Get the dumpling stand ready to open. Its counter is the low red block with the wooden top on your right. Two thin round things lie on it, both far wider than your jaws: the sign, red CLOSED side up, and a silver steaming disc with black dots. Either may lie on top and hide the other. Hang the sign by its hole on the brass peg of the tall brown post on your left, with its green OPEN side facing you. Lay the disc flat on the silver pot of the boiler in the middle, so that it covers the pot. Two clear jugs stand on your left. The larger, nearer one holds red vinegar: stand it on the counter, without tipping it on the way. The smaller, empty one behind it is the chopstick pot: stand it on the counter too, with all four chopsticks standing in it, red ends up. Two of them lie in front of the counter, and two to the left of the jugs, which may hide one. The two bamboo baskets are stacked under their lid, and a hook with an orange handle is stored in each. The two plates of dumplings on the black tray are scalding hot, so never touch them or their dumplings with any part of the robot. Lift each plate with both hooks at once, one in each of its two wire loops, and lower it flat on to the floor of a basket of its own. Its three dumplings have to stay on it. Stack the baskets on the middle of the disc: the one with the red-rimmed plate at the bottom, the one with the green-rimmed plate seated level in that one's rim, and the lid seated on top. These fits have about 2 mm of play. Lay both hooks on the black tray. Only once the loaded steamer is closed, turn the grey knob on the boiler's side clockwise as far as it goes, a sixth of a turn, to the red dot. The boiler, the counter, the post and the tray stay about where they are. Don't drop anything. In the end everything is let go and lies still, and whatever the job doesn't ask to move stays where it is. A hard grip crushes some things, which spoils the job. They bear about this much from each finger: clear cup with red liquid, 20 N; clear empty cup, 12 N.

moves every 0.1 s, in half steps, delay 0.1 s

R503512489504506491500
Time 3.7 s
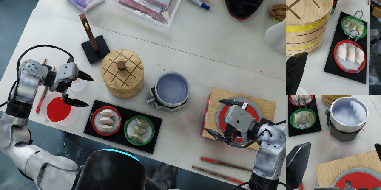C576 R549693283433559545551493586082e565679218 L460707303582553481494475403082e412685267

R507522480508514481500
R514536459519526460500
R519544447529536445500e455522375
R529546437537542428500e427530362
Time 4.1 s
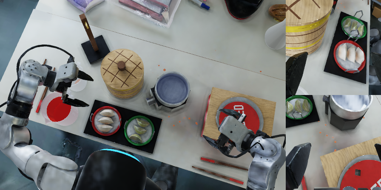C576 R551703274452568555562481577082e560682206 L460707303582553481494475403082e412685267

R532540440541542419500
R548536454536528410500
R559538466525514407500
R568530493512488410500
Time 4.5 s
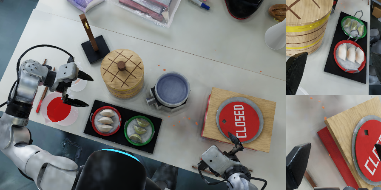C576 R560712264501566575556437554082e547686187 L460707303582553481494475403082e412685267

R570526509499472418500
R560518517490470438500
R543514516489476459500
R520508507493486481500
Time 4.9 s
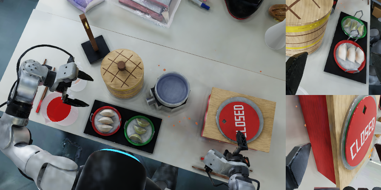C576 R570715267516563576517422561082e547685186 L460707303582553481494475403082e412685267

R508508500496494493500
R499506496
R499504498
R498502499
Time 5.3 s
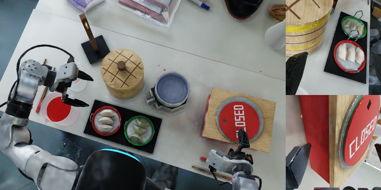C576 R572715267516563576513423562082e549684187 L460707303582553481494475403082e412685267

R497502497
R497502497
hold
hold
hold
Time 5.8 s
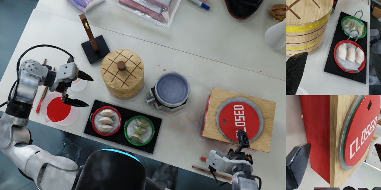C576 R571715267516564576513423562082e549684188 L460707303582553481494475403082e412685267

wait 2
R503516512
R506534523
R505544519
R504544507
R501528496
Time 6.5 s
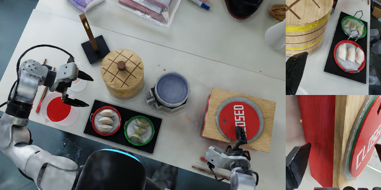C576 R572720270515563576513423562082e550686190 L460707303582553481494475403082e412685267

R500514492
R496512476
R493512465
R489510457
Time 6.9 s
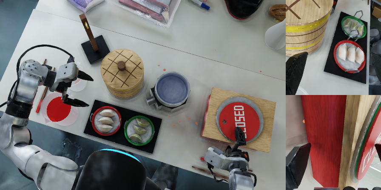C576 R571721268516561578512421560083e548686188 L460707303582553481494475403082e412685267

R488510455494502502500
R488510455494500502500
R489510457494500502500
R491510467494500502500
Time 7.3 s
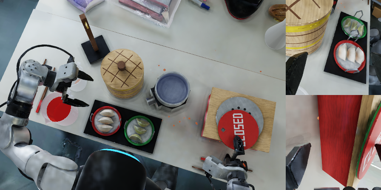C576 R570721261517561577512421560083e544684184 L460707303582553481494475403082e412685267

R493510475494500502500
R495496483495500503500
R496482486495502503500
R498484492
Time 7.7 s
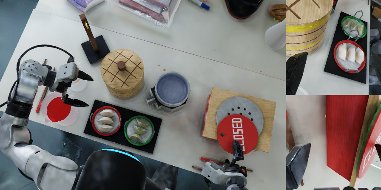C576 R569721258516564575512423562083e542682182 L460707303582553481494475403082e412685267

R498486501
hold
hold
hold
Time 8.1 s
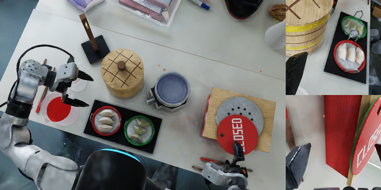C576 R569719258516563576512422562083e542681181 L460707303582553481494475403082e412685267

hold
hold
hold
hold
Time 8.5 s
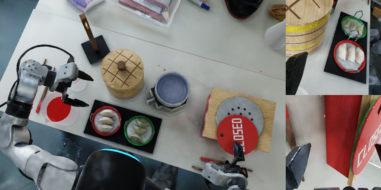C576 R569719258516563576513423562083e542681181 L460707303582553481494475403082e412685267

R502496501514500496489
R503492503529500492489
R503490503546500488476
R502488506559500487481
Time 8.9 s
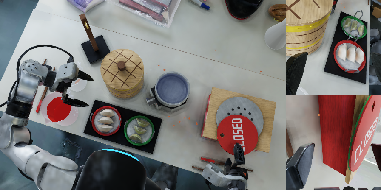C576 R570717258520550584511413549063e538684180 L460707303582553481494475403082e412685267

R498484507566500485472
R497484505566498485480
R495490503554498486480
R495494503545498488488
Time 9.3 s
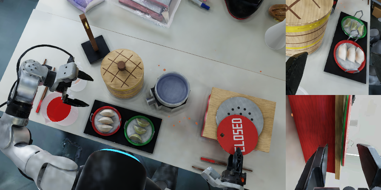C576 R571714259524511596502401510030e532692181 L460707303582553481494475403082e412685267

R492498502526498495494
R492502502510498499500
R492502502502498501476
R494502502502498501476
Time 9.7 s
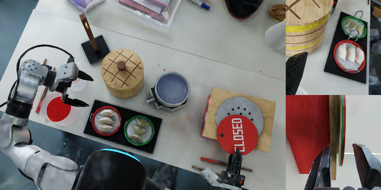C576 R571713259524500597499400500017e531695183 L460707303582553481494475403082e412685267

R495502503502498501490
R495502503
R495500503
hold
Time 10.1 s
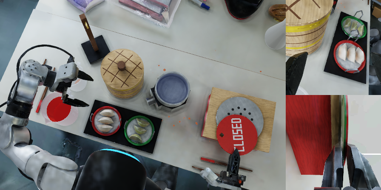C576 R570714259524500597500400500004e531695183 L460707303582553481494475403082e412685266

hold
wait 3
R500482500 L508496492515504496493
R500466500 L516490483529510492493
R475442515504490507497 L533474469560522486480
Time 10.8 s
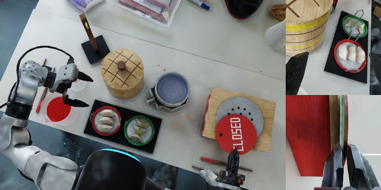C576 R570712260523499597500400499004e531695183 L460707302582554482493478403078e412686265

R450426530508478514497 L546460461584528482483e473500445
R412430552515462525497 L553448457599534483479e476500446
R389440564521454534497 L558438460603536483486
R371452569526452537497 L560436468606538487484
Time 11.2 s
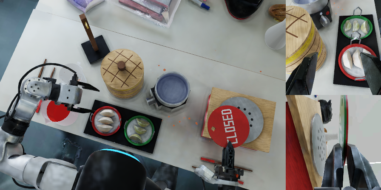C576 R557700267505493600513401493004e533694183 L468701294586551495476532408048e408688256

R365458568528452534497 L555442471606536493489
R362464565533456531497 L554444476603534500485
R361468561538460527497 L552444478602534502490
R358474558543466522497 L552440486601532507495
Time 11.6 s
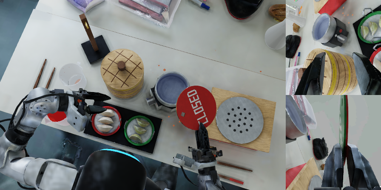C576 R534692280483470594535409478004e532703192 L477690290587548509462579452030e409690256

R356476556544468519497 L551442491600530511500
R379486544535472516497 L551444497597526516500
R399490533527476509497 L549446499593524517500
R440496516514484505497 L540460502572518514500
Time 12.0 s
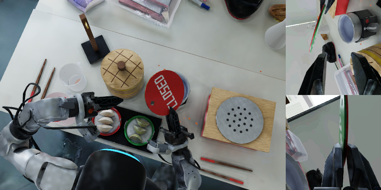C576 R515688288475447581548420462004e527712204 L487678289587543524453587516029e412687265

R466498505505490503497 L530476505553512511500
R483498498502494501497 L516494504525504508500
R487496497 L505502505509502504500
R487496499 L501506504
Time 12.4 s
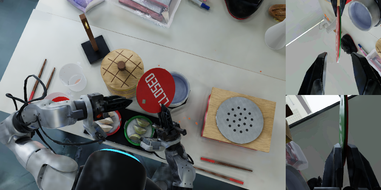C576 R513689289474445579549422462004e526714207 L490674289586541529450578539029e414683270

R487494499 L501504504
R489494499 L501504504
R494496500 L501504504
R496496499 L501502504
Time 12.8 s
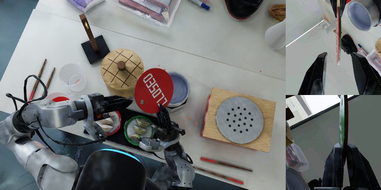C576 R511688289473444578550422462004e526714207 L490674289586541528450577539029e414683271

hold
hold
hold
hold
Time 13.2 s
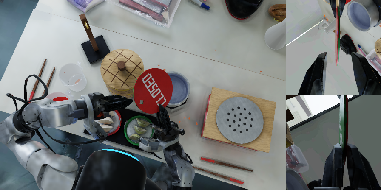C576 R511688289472444578550422462004e526714208 L490675289586542528450578538029e414683271

L509504502500498500500
L518510506502496499500
L529516509502494499491
L536520511504494499491
L536520511504494499495
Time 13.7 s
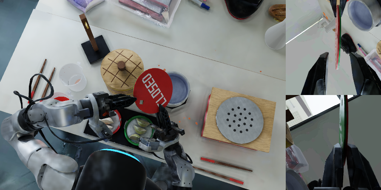C576 R511688289472444578550422462004e526714208 L495676291586540531450578537021e417684273

L530518511
L516512506
L505506503
L501500502502498499480
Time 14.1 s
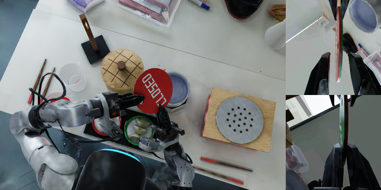C576 R511688289472444578550422462004e526714208 L499679292586540533450578537021e420686276

L500498500502500499480e508512500
L500498500502500499493e508512500
hold
hold
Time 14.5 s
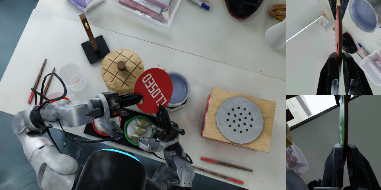C576 R511688289472444578550422462004e526714208 L499679292586540533450578537004e421687276

hold
R500502500498500501521
R500502500498500501521
R509516479498500501514
R518532458
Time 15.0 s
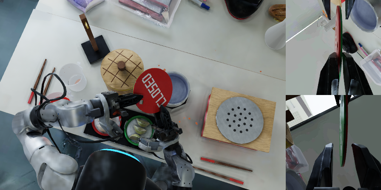C576 R511688288472444578550422462024e526713206 L499679292586539533449578538004e421687276

R523542444
R524544442
R517528462
R510514483
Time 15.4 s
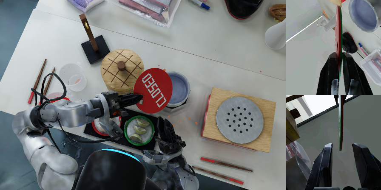C576 R514694279472444578551423463024e527711200 L499679292586539533450578538004e421688276

R505506497
R504506499
R504506501
R504506501
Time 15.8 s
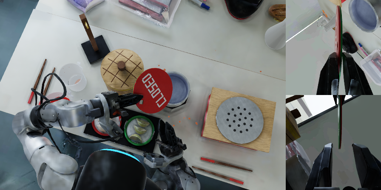C576 R514695278472443577551423462024e528710199 L499679292586539533450578538004e421688276

R504506499
R502504499
hold
hold
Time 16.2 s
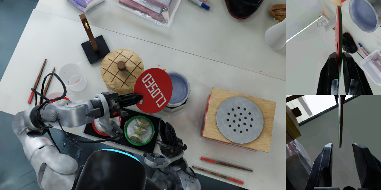C576 R515695278472444578551422463024e528710199 L499679292586539533450578538004e421688275

hold
L492500508488498493497
L484500517476498486497
L469496531456498474497
L457490542446496467497
L451486548438496460497
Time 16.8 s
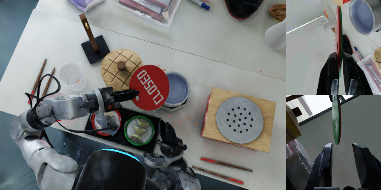C576 R515695278472444578551422463024e528710199 L494680298589536528459590516004e418690271

L450482546437496456497
L450482544439496456497
L451484544438496454497
L449486542438494454497
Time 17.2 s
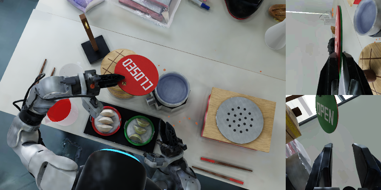C576 R515695278472444578551422463024e528710199 L485679307595523521482596477004e417692267

L449492540438492454497
L448494538440490454497
L448494538440490454497
L446498539440488454497
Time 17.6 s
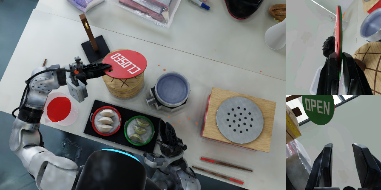C576 R515695278472444578551422463024e528710199 L476681315597506523509581441004e417695265

L446500537440486454497
L447504534442484453497
L446506533443484455497
L446506533443482455497
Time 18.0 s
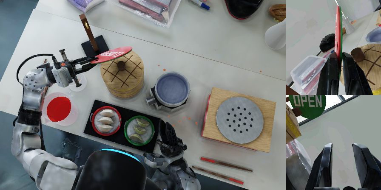C576 R515695278472444578551422463024e528710199 L466684322594492534534548419004e417698261

L445506535443482455497
L450506538450484457497
L451506542455486462497
L463504539473492476497
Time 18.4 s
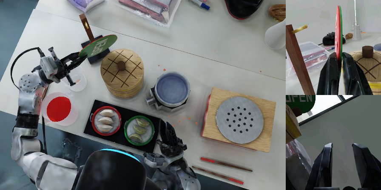C576 R515695278472444578551422463024e528710199 L457688329586484549551508414004e417699260

L474498534488496487497
L488492518
L499494504
L505490497
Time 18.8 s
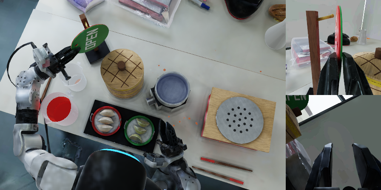C576 R515695278472444578551422463024e528710199 L453689334583483553554499416004e418698262

L505486497
L505486497
L505486497
L503486497
L503488497
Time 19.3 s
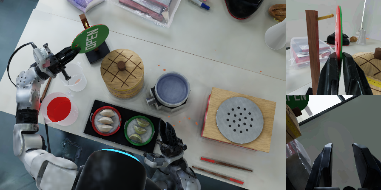C576 R515695278472444578551422463024e528710199 L453689333583483553553499415004e418698262

L502492499
L500496500
hold
hold
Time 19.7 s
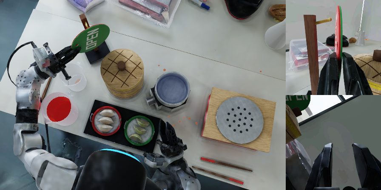C576 R515695278472444578551422463024e528710199 L453688333584482552553500415004e418698263

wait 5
L498500507499500502497
L493502512497500505497
L490506519495498505497
L489512520495498503497
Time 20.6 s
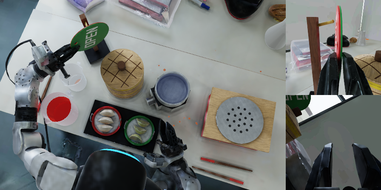C576 R515695278472444578551422463024e528710199 L452687335584483552553501415004e418697264

L489514521
L488514524
L489518521
L492520517
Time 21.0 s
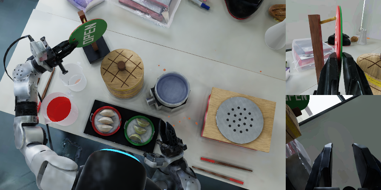C576 R515695278472444578551422462024e528710199 L451688338584484551552501415004e419696268

L494518510
L497512505
L501508502498500501519
L501506504498500501519
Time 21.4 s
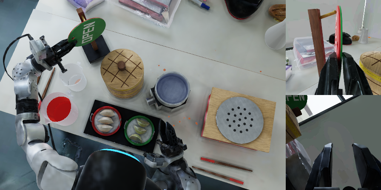C576 R515695278472444578551422463024e528710199 L450689339584484552553501415006e420695269

L503506503498500501513
L504504499
L504504499
L504502499
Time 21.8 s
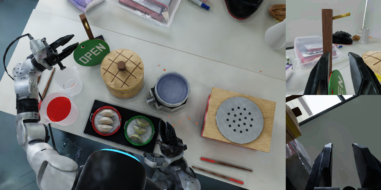C576 R515695278472444578551422462024e528710199 L450690340584484552553500415022e421695270

hold
hold
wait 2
R514504492486504495509 L478504487
R529510486471506491509 L458508474
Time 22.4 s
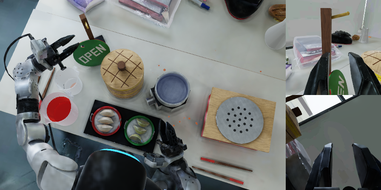C576 R515696278472447580549421465028e529707196 L450691339584485552553500415022e420695269

R564516475444510484523 L444506467
R589520469426514476519 L440498466
R613522464414520471526 L460496480
R626522467413524469518 L479494491
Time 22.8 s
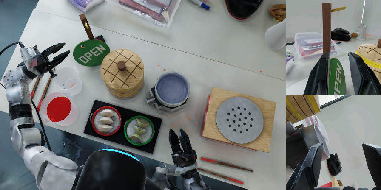C576 R528703271473492596535406502059e535694186 L441693334584486552552499415022e418695266

R640528474419528465523 L491494498
R651532477422532462516 L493494498
R661538485432534460508 L493494498
R666542488439534458500 L496494499
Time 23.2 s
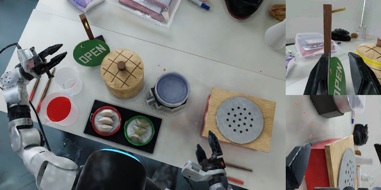C576 R551710267491545589518413546082e545679182 L440692333584485552553499415022e417695265

R643536492455530464500 L498496499
R616526494470526471500
R573510495485516481500
R541502498493508489500
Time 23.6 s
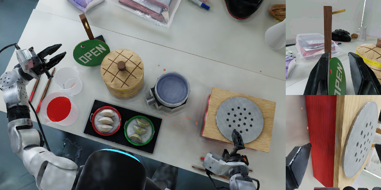C576 R568716266509563577512422562082e551675187 L440692333584485552553500415022e417695265

R522496498498504494500
R516492500500502494500
R516492500500502494500
R515492502501502496500
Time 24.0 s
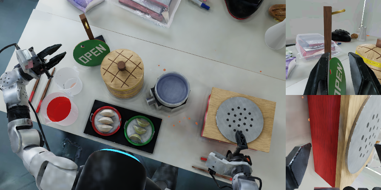C576 R570717266511564576512424563082e552675187 L440692333584485552553500415022e417695265

R513492501
R509494502
R504496501
hold
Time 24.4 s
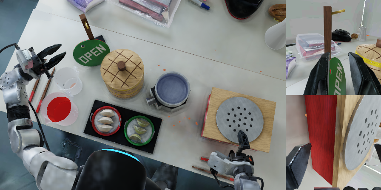C576 R572717266513564576511423563082e552675188 L440692333584485552553500415022e417695265

hold
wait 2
R501516512
R502532522
R500544516
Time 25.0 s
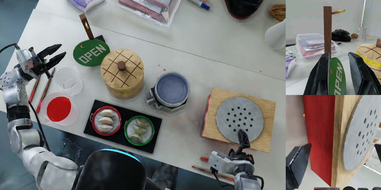C576 R572717268512563576511423562082e553675188 L440692333584485552553500415022e417695265

R500548500
R497532490
R497516488
R494512479
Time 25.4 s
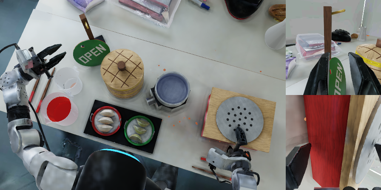C576 R572722269513562577510422562082e554677191 L440692333584485552553500415022e417695265

R492512469
R490510461
R487510460
R486510460
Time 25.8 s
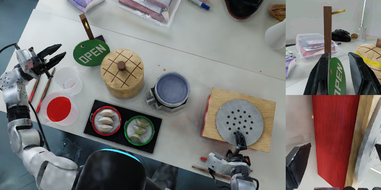C576 R572722265514562578511421561083e552676187 L440692333584485552553500415022e417695265

R487510464
R488510470
R490510476
R492496484
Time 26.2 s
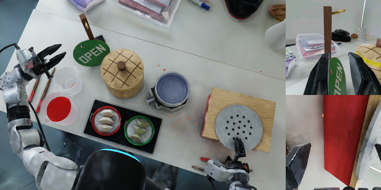C576 R571722261514562578510421561083e549675184 L440692333584485552553500415022e417695265

R493482487
R494484493
R496488499
R498498499
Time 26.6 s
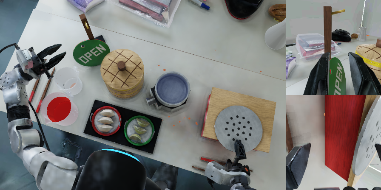C576 R570720259513564576510423563083e548673183 L440692333584485552553500415022e417695265

R497500497
R497502497
R497502497
R497502497
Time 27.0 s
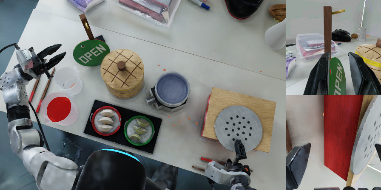C576 R570720259513564576510423563083e548673183 L440692333584485552553500415022e417695265

hold
hold
hold
hold
R501496502515502496489
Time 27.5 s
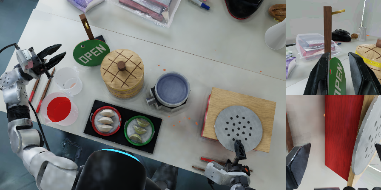C576 R570720259513564576511423563083e547673183 L440692333584485552553500415022e417695265

R501492502530502494489
R501488502546502488476
R501486504559500487481
R499486502564500485472
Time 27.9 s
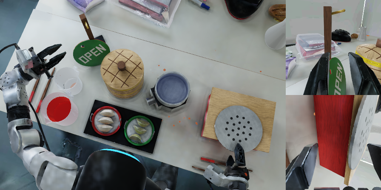C576 R571717259519540590509408539055e542679181 L440692333584485552553500415022e417695265

R494486502566500485480
R494490500555500488480
R492494500545498488488
R492498500523498494494
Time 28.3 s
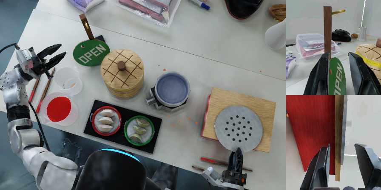C576 R571714260523503597501400503025e537688182 L440692333584485552553500415022e417695265

R494502500510498497500
R494500502502498499476
R494502502500498500476
R494502502500498500490
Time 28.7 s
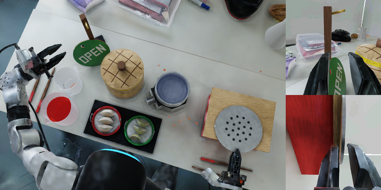C576 R571714259523500597500400500007e537690183 L440692333584485552553500415022e417695265

R495500503
R494500502
R497498503
hold
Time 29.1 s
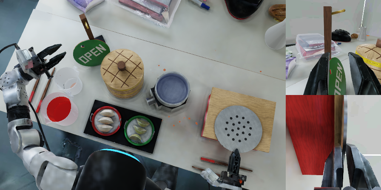C576 R571715259523500597500400500004e537690183 L440692333584485552553500415022e417695265

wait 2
R500486500
R502474499
R490454509502496499497
R478438518504494499497
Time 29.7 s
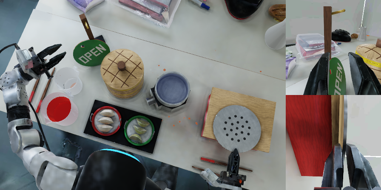C576 R570712260521501598500400501004e536689182 L440692333584485552553500415022e417695265

R439452543504486499497
R407470562504480499497
R385486575502474499497
R378492579500472500497
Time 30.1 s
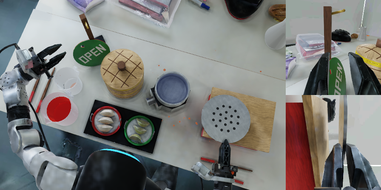C576 R555706269509500600500400500004e535691183 L440692333584485552553500415022e417695265

R378492586500474500497
R378494588500474500497
R389496583500476500497
R398500576498478501497
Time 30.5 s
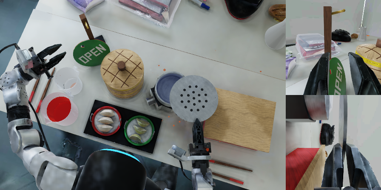C576 R538705283495499600499400499004e535700190 L440692333584485552553500415022e417695265

R429514552498486501497
R456526528499492502497
R480524509
R487504505
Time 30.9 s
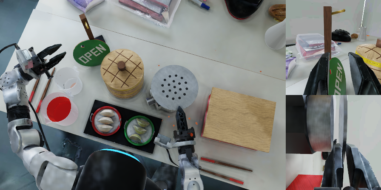C576 R527709291487502599500400502004e534707198 L440692333584485552553500415022e417695265

R491492504504498501497
R491490504
R493490504
R493490504504498501497
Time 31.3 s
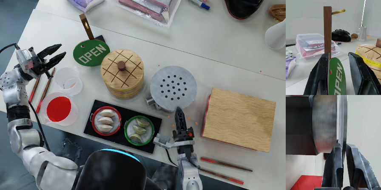C576 R527709291487502599500400502004e533708198 L440692333584485552553500415022e417695265

R493492504
R494494502
R498496501
R498496501
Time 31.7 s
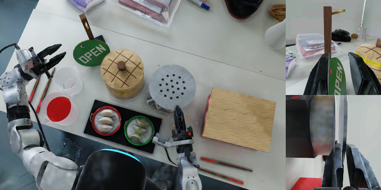C576 R526708292487501599500400501004e533708199 L440692333584485552553500415022e417695265

hold
hold
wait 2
R504508501
R507518504
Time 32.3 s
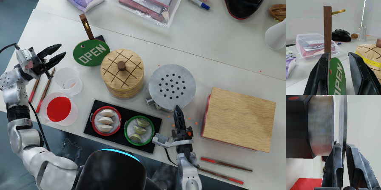C576 R526708292486500599500400500004e533708199 L440692333584485552553500415022e417695265

R507522504499500502497
R505522503
R502512499
R502508499
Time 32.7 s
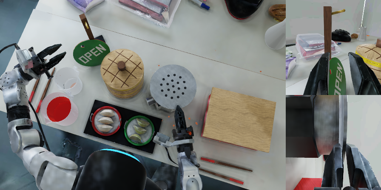C576 R527711293487500599500400500004e534708200 L440692333584485552553500415022e417695265

R502504499498500501525
R502504499498500501525
R502506499498500501516
R502506499
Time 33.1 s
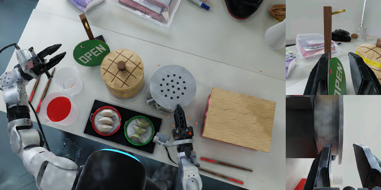C576 R527710293487499599501400500027e534708200 L440692333584485552553500415022e417695265

R502506499
R501506498
R501506498
R502506499
R500504500
hold
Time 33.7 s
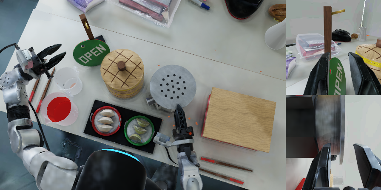C576 R527711293487500599501400500027e534708200 L440692333584485552553500415022e417695265

hold
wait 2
R502500483 L503502510493504512505
R505500466 L506504517484510525505
R507496455 L508528525460514546512
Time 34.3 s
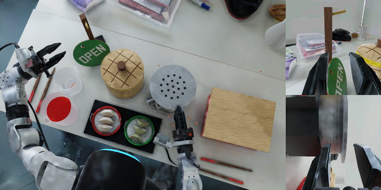C576 R527712291487502599501400502027e534707198 L440691334585488551552501414025e417693267

R507492457 L507550527441516561510
R504492474 L494586516424510565506
R501492489 L480616501414500566500
R499492498 L472614489427494554500
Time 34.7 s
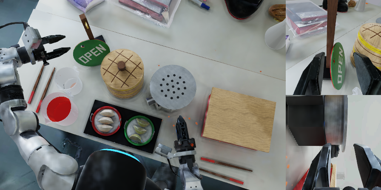C576 R528712284487501599501400501027e533703192 L442699339584539538545487412036e420680278

R500494500 L472592487445492541500
L482558488467496523500
L490530492485498512500
L494514493493500506500
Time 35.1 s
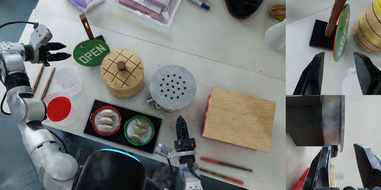C576 R528711284487501599501400501027e533703192 L438710338575560529552476418036e425675283

L501506498
hold
hold
hold
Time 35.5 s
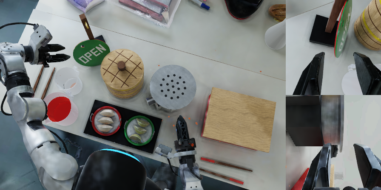C576 R528711284487500599501400500027e533703192 L438710338574561528552475418036e426675283

hold
hold
hold
hold
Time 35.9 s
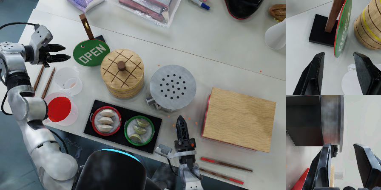C576 R528711284487500599501400500027e533703192 L438710338574561528551475418036e426675284

hold
L509506504
L519514508
L530524513500500500494
L536528518502500499494
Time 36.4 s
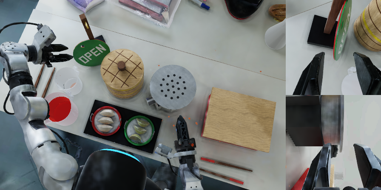C576 R528711284487500599501400500027e533703192 L442713339574561527551475418034e427676284

L535526514502498501494
L529520509
L524504496500498500491
L522486488501500498492
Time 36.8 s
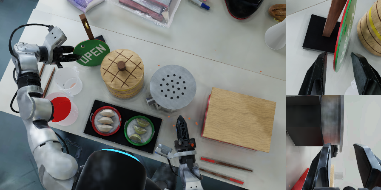C576 R528711284487500599501400500027e533703192 L446718340573563527552476418027e428679284

L517476485503500495488
L516478481503500495492
L510480489
L506484498
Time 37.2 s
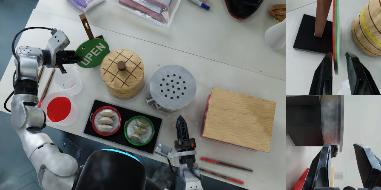C576 R528711284487500599501400500027e533703192 L449716336573563526551475417014e422682279

L501488504503498497486
L497492503501496498486
L497492503
L497494503
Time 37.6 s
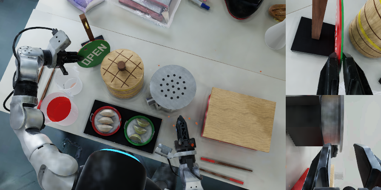C576 R528711284487500599501400500027e533703192 L450716336574562527551475418004e422683278

L497494503
L497496503
hold
hold
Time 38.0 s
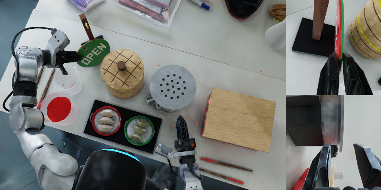C576 R528711284487500599501400500027e533703192 L450715336574561528551475418004e421682278

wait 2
L501488496
L504478493
L519452493504504501497
L533434493508506498497
L565424510522512496497
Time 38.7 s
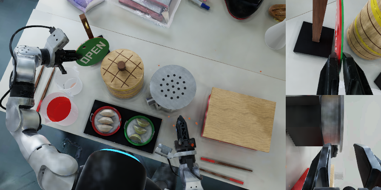C576 R528711284487500599501400500027e533703192 L451708336573562529552478417004e420681278

L593420525533518493497
L577406511531514506497
L545396488521506524497
L501408471505494534497
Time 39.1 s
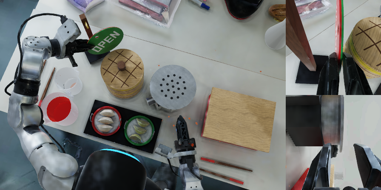C576 R528711284487500599501400500027e533703192 L462694338575557534545492411004e422677280

L476432463491490536497
L467474484488490526497
L473502507489494515497
L485514514493496506497
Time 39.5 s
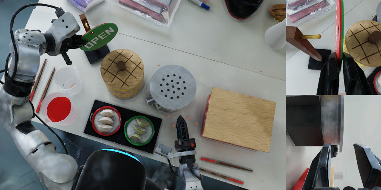C576 R528711284487500599501400500027e533703192 L460681334563569536549500413004e421666281

L493506512
L503502503
L503500503
L505500503
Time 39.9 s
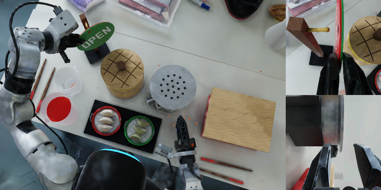C576 R528711284487500599501400500027e533703192 L458682336561571536551499414004e422665281

L505500503
hold
hold
hold
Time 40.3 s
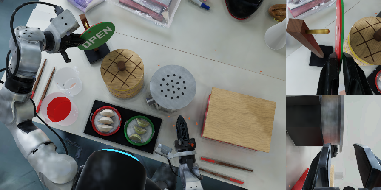C576 R528711284487500599501400500027e533703192 L458682336561571536551500414004e422665281

hold
L495502505
L491502513499502502497
L487504520
L485508522
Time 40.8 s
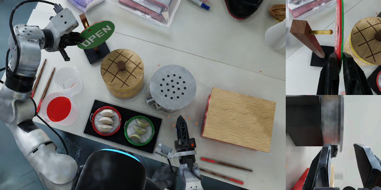C576 R528711284487500599501400500027e533703192 L458682337561571535550500413004e423665282

L485514521
L485510522
L489510520
L490512517
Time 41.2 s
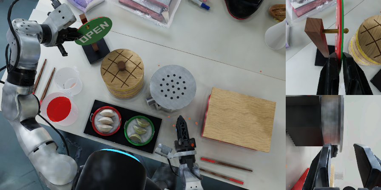C576 R528711284487500599501400500027e533703192 L455683342561571535550500413004e425664284

L494508510
L497504505
hold
hold
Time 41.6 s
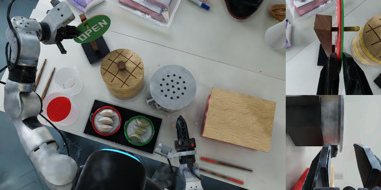C576 R528711284487500599501400500027e534703192 L454685343560572535550500414004e426664284

hold
hold
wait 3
L502498499500500500519
L502498499500500500519
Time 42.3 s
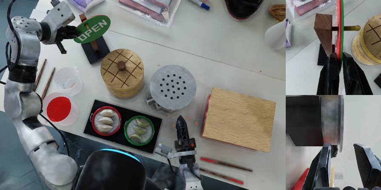C576 R528711284487500599501400500027e534703192 L454685343560572535550500414006e426664284

L499500498498500501513
hold
hold
hold
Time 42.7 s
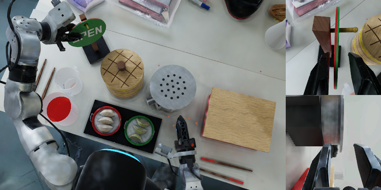C576 R528711284487500599501400500027e534703192 L455684343561572534550500413022e426664284

hold
hold
hold
hold
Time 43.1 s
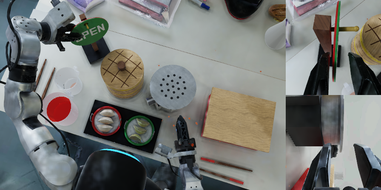C576 R528711284487500599501400500027e534703192 L455685343560572534550499413022e426664284

hold
hold
hold
hold
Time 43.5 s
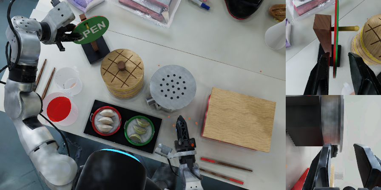C576 R528711284487500599501400500027e534703192 L454685343560572534550499413022e426664284

hold
hold
hold
hold
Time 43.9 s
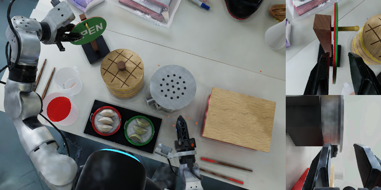C576 R528711284487500599501400500027e534703192 L454685343560572534550499413022e426664284

hold
hold
hold
hold
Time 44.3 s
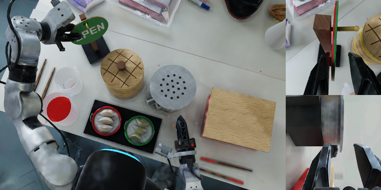C576 R528711284487500599501400500027e534703192 L454685343560572534550499413022e426664284

hold
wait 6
R495500497496486499500 L488484493
R489498497489472499500 L473468484
R478496493480448501500 L449448480504488493500
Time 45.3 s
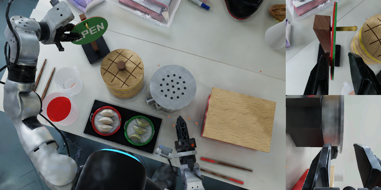C576 R527711283478504598499400503027e539700194 L453682342561572534550499413022e424663283

R471490493474434503500 L435438480506476484500
R462488489468424502500 L421462467502468475500
R460484488466422503500 L413494452494466470500
R455486485464426503500 L427510451493478479500e445498434
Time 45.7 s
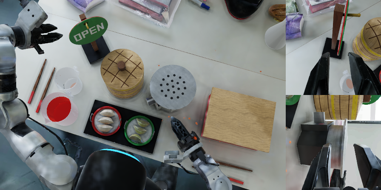C576 R521710282442519579492402517027e554692202 L439677337559567545564495423022e418661277

R452490484459430502500 L456502458495494487500e466486449
R444492482454434499500 L484500477498504492500
R437494481450438499500 L495508489
R423494483445442496500 L497502497
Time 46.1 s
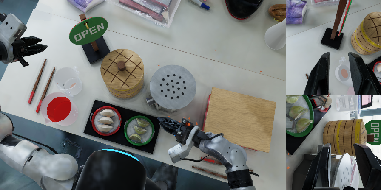C576 R508707279413536534476409534027e563686224 L431678331562564545567487427022e412660269

R413494483440446493500 L498502499
R396492488435456488500 L496500499
R386492492430466485500 L496500499
R380492498433482480500
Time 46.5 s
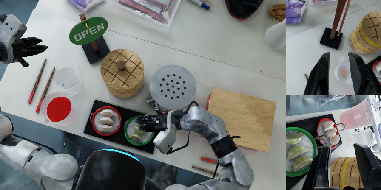C576 R492705277411545495459424550027e559686243 L431678331562564545567487427022e411660269

R381490504440494476500
R383492512449510470500
R384492516455518468500
R381492521459528463500
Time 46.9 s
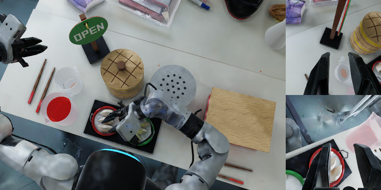C576 R466703275419552471446456572027e541684263 L431678331562564545567487427022e411660269

R376492524463532460500
R377492528466536457500
R378492530466538457500
R402492530471534466500
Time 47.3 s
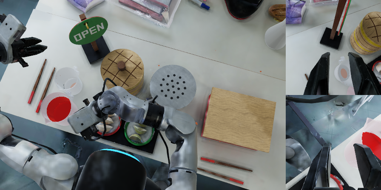C576 R442703275430565469449486585027e519677272 L431678331562564545567487427022e411660269

R426490532477530475500
R464490530486522487500
R487488520495512497500
R500488516499506502500
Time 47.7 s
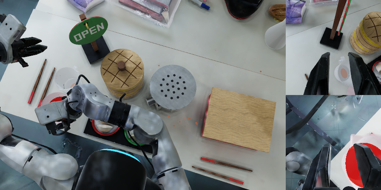C576 R433703278435570471459500591027e503671271 L431678331562564545567487427022e411660269

R498488509
R496488509
R498488509
R498490507
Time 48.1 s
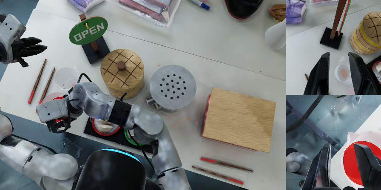C576 R433703279434569471460500592027e503671271 L431678331562564546567487427022e411660269

R499492502
R499496502
hold
hold
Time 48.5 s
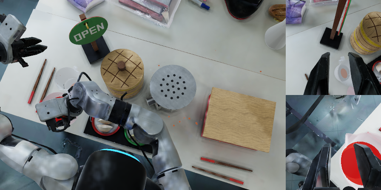C576 R433702279433569471460500592027e503671271 L431678331562564546567487427022e411660269

hold
hold
R500520500
R501540502499500498500
R501556502499502498494
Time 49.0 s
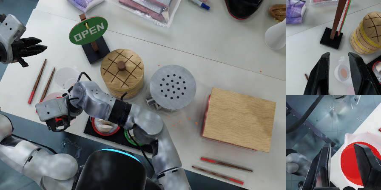C576 R433704279433568471460500592027e503672271 L431678331562564546567487427022e411660269

R501560504501502498494
R502554501502500499495
R501548502
R500530500
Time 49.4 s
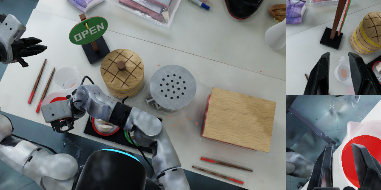C576 R433713280433569471461500592020e503677270 L431678331562564546567487427022e411660269

R500516500
R501506496499500498494
R501506498499500498494
R501506496499500498490
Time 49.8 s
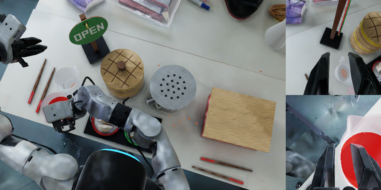C576 R433714280433569472461499592015e503678269 L431678331562564546567487427022e411660269

R499504496500500500492
R501504496500500500495
R501504498
R501504498
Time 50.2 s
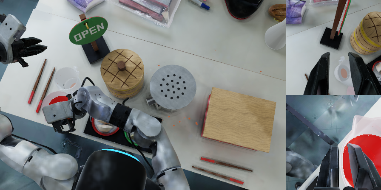C576 R433714280433569473461498592011e503678269 L431678331562564546567487427022e411660269

R502504499498500499504
R502504499
hold
hold
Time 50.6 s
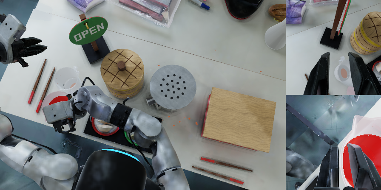C576 R433714280433569472460498592011e503678269 L431678331562564546567487427022e411660269

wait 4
R501498498
R500492494
R501476489
R502458483
R502424485
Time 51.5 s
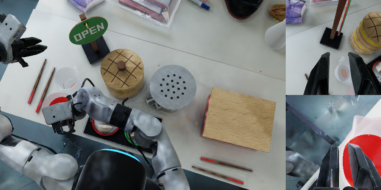C576 R433713279434570472461500592010e503677270 L431678331562564546567487427022e411660269

R499398490
R505384495504502507500
R515388496502504506500
R538406496502508506500
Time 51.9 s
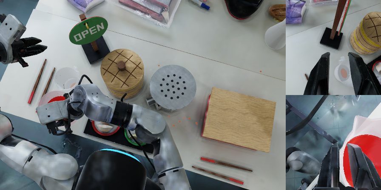C576 R435699278435571473462501593010e506671272 L431678331562564546567487427022e411660269

R557420496502510506500
R573444493502514506500
R577462494504516507500
R583472493504516507500
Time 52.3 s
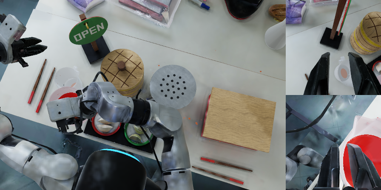C576 R449689277433571478472503596010e517668273 L431678331562564546567487427022e411660269

R590472495506516507500
R592472497508518506500
R594474496507518504500
R592474497507518504500e589490470
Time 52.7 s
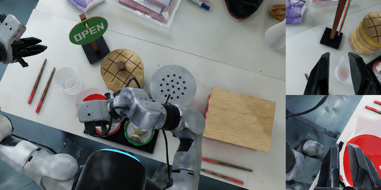C576 R467688276431571486483503599010e533671271 L431678331562564546567487427022e411660269

R593474499507518504500e595484461
R592474497508518506500
R588474496508516508500
R591474499508520506500
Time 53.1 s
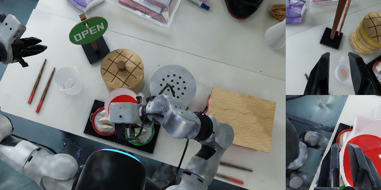C576 R485687276430571496497503600010e549670262 L431678331562564546567487427022e411660269

R591474501510520506500e580478411
R592474503510524506500e571476399
R590474505510524506500
R586474506510526506500
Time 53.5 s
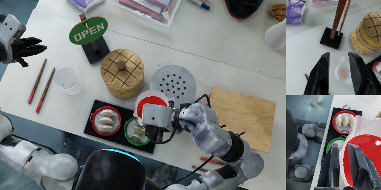C576 R504686275430571507514505599010e562668245 L431678331562564546567487427022e411660269

R592474513513530503500
R589472518515532500500
R586472519516532500500
R578470521516530500500
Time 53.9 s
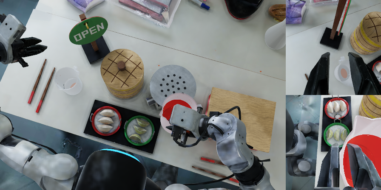C576 R519686275432571520534506594010e566666229 L431678331562564546567487427022e411660269

R578470521516530498500
R572468523518530497500
R572472521515530496500
R580470522517536495500e496494468
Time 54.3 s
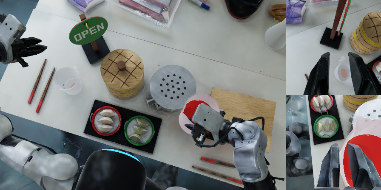C576 R532686276437570532551506586010e566665220 L431678331562564546567487427022e411660269

R595470523517544494500e496496470
R606468524514550492500
R608464528516552492500
R612470525513554493500
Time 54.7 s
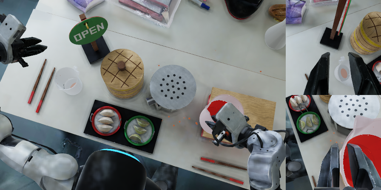C576 R546686279448571548570504571010e566665216 L431678331562564546567487427022e411660269

R613476522509556494500
R615482522509556494500
R615490520506558492500
R593502515506544492500
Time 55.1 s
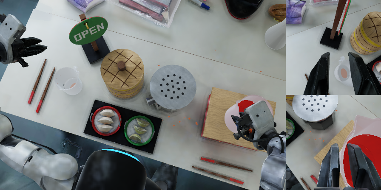C576 R567685282470570564591503541010e566666215 L431678331562564546567487427022e411660269

R569510511506532492500
R539508508506516492500
R525502508506510492500
R514494507506504492500
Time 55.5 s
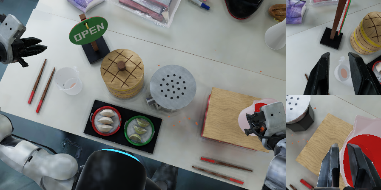C576 R574690283478570568596503528010e566668215 L431678331562564546567487427022e411660269

R512486505506502492500
R510480506506500492500
R508478506506500492500
R508478506506500492500
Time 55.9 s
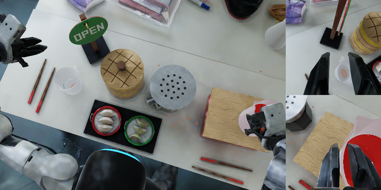C576 R575691283479571568596503526010e566669215 L431678331562564546567487427022e411660269

R508478506506500492500
R508480506506500492500
R505484505505500495500
R503490503
R501494502
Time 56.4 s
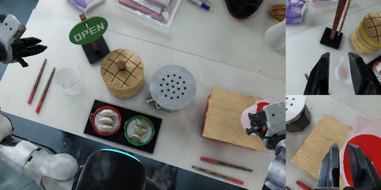C576 R576689283481570569596500526010e566669215 L431678331562564546567487427022e411660269

hold
hold
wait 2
R502514499503498497500
R502526501505496497500
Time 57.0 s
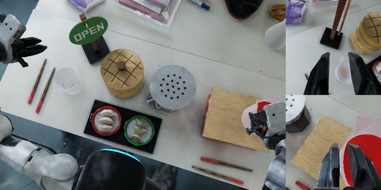C576 R576689283482569570597499526010e566669215 L431678331562564546567487427022e411660269

R502528501503496497500
R501522502
R498516501
R497516497
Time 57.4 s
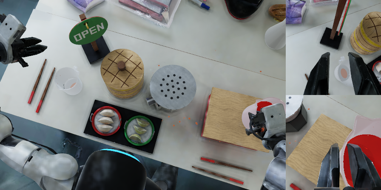C576 R577692284482568571596497527010e566672214 L431678331562564546567487427022e411660269

R497510497498498501514
R498510499500498500513
R497512497498500501508
R497514495
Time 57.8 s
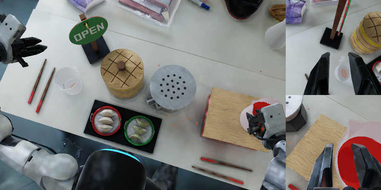C576 R577692284482567572596495528022e566672214 L431678331562564546567487427022e411660269

R497512495
R499508496
R499506498
R499504498
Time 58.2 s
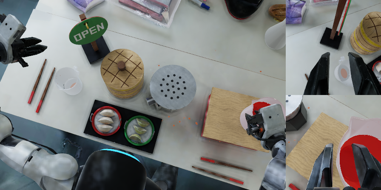C576 R576693284482568571596496528022e566672214 L431678331562564546567487427022e411660269

hold
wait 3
R500474500 L527498499495504505506
R500450500 L555498496492508508506
R494418491510496506500 L598504489489518513513
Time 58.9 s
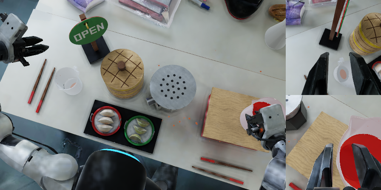C576 R577690284483569571596495528022e565672213 L435677331562565543565487426027e413661271

R487400483520494511500 L628514483488524516511
R473420451548488527500 L645522477497530511515
R460446426572482537500 L644530473504532507510
R480504406564502523500 L642536465519536493505
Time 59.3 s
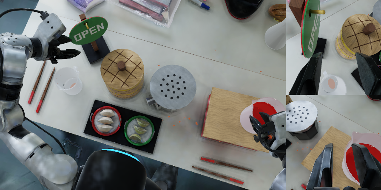C576 R573679278471552580595504532022e564673210 L456680328563571532555488417043e418663277

R499536407543522497500 L641538463529538484500
R511558431511530487500e426558424 L612526469532530479500
R514554459495528483500e446520442 L589506477534524479500
R505528486495512487500 L547496490523514486500e500526494
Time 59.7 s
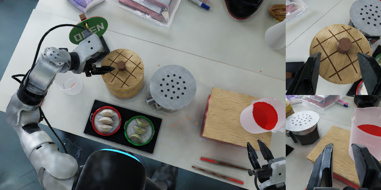C576 R575688262484533593599500516022e551693197 L480690322575561526535497406046e422676281

R498510499 L523490494513508493500e497504497
R495502503 L510488499505504497500
R492504502 L510494497
R492504502 L508494498
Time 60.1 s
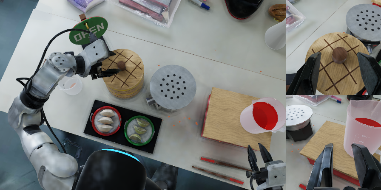C576 R575689261488534593599497514022e549693194 L482689321577558527533500405046e422679280

R492504502 L508494498
R494504502 L506494498
R496502501 L504496499
hold
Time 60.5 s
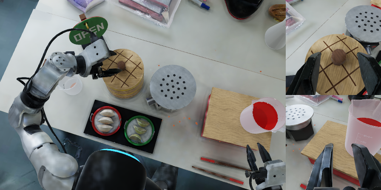C576 R574690262487534593599498515022e549693194 L482689321578557526532500405046e422679280

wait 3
L504510501
L509522502
L514538507500500500491
L515548509501498502491
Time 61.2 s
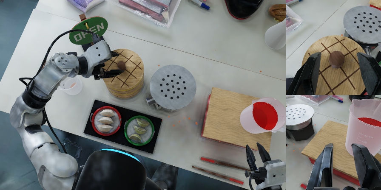C576 R574690262486534593599498515022e549693194 L485692321579556525531500405042e423681280

L513544509501498502494
L509538510
L504522507
L499512504
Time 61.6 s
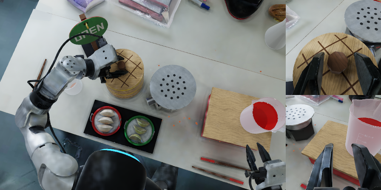C576 R574690262486534593599498515022e549693194 L487698322579557525531500405037e424684280

L497506503501498502464
L497506503500498500464
L497506503500498500476
L496506501500498500476
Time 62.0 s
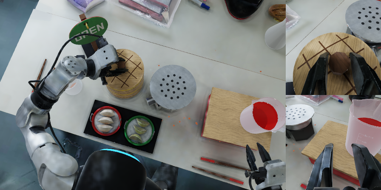C576 R574690262486534593599498515022e549693194 L487698322579556526531501405025e424684280

L496506501499498502476
L498504501
L498506501
L498504501
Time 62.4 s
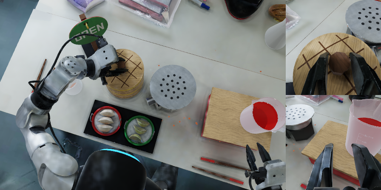C576 R574690262486534593599498515022e549693194 L487698322579556526531501405025e424685280

L498504501
L498504501
L498504501
L498504501
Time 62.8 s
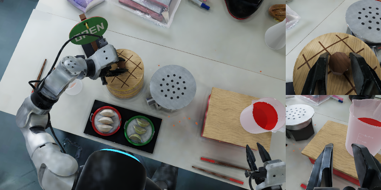C576 R574690262486534593599498515022e549693194 L487698322579556526531501405025e425684280

L498504501
L498504501
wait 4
L499488502
L499474502
L491450488500502500490
L487428472501506496490
L470436433504516493490
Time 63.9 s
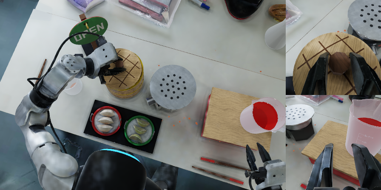C576 R574690262486534593599498515022e549693194 L484694321575561527534500406025e422682279

L457460400504522491490
L451480385506526492490
L460476384508528490490
L460472395512526489490
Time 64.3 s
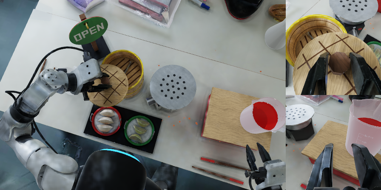C576 R574690262486534593599498515022e549693194 L473695303577562517525496403025e413682268

L458474401514524490490
L448484410514518492490
L438494419517512494490
L415518444515494496490
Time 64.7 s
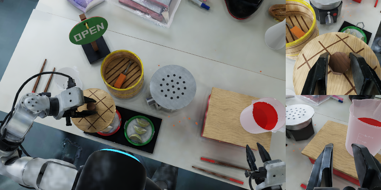C576 R574690262486534593599498515022e549693194 L464696287580559510518494402025e407685251

L400536464516478500490
L392556499516462504490e526514369
L392568522514454507490e529506406
L409576530509456504490
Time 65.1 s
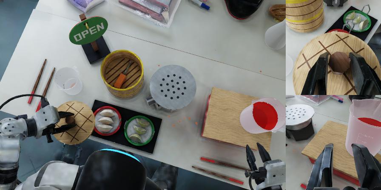C576 R574690262486534593599498515022e549693194 L444707283575558533541498409025e410693226

L424582526506462500490
L456570514502480501490
L480556503503494503490
L499526496
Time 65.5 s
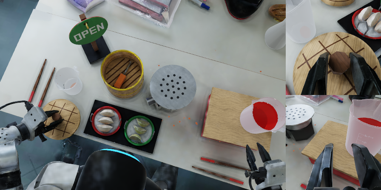C576 R574690262486534593599498515022e549693194 L434721287566558547559499419025e414696220

L505508495504506501490
L507494494504506499490
L505492495504506499490
L505492497504506499490
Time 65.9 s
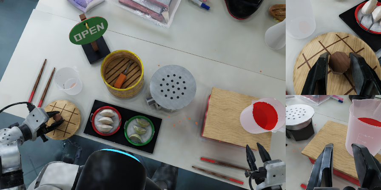C576 R574690262486534593599498515022e549693194 L433723287566558548559500419025e415697220

L505492495504506499490
L505492495
L503494497
L502496499
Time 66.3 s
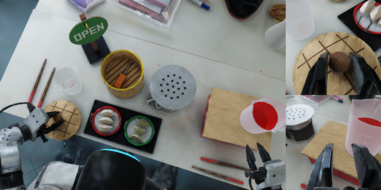C576 R574690262486534593599498515022e549693194 L434722287567557547557501418025e415697220

hold
hold
hold
L502512499
L502524499498498501490
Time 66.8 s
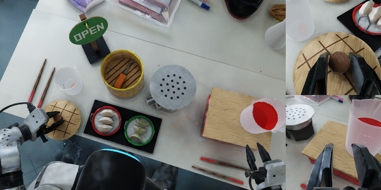C576 R574690262486534593599498515022e549693194 L434722287568557547556501417025e415697220

L500530500
L498526501
L500516500
L500510500
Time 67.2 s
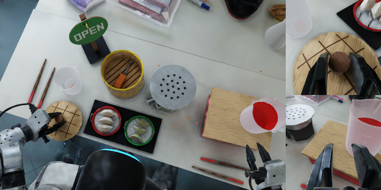C576 R574690262486534593599498515022e549693194 L434725287567557547557500418025e416698220

L501506502500500500514
L501506502500500500514
L500506500499500498511
L499506498e496494499
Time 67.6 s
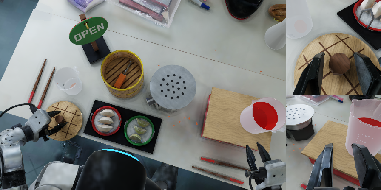C576 R574690262486534593599498515022e549693194 L434726287567557547557501418037e416698220

L500504500e496492499
hold
hold
hold
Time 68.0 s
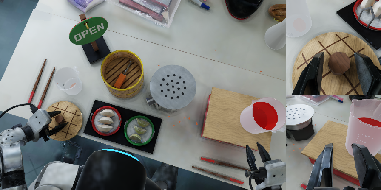C576 R574690262486534593599498515022e549693194 L434726287568557547557500418037e416698220

hold
L490480494
L482460488
L498432499502506493500
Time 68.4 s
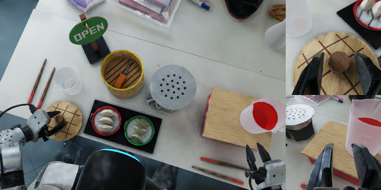C576 R574690262486534593599498515022e549693194 L433725286568557547557500418037e415697220

L522416513505514486500
L563418537507526473500
L592426552507534465500
L608434559506538461489e484510603
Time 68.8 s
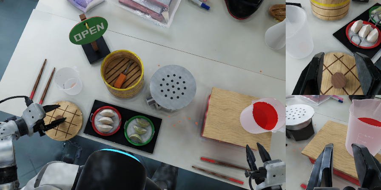C576 R574690262486534593599498515022e549693194 L440711290578547541547499412037e411694226

L607440555504538462489e495508609
L613450551502546477494
L616458550504552493500
L608482534503558528500
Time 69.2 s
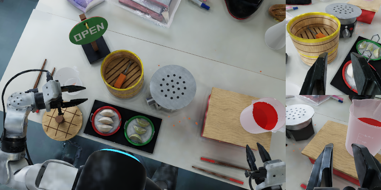C576 R574690262486534593599498515022e549693194 L463697303595528515515501401027e412694252

L598504520503558553500
L576528505503552574500
L558540499502544580500
L530542496501530568500
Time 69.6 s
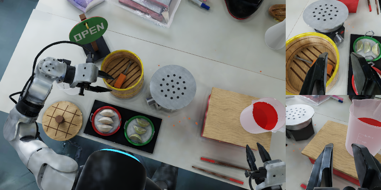C576 R574690262486534593599498515022e549693194 L481696305579560485477506403027e418684274

L514536498502518553500e536446544
L504522501501508529500e516466521
L501508504502502514500
L500500506
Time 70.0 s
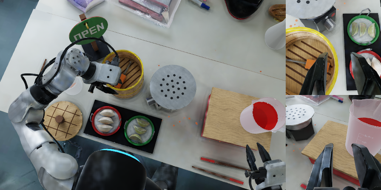C576 R574690262486534593599498515022e549693194 L482701303561576478467498406027e424676282

L501490510
L503486510506498498500
L503486510505498497500
L502490508
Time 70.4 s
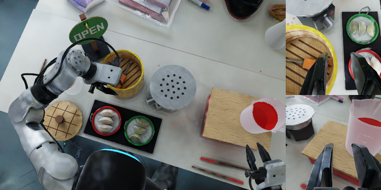C576 R574690262486534593599498515022e549693194 L482701304560577478467499406027e424676282

L502492506
L501494504
L501496502
hold
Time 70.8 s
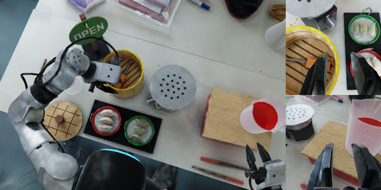C576 R574690262486534593599498515022e549693194 L482700305561576480468500405027e424676282

hold
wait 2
L500518500
L500536500
L500550500501500502493
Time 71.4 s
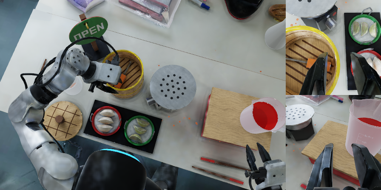C576 R574690262486534593599498515022e549693194 L482702304562576479468500405027e424677282

L500554500501500502493
L500548500
L500542500e497506495
L502526499e496496499
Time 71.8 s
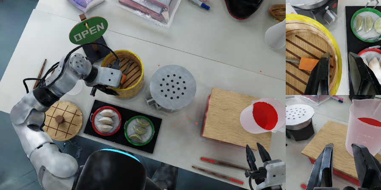C576 R574690262486534593599498515022e549693194 L482710305562576481469501405021e423680280

L501514496
L503504497500502500480
L501502498500502500480
L500502500500500500493
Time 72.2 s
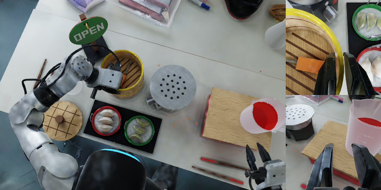C576 R574690262486534593599498515022e549693194 L482712305561576480468501405008e423680280

L500502500500500500493
L500502500500500500493
hold
L500488500
L500474500
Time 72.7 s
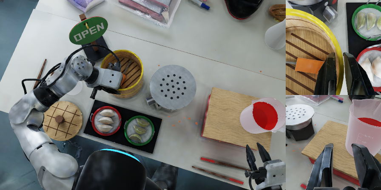C576 R574690262486534593599498515022e549693194 L482712305561576480468501405008e423679280

L504440493500504500493
L508412483499508498493
L526412440499530498493
L538428401498548501493
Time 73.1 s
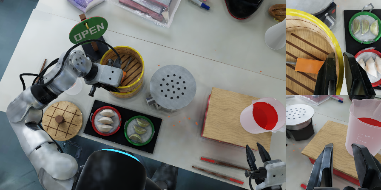C576 R574690262486534593599498515022e549693194 L484699302560577477463502407008e424674283

L550452367498564501493e528468522
L552468358498570501493e542472526
L552484352497572503493
L555490353497572503493
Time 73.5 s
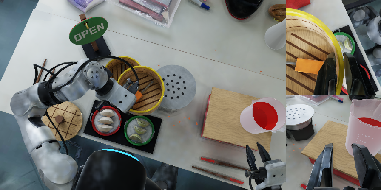C576 R574690262486534593599498515022e549693194 L494691278546576455428502431008e433669287

L561516368497556503493
L567542383497542503493
L571582417499516502493
L573606448501496502493
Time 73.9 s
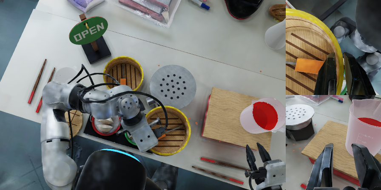C576 R574690262486534593599498515022e549693194 L505695257530575442411501455008e448672291

L567618472502484501493
L561616482504484501493
L539592492504490501493
L520568497
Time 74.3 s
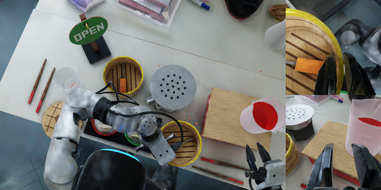C576 R574690262486534593599498515022e549693194 L516715251533576444414499448008e458682289

L508532498
L505512497
L504500493
L502498493
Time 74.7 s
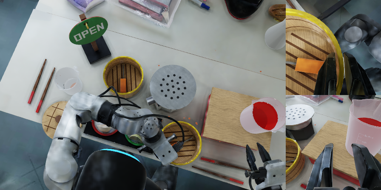C576 R574690262486534593599498515022e549693194 L517722252534577446416499446008e459686287

L502498493
L502496493
L502498493
L501498496
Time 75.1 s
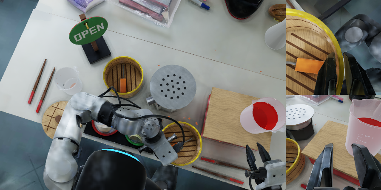C576 R574690262486534593599498515022e549693194 L517722251534577445415500447008e459686287

hold
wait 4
L501512498502498501493
L503526495
L501530496
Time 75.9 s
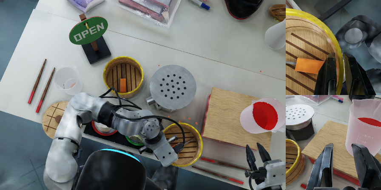C576 R574690262486534593599498515022e549693194 L518723250534576445415501448008e459687287

L500528500
L501514502
L501508502
L500504500502500501514
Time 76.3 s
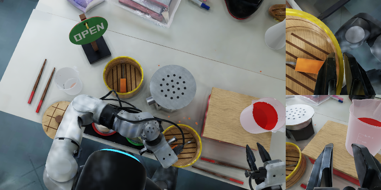C576 R574690262486534593599498515022e549693194 L518726250534577446415500447008e459688286

L500504500502500501511
L498504501501500504508
L497506503
L497506503
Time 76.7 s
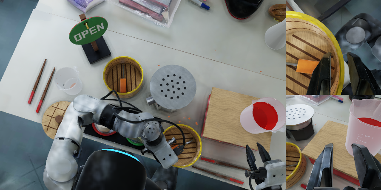C576 R574690262486534593599498515022e549693194 L518726250534577446415501447018e459688286

L498504501
hold
hold
hold
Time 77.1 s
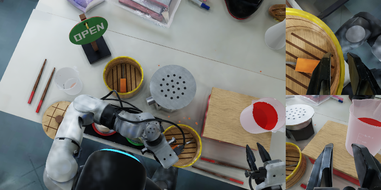C576 R574690262486534593599498515022e549693194 L518726250533578447415500447018e460688286

hold
L499476502
L499452504
L489426515497498497500
L480418528493494496500
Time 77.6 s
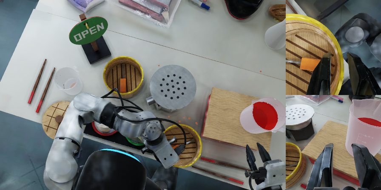C576 R574690262486534593599498515022e549693194 L518720251533578447415500447018e457685288

L457438565483486492508
L438460597479482489508
L427478616480476487505
L429480618484474488500
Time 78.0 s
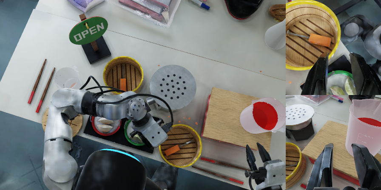C576 R574690262486534593599498515022e549693194 L507712267542571443422496437026e444682288

L428488622494464491500
L425494625500454494500
L421502626508444500500
L421506626513436503500
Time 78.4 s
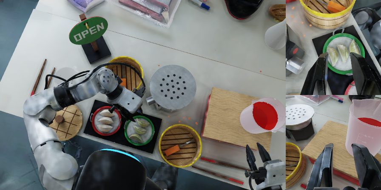C576 R574690262486534593599498515022e549693194 L493713289557569456442495418026e429680284

L436506603514444505500
L451504583511456503500
L473500548507476502500
L486500524504488501500
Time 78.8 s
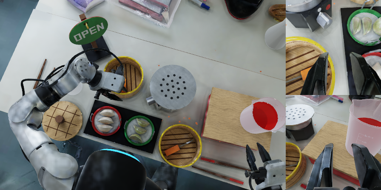C576 R574690262486534593599498515022e549693194 L484714302564573475465499406026e423678281

L492498510502494499500
L494498508
L493498506
L493498506
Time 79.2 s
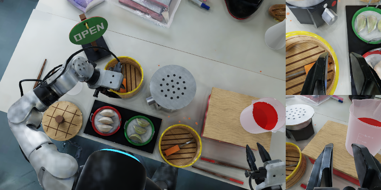C576 R574690262486534593599498515022e549693194 L484714304565573478467500405026e422678280

L497498503
hold
hold
hold
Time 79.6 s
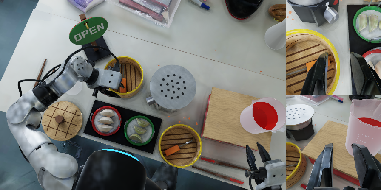C576 R574690262486534593599498515022e549693194 L483714305565573479469501405026e422678280

hold
L500518500
L498536501
L499548502502500501494
L499552502502502501494
L500546500
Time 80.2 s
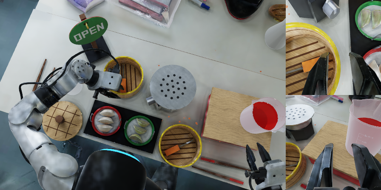C576 R574690262486534593599498515022e549693194 L483721305565573479469500405021e422681279

L500542500
L500526500
L500512500
L500504500501502502480
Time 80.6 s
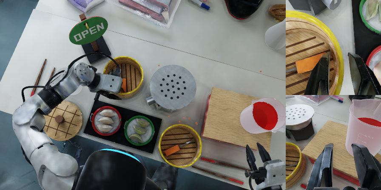C576 R574690262486534593599498515022e549693194 L483725305565573479469501405021e423684279

L501504498501502502480
L501504498501500502493
L502504499500500500493
L501504498500500500493
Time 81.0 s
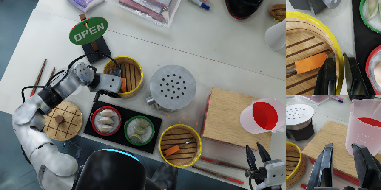C576 R574690262486534593599498515022e549693194 L483726305565573479469501405008e423684279

hold
hold
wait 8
L501490498
L502478499
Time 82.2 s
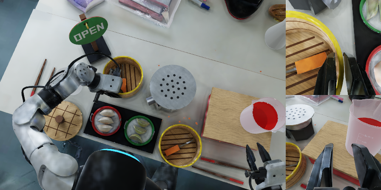C576 R574690262486534593599498515022e549693194 L483726305565573479469501405008e423683279

L501446498
L502414499
L504380501
L506362498
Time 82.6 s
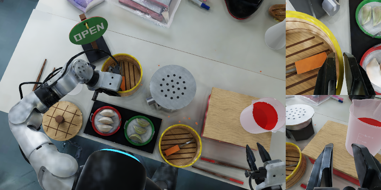C576 R574690262486534593599498515022e549693194 L482717305564574479469500405008e422679280

L530364482
L554376463
L587414444497498497493
L608448439498494499493
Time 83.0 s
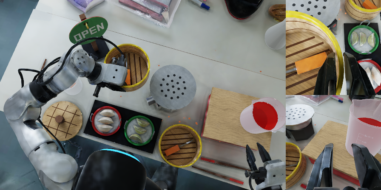C576 R574690262486534593599498515022e549693194 L492693300565573480469502405008e429670285

L623480447496490499493
L625492463498486501493
L616506484498482501493
L607510499500482500493
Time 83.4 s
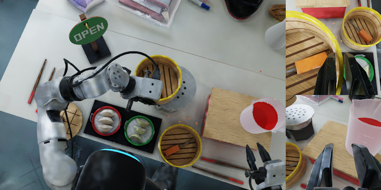C576 R574690262486534593599498515022e549693194 L516692290566573481472500404008e446670291

L569520511502484499493
L535526516504488499493
L510516516503494497493
L508502506
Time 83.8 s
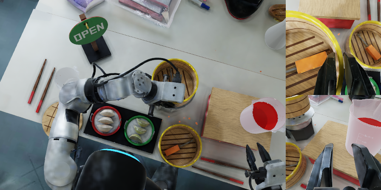C576 R574690262486534593599498515022e549693194 L524697291566574485479499402008e456673291

L507490504
L505492503
L505492503
L505490503
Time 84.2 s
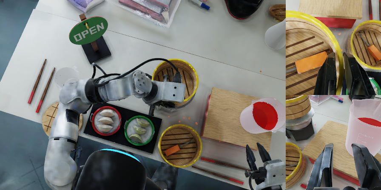C576 R574690262486534593599498515022e549693194 L525697291566573485478500402008e456674291

L502492501
L502494501
L502494501
L501496502
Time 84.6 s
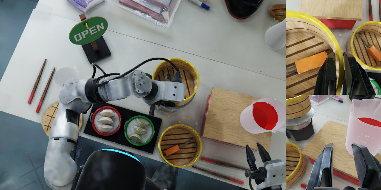C576 R574690262486534593599498515022e549693194 L525697291567573485478500402008e456674291

hold
hold
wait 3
L499512498501498502493
L499524496501498504493
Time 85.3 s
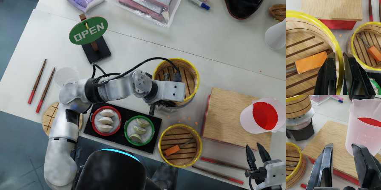C576 R574690262486534593599498515022e549693194 L525696291567572485478500402008e456674291

L497528495
L497528495
L497520497
L499512496
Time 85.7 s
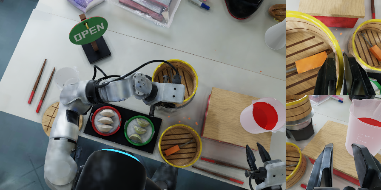C576 R574690262486534593599498515022e549693194 L525699291567573487480501402008e456675291

L501506496498502501514
L499508496499500502511e494492502
L499508496499500502507e494492502
L496512493495500505500
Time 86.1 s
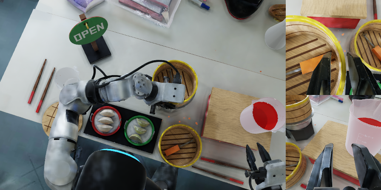C576 R574690262486534593599498515022e549693194 L525700292567573488480502402018e456675291

L498508494
L498506499
L498504499
hold
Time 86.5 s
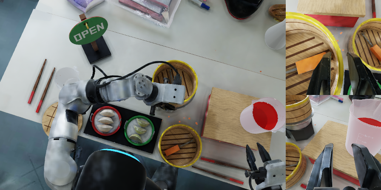C576 R574690262486534593599498515022e549693194 L525700291566574486479500402018e456675291

hold
hold
hold
hold
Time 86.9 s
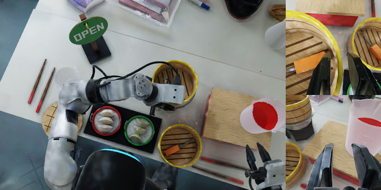C576 R574690262486534593599498515022e549693194 L525701291566574486479500402018e456673291

L500476500
L501452498
L502434493511512495500
L503432487520522491500
L505466478544542485507
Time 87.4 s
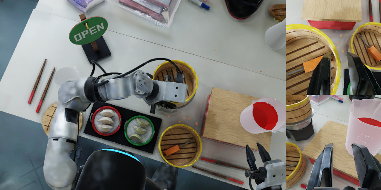C576 R574690262486534593599498515022e549693194 L525692291566574487476505403018e456669292

L509500471561558482507
L510518466573568479509
L511522462573572479506
L508526461572574481510
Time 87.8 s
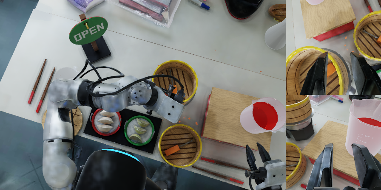C576 R574690262486534593599498515022e549693194 L526691286571570490449540424028e451666292

L508528459570578484507
L505534457565580489500
L501540456563584494500
L497544457558586501500
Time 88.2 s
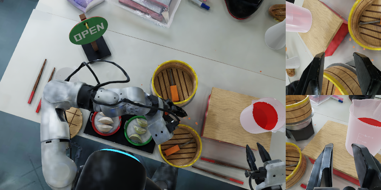C576 R574690262486534593599498515022e549693194 L527696278571569483429569484035e449667292

L495548456555588506500
L491550457551588514500
L487552458550586518500
L486554460549586520500
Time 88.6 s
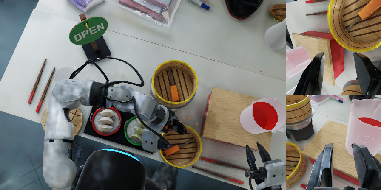C576 R574690262486534593599498515022e549693194 L526703271557578474432563538035e455667291

L486554462549584522500
L485554467549582522500
L484552469547582523500e581498469
L486542479538564517500e563504471
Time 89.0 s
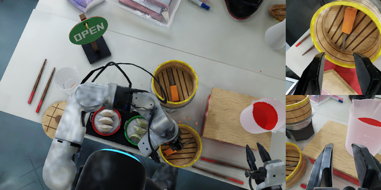C576 R574690262486534593599498515022e549693194 L525713261529593477465533588035e470663288

L489530488528546513500
L496514499516524506500
L496508499505510503500
L499504502
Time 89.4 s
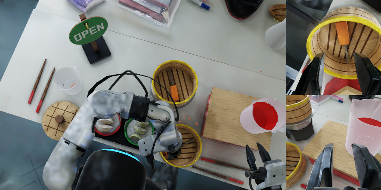C576 R574690262486534593599498515022e549693194 L523716260520597484483519597035e477663284

hold
L499504498
hold
hold
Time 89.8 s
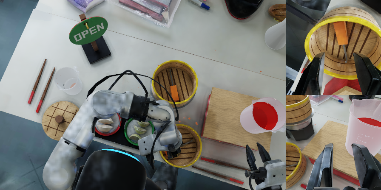C576 R574690262486534593599498515022e549693194 L523716260520597484483520597035e477664284

hold
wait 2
L501514498500488500500
L501528496500478500500
L500544492500468500500
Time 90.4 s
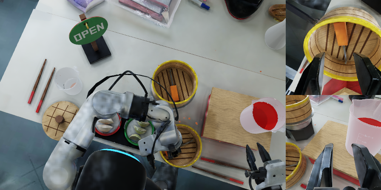C576 R574690262486534593599498515022e549693194 L524718260521597484480520596035e477665285

L502554491500462500500
L503554495502474499495
L502550501504486501495
L501538504
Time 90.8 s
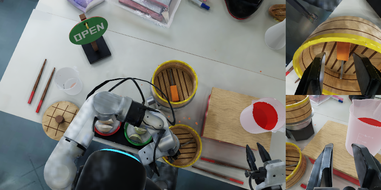C576 R574690262486534593599498515022e549693194 L524727258523596487463521590033e476672285

L501530504
L501518504
L501508502
L500502500502500499469
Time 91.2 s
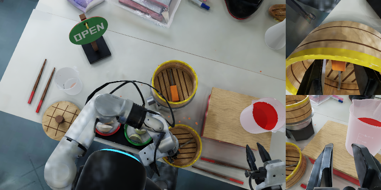C576 R574690262486534593599498515022e549693194 L524732259523597488461520590031e476675284

L499502498500500500469
L498502499500502500480
L498502499500502500480
L498502499500502500480
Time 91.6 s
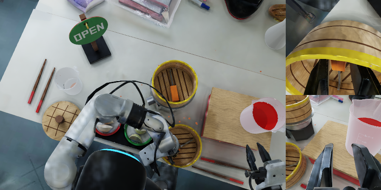C576 R574690262486534593599498515022e549693194 L524732259523597489461520590021e476675284

hold
R479492514504490491500 L499480498
R458484530507480480500 L499460496
R420470556514462459500 L499416498489494497490
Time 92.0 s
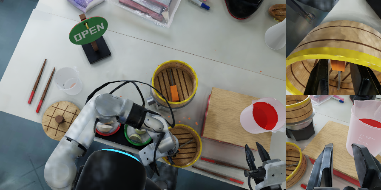C576 R571688264483533593598493520022e550693195 L524730259522597489462519591021e475673285

R395462573519448445500 L504386499480488493490
R386462579520438435507 L503398503450474484490
R390470576519434431507 L504426499426464478490
R400482569519432429511 L504442507412454473490
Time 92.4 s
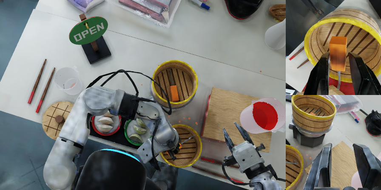C576 R553681277463532587576456548029e555692203 L523715260532590470451543576021e468670288

R409488563516432428508 L509440510414454471490
R423498555512432429500 L510438514414452471490
R432506549509432430500 L510436514413454469490
R443516544507432430500 L501436520414452471490e431564483
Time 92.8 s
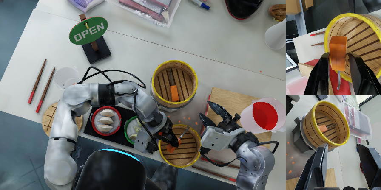C576 R538678286447543573529428563036e562685214 L523709262554564445444576533021e454679290

R450522540504434429500 L494436526414450473490e429562473
R462530535502434429500e508436587 L479438530415448477490
R467536531500436428500e496446594 L470438535418446478490
R476544525497436426500 L446446539419442484490
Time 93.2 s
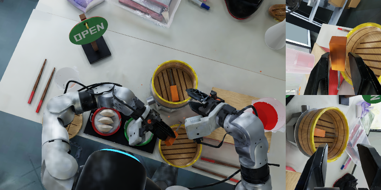C576 R529679293444563553468424557036e566675231 L520702267579524444453583470021e440689284

R477546523499436424500 L430452541419442490490
R487546522500436421500 L402464544425442499490
R493540522502436421500e463434572 L384470545429446506490
R499540519500438421500 L371478546435450511490
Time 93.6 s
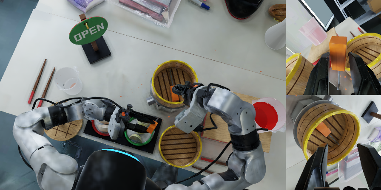C576 R524685298465587534415455527036e560667249 L501699277597505478478552417021e418685271

R498544515498438422500 L369478545440454509490e431396427
R501536510500452438500 L368482547443454511490
R507524511502464452500 L369484551445454512490
R504510507504480474500 L392484547457462509490
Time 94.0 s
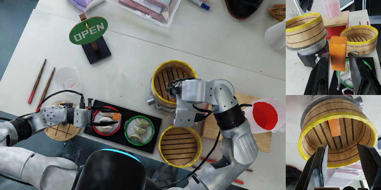C576 R523692299489596526401489499036e554659257 L479699283599513501498520402021e407669261

R500496508505492486500 L413492539463466508490
R498488507505498497500e495476497 L450496523480480503490
R496486507e495476497 L476498512490490503490
R498488507 L493500504
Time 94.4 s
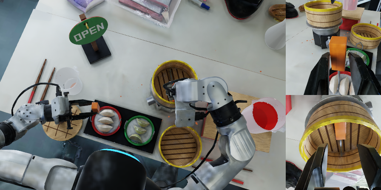C576 R524694300495597525400497493036e553658258 L466697289597518514514501401021e407657258

R495490505 L494502502
R495488505 L494504500
R497488505 L494504500
R499494502 L496504501
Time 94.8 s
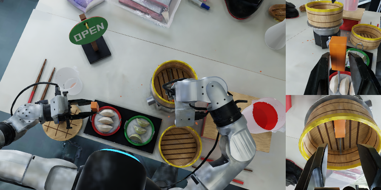C576 R524693300495596527400497492036e553656258 L465698289597519515515501401021e407657258

hold
hold
hold
hold
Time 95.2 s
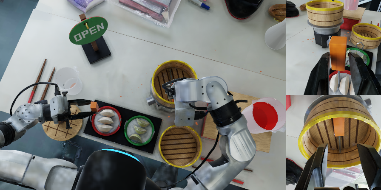C576 R524693300495596527400497492036e553656258 L465698289597519515515501401021e407657257

R501514504500490500500
R502528506500480500500
R504546507500474500500
R504554507500472500500
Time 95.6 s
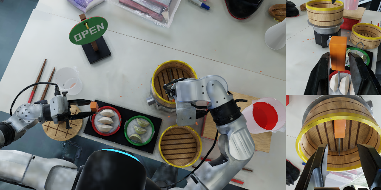C576 R524697301492596526401497483036e552658259 L465698289597519515515501401021e407657257

R503552505501482498494e501524504
R503544503501490498494e504518499
R504538501
R500532500
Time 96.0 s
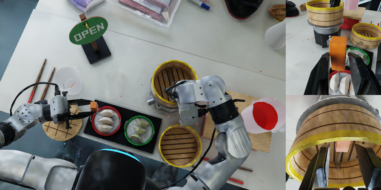C576 R525705301491596525403498476031e553663260 L465698289597519515515501401021e407657257

R496516501
R496506499
R496504499501500502469
R495504497501500502469
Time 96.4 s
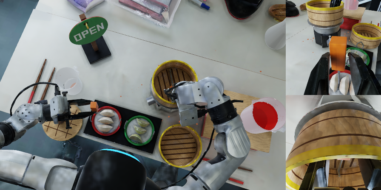C576 R525707302491596525403498476025e553664260 L465698289597519515515501401021e407657257

R498504499500500500482
R498504499500498500482
R499504498498498501482
R499504498
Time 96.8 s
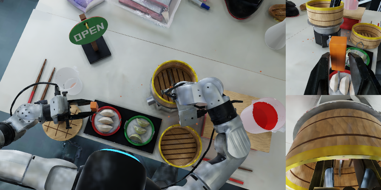C576 R525707302491596526403497476019e553665260 L465698289597519515515501401021e407657257

R499504498
R498504499
R499502498
R498502499
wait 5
R498484499
R495464497
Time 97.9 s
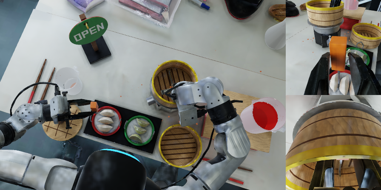C576 R525707302491596525403497475019e552664260 L465698289597519515515501401021e407657257

R486422502501506510490
R483390506501512520490
R465410515501528551490
R448444522497540577490
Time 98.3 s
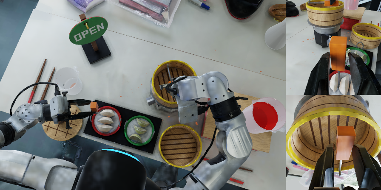C576 R522694302484595526403490478019e552657260 L465698289597519515515501401021e407657257

R436458531499550591490
R429448537503550592490
R428450531499550593490
R428452527495550592490
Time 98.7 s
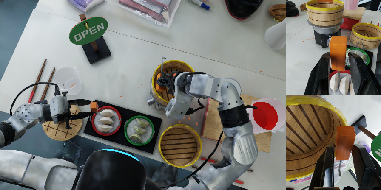C576 R510690307443575534423437511019e556663255 L465698289597519515515501401021e407657257

R431458514484552589490
R433466505475552587490
R437480488463550582490
R440490476454546576490
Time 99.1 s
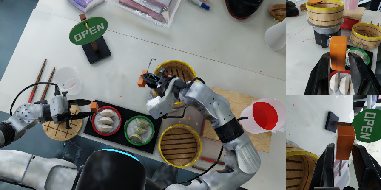C576 R497688307424546546473413542019e560672250 L465698289597519515515501401021e407657257

R445504463442540569490
R446514452433534567490
R446524444428530566490
R447526439428528564490e483570484
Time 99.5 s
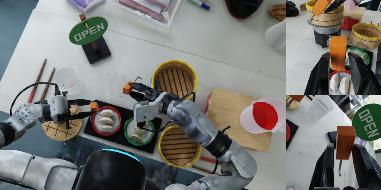C576 R488690301419533549516432572019e560680246 L465698289597519515515501401021e407657257

R447528439429526562490e476578479
R449528441431524561490
R463522454444518548490
R471514462458512536490
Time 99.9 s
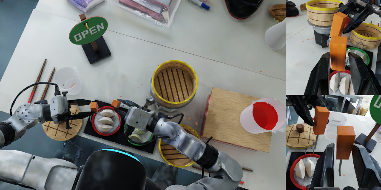C576 R479697291416522550547482586019e556693242 L465698289597519515515501401021e407657257

R484502477480506520490
R490496486494502508490
R494494493
R494494491
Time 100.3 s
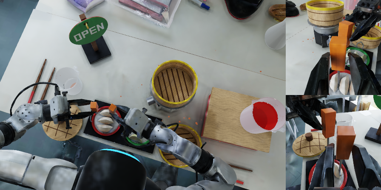C576 R477699288417520552553500585019e553698239 L465698289597519515515501401021e407657257

R496494491
R496494491
R496496493
hold
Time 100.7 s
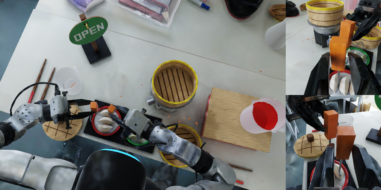C576 R476698287416519552553500585019e553698239 L465698289597519515515501401021e407657257

hold
hold
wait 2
R501518498500498500490 L500516500500504500490
R502536493 L501536502500506500490
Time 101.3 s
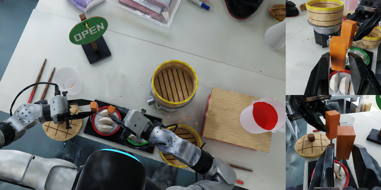C576 R476698287416519551552500586019e553699238 L465698289597518515515500401021e407659258

R503552497 L501550502502506499490
R502556499 L499554502
R507544494 L489542497
R513528486 L479530491
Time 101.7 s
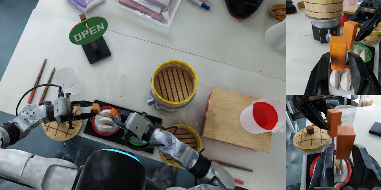C576 R477708286416520551552500585019e553700234 L465707290598518513513500401021e405667258

R519512478 L472512489
R521504478 L472502487
R512488482 L480488493
R504472491 L489478499
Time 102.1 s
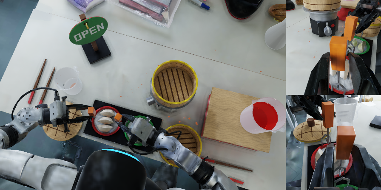C576 R481710283416520551552500585019e555700230 L461709288597519512512501401021e405668258

R501470496 L498474499
R501470498 L499472498
R502472499 L499472498
R501472498 L498470501
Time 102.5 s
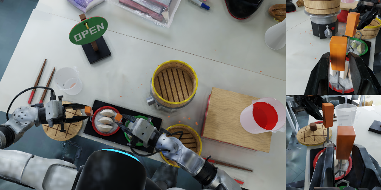C576 R481704282416519550551499586019e557698230 L459704287597519512512501401021e406663257

R502482499 L498480501
R502492499 L500490500
hold
hold
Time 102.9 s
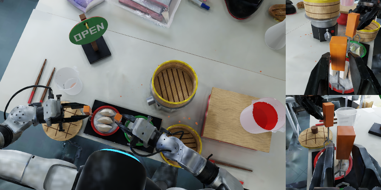C576 R481702282416519550551500586019e557697231 L459702287598519512512501401021e406661257

hold
hold
hold
hold
hold
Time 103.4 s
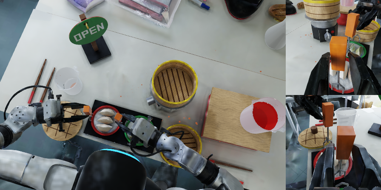C576 R481702282416519550551499586019e557697231 L459702287598518512512501401021e406661257

R501498502 L500498500
R501496502 L500494500
R501486502 L501486502
R501478504 L501478504498502501490
R503468505 L503468505
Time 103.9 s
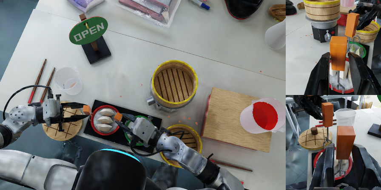C576 R481700282416519551551500586019e557696231 L459700287597519512512501401021e406659257

R506464507 L507462511
R509462510 L510460514500502500490
R509462512 L510460516500504500490
R512464515500506500490 L513462519500506500490
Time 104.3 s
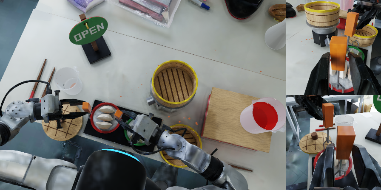C576 R482693284416519550551499586019e559692235 L460693289598520510510501400021e408653257

R515466519500508500490 L514464523499506498490
R516468521500508500490 L517468527499506498490
R514468523500508500490 L515468527502506499490
R514472523499508502490 L517470525502506499490
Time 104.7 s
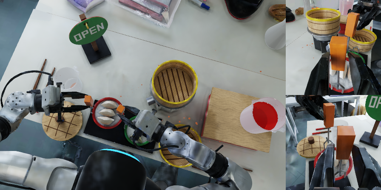C576 R484688286417519553554499584019e560689237 L463688292598519506506500400021e409651257

R517476525498508501490 L515472525502506499490
R516476523500508500490e508474508 L515472525501506498490
R516476523500508500490 L515472525502506499490
R514476523501508502490 L514474523502506499490
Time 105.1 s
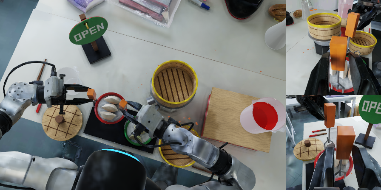C576 R486684289419520556557499582019e561685239 L465684296598519503503500400021e409652257

R514478521499508502490 L512474522
R516474523501508502490 L512474522502506499490
R516476523501508502490 L512474522502506499490
R517476525502508501490 L512474522502506499490
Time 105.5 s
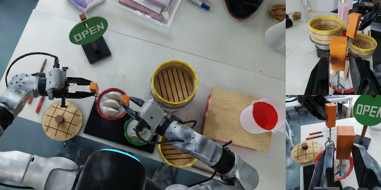C576 R488680291421520558560500580019e562682240 L468680300598519499499499400021e408656259

R514476523502508501490 L511474520504506501490
R516476523502508501490 L511474520504506501490
R516476523501508502490 L511474518504504499490
R519474524500510500490 L511472520504504499490
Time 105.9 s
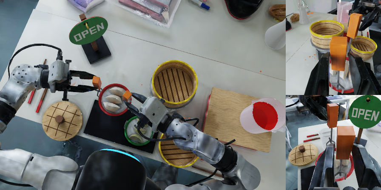C576 R489678293422519560561500579019e562680241 L470678302598519496496499400021e408660261

R519474524500510500490 L511470520
R519474526501510502490 L514470521504504499490
R522472527502508501490 L514470523502506499490
R525468526502508501490 L518470522502506499490
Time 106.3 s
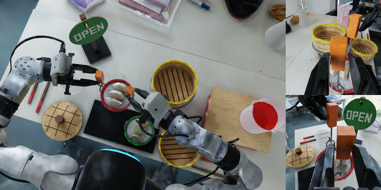C576 R492674296425520563565500576019e563677242 L473674306598519492492500400021e409663266

R527468526502508501490 L516470523
R527468524501508502490 L520472522502504499490
R529468525502510501490 L522472521
R535466524502508501490 L528470522502504499490
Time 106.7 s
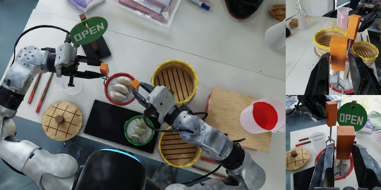C576 R495670299428520566567499574019e564674242 L477670309598519490489500401021e413666271

R541464522503508503490 L532468521502504499490
R547464523503508503490 L538470519
R549462522503506503490 L540472519500502500490
R553466519503506503490 L545472515
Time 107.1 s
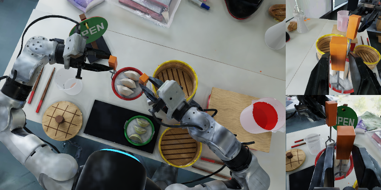C576 R501667301429520568569500572019e564671240 L482666312597519487487500401021e417666277

R555468519502506501490e503496489 L547472513
R555470514504504501490e503500487 L546476509
R555476513 L545478505
R556480510 L544478501
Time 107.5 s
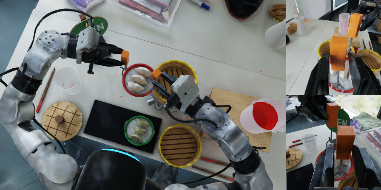C576 R510664303430520568569500572019e565670237 L491664314597520487487499401020e423666282

R554480509 L543478499
R554480509 L545478497
R551478507505502503490 L545478497503498497490
R553478507 L547478496
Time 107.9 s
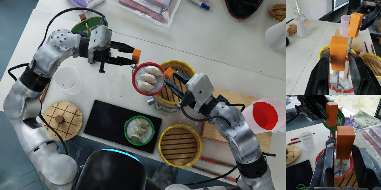C576 R517663303429521568569500572019e566669233 L498663315597520489489499401020e426666285

R555480506504502501490 L546478494
R555482506 L546476492505500495490
R555482506504502501490 L546476492505500495490
R557482504 L547474490
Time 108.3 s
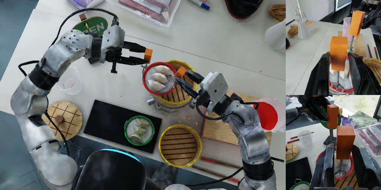C576 R524662303428520567568500573019e566668231 L504663315597520490490499400020e430666287

R557482504504502501490 L549474489503500497490
R550492503 L543482491
R546502502 L537492492
R536506503 L527492493503502495490
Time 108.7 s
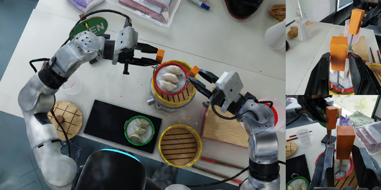C576 R532663303428520566568500574019e567668230 L512664314597521491492498400020e434666288

R528498503 L521488494505500495490
R518490504 L514484496505500495490
R515492502 L509482496505502497490
R511490503 L507480494505502497490
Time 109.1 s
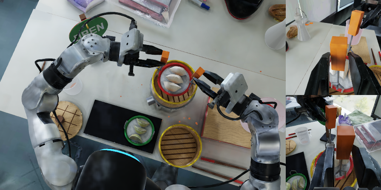C576 R534664303428520566568500574019e567668229 L514665314598520492492498400020e435667289

R511488503 L507480494505502497490
R511488503 L507478494505502495490
R511488503 L505478495505502495490
R509488502 L503480495505502497490
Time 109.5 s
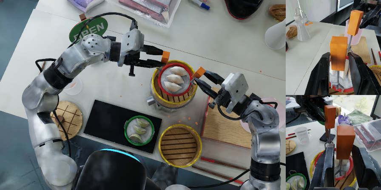C576 R535664303428520567568500573019e567668229 L514664314598520492492499400020e436667289

R504492501 L503486497
R502494499 L501492498
hold
hold
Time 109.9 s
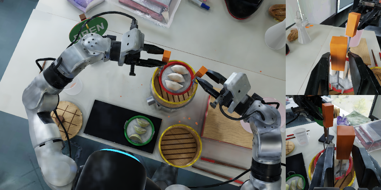C576 R535663304429519568569499573019e567668229 L515663313598519492492501400020e436667289

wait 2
R499514498 L498514499
R499528496 L497528497
R499542496 L497542497
R498546499 L496548501
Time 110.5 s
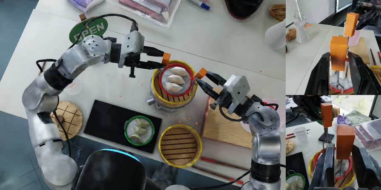C576 R535666303429519568569500573019e567669228 L515665312598519491491500400020e435668289

R498548501 L497550503
R499550502 L499552504
R501548502 L499550504
R499548502 L501550502
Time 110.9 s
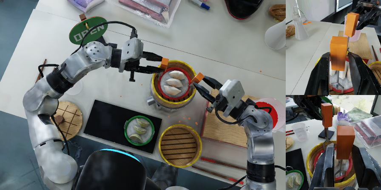C576 R535673303428518568569499573019e566673226 L514673312598518491491500400020e434673288

R498542501 L501540502
R498536501 L502534499
R495534503 L502530501
R493536504 L504534501
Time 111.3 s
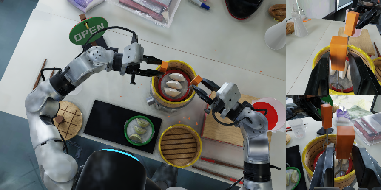C576 R535680303429518568569498572019e566677226 L515680313598519492491501400020e434677288

R487528512 L515524502
R484520519 L526516504
R481502522 L528500505
R483492521 L526486506
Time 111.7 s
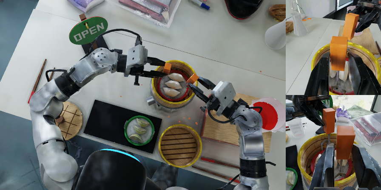C576 R533681306429517568569498572019e566678228 L519682313598518491491501400020e436678288

R488478511 L513472503
R493468504495498503490 L506464500
R496480499495498503490 L499474498
R496494499 L499488498
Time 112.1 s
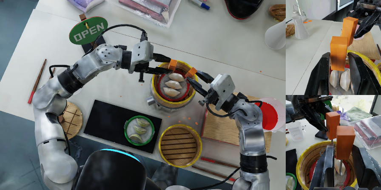C576 R532676308429518568569498572019e566677231 L521676313598519492491502400020e439675289

R497504497
R495502497
R495502497
R497504497
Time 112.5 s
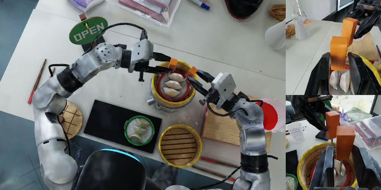C576 R532676308429518568569499572019e566676231 L520676314598519492491501400020e439674290

R498502499
hold
hold
R495476495 L498474499
R490448494 L495446495
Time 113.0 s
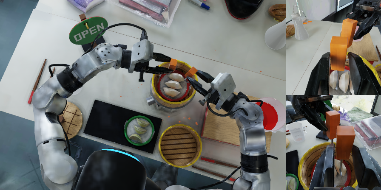C576 R532676308429518567569500573019e566676231 L520676313598519492491501400020e438674289

R458452459500494500490 L462454458498502501490
R429472426500488500490 L430476421498506499490
R404498401500484500490 L415500394498510501490
R397500399504482501490 L420508382499512498490
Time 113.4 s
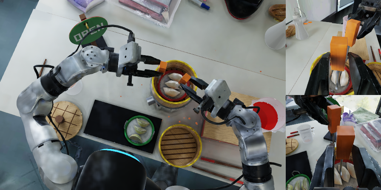C576 R524671299426520564566501575019e566672226 L511670307598520492492500400020e429671285

R408526408506484500490 L431538392501510498490
R423552419508488500490 L443560401503508495490
R447588439508492500490 L461586423505506495490e451532432
R465610453507496496490 L475602443507504494490e472550447
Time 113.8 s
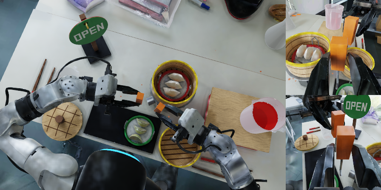C576 R508681282420518557559503581018e564678214 L496683287597521488489496401020e412673271

R477606469505498495490 L485590465509502494490
R480594472501496496490 L487578474510502497490
R485554483 L492548486
R491530490 L496526491
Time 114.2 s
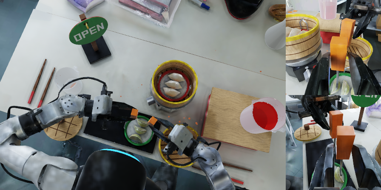C576 R506695278421518558559499581018e560689208 L494695283598519489489501401020e409679265

R492512494 L498512494
R494508493 L498510494
R495506495 L498510494
R495506495 L498510494
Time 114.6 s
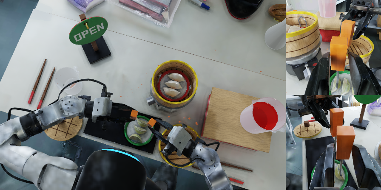C576 R505697277420519557558499581018e559690207 L494696283598519489488502401020e409680264

R495506495 L499508496
R497504497 L499504496
hold
hold
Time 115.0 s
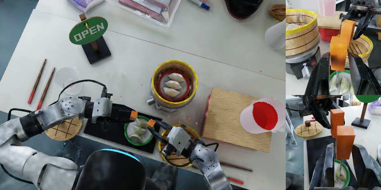C576 R505698277420519557558500581018e559690207 L494697282598519489488501401020e409681264

hold
hold
R499518496 L499518496500502500490
R498534492 L496534493500504500490
R500550494 L497550497
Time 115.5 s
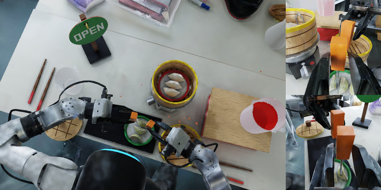C576 R505700276420518557558501581018e557691206 L494700281597519487487501401020e410682263

R499556496 L498556499
R506548490 L489546499
R510536483 L479534497
R516518475 L472516497
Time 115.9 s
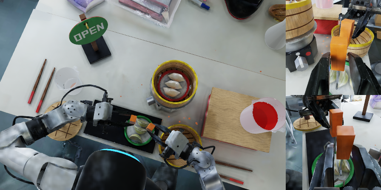C576 R506709275420519557558501581018e555694203 L492708281597519487487500401020e410686261

R516504475 L468506496
R514488484 L477488498
R509476494 L490476501
R502468499 L499468502
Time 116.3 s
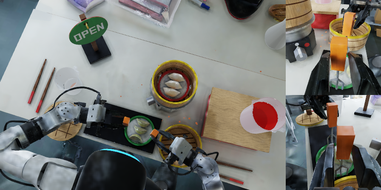C576 R508708271420519557558500581018e554691199 L488708280597520486486501401020e408684259

R502468499 L501468502
R502470499 L499470502
R502470499 L499470502
R502480501 L499480504
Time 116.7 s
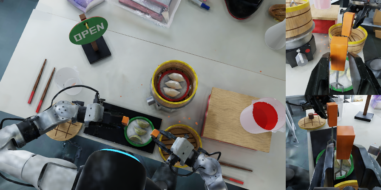C576 R508703271420518556557500582018e556689199 L487703280597519486485501401020e407680259

R502490501 L501490504
R502498501 L501496504
L499498504
L499498504
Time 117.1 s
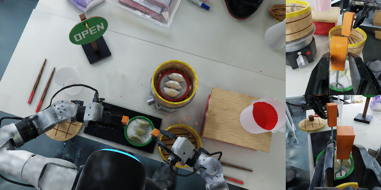C576 R508702271420518557558500582018e556688199 L487702280597519486486501401020e407679260

L499498504
L499498504
hold
hold
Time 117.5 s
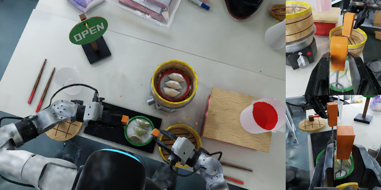C576 R508702271420518557558500582018e556688199 L487702280597518486486501401020e407679260

hold
hold
R501496502 L500498500
R501494502 L500494500
R501484502 L502484499
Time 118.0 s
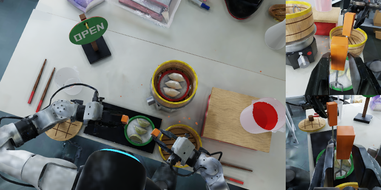C576 R508702271420519557558500582018e557687199 L487701280597519486486501401020e407678260

R501474502 L502474499
R504466499 L506466498
R506462498 L508462498
R510460497502502499490 L512462497
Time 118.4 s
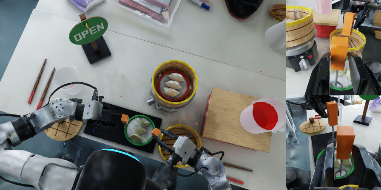C576 R509697271420519556558500582018e558683199 L488696280597519486486501401020e406674260

R512462499e509462494 L512464497
R516466498502504499490e503464489 L517468495
R520468497504504501490 L519474495
R524470496504506501490 L523480494498502499490
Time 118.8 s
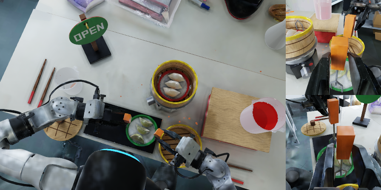C576 R511692270421520558559501580019e559678197 L491690279597519487486502401020e407672262

R525472493504504501490 L525482492
R531478492502506501490 L528486489
R534480489502506501490 L531492486
R542484487502508501490 L539494484
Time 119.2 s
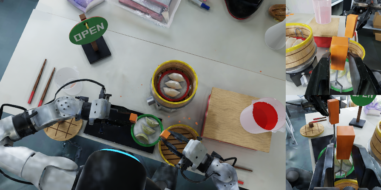C576 R516689268423520560562501579019e556676193 L495687278597519486485502401020e409674265

R544486486504508499490 L541496483496502501490
R548488485504510499490e481488474 L542500481496504501490
R549490483504510499490e481488476 L544502480
R549490481504512501490 L546502480496504501490
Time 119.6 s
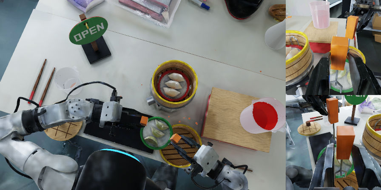C576 R522688265425520563565501576019e553675189 L502685276597518485484502401020e413678270

R549488481504512501490 L546502480496506501490
R548492479504514501490 L546504480496506501490
R550492477502516499490 L547504482496506501490
R549494475502518499490 L547504484499508502490
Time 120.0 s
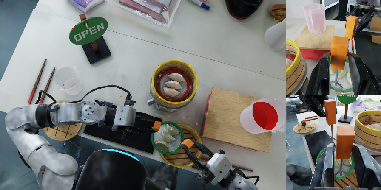C576 R530687261430519569571500571019e549674184 L511685273597518481481502402020e421682277

R549494473502518499490 L547504484499508502490
R541500477504516499490 L540512487499506502490
R534508481502514499490 L534516489498506501490
R525510485502510499490 L523514494
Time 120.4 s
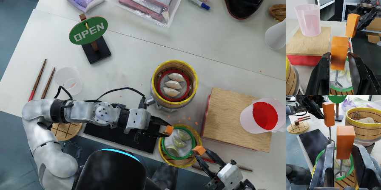C576 R538686257438519576578499563019e544674181 L519686270595519476476499403020e429685283

R518510489500508500490 L517508495
R511506493 L510502497
R507504496 L507498496
R505504497 L505494497
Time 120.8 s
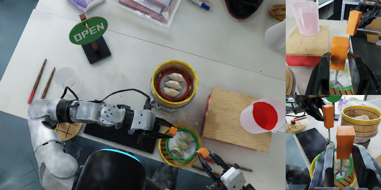C576 R539687256440518578579499561019e543675180 L521688270595519476476499403020e432687283

R505504497 L505494497
R505502497 L505494497
R505502497 L505494495
R503502497 L503496497
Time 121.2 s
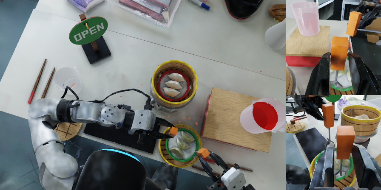C576 R540688256441518578580499561019e543675180 L521688269595519476475500403020e432687283

hold
hold
hold
hold
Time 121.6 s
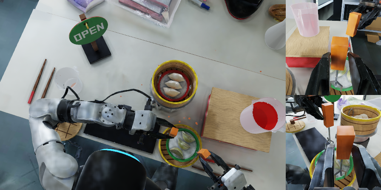C576 R540688256441519579580499560019e542675180 L521687269595519476475500403020e432687283

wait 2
R498514499 L496512499
R493526498 L494526500
R494540500 L494540500
R496546501 L496548501
R498550501 L498550501
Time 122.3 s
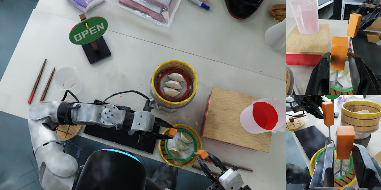C576 R539693255441518579580499560019e541678180 L521692269595518476475500403020e431690281

R498552501 L500552500
R498550501 L500550500
R496548501 L499550498
R496540501 L499540496
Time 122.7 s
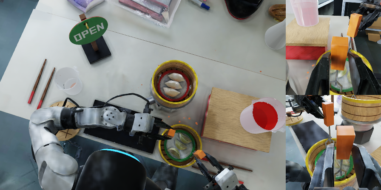C576 R539701255441518579580499560019e540684181 L521700270595518476476500403020e430694278

R496532501 L499532496
R495528503 L501528496
R493528506 L503532495
R489520515 L513524495
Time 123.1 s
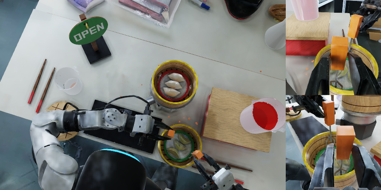C576 R539708256442518579580499560019e540688183 L521706270596518477476501403020e431697276

R486508524 L523512494
R485490529 L525496493
R483478529 L524488496
R487462520 L513472495
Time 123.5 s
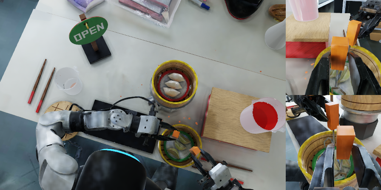C576 R537709259442519579580500560019e540689184 L525707270596518476476502403020e434699277

R492448510 L505458495
R497460505 L499466490
R497478505 L497486495
R497490505 L497500497
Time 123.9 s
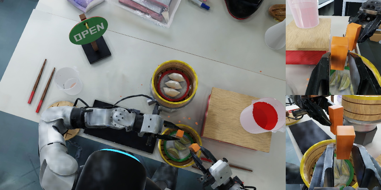C576 R536703260441519579580500560019e542686183 L527701269595518476475502403020e437697279

R497494503 L497500497
R497494503 L497500497
R497494503 L497500497
R499496502
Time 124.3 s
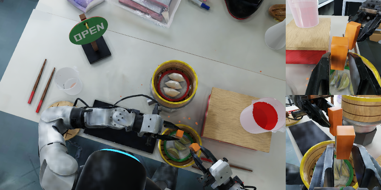C576 R536702261441519579580500560019e542686183 L527701269595518476475501403020e436697279

hold
hold
hold
R499474502 L496476501502502499490
R499452502501498498490 L494450502504504499490
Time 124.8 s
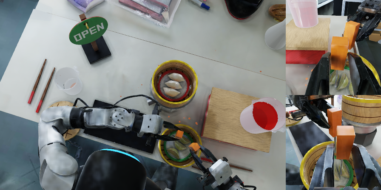C576 R536701261441519578580499560019e544685184 L526700269595519476475501403020e435695279

R487458507513478478490 L460462504530520490490
R480478511527460460490 L426488509555536481490
R474504511533446446490 L405508516576544474490
R475522507532444442490 L403510515584550472490
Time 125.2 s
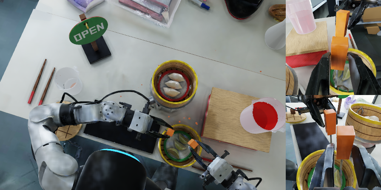C576 R533694263429521568563475574019e548685188 L515696271592519464460527412020e428691279

R471530508532444442490 L399522516585548478490
R467534509532444442490 L393530518587546486490
R457538509535444443490 L389540519590542497490
R449540509535442443490e532502560 L385548520591536507490
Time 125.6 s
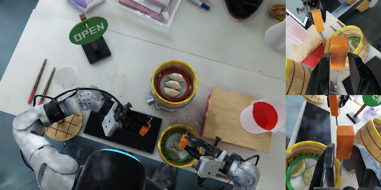C576 R526698265419535547521441578019e555690199 L497701274582533453445568452020e419687273

R437544510538442447490e529502563 L387558517590526522490
R426548511540442448490 L387562517590520528490
R408552514544442453490 L391562516589516533490e450466443
R396554515546440453490 L395558517587514533490e455478431
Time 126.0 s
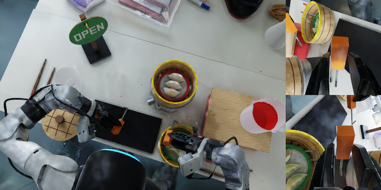C576 R514705268419551530473424559019e558693213 L476713276568567469430571498020e411682266

R392558514546438455490 L409554522582512530490
R392560514546438453490 L419548529577512527490
R394562513544440453490 L454552529554508517490
R398562512544442453490e454516609 L481560522532502510490
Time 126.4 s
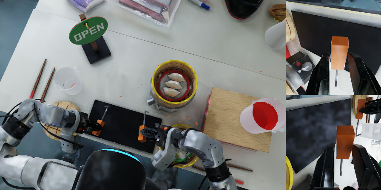C576 R497712272424562520442422523019e554700228 L463722277557582495422556527020e406683255

R412562511537450459490e454506593 L495554512512500507490
R424562510532458463490 L492544502502500506490
R446564506521474476490 L491528496497500505490
R465566507511486485490 L495516495
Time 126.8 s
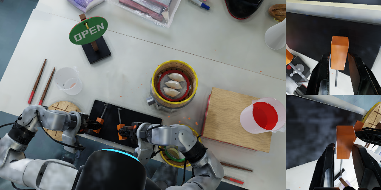C576 R480723274435575515424437484019e546703244 L463730280554584503421550534020e408690252

R483554506504494493490 L497508495
R488540503503496497490 L496508493
R494520502 L497506495
R494506500 L497506495
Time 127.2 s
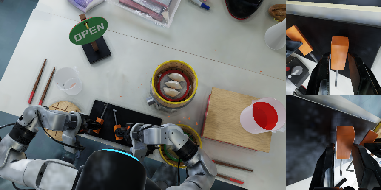C576 R479730275437577515422440483019e543705244 L462730280554584503420550534020e408691252

R494498500502496499514 L497506495496500501514
R494498500502496499512 L497504497496500501512
R493498498502496499509 L497502497498500501509e496490501
R494498500
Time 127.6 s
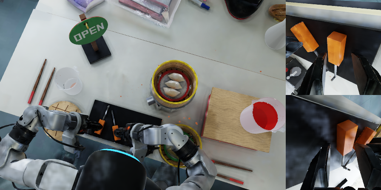C576 R479731274437577515422440483029e543705244 L462731279554584501420550533030e408691252

R496498501
hold
hold
hold
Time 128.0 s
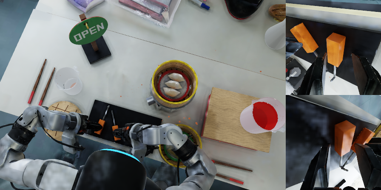C576 R478731274437577514422440481029e543705244 L462731279554584502420550533030e408689252

hold
R512476497 L494480500
R523452494500502500500 L485460500
R557424496488530516500 L514432507484494494500
R583414503474558527500 L546416517470486487500
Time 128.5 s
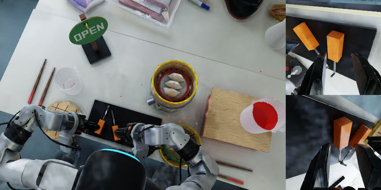C576 R483725274438577516422439486029e546703241 L461725280552585501420549533030e407684255

R599414507466578536500 L575418520454478483500
R598414512466584538500 L585432515444474482500
R603418514466588538500e551456410 L590440514438472483500
R605418516466590538500e544446416 L592444513432472487500
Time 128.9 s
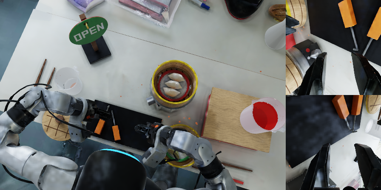C576 R499713275435570530437429531029e555699229 L474711285561579490423562515030e410677266

R609422513468590537500 L598450503432472491500
R610426509469592539500 L601452498433472497500
R622438499470592537500 L596468481438474508500
R628446493470592535500e502460427 L592480466441476513500
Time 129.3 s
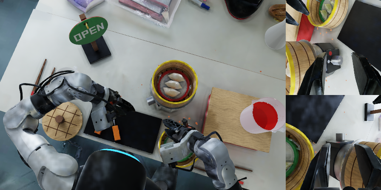C576 R520700276444565552489432573029e560691213 L495701285569566470427563474030e422681279

R636456481474594534500e495460427 L580502444446482524500
R640462476476596533500 L573516431452484531500
R648474466481598532500 L562534414461490539500
R653486454479596530500 L551546404466494544500
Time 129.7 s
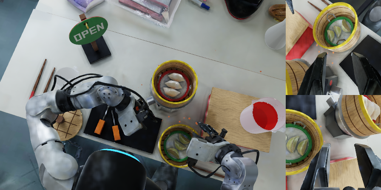C576 R540695273462565565538447576029e558687202 L508702274562565456423543453030e434683285

R657498443480594528500e482468447 L544554400470496545500
R655502437482594527500e488460454 L540554401472498544500
R655504435484592525500 L531544422479498537500
R653500437485592522500 L525534446485496529500
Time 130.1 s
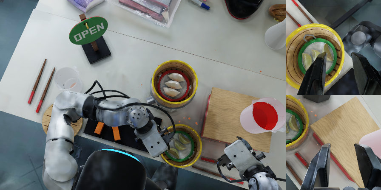C576 R566696263488570570582467547029e555683195 L516711255545569443415511448030e450686288

R627504446486574518500 L515518478494496516500
R601504453487560514500 L509504496500498506500
R561500472491534506500 L505496505
R533496483494518500500 L507494502
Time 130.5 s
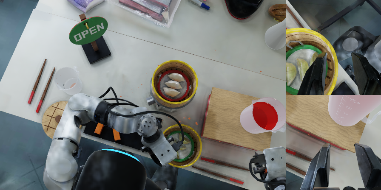C576 R586697256507575566598482510029e557679194 L518715250538570439416499446030e457688287

R516496490497508497500 L507494502
R513494493497504495500 L507492502
R513494495498504494500 L505494503
R513494493497504495500 L505494503
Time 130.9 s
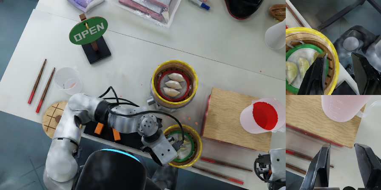C576 R587697255508576565598483508029e557678195 L518715250538570440416500446030e458687287

R509494496e498488494 L502496501
R505498497
hold
hold
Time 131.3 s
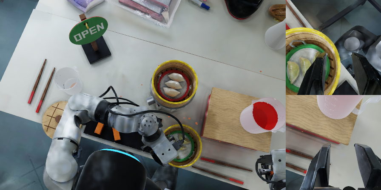C576 R588697254511576564598481506029e557677194 L518714251539570440416500446030e458687287

hold
hold
L501516496500502500495
L501534496500500500495
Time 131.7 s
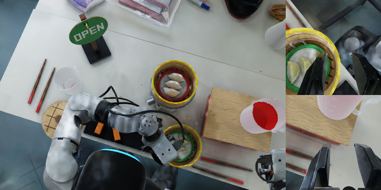C576 R588697254511576564598481506029e557677194 L518714250539570440416501446028e457688287

L499550496500500500489
L499554498500500500491
L500548500500500500495
L501544502
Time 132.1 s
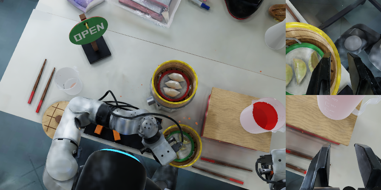C576 R588697254511576564598481506029e557677194 L518721250539570440416500446018e456691285

L498528501
L498514501
L497506497500502500483
L498506499501500502483
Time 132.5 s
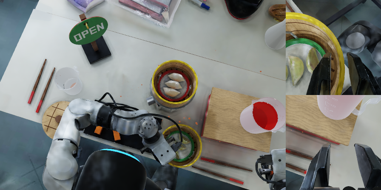C576 R588697254511576564598481506029e557677194 L519725250539570440416501446013e456693284

L498504499501500502493
L498506499501500502493
L498504499501500502493
L498504499
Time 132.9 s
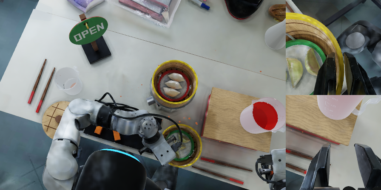C576 R588697254511576564598481506029e557677194 L518725250539570440416501446008e456692285

L498504499
L498504499
L498504499
L498504499
L498504499
L498504499
L498504499
L498504499
L498504499
L498492501
L499480502
L499446502
L502416501
L504390499
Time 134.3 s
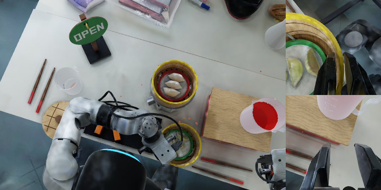C576 R588697254511576564598481506029e557677194 L518719251538572441416500446008e458689286

L501384496
L501380496
L501380496
L502382506495496497493
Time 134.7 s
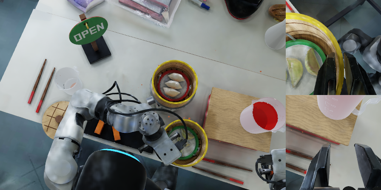C576 R588697254511576564598481506029e557677194 L518700251538572441416500446008e462679289

L502384514495494497493
L504402547495482497493
L507420575497472497493
L509446599497462497493
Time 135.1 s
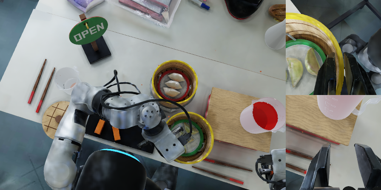C576 R588697254511576564598481506029e557677194 L518685255540572443418500442008e464669290

L513460606498460494493
L517470611500456494493
L515476614502452493493
L515482614503448495493
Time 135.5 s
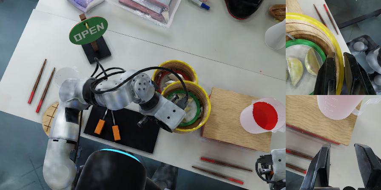C576 R588697254511576564598481506029e557677194 L520680275555571456439499421008e458665291

L515486614503446495493
L512504584503460495493
L505518552503476495493
L502510524503490497493
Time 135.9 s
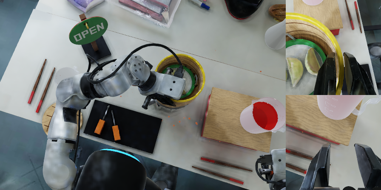C576 R588697254511576564598481506029e557677194 L522683290565570470460498408008e456665292

L503494512505496495493
L504486507505500495493
L503486505505500495493
L503484505505500495493
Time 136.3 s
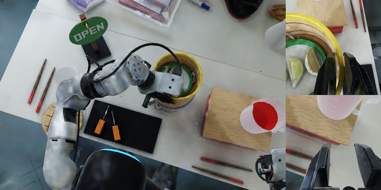C576 R588697254511576564598481506029e557677194 L522684291565571472462498408008e456667292

L503486503
L503486503
L501488504
L501494502
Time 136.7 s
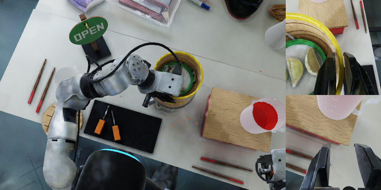C576 R588697254511576564598481506029e557677194 L522682291566570473462501408008e456667292

hold
hold
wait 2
L500510500
L500520500
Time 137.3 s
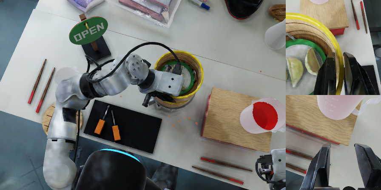C576 R588697254511576564598481506029e557677194 L522682291567570473462501408008e456667292

L498524501
L499520498
L499512498
L500508500
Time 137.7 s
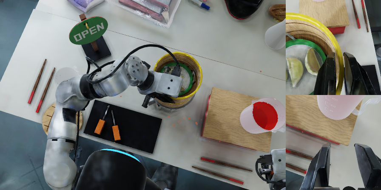C576 R588697254511576564598481506029e557677194 L522685291567569474462502407008e455669292

L499506498499500502514
L500506500499500502511
L499508498497500503507
L499508498
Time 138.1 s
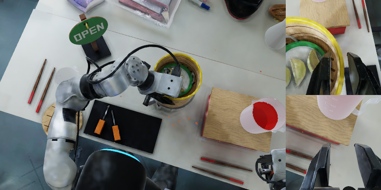C576 R588697254511576564598481506029e557677194 L522685291567569474462502408018e455669292

L499508498
L498508499
L498506499
hold
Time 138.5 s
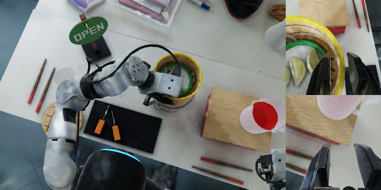C576 R588697254511576564598481506029e557677194 L522685291567570474462501407018e455669292

hold
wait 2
L502474499
L502448499
L474436511512504505500
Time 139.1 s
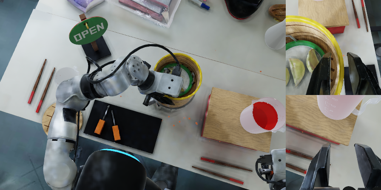C576 R588697254511576564598481506029e557677194 L522683291566570474462501408018e455667292

L445440520523510510500
L404474537545518521512
L380504548559526528512
L362524550564530531514
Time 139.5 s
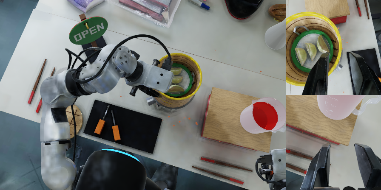C576 R588697254511576564598481506029e557677194 L507675298557581486454517413029e444657289

L363528546563532529509e386486458
L364540531549524520513e379498441
L364548519533518514510
L375560489508510500505
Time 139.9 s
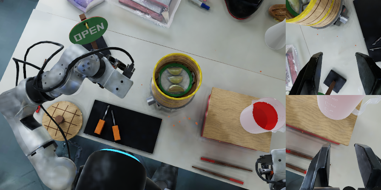C576 R588697254511576564598481506029e557677194 L480683305543590507441534427045e423655279

L385560478497502488500
L397562461478492473500
L408562450468486463500
L410566447457478455500
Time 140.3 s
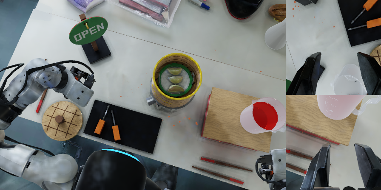C576 R588697254511576564598481506029e557677194 L457697299549587498449528419046e409656263

L410566449454472452500
L402570451453468454500
L391574454454464458500
L404562463463470468500
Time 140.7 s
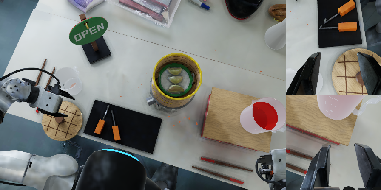C576 R588697254511576564598481506029e557677194 L441711288573567482469509405046e408658259

L417548474474474478500
L448522491489482490500
L469508500498488499500
L482498503501494504500
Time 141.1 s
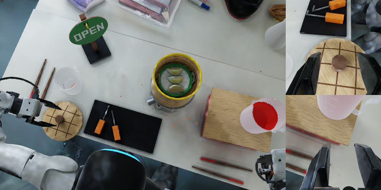C576 R588697254511576564598481506029e557677194 L432717285581556483478501402046e407667262

L485500500499494504500
L487502499499494504500
L487502499499494504500
L492500500
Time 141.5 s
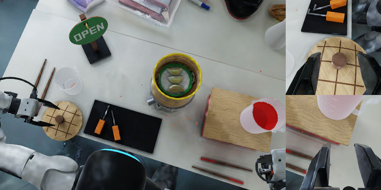C576 R588697254511576564598481506029e557677194 L431717285581556483479500402046e407667262

L494500500
hold
hold
hold
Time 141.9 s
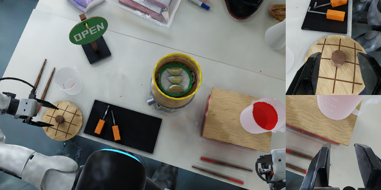C576 R588697254511576564598481506029e557677194 L430717285581557484481500402046e407667261

hold
L504510499
L508522498
L515538494500502500490
L521546493500502500490
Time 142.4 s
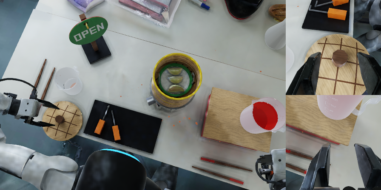C576 R588697254511576564598481506029e557677194 L431719285581557485482501402044e407668262

L519544493500502500495
L514536492
L509522494
L503510495
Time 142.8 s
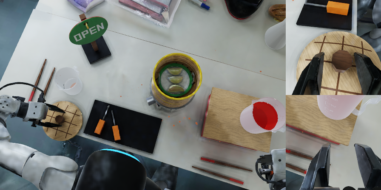C576 R588697254511576564598481506029e557677194 L434726285581557486482501402037e407672263

L501504498498502501463
L503504497498502499463
L503504497498502499477
L504502499499502498476
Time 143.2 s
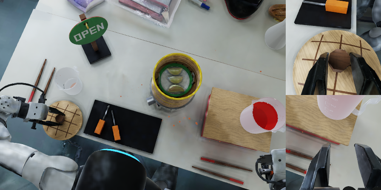C576 R588697254511576564598481506029e557677194 L434727284581557485481501402025e407673263

L504502499498502501476
L504502499
L504502499
L503502497
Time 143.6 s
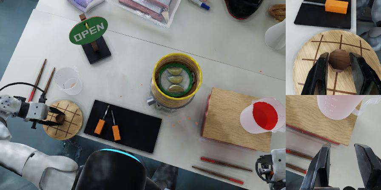C576 R588697254511576564598481506029e557677194 L434727285580557484480501402025e408673263

hold
hold
hold
hold
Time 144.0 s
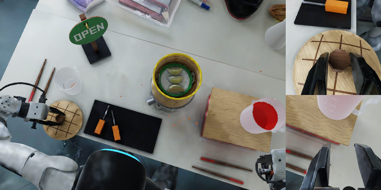C576 R588697254511576564598481506029e557677194 L434727285580558484480501402025e407672263

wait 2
L502488499
L501474498
L504442499
L505416503
L520392507
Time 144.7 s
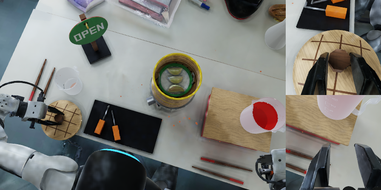C576 R588697254511576564598481506029e557677194 L434721285580558484481499402025e407667261

L536380509501504496490
L560380517501508496490
L577386525499510496490
L591400532499510498490
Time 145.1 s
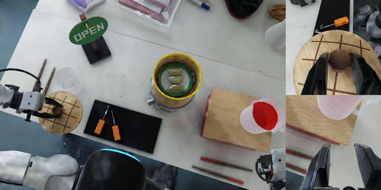C576 R588697254511576564598481506029e557677194 L443698288580557483479501402025e408655257

L594414535500510500490
L599424538501510502490
L602428542502510501490
L604428541504506501490
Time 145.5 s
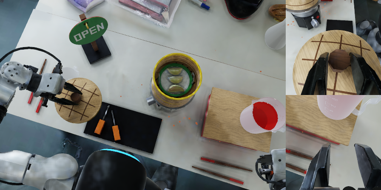C576 R588697254511576564598481506029e557677194 L458687294579557477473499404025e409655260

L604428541504504501490
L608430540
L610432540
L614434534504492501490
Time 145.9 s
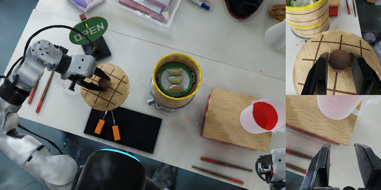C576 R588697254511576564598481506029e557677194 L479676301578557473468499405025e418659276

L617436529504488499490
L620440523502486499490
L621438520502484499490
L622444516503482497490
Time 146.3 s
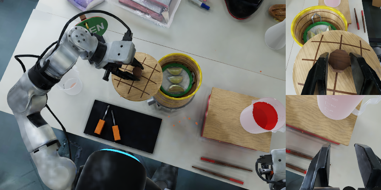C576 R588697254511576564598481506029e557677194 L505666305578558477473499404025e437654287

L620450516503480497490
L599482514503482495490
L582510512505484495490
L548522508505490495490
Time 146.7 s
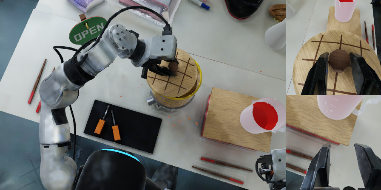C576 R588697254511576564598481506029e557677194 L524667308579560487485498401025e453652290

L526518497504498493490
L509500496506502492490
L509482487508506492490
L507478488505506495490
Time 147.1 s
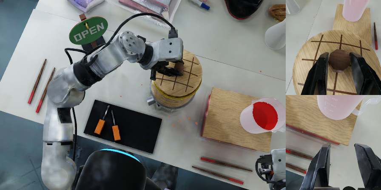C576 R588697254511576564598481506029e557677194 L526672309580559490488499401025e455655291

L508476490505506495490
L506476490503506495490
L506478490505506495490
L507480494505504495490
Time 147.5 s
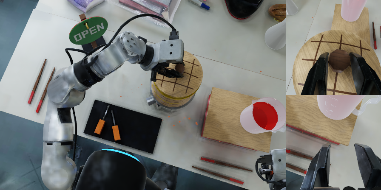C576 R588697254511576564598481506029e557677194 L526671308580559488487498401025e455655291

L505482497505502495490
L502488499
L501494498
hold
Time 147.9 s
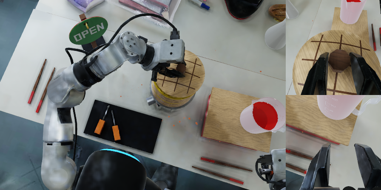C576 R588697254511576564598481506029e557677194 L527669307581558488486500401025e455655290

hold
hold
hold
L498510501
L496522501496498501490
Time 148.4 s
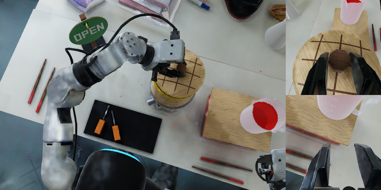C576 R588697254511576564598481506029e557677194 L527669308581558489486501401025e455655291

L496524499
L498522499
L499512498
L500508500
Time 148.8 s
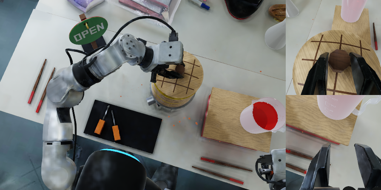C576 R588697254511576564598481506029e557677194 L527672308581558489486500401025e454657291

L500504500498500501514
L500504500498500501514
L500506500498500501511
L500506500
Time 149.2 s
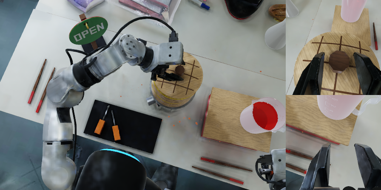C576 R588697254511576564598481506029e557677194 L527672308581558489486500401037e454657291

L500506500
L500506500
L499506498
L500504500
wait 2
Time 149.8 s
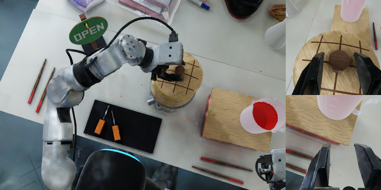C576 R588697254511576564598481506029e557677194 L527673307581558489486500401037e453657291

hold
L490480501
L482460501
L448460505497490497500
L420476509490480494500
L393508503484472488507
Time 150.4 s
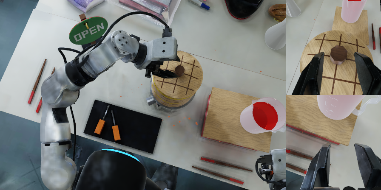C576 R588697254511576564598481506029e557677194 L518667310583556493494497400037e446657290

L387534494479468485507
L399564485480466487500
L419574474480470489500
L460592465481478492500
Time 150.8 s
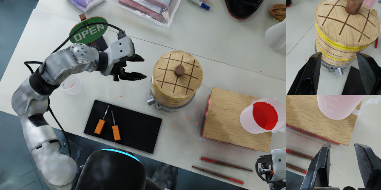C576 R588697254511576564598481506029e557677194 L499679311585552504515483403043e429667286

L490600463484482496500
L513610462484488502500
L519618462485488504500
L520626464483488506500e510580477
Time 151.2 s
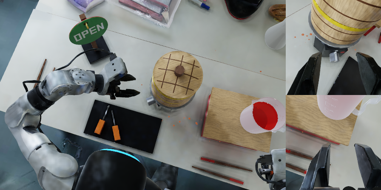C576 R588697254511576564598481506029e557677194 L497703303584553507527469409043e421682278

L516632465484488510500e516580473
L512604476488490509500
L506580484492492508500
L502546491497496505500
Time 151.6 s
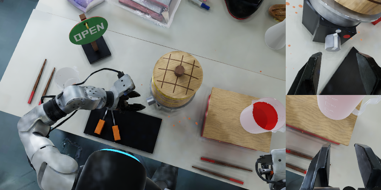C576 R588697254511576564598481506029e557677194 L500722298582557507534462414043e424692275

L500522494
L499506496
L498504494
L498504494
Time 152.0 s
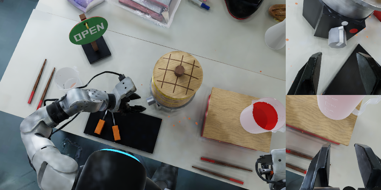C576 R588697254511576564598481506029e557677194 L500725298581558508535462414043e424694274

L498504494
L501502496
L501500496
hold
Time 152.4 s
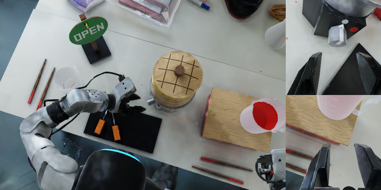C576 R588697254511576564598481506029e557677194 L500725298581558507535462415043e424694274

hold
hold
hold
L511506503
L523512508
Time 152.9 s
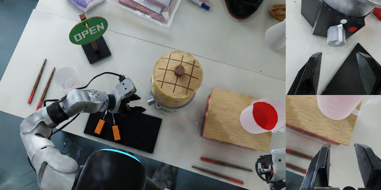C576 R588697254511576564598481506029e557677194 L500725297581558507535462414043e425695274

L533518516501498502495
L537518521501498502495
L532512519
L525508516
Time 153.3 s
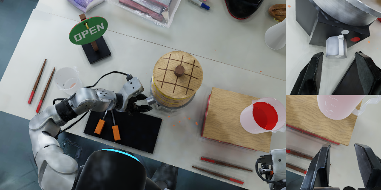C576 R588697254511576564598481506029e557677194 L507728299581558507535461415039e430697276

L515502509
L508500506
L501498504500500500461
L503498503500500500461
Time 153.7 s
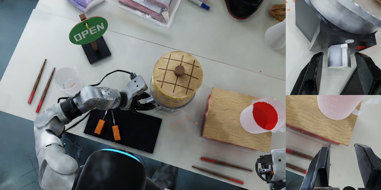C576 R588697254511576564598481506029e557677194 L508728300581559507535461415034e432697277

L501498504502500499473
L501498504502500501473
L503498503502500499473
L501498504
L501498504
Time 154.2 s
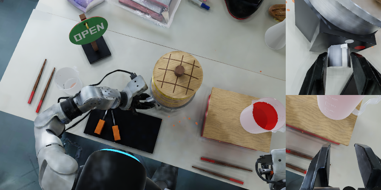C576 R588697254511576564598481506029e557677194 L508728300581559506535461415028e432697277

hold
hold
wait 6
L502498501505500503490
L502498501512500505490
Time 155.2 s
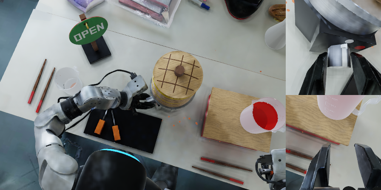C576 R588697254511576564598481506029e557677194 L508728300581559506535462414028e433697277

L501498502525500510490
L499498502535500514490
L499498502546500519490
L499498502553498521490
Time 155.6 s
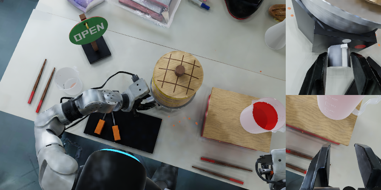C576 R588697254511576564598481506029e557677194 L509729301576563518537481409028e433697277

L499498502558500524490
L499498502560500524490
L499498502560500524490
L499496502560500524490
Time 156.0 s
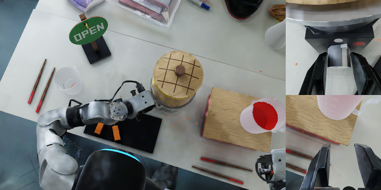C576 R588697254511576564598481506029e557677194 L508729301567563538538515409028e435698277

L496498501560500526490
L497498503560500526490
L497498503554500523490
L494498502549500520490
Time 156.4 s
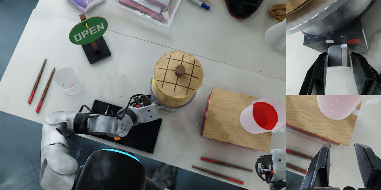C576 R588697254511576564598481506029e557677194 L508728302558554562533554423028e439701277

L496498501537500515490
L496498501526500512490
L496498501515500509490
L496498501510500506490
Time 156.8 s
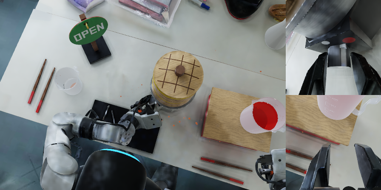C576 R588697254511576564598481506029e557677194 L508728302554547570529567432028e442702277

L496500501505500505514
L496500501505500503511
L496500501503502503509
L499502496
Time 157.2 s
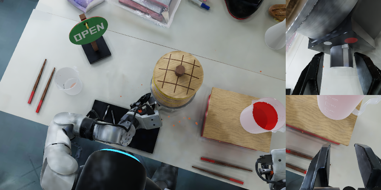C576 R588697254511576564598481506029e557677194 L508727302554545571529570434038e443702277

L501504496
L498504499
hold
hold
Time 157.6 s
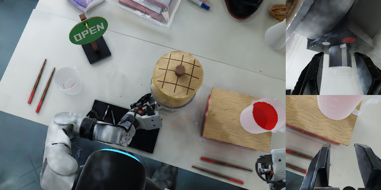C576 R588697254511576564598481506029e557677194 L508728302554546570527570434038e442702277

hold
L481492492
L463484487
L427474476476494496500
L406468465454490491500
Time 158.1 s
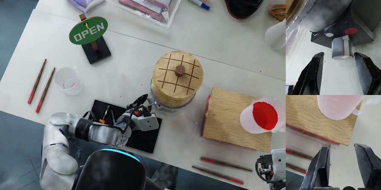C576 R588697254511576564598481506029e557677194 L503726300554547570527568432038e438701276

L402464464439488487494
L414466463434490484494
L414470464429488483490e397412471
L414470464427486482492e393390454
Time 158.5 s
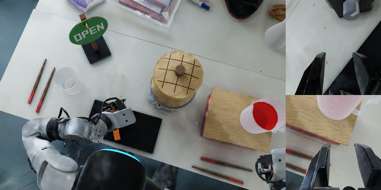C576 R588697254511576564598481506029e557677194 L485722295551567554537540416032e422695270

L416468470428480479500
L415468477432478478500
L406468498445472481500
L401466516457468484500
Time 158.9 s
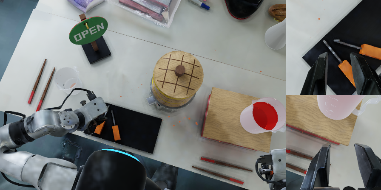C576 R588697254511576564598481506029e557677194 L464720287551583522551492414026e406676257

L388472539473460493500
L371484550483456505500
L364500556491452513500
L360508559494450518500
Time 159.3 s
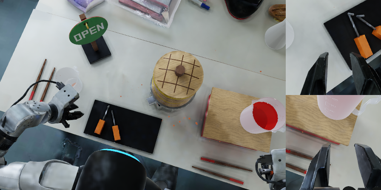C576 R588697254511576564598481506029e557677194 L444719293546586522569480431026e403673249

L360514559497448519500
L357516556497448519500
L359516553499450519500
L360518551497452519500
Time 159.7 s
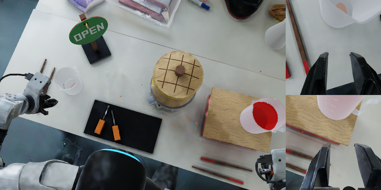C576 R588697254511576564598481506029e557677194 L423721302531590530587487452026e403672249

L385512542498460517500
L405512531497466513500
L443510511498480507500
L468502502497488505500
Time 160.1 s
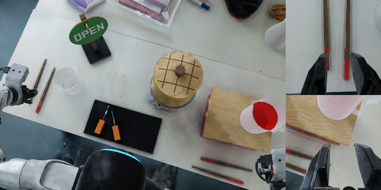C576 R588697254511576564598481506029e557677194 L406724309517592535596494471026e404670253

L485498500
L490494501
L490494501
L490492503
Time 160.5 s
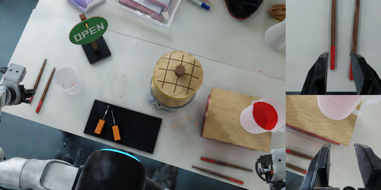C576 R588697254511576564598481506029e557677194 L404725309514593533596495473026e404670254

L495492503
L499496502
hold
hold
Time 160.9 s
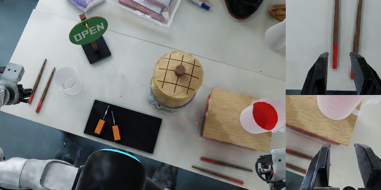C576 R588697254511576564598481506029e557677194 L404724309514593534597495474026e404670254

hold
L498516501
L499532502
L497546505
L494554502
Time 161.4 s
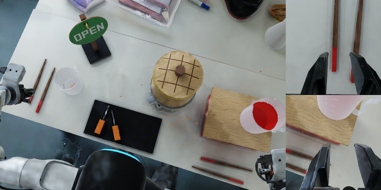C576 R588697254511576564598481506029e557677194 L404728310515593535597494475026e404672254

L493546498
L495536495
L497520497
L500510500
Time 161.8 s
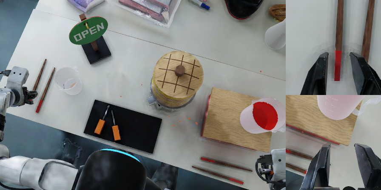C576 R588697254511576564598481506029e557677194 L403734310514593534597494475026e404675255

L501504502501500502475
L501504502501500502475
L502504499500500500489
L501504498500500500494
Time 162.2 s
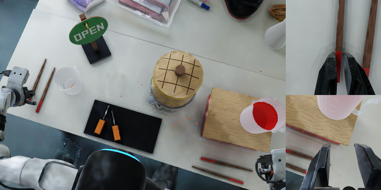C576 R588697254511576564598481506029e557677194 L403734310513593534597495475007e405676255

L501504498500500500494
L499504498500500500494
L499504498
L499504498
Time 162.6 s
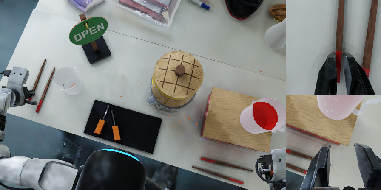C576 R588697254511576564598481506029e557677194 L403734310513593535597495475007e404675255

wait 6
L501502498
L501482498
L502462499
L508426506509518510494
L512396522523536523494
L521388534536558536494
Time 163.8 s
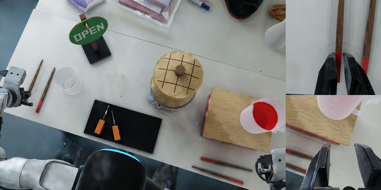C576 R588697254511576564598481506029e557677194 L401729308509594533596501471007e404671253

L528388553548570541494
L525388556551574547494
L520388553550574551494
L518394545549574553494
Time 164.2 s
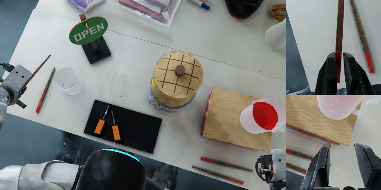C576 R588697254511576564598481506029e557677194 L404714312503587550574532441007e402666245

L518398539547574554494
L523404533541572555494
L526410528538572558494
L531420523535570561494
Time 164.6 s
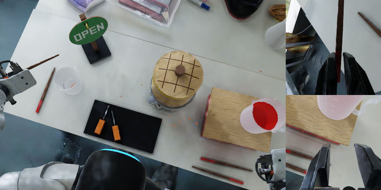C576 R588697254511576564598481506029e557677194 L407697318504571571523568431007e401666239

L534428518533570562494
L535436516527566565494
L537442513523564566494
L542448510520562569494
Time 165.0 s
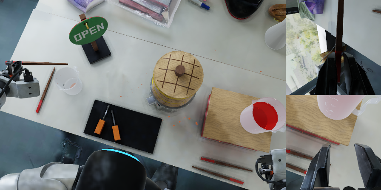C576 R588697254511576564598481506029e557677194 L414686320511561579467577445007e402665239

L545454507518562570494
L549460506517558572494
L550466503515556575494
L550470503515550573494
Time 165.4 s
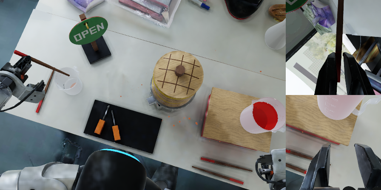C576 R588697254511576564598481506029e557677194 L422681321514559579421555473007e402662243

L550472501514548569494
L538476503511536551494
L525482502510526537494
L513486501507512519494
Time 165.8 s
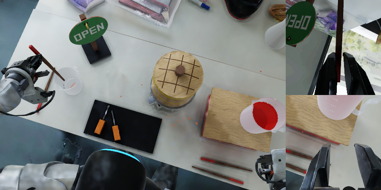C576 R588697254511576564598481506029e557677194 L429678322513559579403526497007e403659247

L506488500504504507494
L502490501
L503490503
L501490504
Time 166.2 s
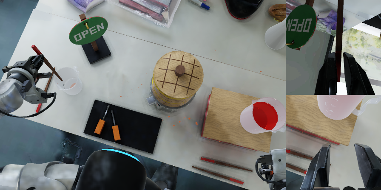C576 R588697254511576564598481506029e557677194 L430678321513559579402522499007e403659247

L501490502
L501492502
L502496501
hold
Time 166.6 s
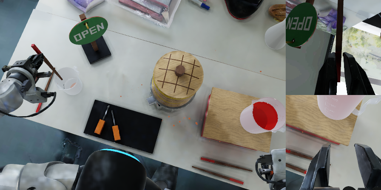C576 R588697254511576564598481506029e557677194 L430677322513559580402522499007e403659247

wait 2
L501518498502508499494
L500536494503514497494
L500562492502512499494
L504574491501506502494
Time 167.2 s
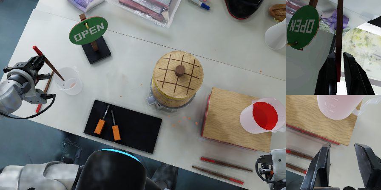C576 R588697254511576564598481506029e557677194 L430681321518557580403525505007e403661245

L508580490
L510580489
L508576490
L508572490
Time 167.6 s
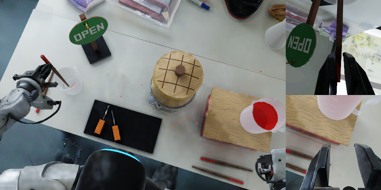C576 R588697254511576564598481506029e557677194 L431693320519557580403524505007e402663243

L504558491
L504544493
L503524495
L505512495
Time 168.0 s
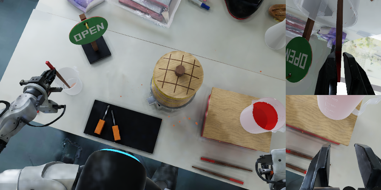C576 R588697254511576564598481506029e557677194 L431701319518557580403524504007e402665242

L505504497501502502518
L505504497500502500518
L503504497500502500513
L503504497
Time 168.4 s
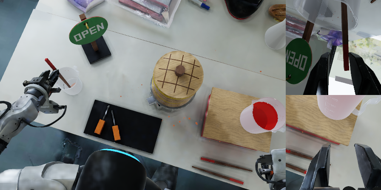C576 R588697254511576564598481506029e557677194 L431702319518557580403524505023e402665242

L503502497
hold
hold
hold
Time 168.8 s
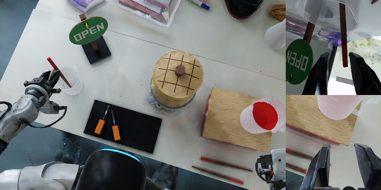C576 R588697254511576564598481506029e557677194 L432702319519557580403524506024e402665242

hold
L492486477
L486472454499500502500
L451508440485512531500
L425550441470526559500
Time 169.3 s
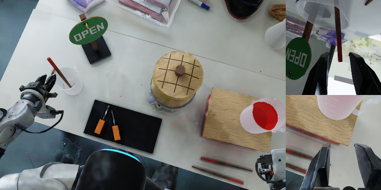C576 R588697254511576564598481506029e557677194 L429701314517558579403523505024e402666238

L408598441449532565500
L408618441432528557500
L432604452438520539500
L443586457447512526500
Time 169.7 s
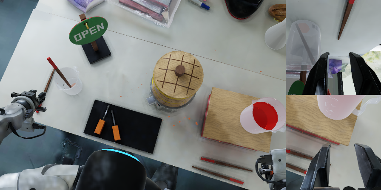C576 R588697254511576564598481506029e557677194 L415718303505586551404491525024e402661240

L464548472471502514500
L479522483486498508500
L489508490494496502500
L492504494
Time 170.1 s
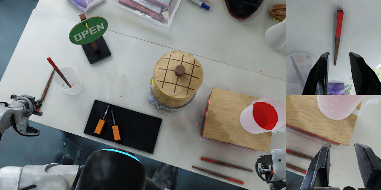C576 R588697254511576564598481506029e557677194 L412724300502592540405489528024e403659246

L494504493
L495504495
L497502497
L497502497
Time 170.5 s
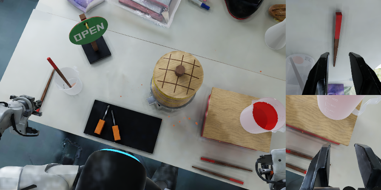C576 R588697254511576564598481506029e557677194 L411724300501592539404489527024e403659246

hold
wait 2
L499516502
L500532506
L500544508
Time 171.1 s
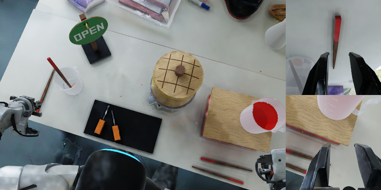C576 R588697254511576564598481506029e557677194 L411727300501592538405489528024e404658247

L500548508
L500540506
L499532502
L498518501
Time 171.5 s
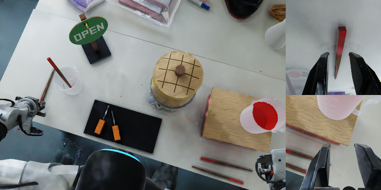C576 R588697254511576564598481506029e557677194 L411734301501592538405489528024e405658252

L498508501
L498502501500498500477
L500500500500500500477
L500500500500500500490
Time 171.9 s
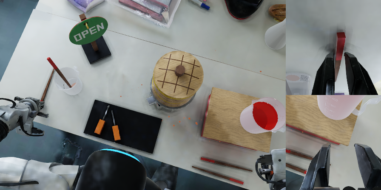C576 R588697254511576564598481506029e557677194 L411735301501592539404490527007e405657253

L500500500500500500494
L500500500500500500494
L500500500500500500494
L500480500
L500462500
L508420508506492490494
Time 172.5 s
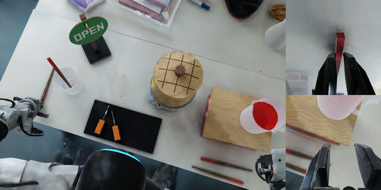C576 R588697254511576564598481506029e557677194 L411733300501592538404490526007e405658252

L516392514510482483494
L533376524515464463494
L545376532520450449494
L550378534521442439494
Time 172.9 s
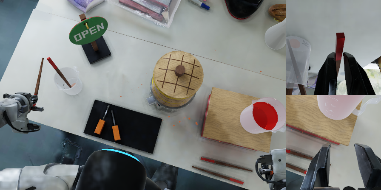C576 R588697254511576564598481506029e557677194 L413717303506589545400502509007e402660243

L550380534523440436494
L550384534520438433494
L548388535517436431494
L547400529509438430494
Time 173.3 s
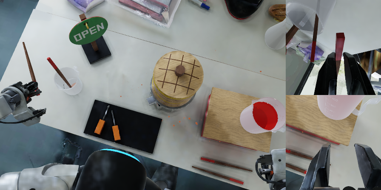C576 R588697254511576564598481506029e557677194 L421696309517577561415543470007e402661239

L541410524502440427494
L536426518491444426494
L531436515485444425494
L528448511476448426494
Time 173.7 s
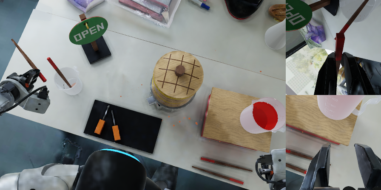C576 R588697254511576564598481506029e557677194 L427684312524571566449568447007e402661239

L527458509472452425494
L524468504468458424494
L521476503466460424494
L519480501463462423494
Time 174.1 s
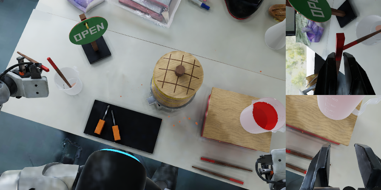C576 R588697254511576564598481506029e557677194 L431678314537569563499568426007e402660242

L519482501461464423494
L519482501463466421494
L519486501463466421494
L519486501464468427494
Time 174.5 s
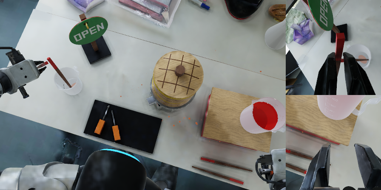C576 R588697254511576564598481506029e557677194 L434675314556559558548534419007e402660244

L517486502465470430494
L515488500474478447494
L512490499482486461494
L508492498491492480494
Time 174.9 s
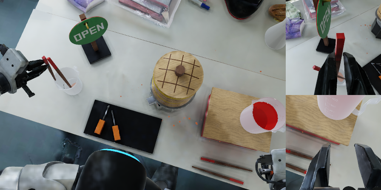C576 R588697254511576564598481506029e557677194 L436674315565549558565503424007e402661245

L504492499497498490494
L504492499
L502492501
L504490501
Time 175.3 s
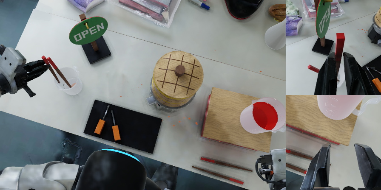C576 R588697254511576564598481506029e557677194 L436674315566548558567496426007e402661245

L504490501
L504490501
L504492499
L502496499
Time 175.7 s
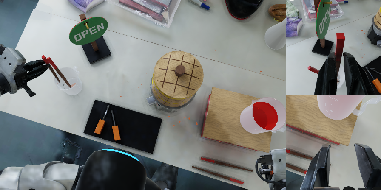C576 R588697254511576564598481506029e557677194 L436674315567547558567497426007e402661245

hold
hold
hold
L502518499501494504494
L502538501502488508494
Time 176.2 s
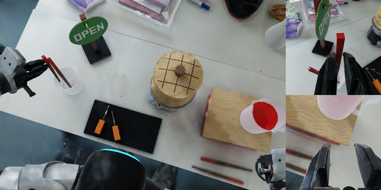C576 R588697254511576564598481506029e557677194 L436674315566546559568498427007e402662244

L504560499502490506494
L502572499
L500578500
L498580501
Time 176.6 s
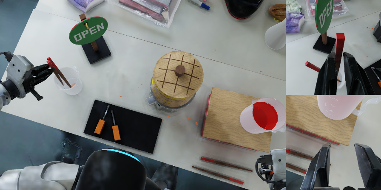C576 R588697254511576564598481506029e557677194 L437683315563547562571499429007e402665242

L500576500
L499572498
L499558498
L498546499
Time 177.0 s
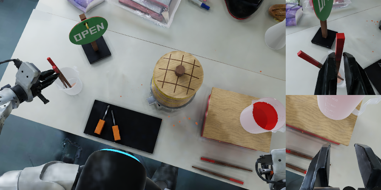C576 R588697254511576564598481506029e557677194 L437695315563547562571500429007e401669241

L498526499
L498514499
L498506499498500501518
L498506499498500501518
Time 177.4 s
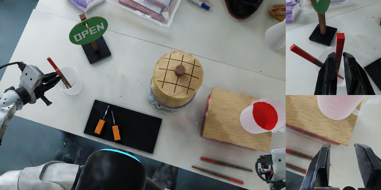C576 R588697254511576564598481506029e557677194 L437698315563547562570500429011e402670241

L498504499501500502513
hold
hold
hold
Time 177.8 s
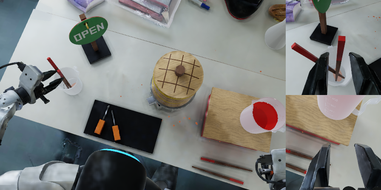C576 R588697254511576564598481506029e557677194 L437699315562547562571500429024e402670240

hold
L483490484
L469478469
L461514463498512492540
L464554466499528482540
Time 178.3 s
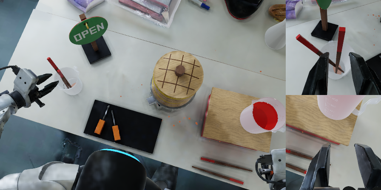C576 R588697254511576564598481506029e557677194 L433698310565546560569498427039e402673237

L462608475505518486540
L465644476509504496525
L479632476509498502512
L487604481507500504500
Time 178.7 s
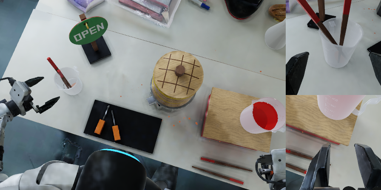C576 R588697254511576564598481506029e557677194 L426717308570536561566498425081e404684236

L494558485
L500526492
L503506495
L503502497
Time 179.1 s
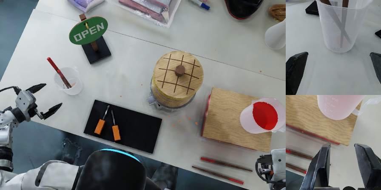C576 R588697254511576564598481506029e557677194 L425724306570537562566501425081e407690236

L504500499
L506500498
L504500499
hold
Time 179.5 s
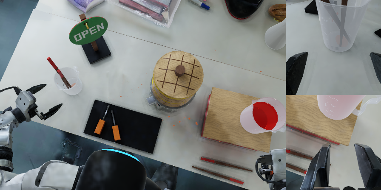C576 R588697254511576564598481506029e557677194 L425724306570537561565501424081e407691237

hold
hold
L516504512
L529512523
L542522533
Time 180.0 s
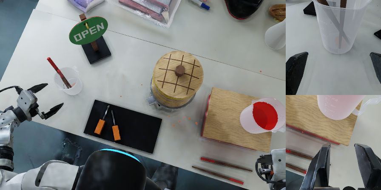C576 R588697254511576564598481506029e557677194 L428724308571536561565501424081e407692238

L546530533
L547526531
L543522530
L536518526
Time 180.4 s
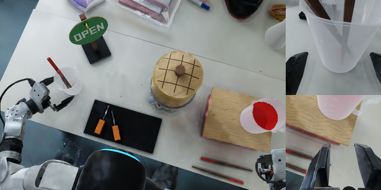C576 R588697254511576564598481506029e557677194 L436727315571536561565501424081e409695243

L530516521
L517512510
L507508502
L504504501500500500495
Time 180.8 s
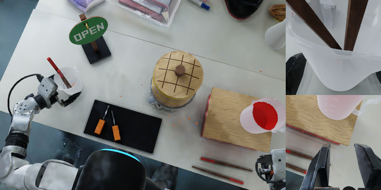C576 R588697254511576564598481506029e557677194 L439729318571537561565501424082e410696246

L504502501500500500495
L502502501500500500494
L502500501500500500494
L502500501500500500494
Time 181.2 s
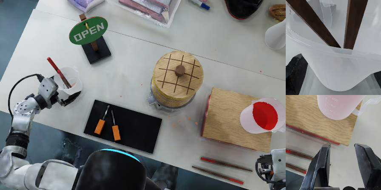C576 R588697254511576564598481506029e557677194 L440729318570537561565501424074e410696246

L502502499500500500494
hold
hold
hold
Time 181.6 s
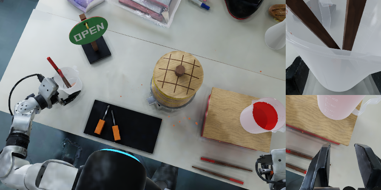C576 R588697254511576564598481506029e557677194 L440729318570537561565501424070e410696245

L502486499
L504472499
L525452485499504498500
L545438474501508498500
L577448453501516498500
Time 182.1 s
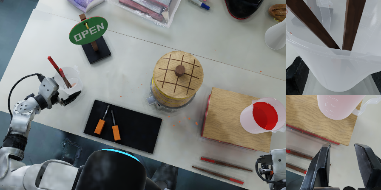C576 R588697254511576564598481506029e557677194 L443724315572538558563500422070e408693243

L592460441501522498500
L602470432501526498500
L603474428501526498500
L605478425499526498500
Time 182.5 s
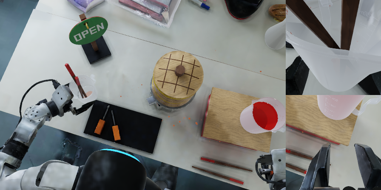C576 R588697254511576564598481506029e557677194 L460718304580536548552500414070e406689240

L602480424500526500500
L602484422498526501500
L602484422498526501500
L601486420499528502500
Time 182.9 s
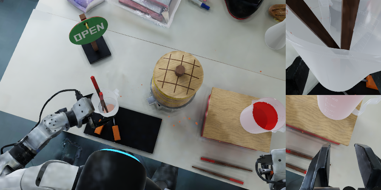C576 R588697254511576564598481506029e557677194 L478713292586535536538501408070e407690243

L600488416497528503500
L598492415495526503500
L597494413492526502500
L600496416491524504500
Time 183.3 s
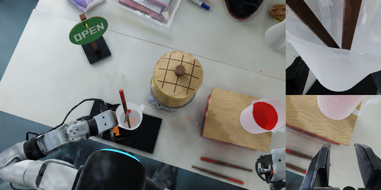C576 R588697254511576564598481506029e557677194 L497708280591534523523504403070e414696255

L603498421491524504500
L606502429487520507500e627544589
L607506443487514507500
L607506474495506512500
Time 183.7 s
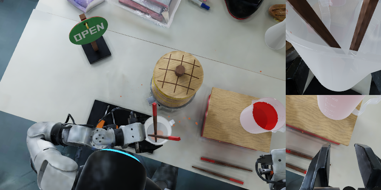C576 R588697254511576564598481506029e557677194 L515704271594532512512502401070e430701270

L608504493497502511500
L609500513496496509500
L611498529498492507500
L611494539500488506500
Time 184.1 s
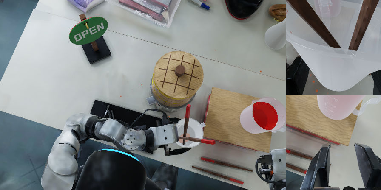C576 R588697254511576564598481506029e557677194 L535702270593535511511501401070e455703276

L614490547501486504500
L611494545501486502500
L607502546500486500500
L571522533500490500500
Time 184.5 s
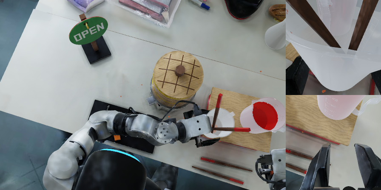C576 R588697254511576564598481506029e557677194 L558701277591537517519500402070e472696276

L539538521502492499500
L516524506
L511504495
L506492492
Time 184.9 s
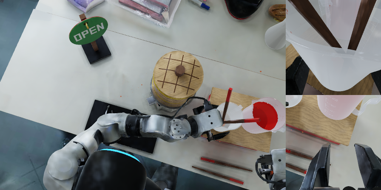C576 R588697254511576564598481506029e557677194 L562706281590538522524500403070e476695274

L506492490
L506490490
L506490490
L506492492
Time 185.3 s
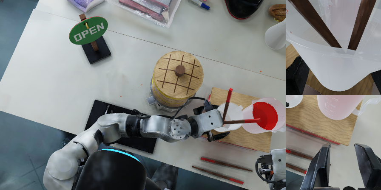C576 R588697254511576564598481506029e557677194 L562706281590538521523500403070e476695274

L505494495
L503496497
hold
hold
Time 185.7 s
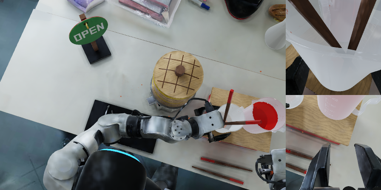C576 R588697254511576564598481506029e557677194 L563705280590537521522501403070e477695274

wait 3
L499508498
L500518494
L500522494
L499522496
L500512500
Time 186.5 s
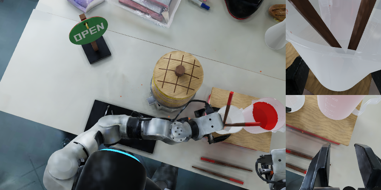C576 R588697254511576564598481506029e557677194 L563708279591537521522501402070e476696273

L498506501
L498504501498500501513
L498504499498500501513
L498504501498500501508
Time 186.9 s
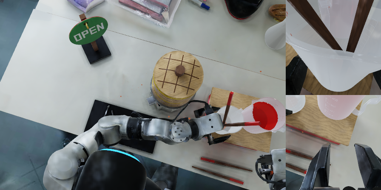C576 R588697254511576564598481506029e557677194 L563708279591537521522501402081e476696273

L498504501
hold
hold
hold
hold
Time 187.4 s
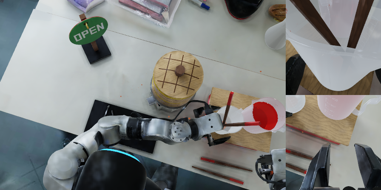C576 R588697254511576564598481506029e557677194 L563709279591537521522501402081e475697273

hold
R497506497496490493500 L476492496
R494512491491482488500 L453486494
R487528481477462477496 L427474482
R481540474469448467500 L416466472
R474550465461434463500 L400462450493504473500
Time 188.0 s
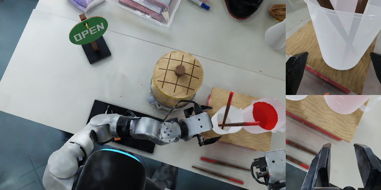C576 R586700252509581559594474522027e556675192 L553707279590537522523501403081e468700274

R470556464459428463500e483468475 L391464429487504450500
R465564460455426468500e489462482 L379456439490508437500
R460568459454426473500 L376440454498514436500
R458568459453428479500 L374434500509516454500
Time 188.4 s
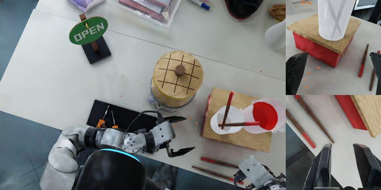C576 R581711244506593537569469566026e553670188 L531705271597517519521487403081e444708267

R457574453450432484500 L378432525515520469500
R465560462458450490500 L379434552517518479500
R473546470469464494500 L376442557514518482500
R487526483485482498500 L376444563516516483500
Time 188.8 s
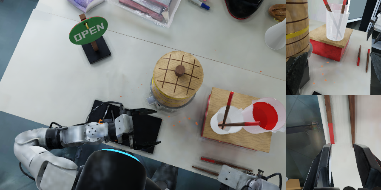C576 R574723237505599511535487593026e554666189 L505696277600501507507493401082e416695262

R493514489494492500500e503486505 L374446570517512485500
R497506497e501486504 L396454562515508488500
R499502498 L417462555513506488500e484468488
L453478535509502494500e494490493
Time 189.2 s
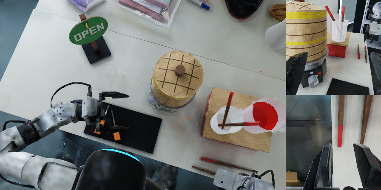C576 R573725235506600508530490595026e555664190 L487689286600494498498501400082e407682258

L477490523
L490498511
L494502510
L494502510
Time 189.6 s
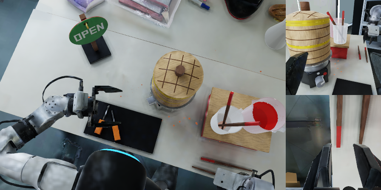C576 R573724236505599509531490595026e555664190 L485688288600493497497503400082e407681257

L494502510
L496502507
L497500505
hold
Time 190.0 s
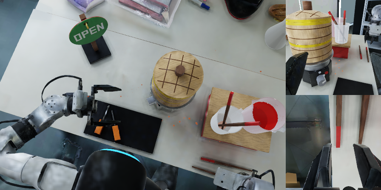C576 R573724236505599509531490595026e555664190 L484688289600493499499503400082e406681257

hold
hold
hold
R500516500
R502532499
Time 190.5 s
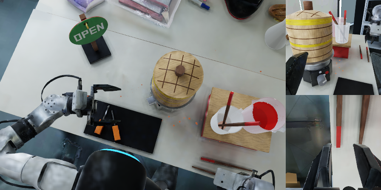C576 R573725236505599510531489594026e555664190 L484688289600493499499503400082e406681257

R503546497
R504550499
R501544498
R501536496
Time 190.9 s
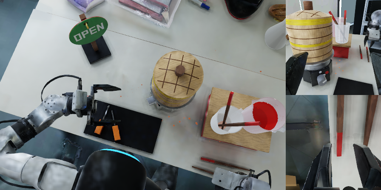C576 R573733236505599510532489594026e556665192 L484688289600493499499503400082e406681257

R501520496
R499510498
R500504500498500499474
R500502500498500499474
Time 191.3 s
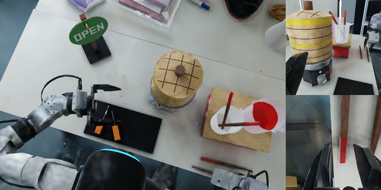C576 R573735235505599509533490594011e557666193 L484688289600493499499503400082e406681257

R501502502499498498489
R499500502500498500494
R499500502500498500494
R499500502500498500494
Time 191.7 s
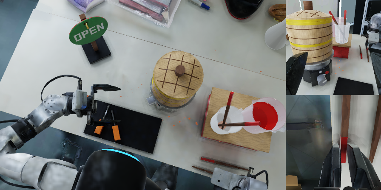C576 R573735235505599509533490594007e557666193 L484688289600493499499503400082e406681257

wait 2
R500480500
R500460500
R501416510507498494494
R501386518513496488494
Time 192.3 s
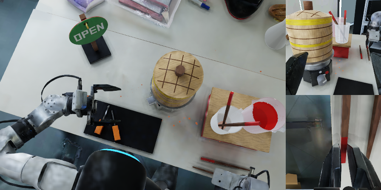C576 R573729235506599508532490594007e555665190 L484688289600493499499503400082e406681257

R504362538528490474494
R505354552540484463494
R506352564549478452494
R506356569554476445494
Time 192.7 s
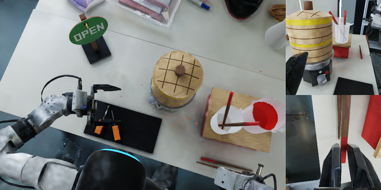C576 R574705243523592530519465592007e550665185 L484688289600493499499503400082e406681257

R505356573557476442494
R506356571559476441494e495518495
R506358571558474437494e505518505
R504362569556474436494
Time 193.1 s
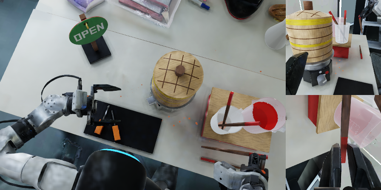C576 R574681257542563565486433573007e549669184 L484688289600493499499503400082e406681257

R496376573544466431494
R493392574532460425494
R490414573517456421494
R489432569506454422494
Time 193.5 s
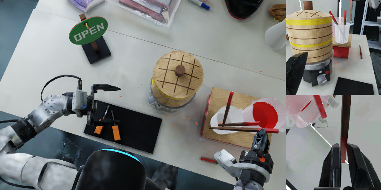C576 R571661271541525588440435547007e553669189 L484688289600493499499503400082e406681257

R484452566494454423494
R485462562489454424494e531474546
R486476555483458428494e527472549
R490486548480462433494
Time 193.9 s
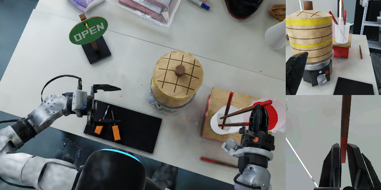C576 R566654282522515596409469526007e558664195 L484688289600493499499503400082e406681257

R496496534483474449494
R502492522488484462494
R507490511497494480494
R509488504500500492494
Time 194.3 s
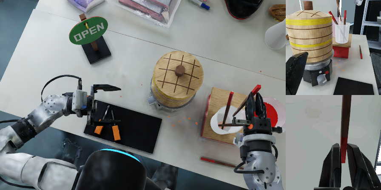C576 R564654289510521597400500510007e561660201 L484688289600493499499503400082e406681257

R510490497
R508490498
R508490498
R508490498
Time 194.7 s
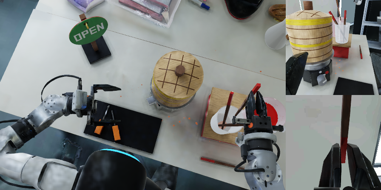C576 R564654289509521597400502509007e561659202 L484688289600493499499503400082e406681257

R506494498
R504496499
hold
hold
hold
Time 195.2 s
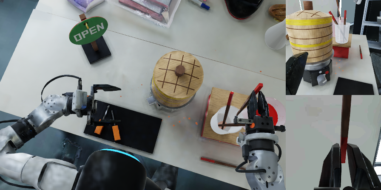C576 R565653289510520597401502510007e561660202 L484688289600493499499503400082e406681257

hold
R503520497501506496494
R506538492500510494494
R502560493500508494494
R498572494
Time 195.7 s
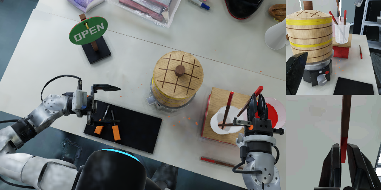C576 R566658287515519597401504515007e560662199 L484688289600493499499503400082e406681257

R497578495
R492580494
R491574496
R491570496
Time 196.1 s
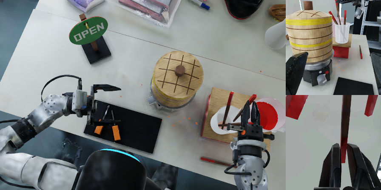C576 R567670286517519597402504517007e559666195 L484688289600493499499503400082e406681257

R491554496
R489540497
R488520501
R488508501
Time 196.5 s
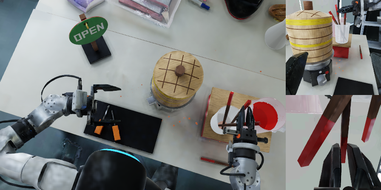C576 R568679285518519596402504517007e557669193 L484688289600493499499503400082e406681257

R490500503499496498518
R490498503499496498518
R490498503500496500512
R490498503
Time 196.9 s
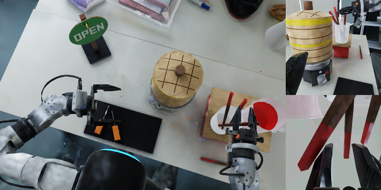C576 R567679285518519596402504517024e557669193 L484688289600493499499503400082e406681257

R490498503
R492498502
R496500501
hold
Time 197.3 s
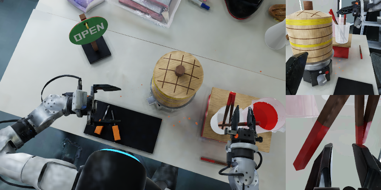C576 R566679285516519597401505516024e557669193 L484688289600493499499503400082e406681257

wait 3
R495498474
R491494451
R472512416491498527500
R452530397483494552500
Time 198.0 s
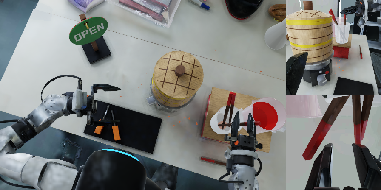C576 R565680277516521596401499516024e550669186 L484688289600493499499503400082e406681257

R442550389475496577500
R437558394473498586500
R450566418467514587500
R466572434460530585500
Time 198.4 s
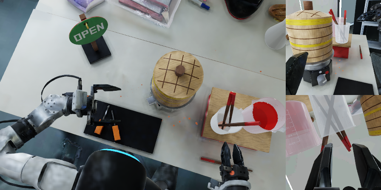C576 R557689260504540592410462520024e538665177 L484688289600493499499503400082e406681257

R486574460452544577500
R497578472448554571500
R506576484444560564500e553462538
R515576486441566561500
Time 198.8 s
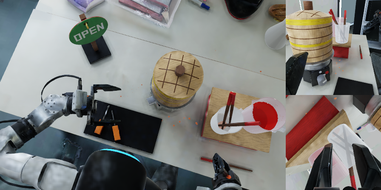C576 R553701253501566575441440554024e539654179 L484688289600493499499503400082e406681257

R515576486439568559500
R516578481435570558500
R518576481437568558500
R517574479436568556500
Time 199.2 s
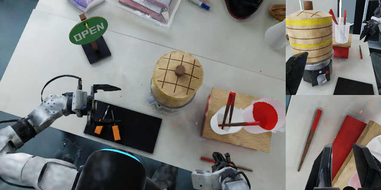C576 R554714254495589545485454588024e552651191 L484688289600493499499503400082e406681257

R517558479450558544500
R513542480461546533500
R510524483478528518500
R507512486488514509500
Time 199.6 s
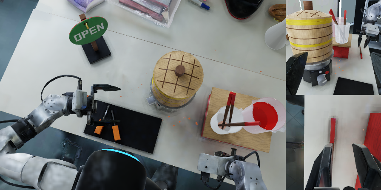C576 R556723252482596522519481596024e560652203 L484688289600493499499503400082e406681257

R505504488495508503500
R502502491
R502502491
R502502491
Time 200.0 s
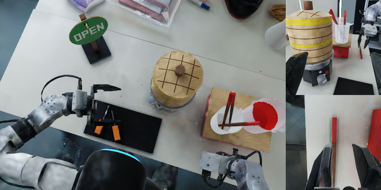C576 R556724252481596520523484596024e560652204 L484688289600493499499503400082e406681257

R502502493
R501502496
hold
hold
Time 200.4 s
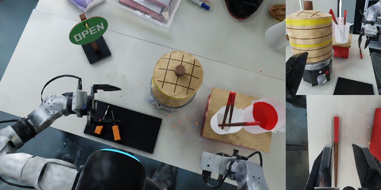C576 R556724251481596519524486596024e560652204 L484688289600493499499503400082e406681257

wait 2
R499516498
R499532498
R500544500
R502548499
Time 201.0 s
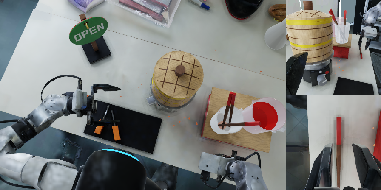C576 R556729251480596519525486596024e561653207 L484688289600493499499503400082e406681257

R502540499
R502530499
R502516501
R502508499
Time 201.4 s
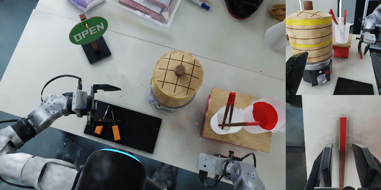C576 R556734251481596519525486596024e562654211 L484688289600493499499503400082e406681257

R501502502502498499476
R500502500502498499476
R500502500500498500490
R500502500500498500494
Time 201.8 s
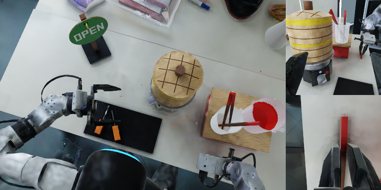C576 R556734251480596520525486596007e562654211 L484688289600493499499503400082e406681257

R500502500499500498494
R500502500499500498494
hold
hold
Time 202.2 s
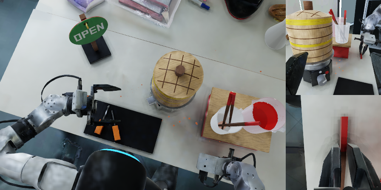C576 R556734251480596520525486596007e562654210 L484688289600493499499503400082e406681257

hold
R501480502
R501460502
R492412508520502507494
R481380513541504514494
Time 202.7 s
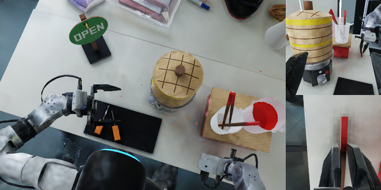C576 R557728250481596522528483595007e559653204 L484688289600493499499503400082e406681257

R467360517566506524494
R452354523582504530494
R450350523589506533494
R451346525593506533494e427550426
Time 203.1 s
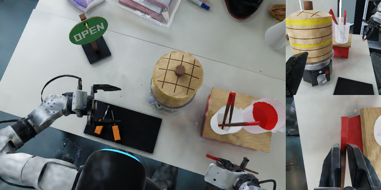C576 R554707252474578558538453580007e549653187 L484688289600493499499503400082e406681257

R452346521593508533494e435560442
R454348514592508534494
R455354512588508537494
R462354514591510538494
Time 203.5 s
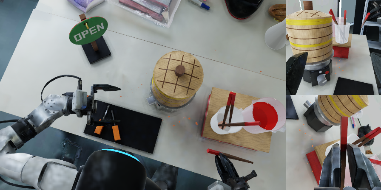C576 R547677255471521593557425534007e537664176 L484688289600493499499503400082e406681257

R479374514582512551494
R493394514574510561494
R514426515561510575494
R529450517551510584494
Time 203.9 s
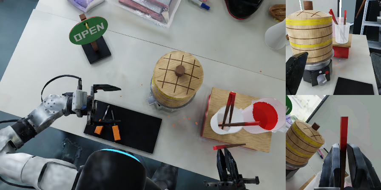C576 R545659258479472594578437498007e534673176 L484688289600493499499503400082e406681257

R540476519537506587494
R542492520530502585494
R535502516520498567494
R522506513511496551494
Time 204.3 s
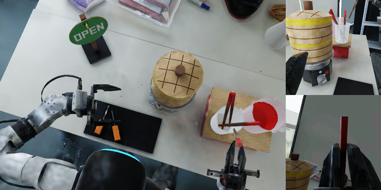C576 R553654261506445583597484483007e537683179 L484688289600493499499503400082e406681257

R508504506505496528494
R497498503503496512494
R492494502
R492492500
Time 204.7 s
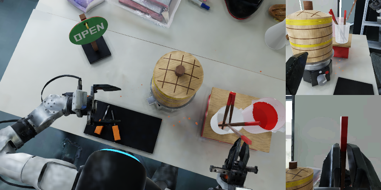C576 R557656262516445582598502482007e538685180 L484688289600493499499503400082e406681257

R492492500
R490492501
R492494500
R496496499
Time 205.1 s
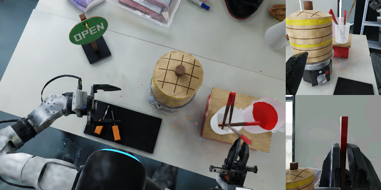C576 R556655262515444582599502484007e538685180 L484688289600493499499503400082e406681257

hold
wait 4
R500520506499496498494
R499538513499490496494
R501562520499494496494
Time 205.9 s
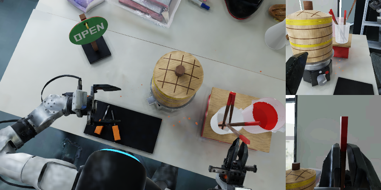C576 R555656262512443582599501486007e538686181 L484688289600493499499503400082e406681257

R504576524
R503582526
R499584529
R499578527
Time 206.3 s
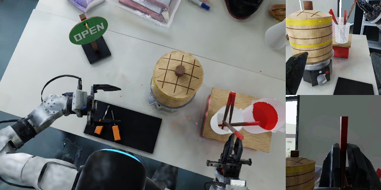C576 R556668266511443581599500487007e537696186 L484688289600493499499503400082e406681257

R496572526
R497556519
R496542516
R496522509
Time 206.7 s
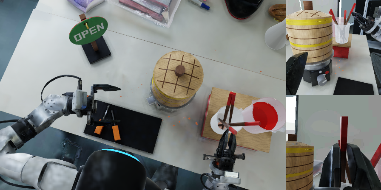C576 R557679270511444582599500487007e534702191 L484688289600493499499503400082e406681257

R495510505
R495502503500498500518
R495500503501498502518
R495500503501498502512
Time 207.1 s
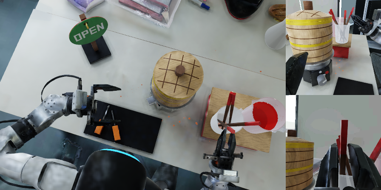C576 R557681270511444582599500487017e534703192 L484688289600493499499503400082e406681257

R495500503
R495500503
R497500503
hold
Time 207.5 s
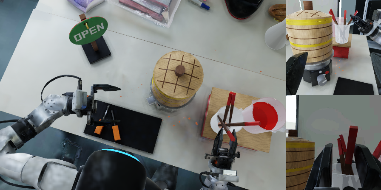C576 R556681271510444582599500488024e534703192 L484688289600493499499503400082e406681257

hold
hold
R498514478
R495530456
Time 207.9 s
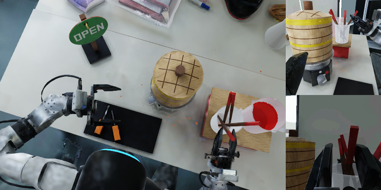C576 R556681270510444582599500488024e533703192 L484688289600493499499503400082e406681257

R497556424496502507500
R497570410491502515500
R495562410489504507500
R494548421490506494500
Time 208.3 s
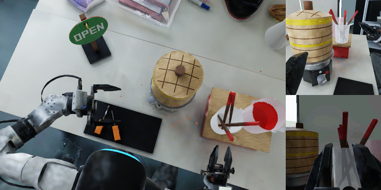C576 R554690258512448584599504488024e527700187 L484688289600493499499503400082e406681257

R496528452494506491500
R500514477495504495500
R502506491
R503506495
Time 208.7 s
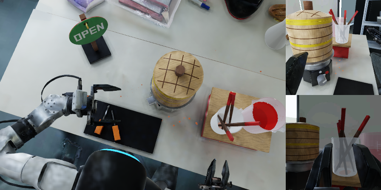C576 R553694251512449585599500486024e524698184 L484688289600493499499503400082e406681257

R503506495
R503506495
R503504495
hold
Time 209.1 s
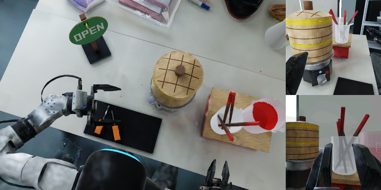C576 R554695250512450586599500486024e524698184 L484688289600493499499503400082e406681257

hold
hold
hold
hold
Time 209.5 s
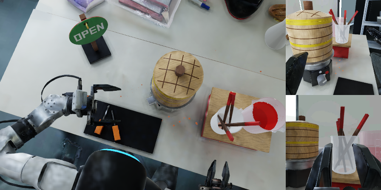C576 R554695250513451586599500486024e524698184 L484688289600493499499503400082e406681257

hold
hold
hold
hold
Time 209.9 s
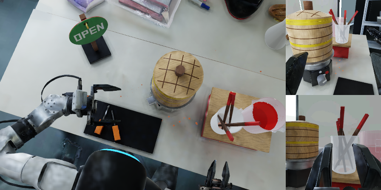C576 R554695250513451586599500485024e524698184 L484688289600493499499503400082e406681257

hold
hold
hold
hold
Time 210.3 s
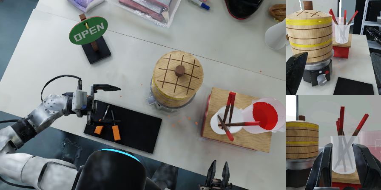C576 R554695250513451586599500485024e524698184 L484688289600493499499503400082e406681257

done
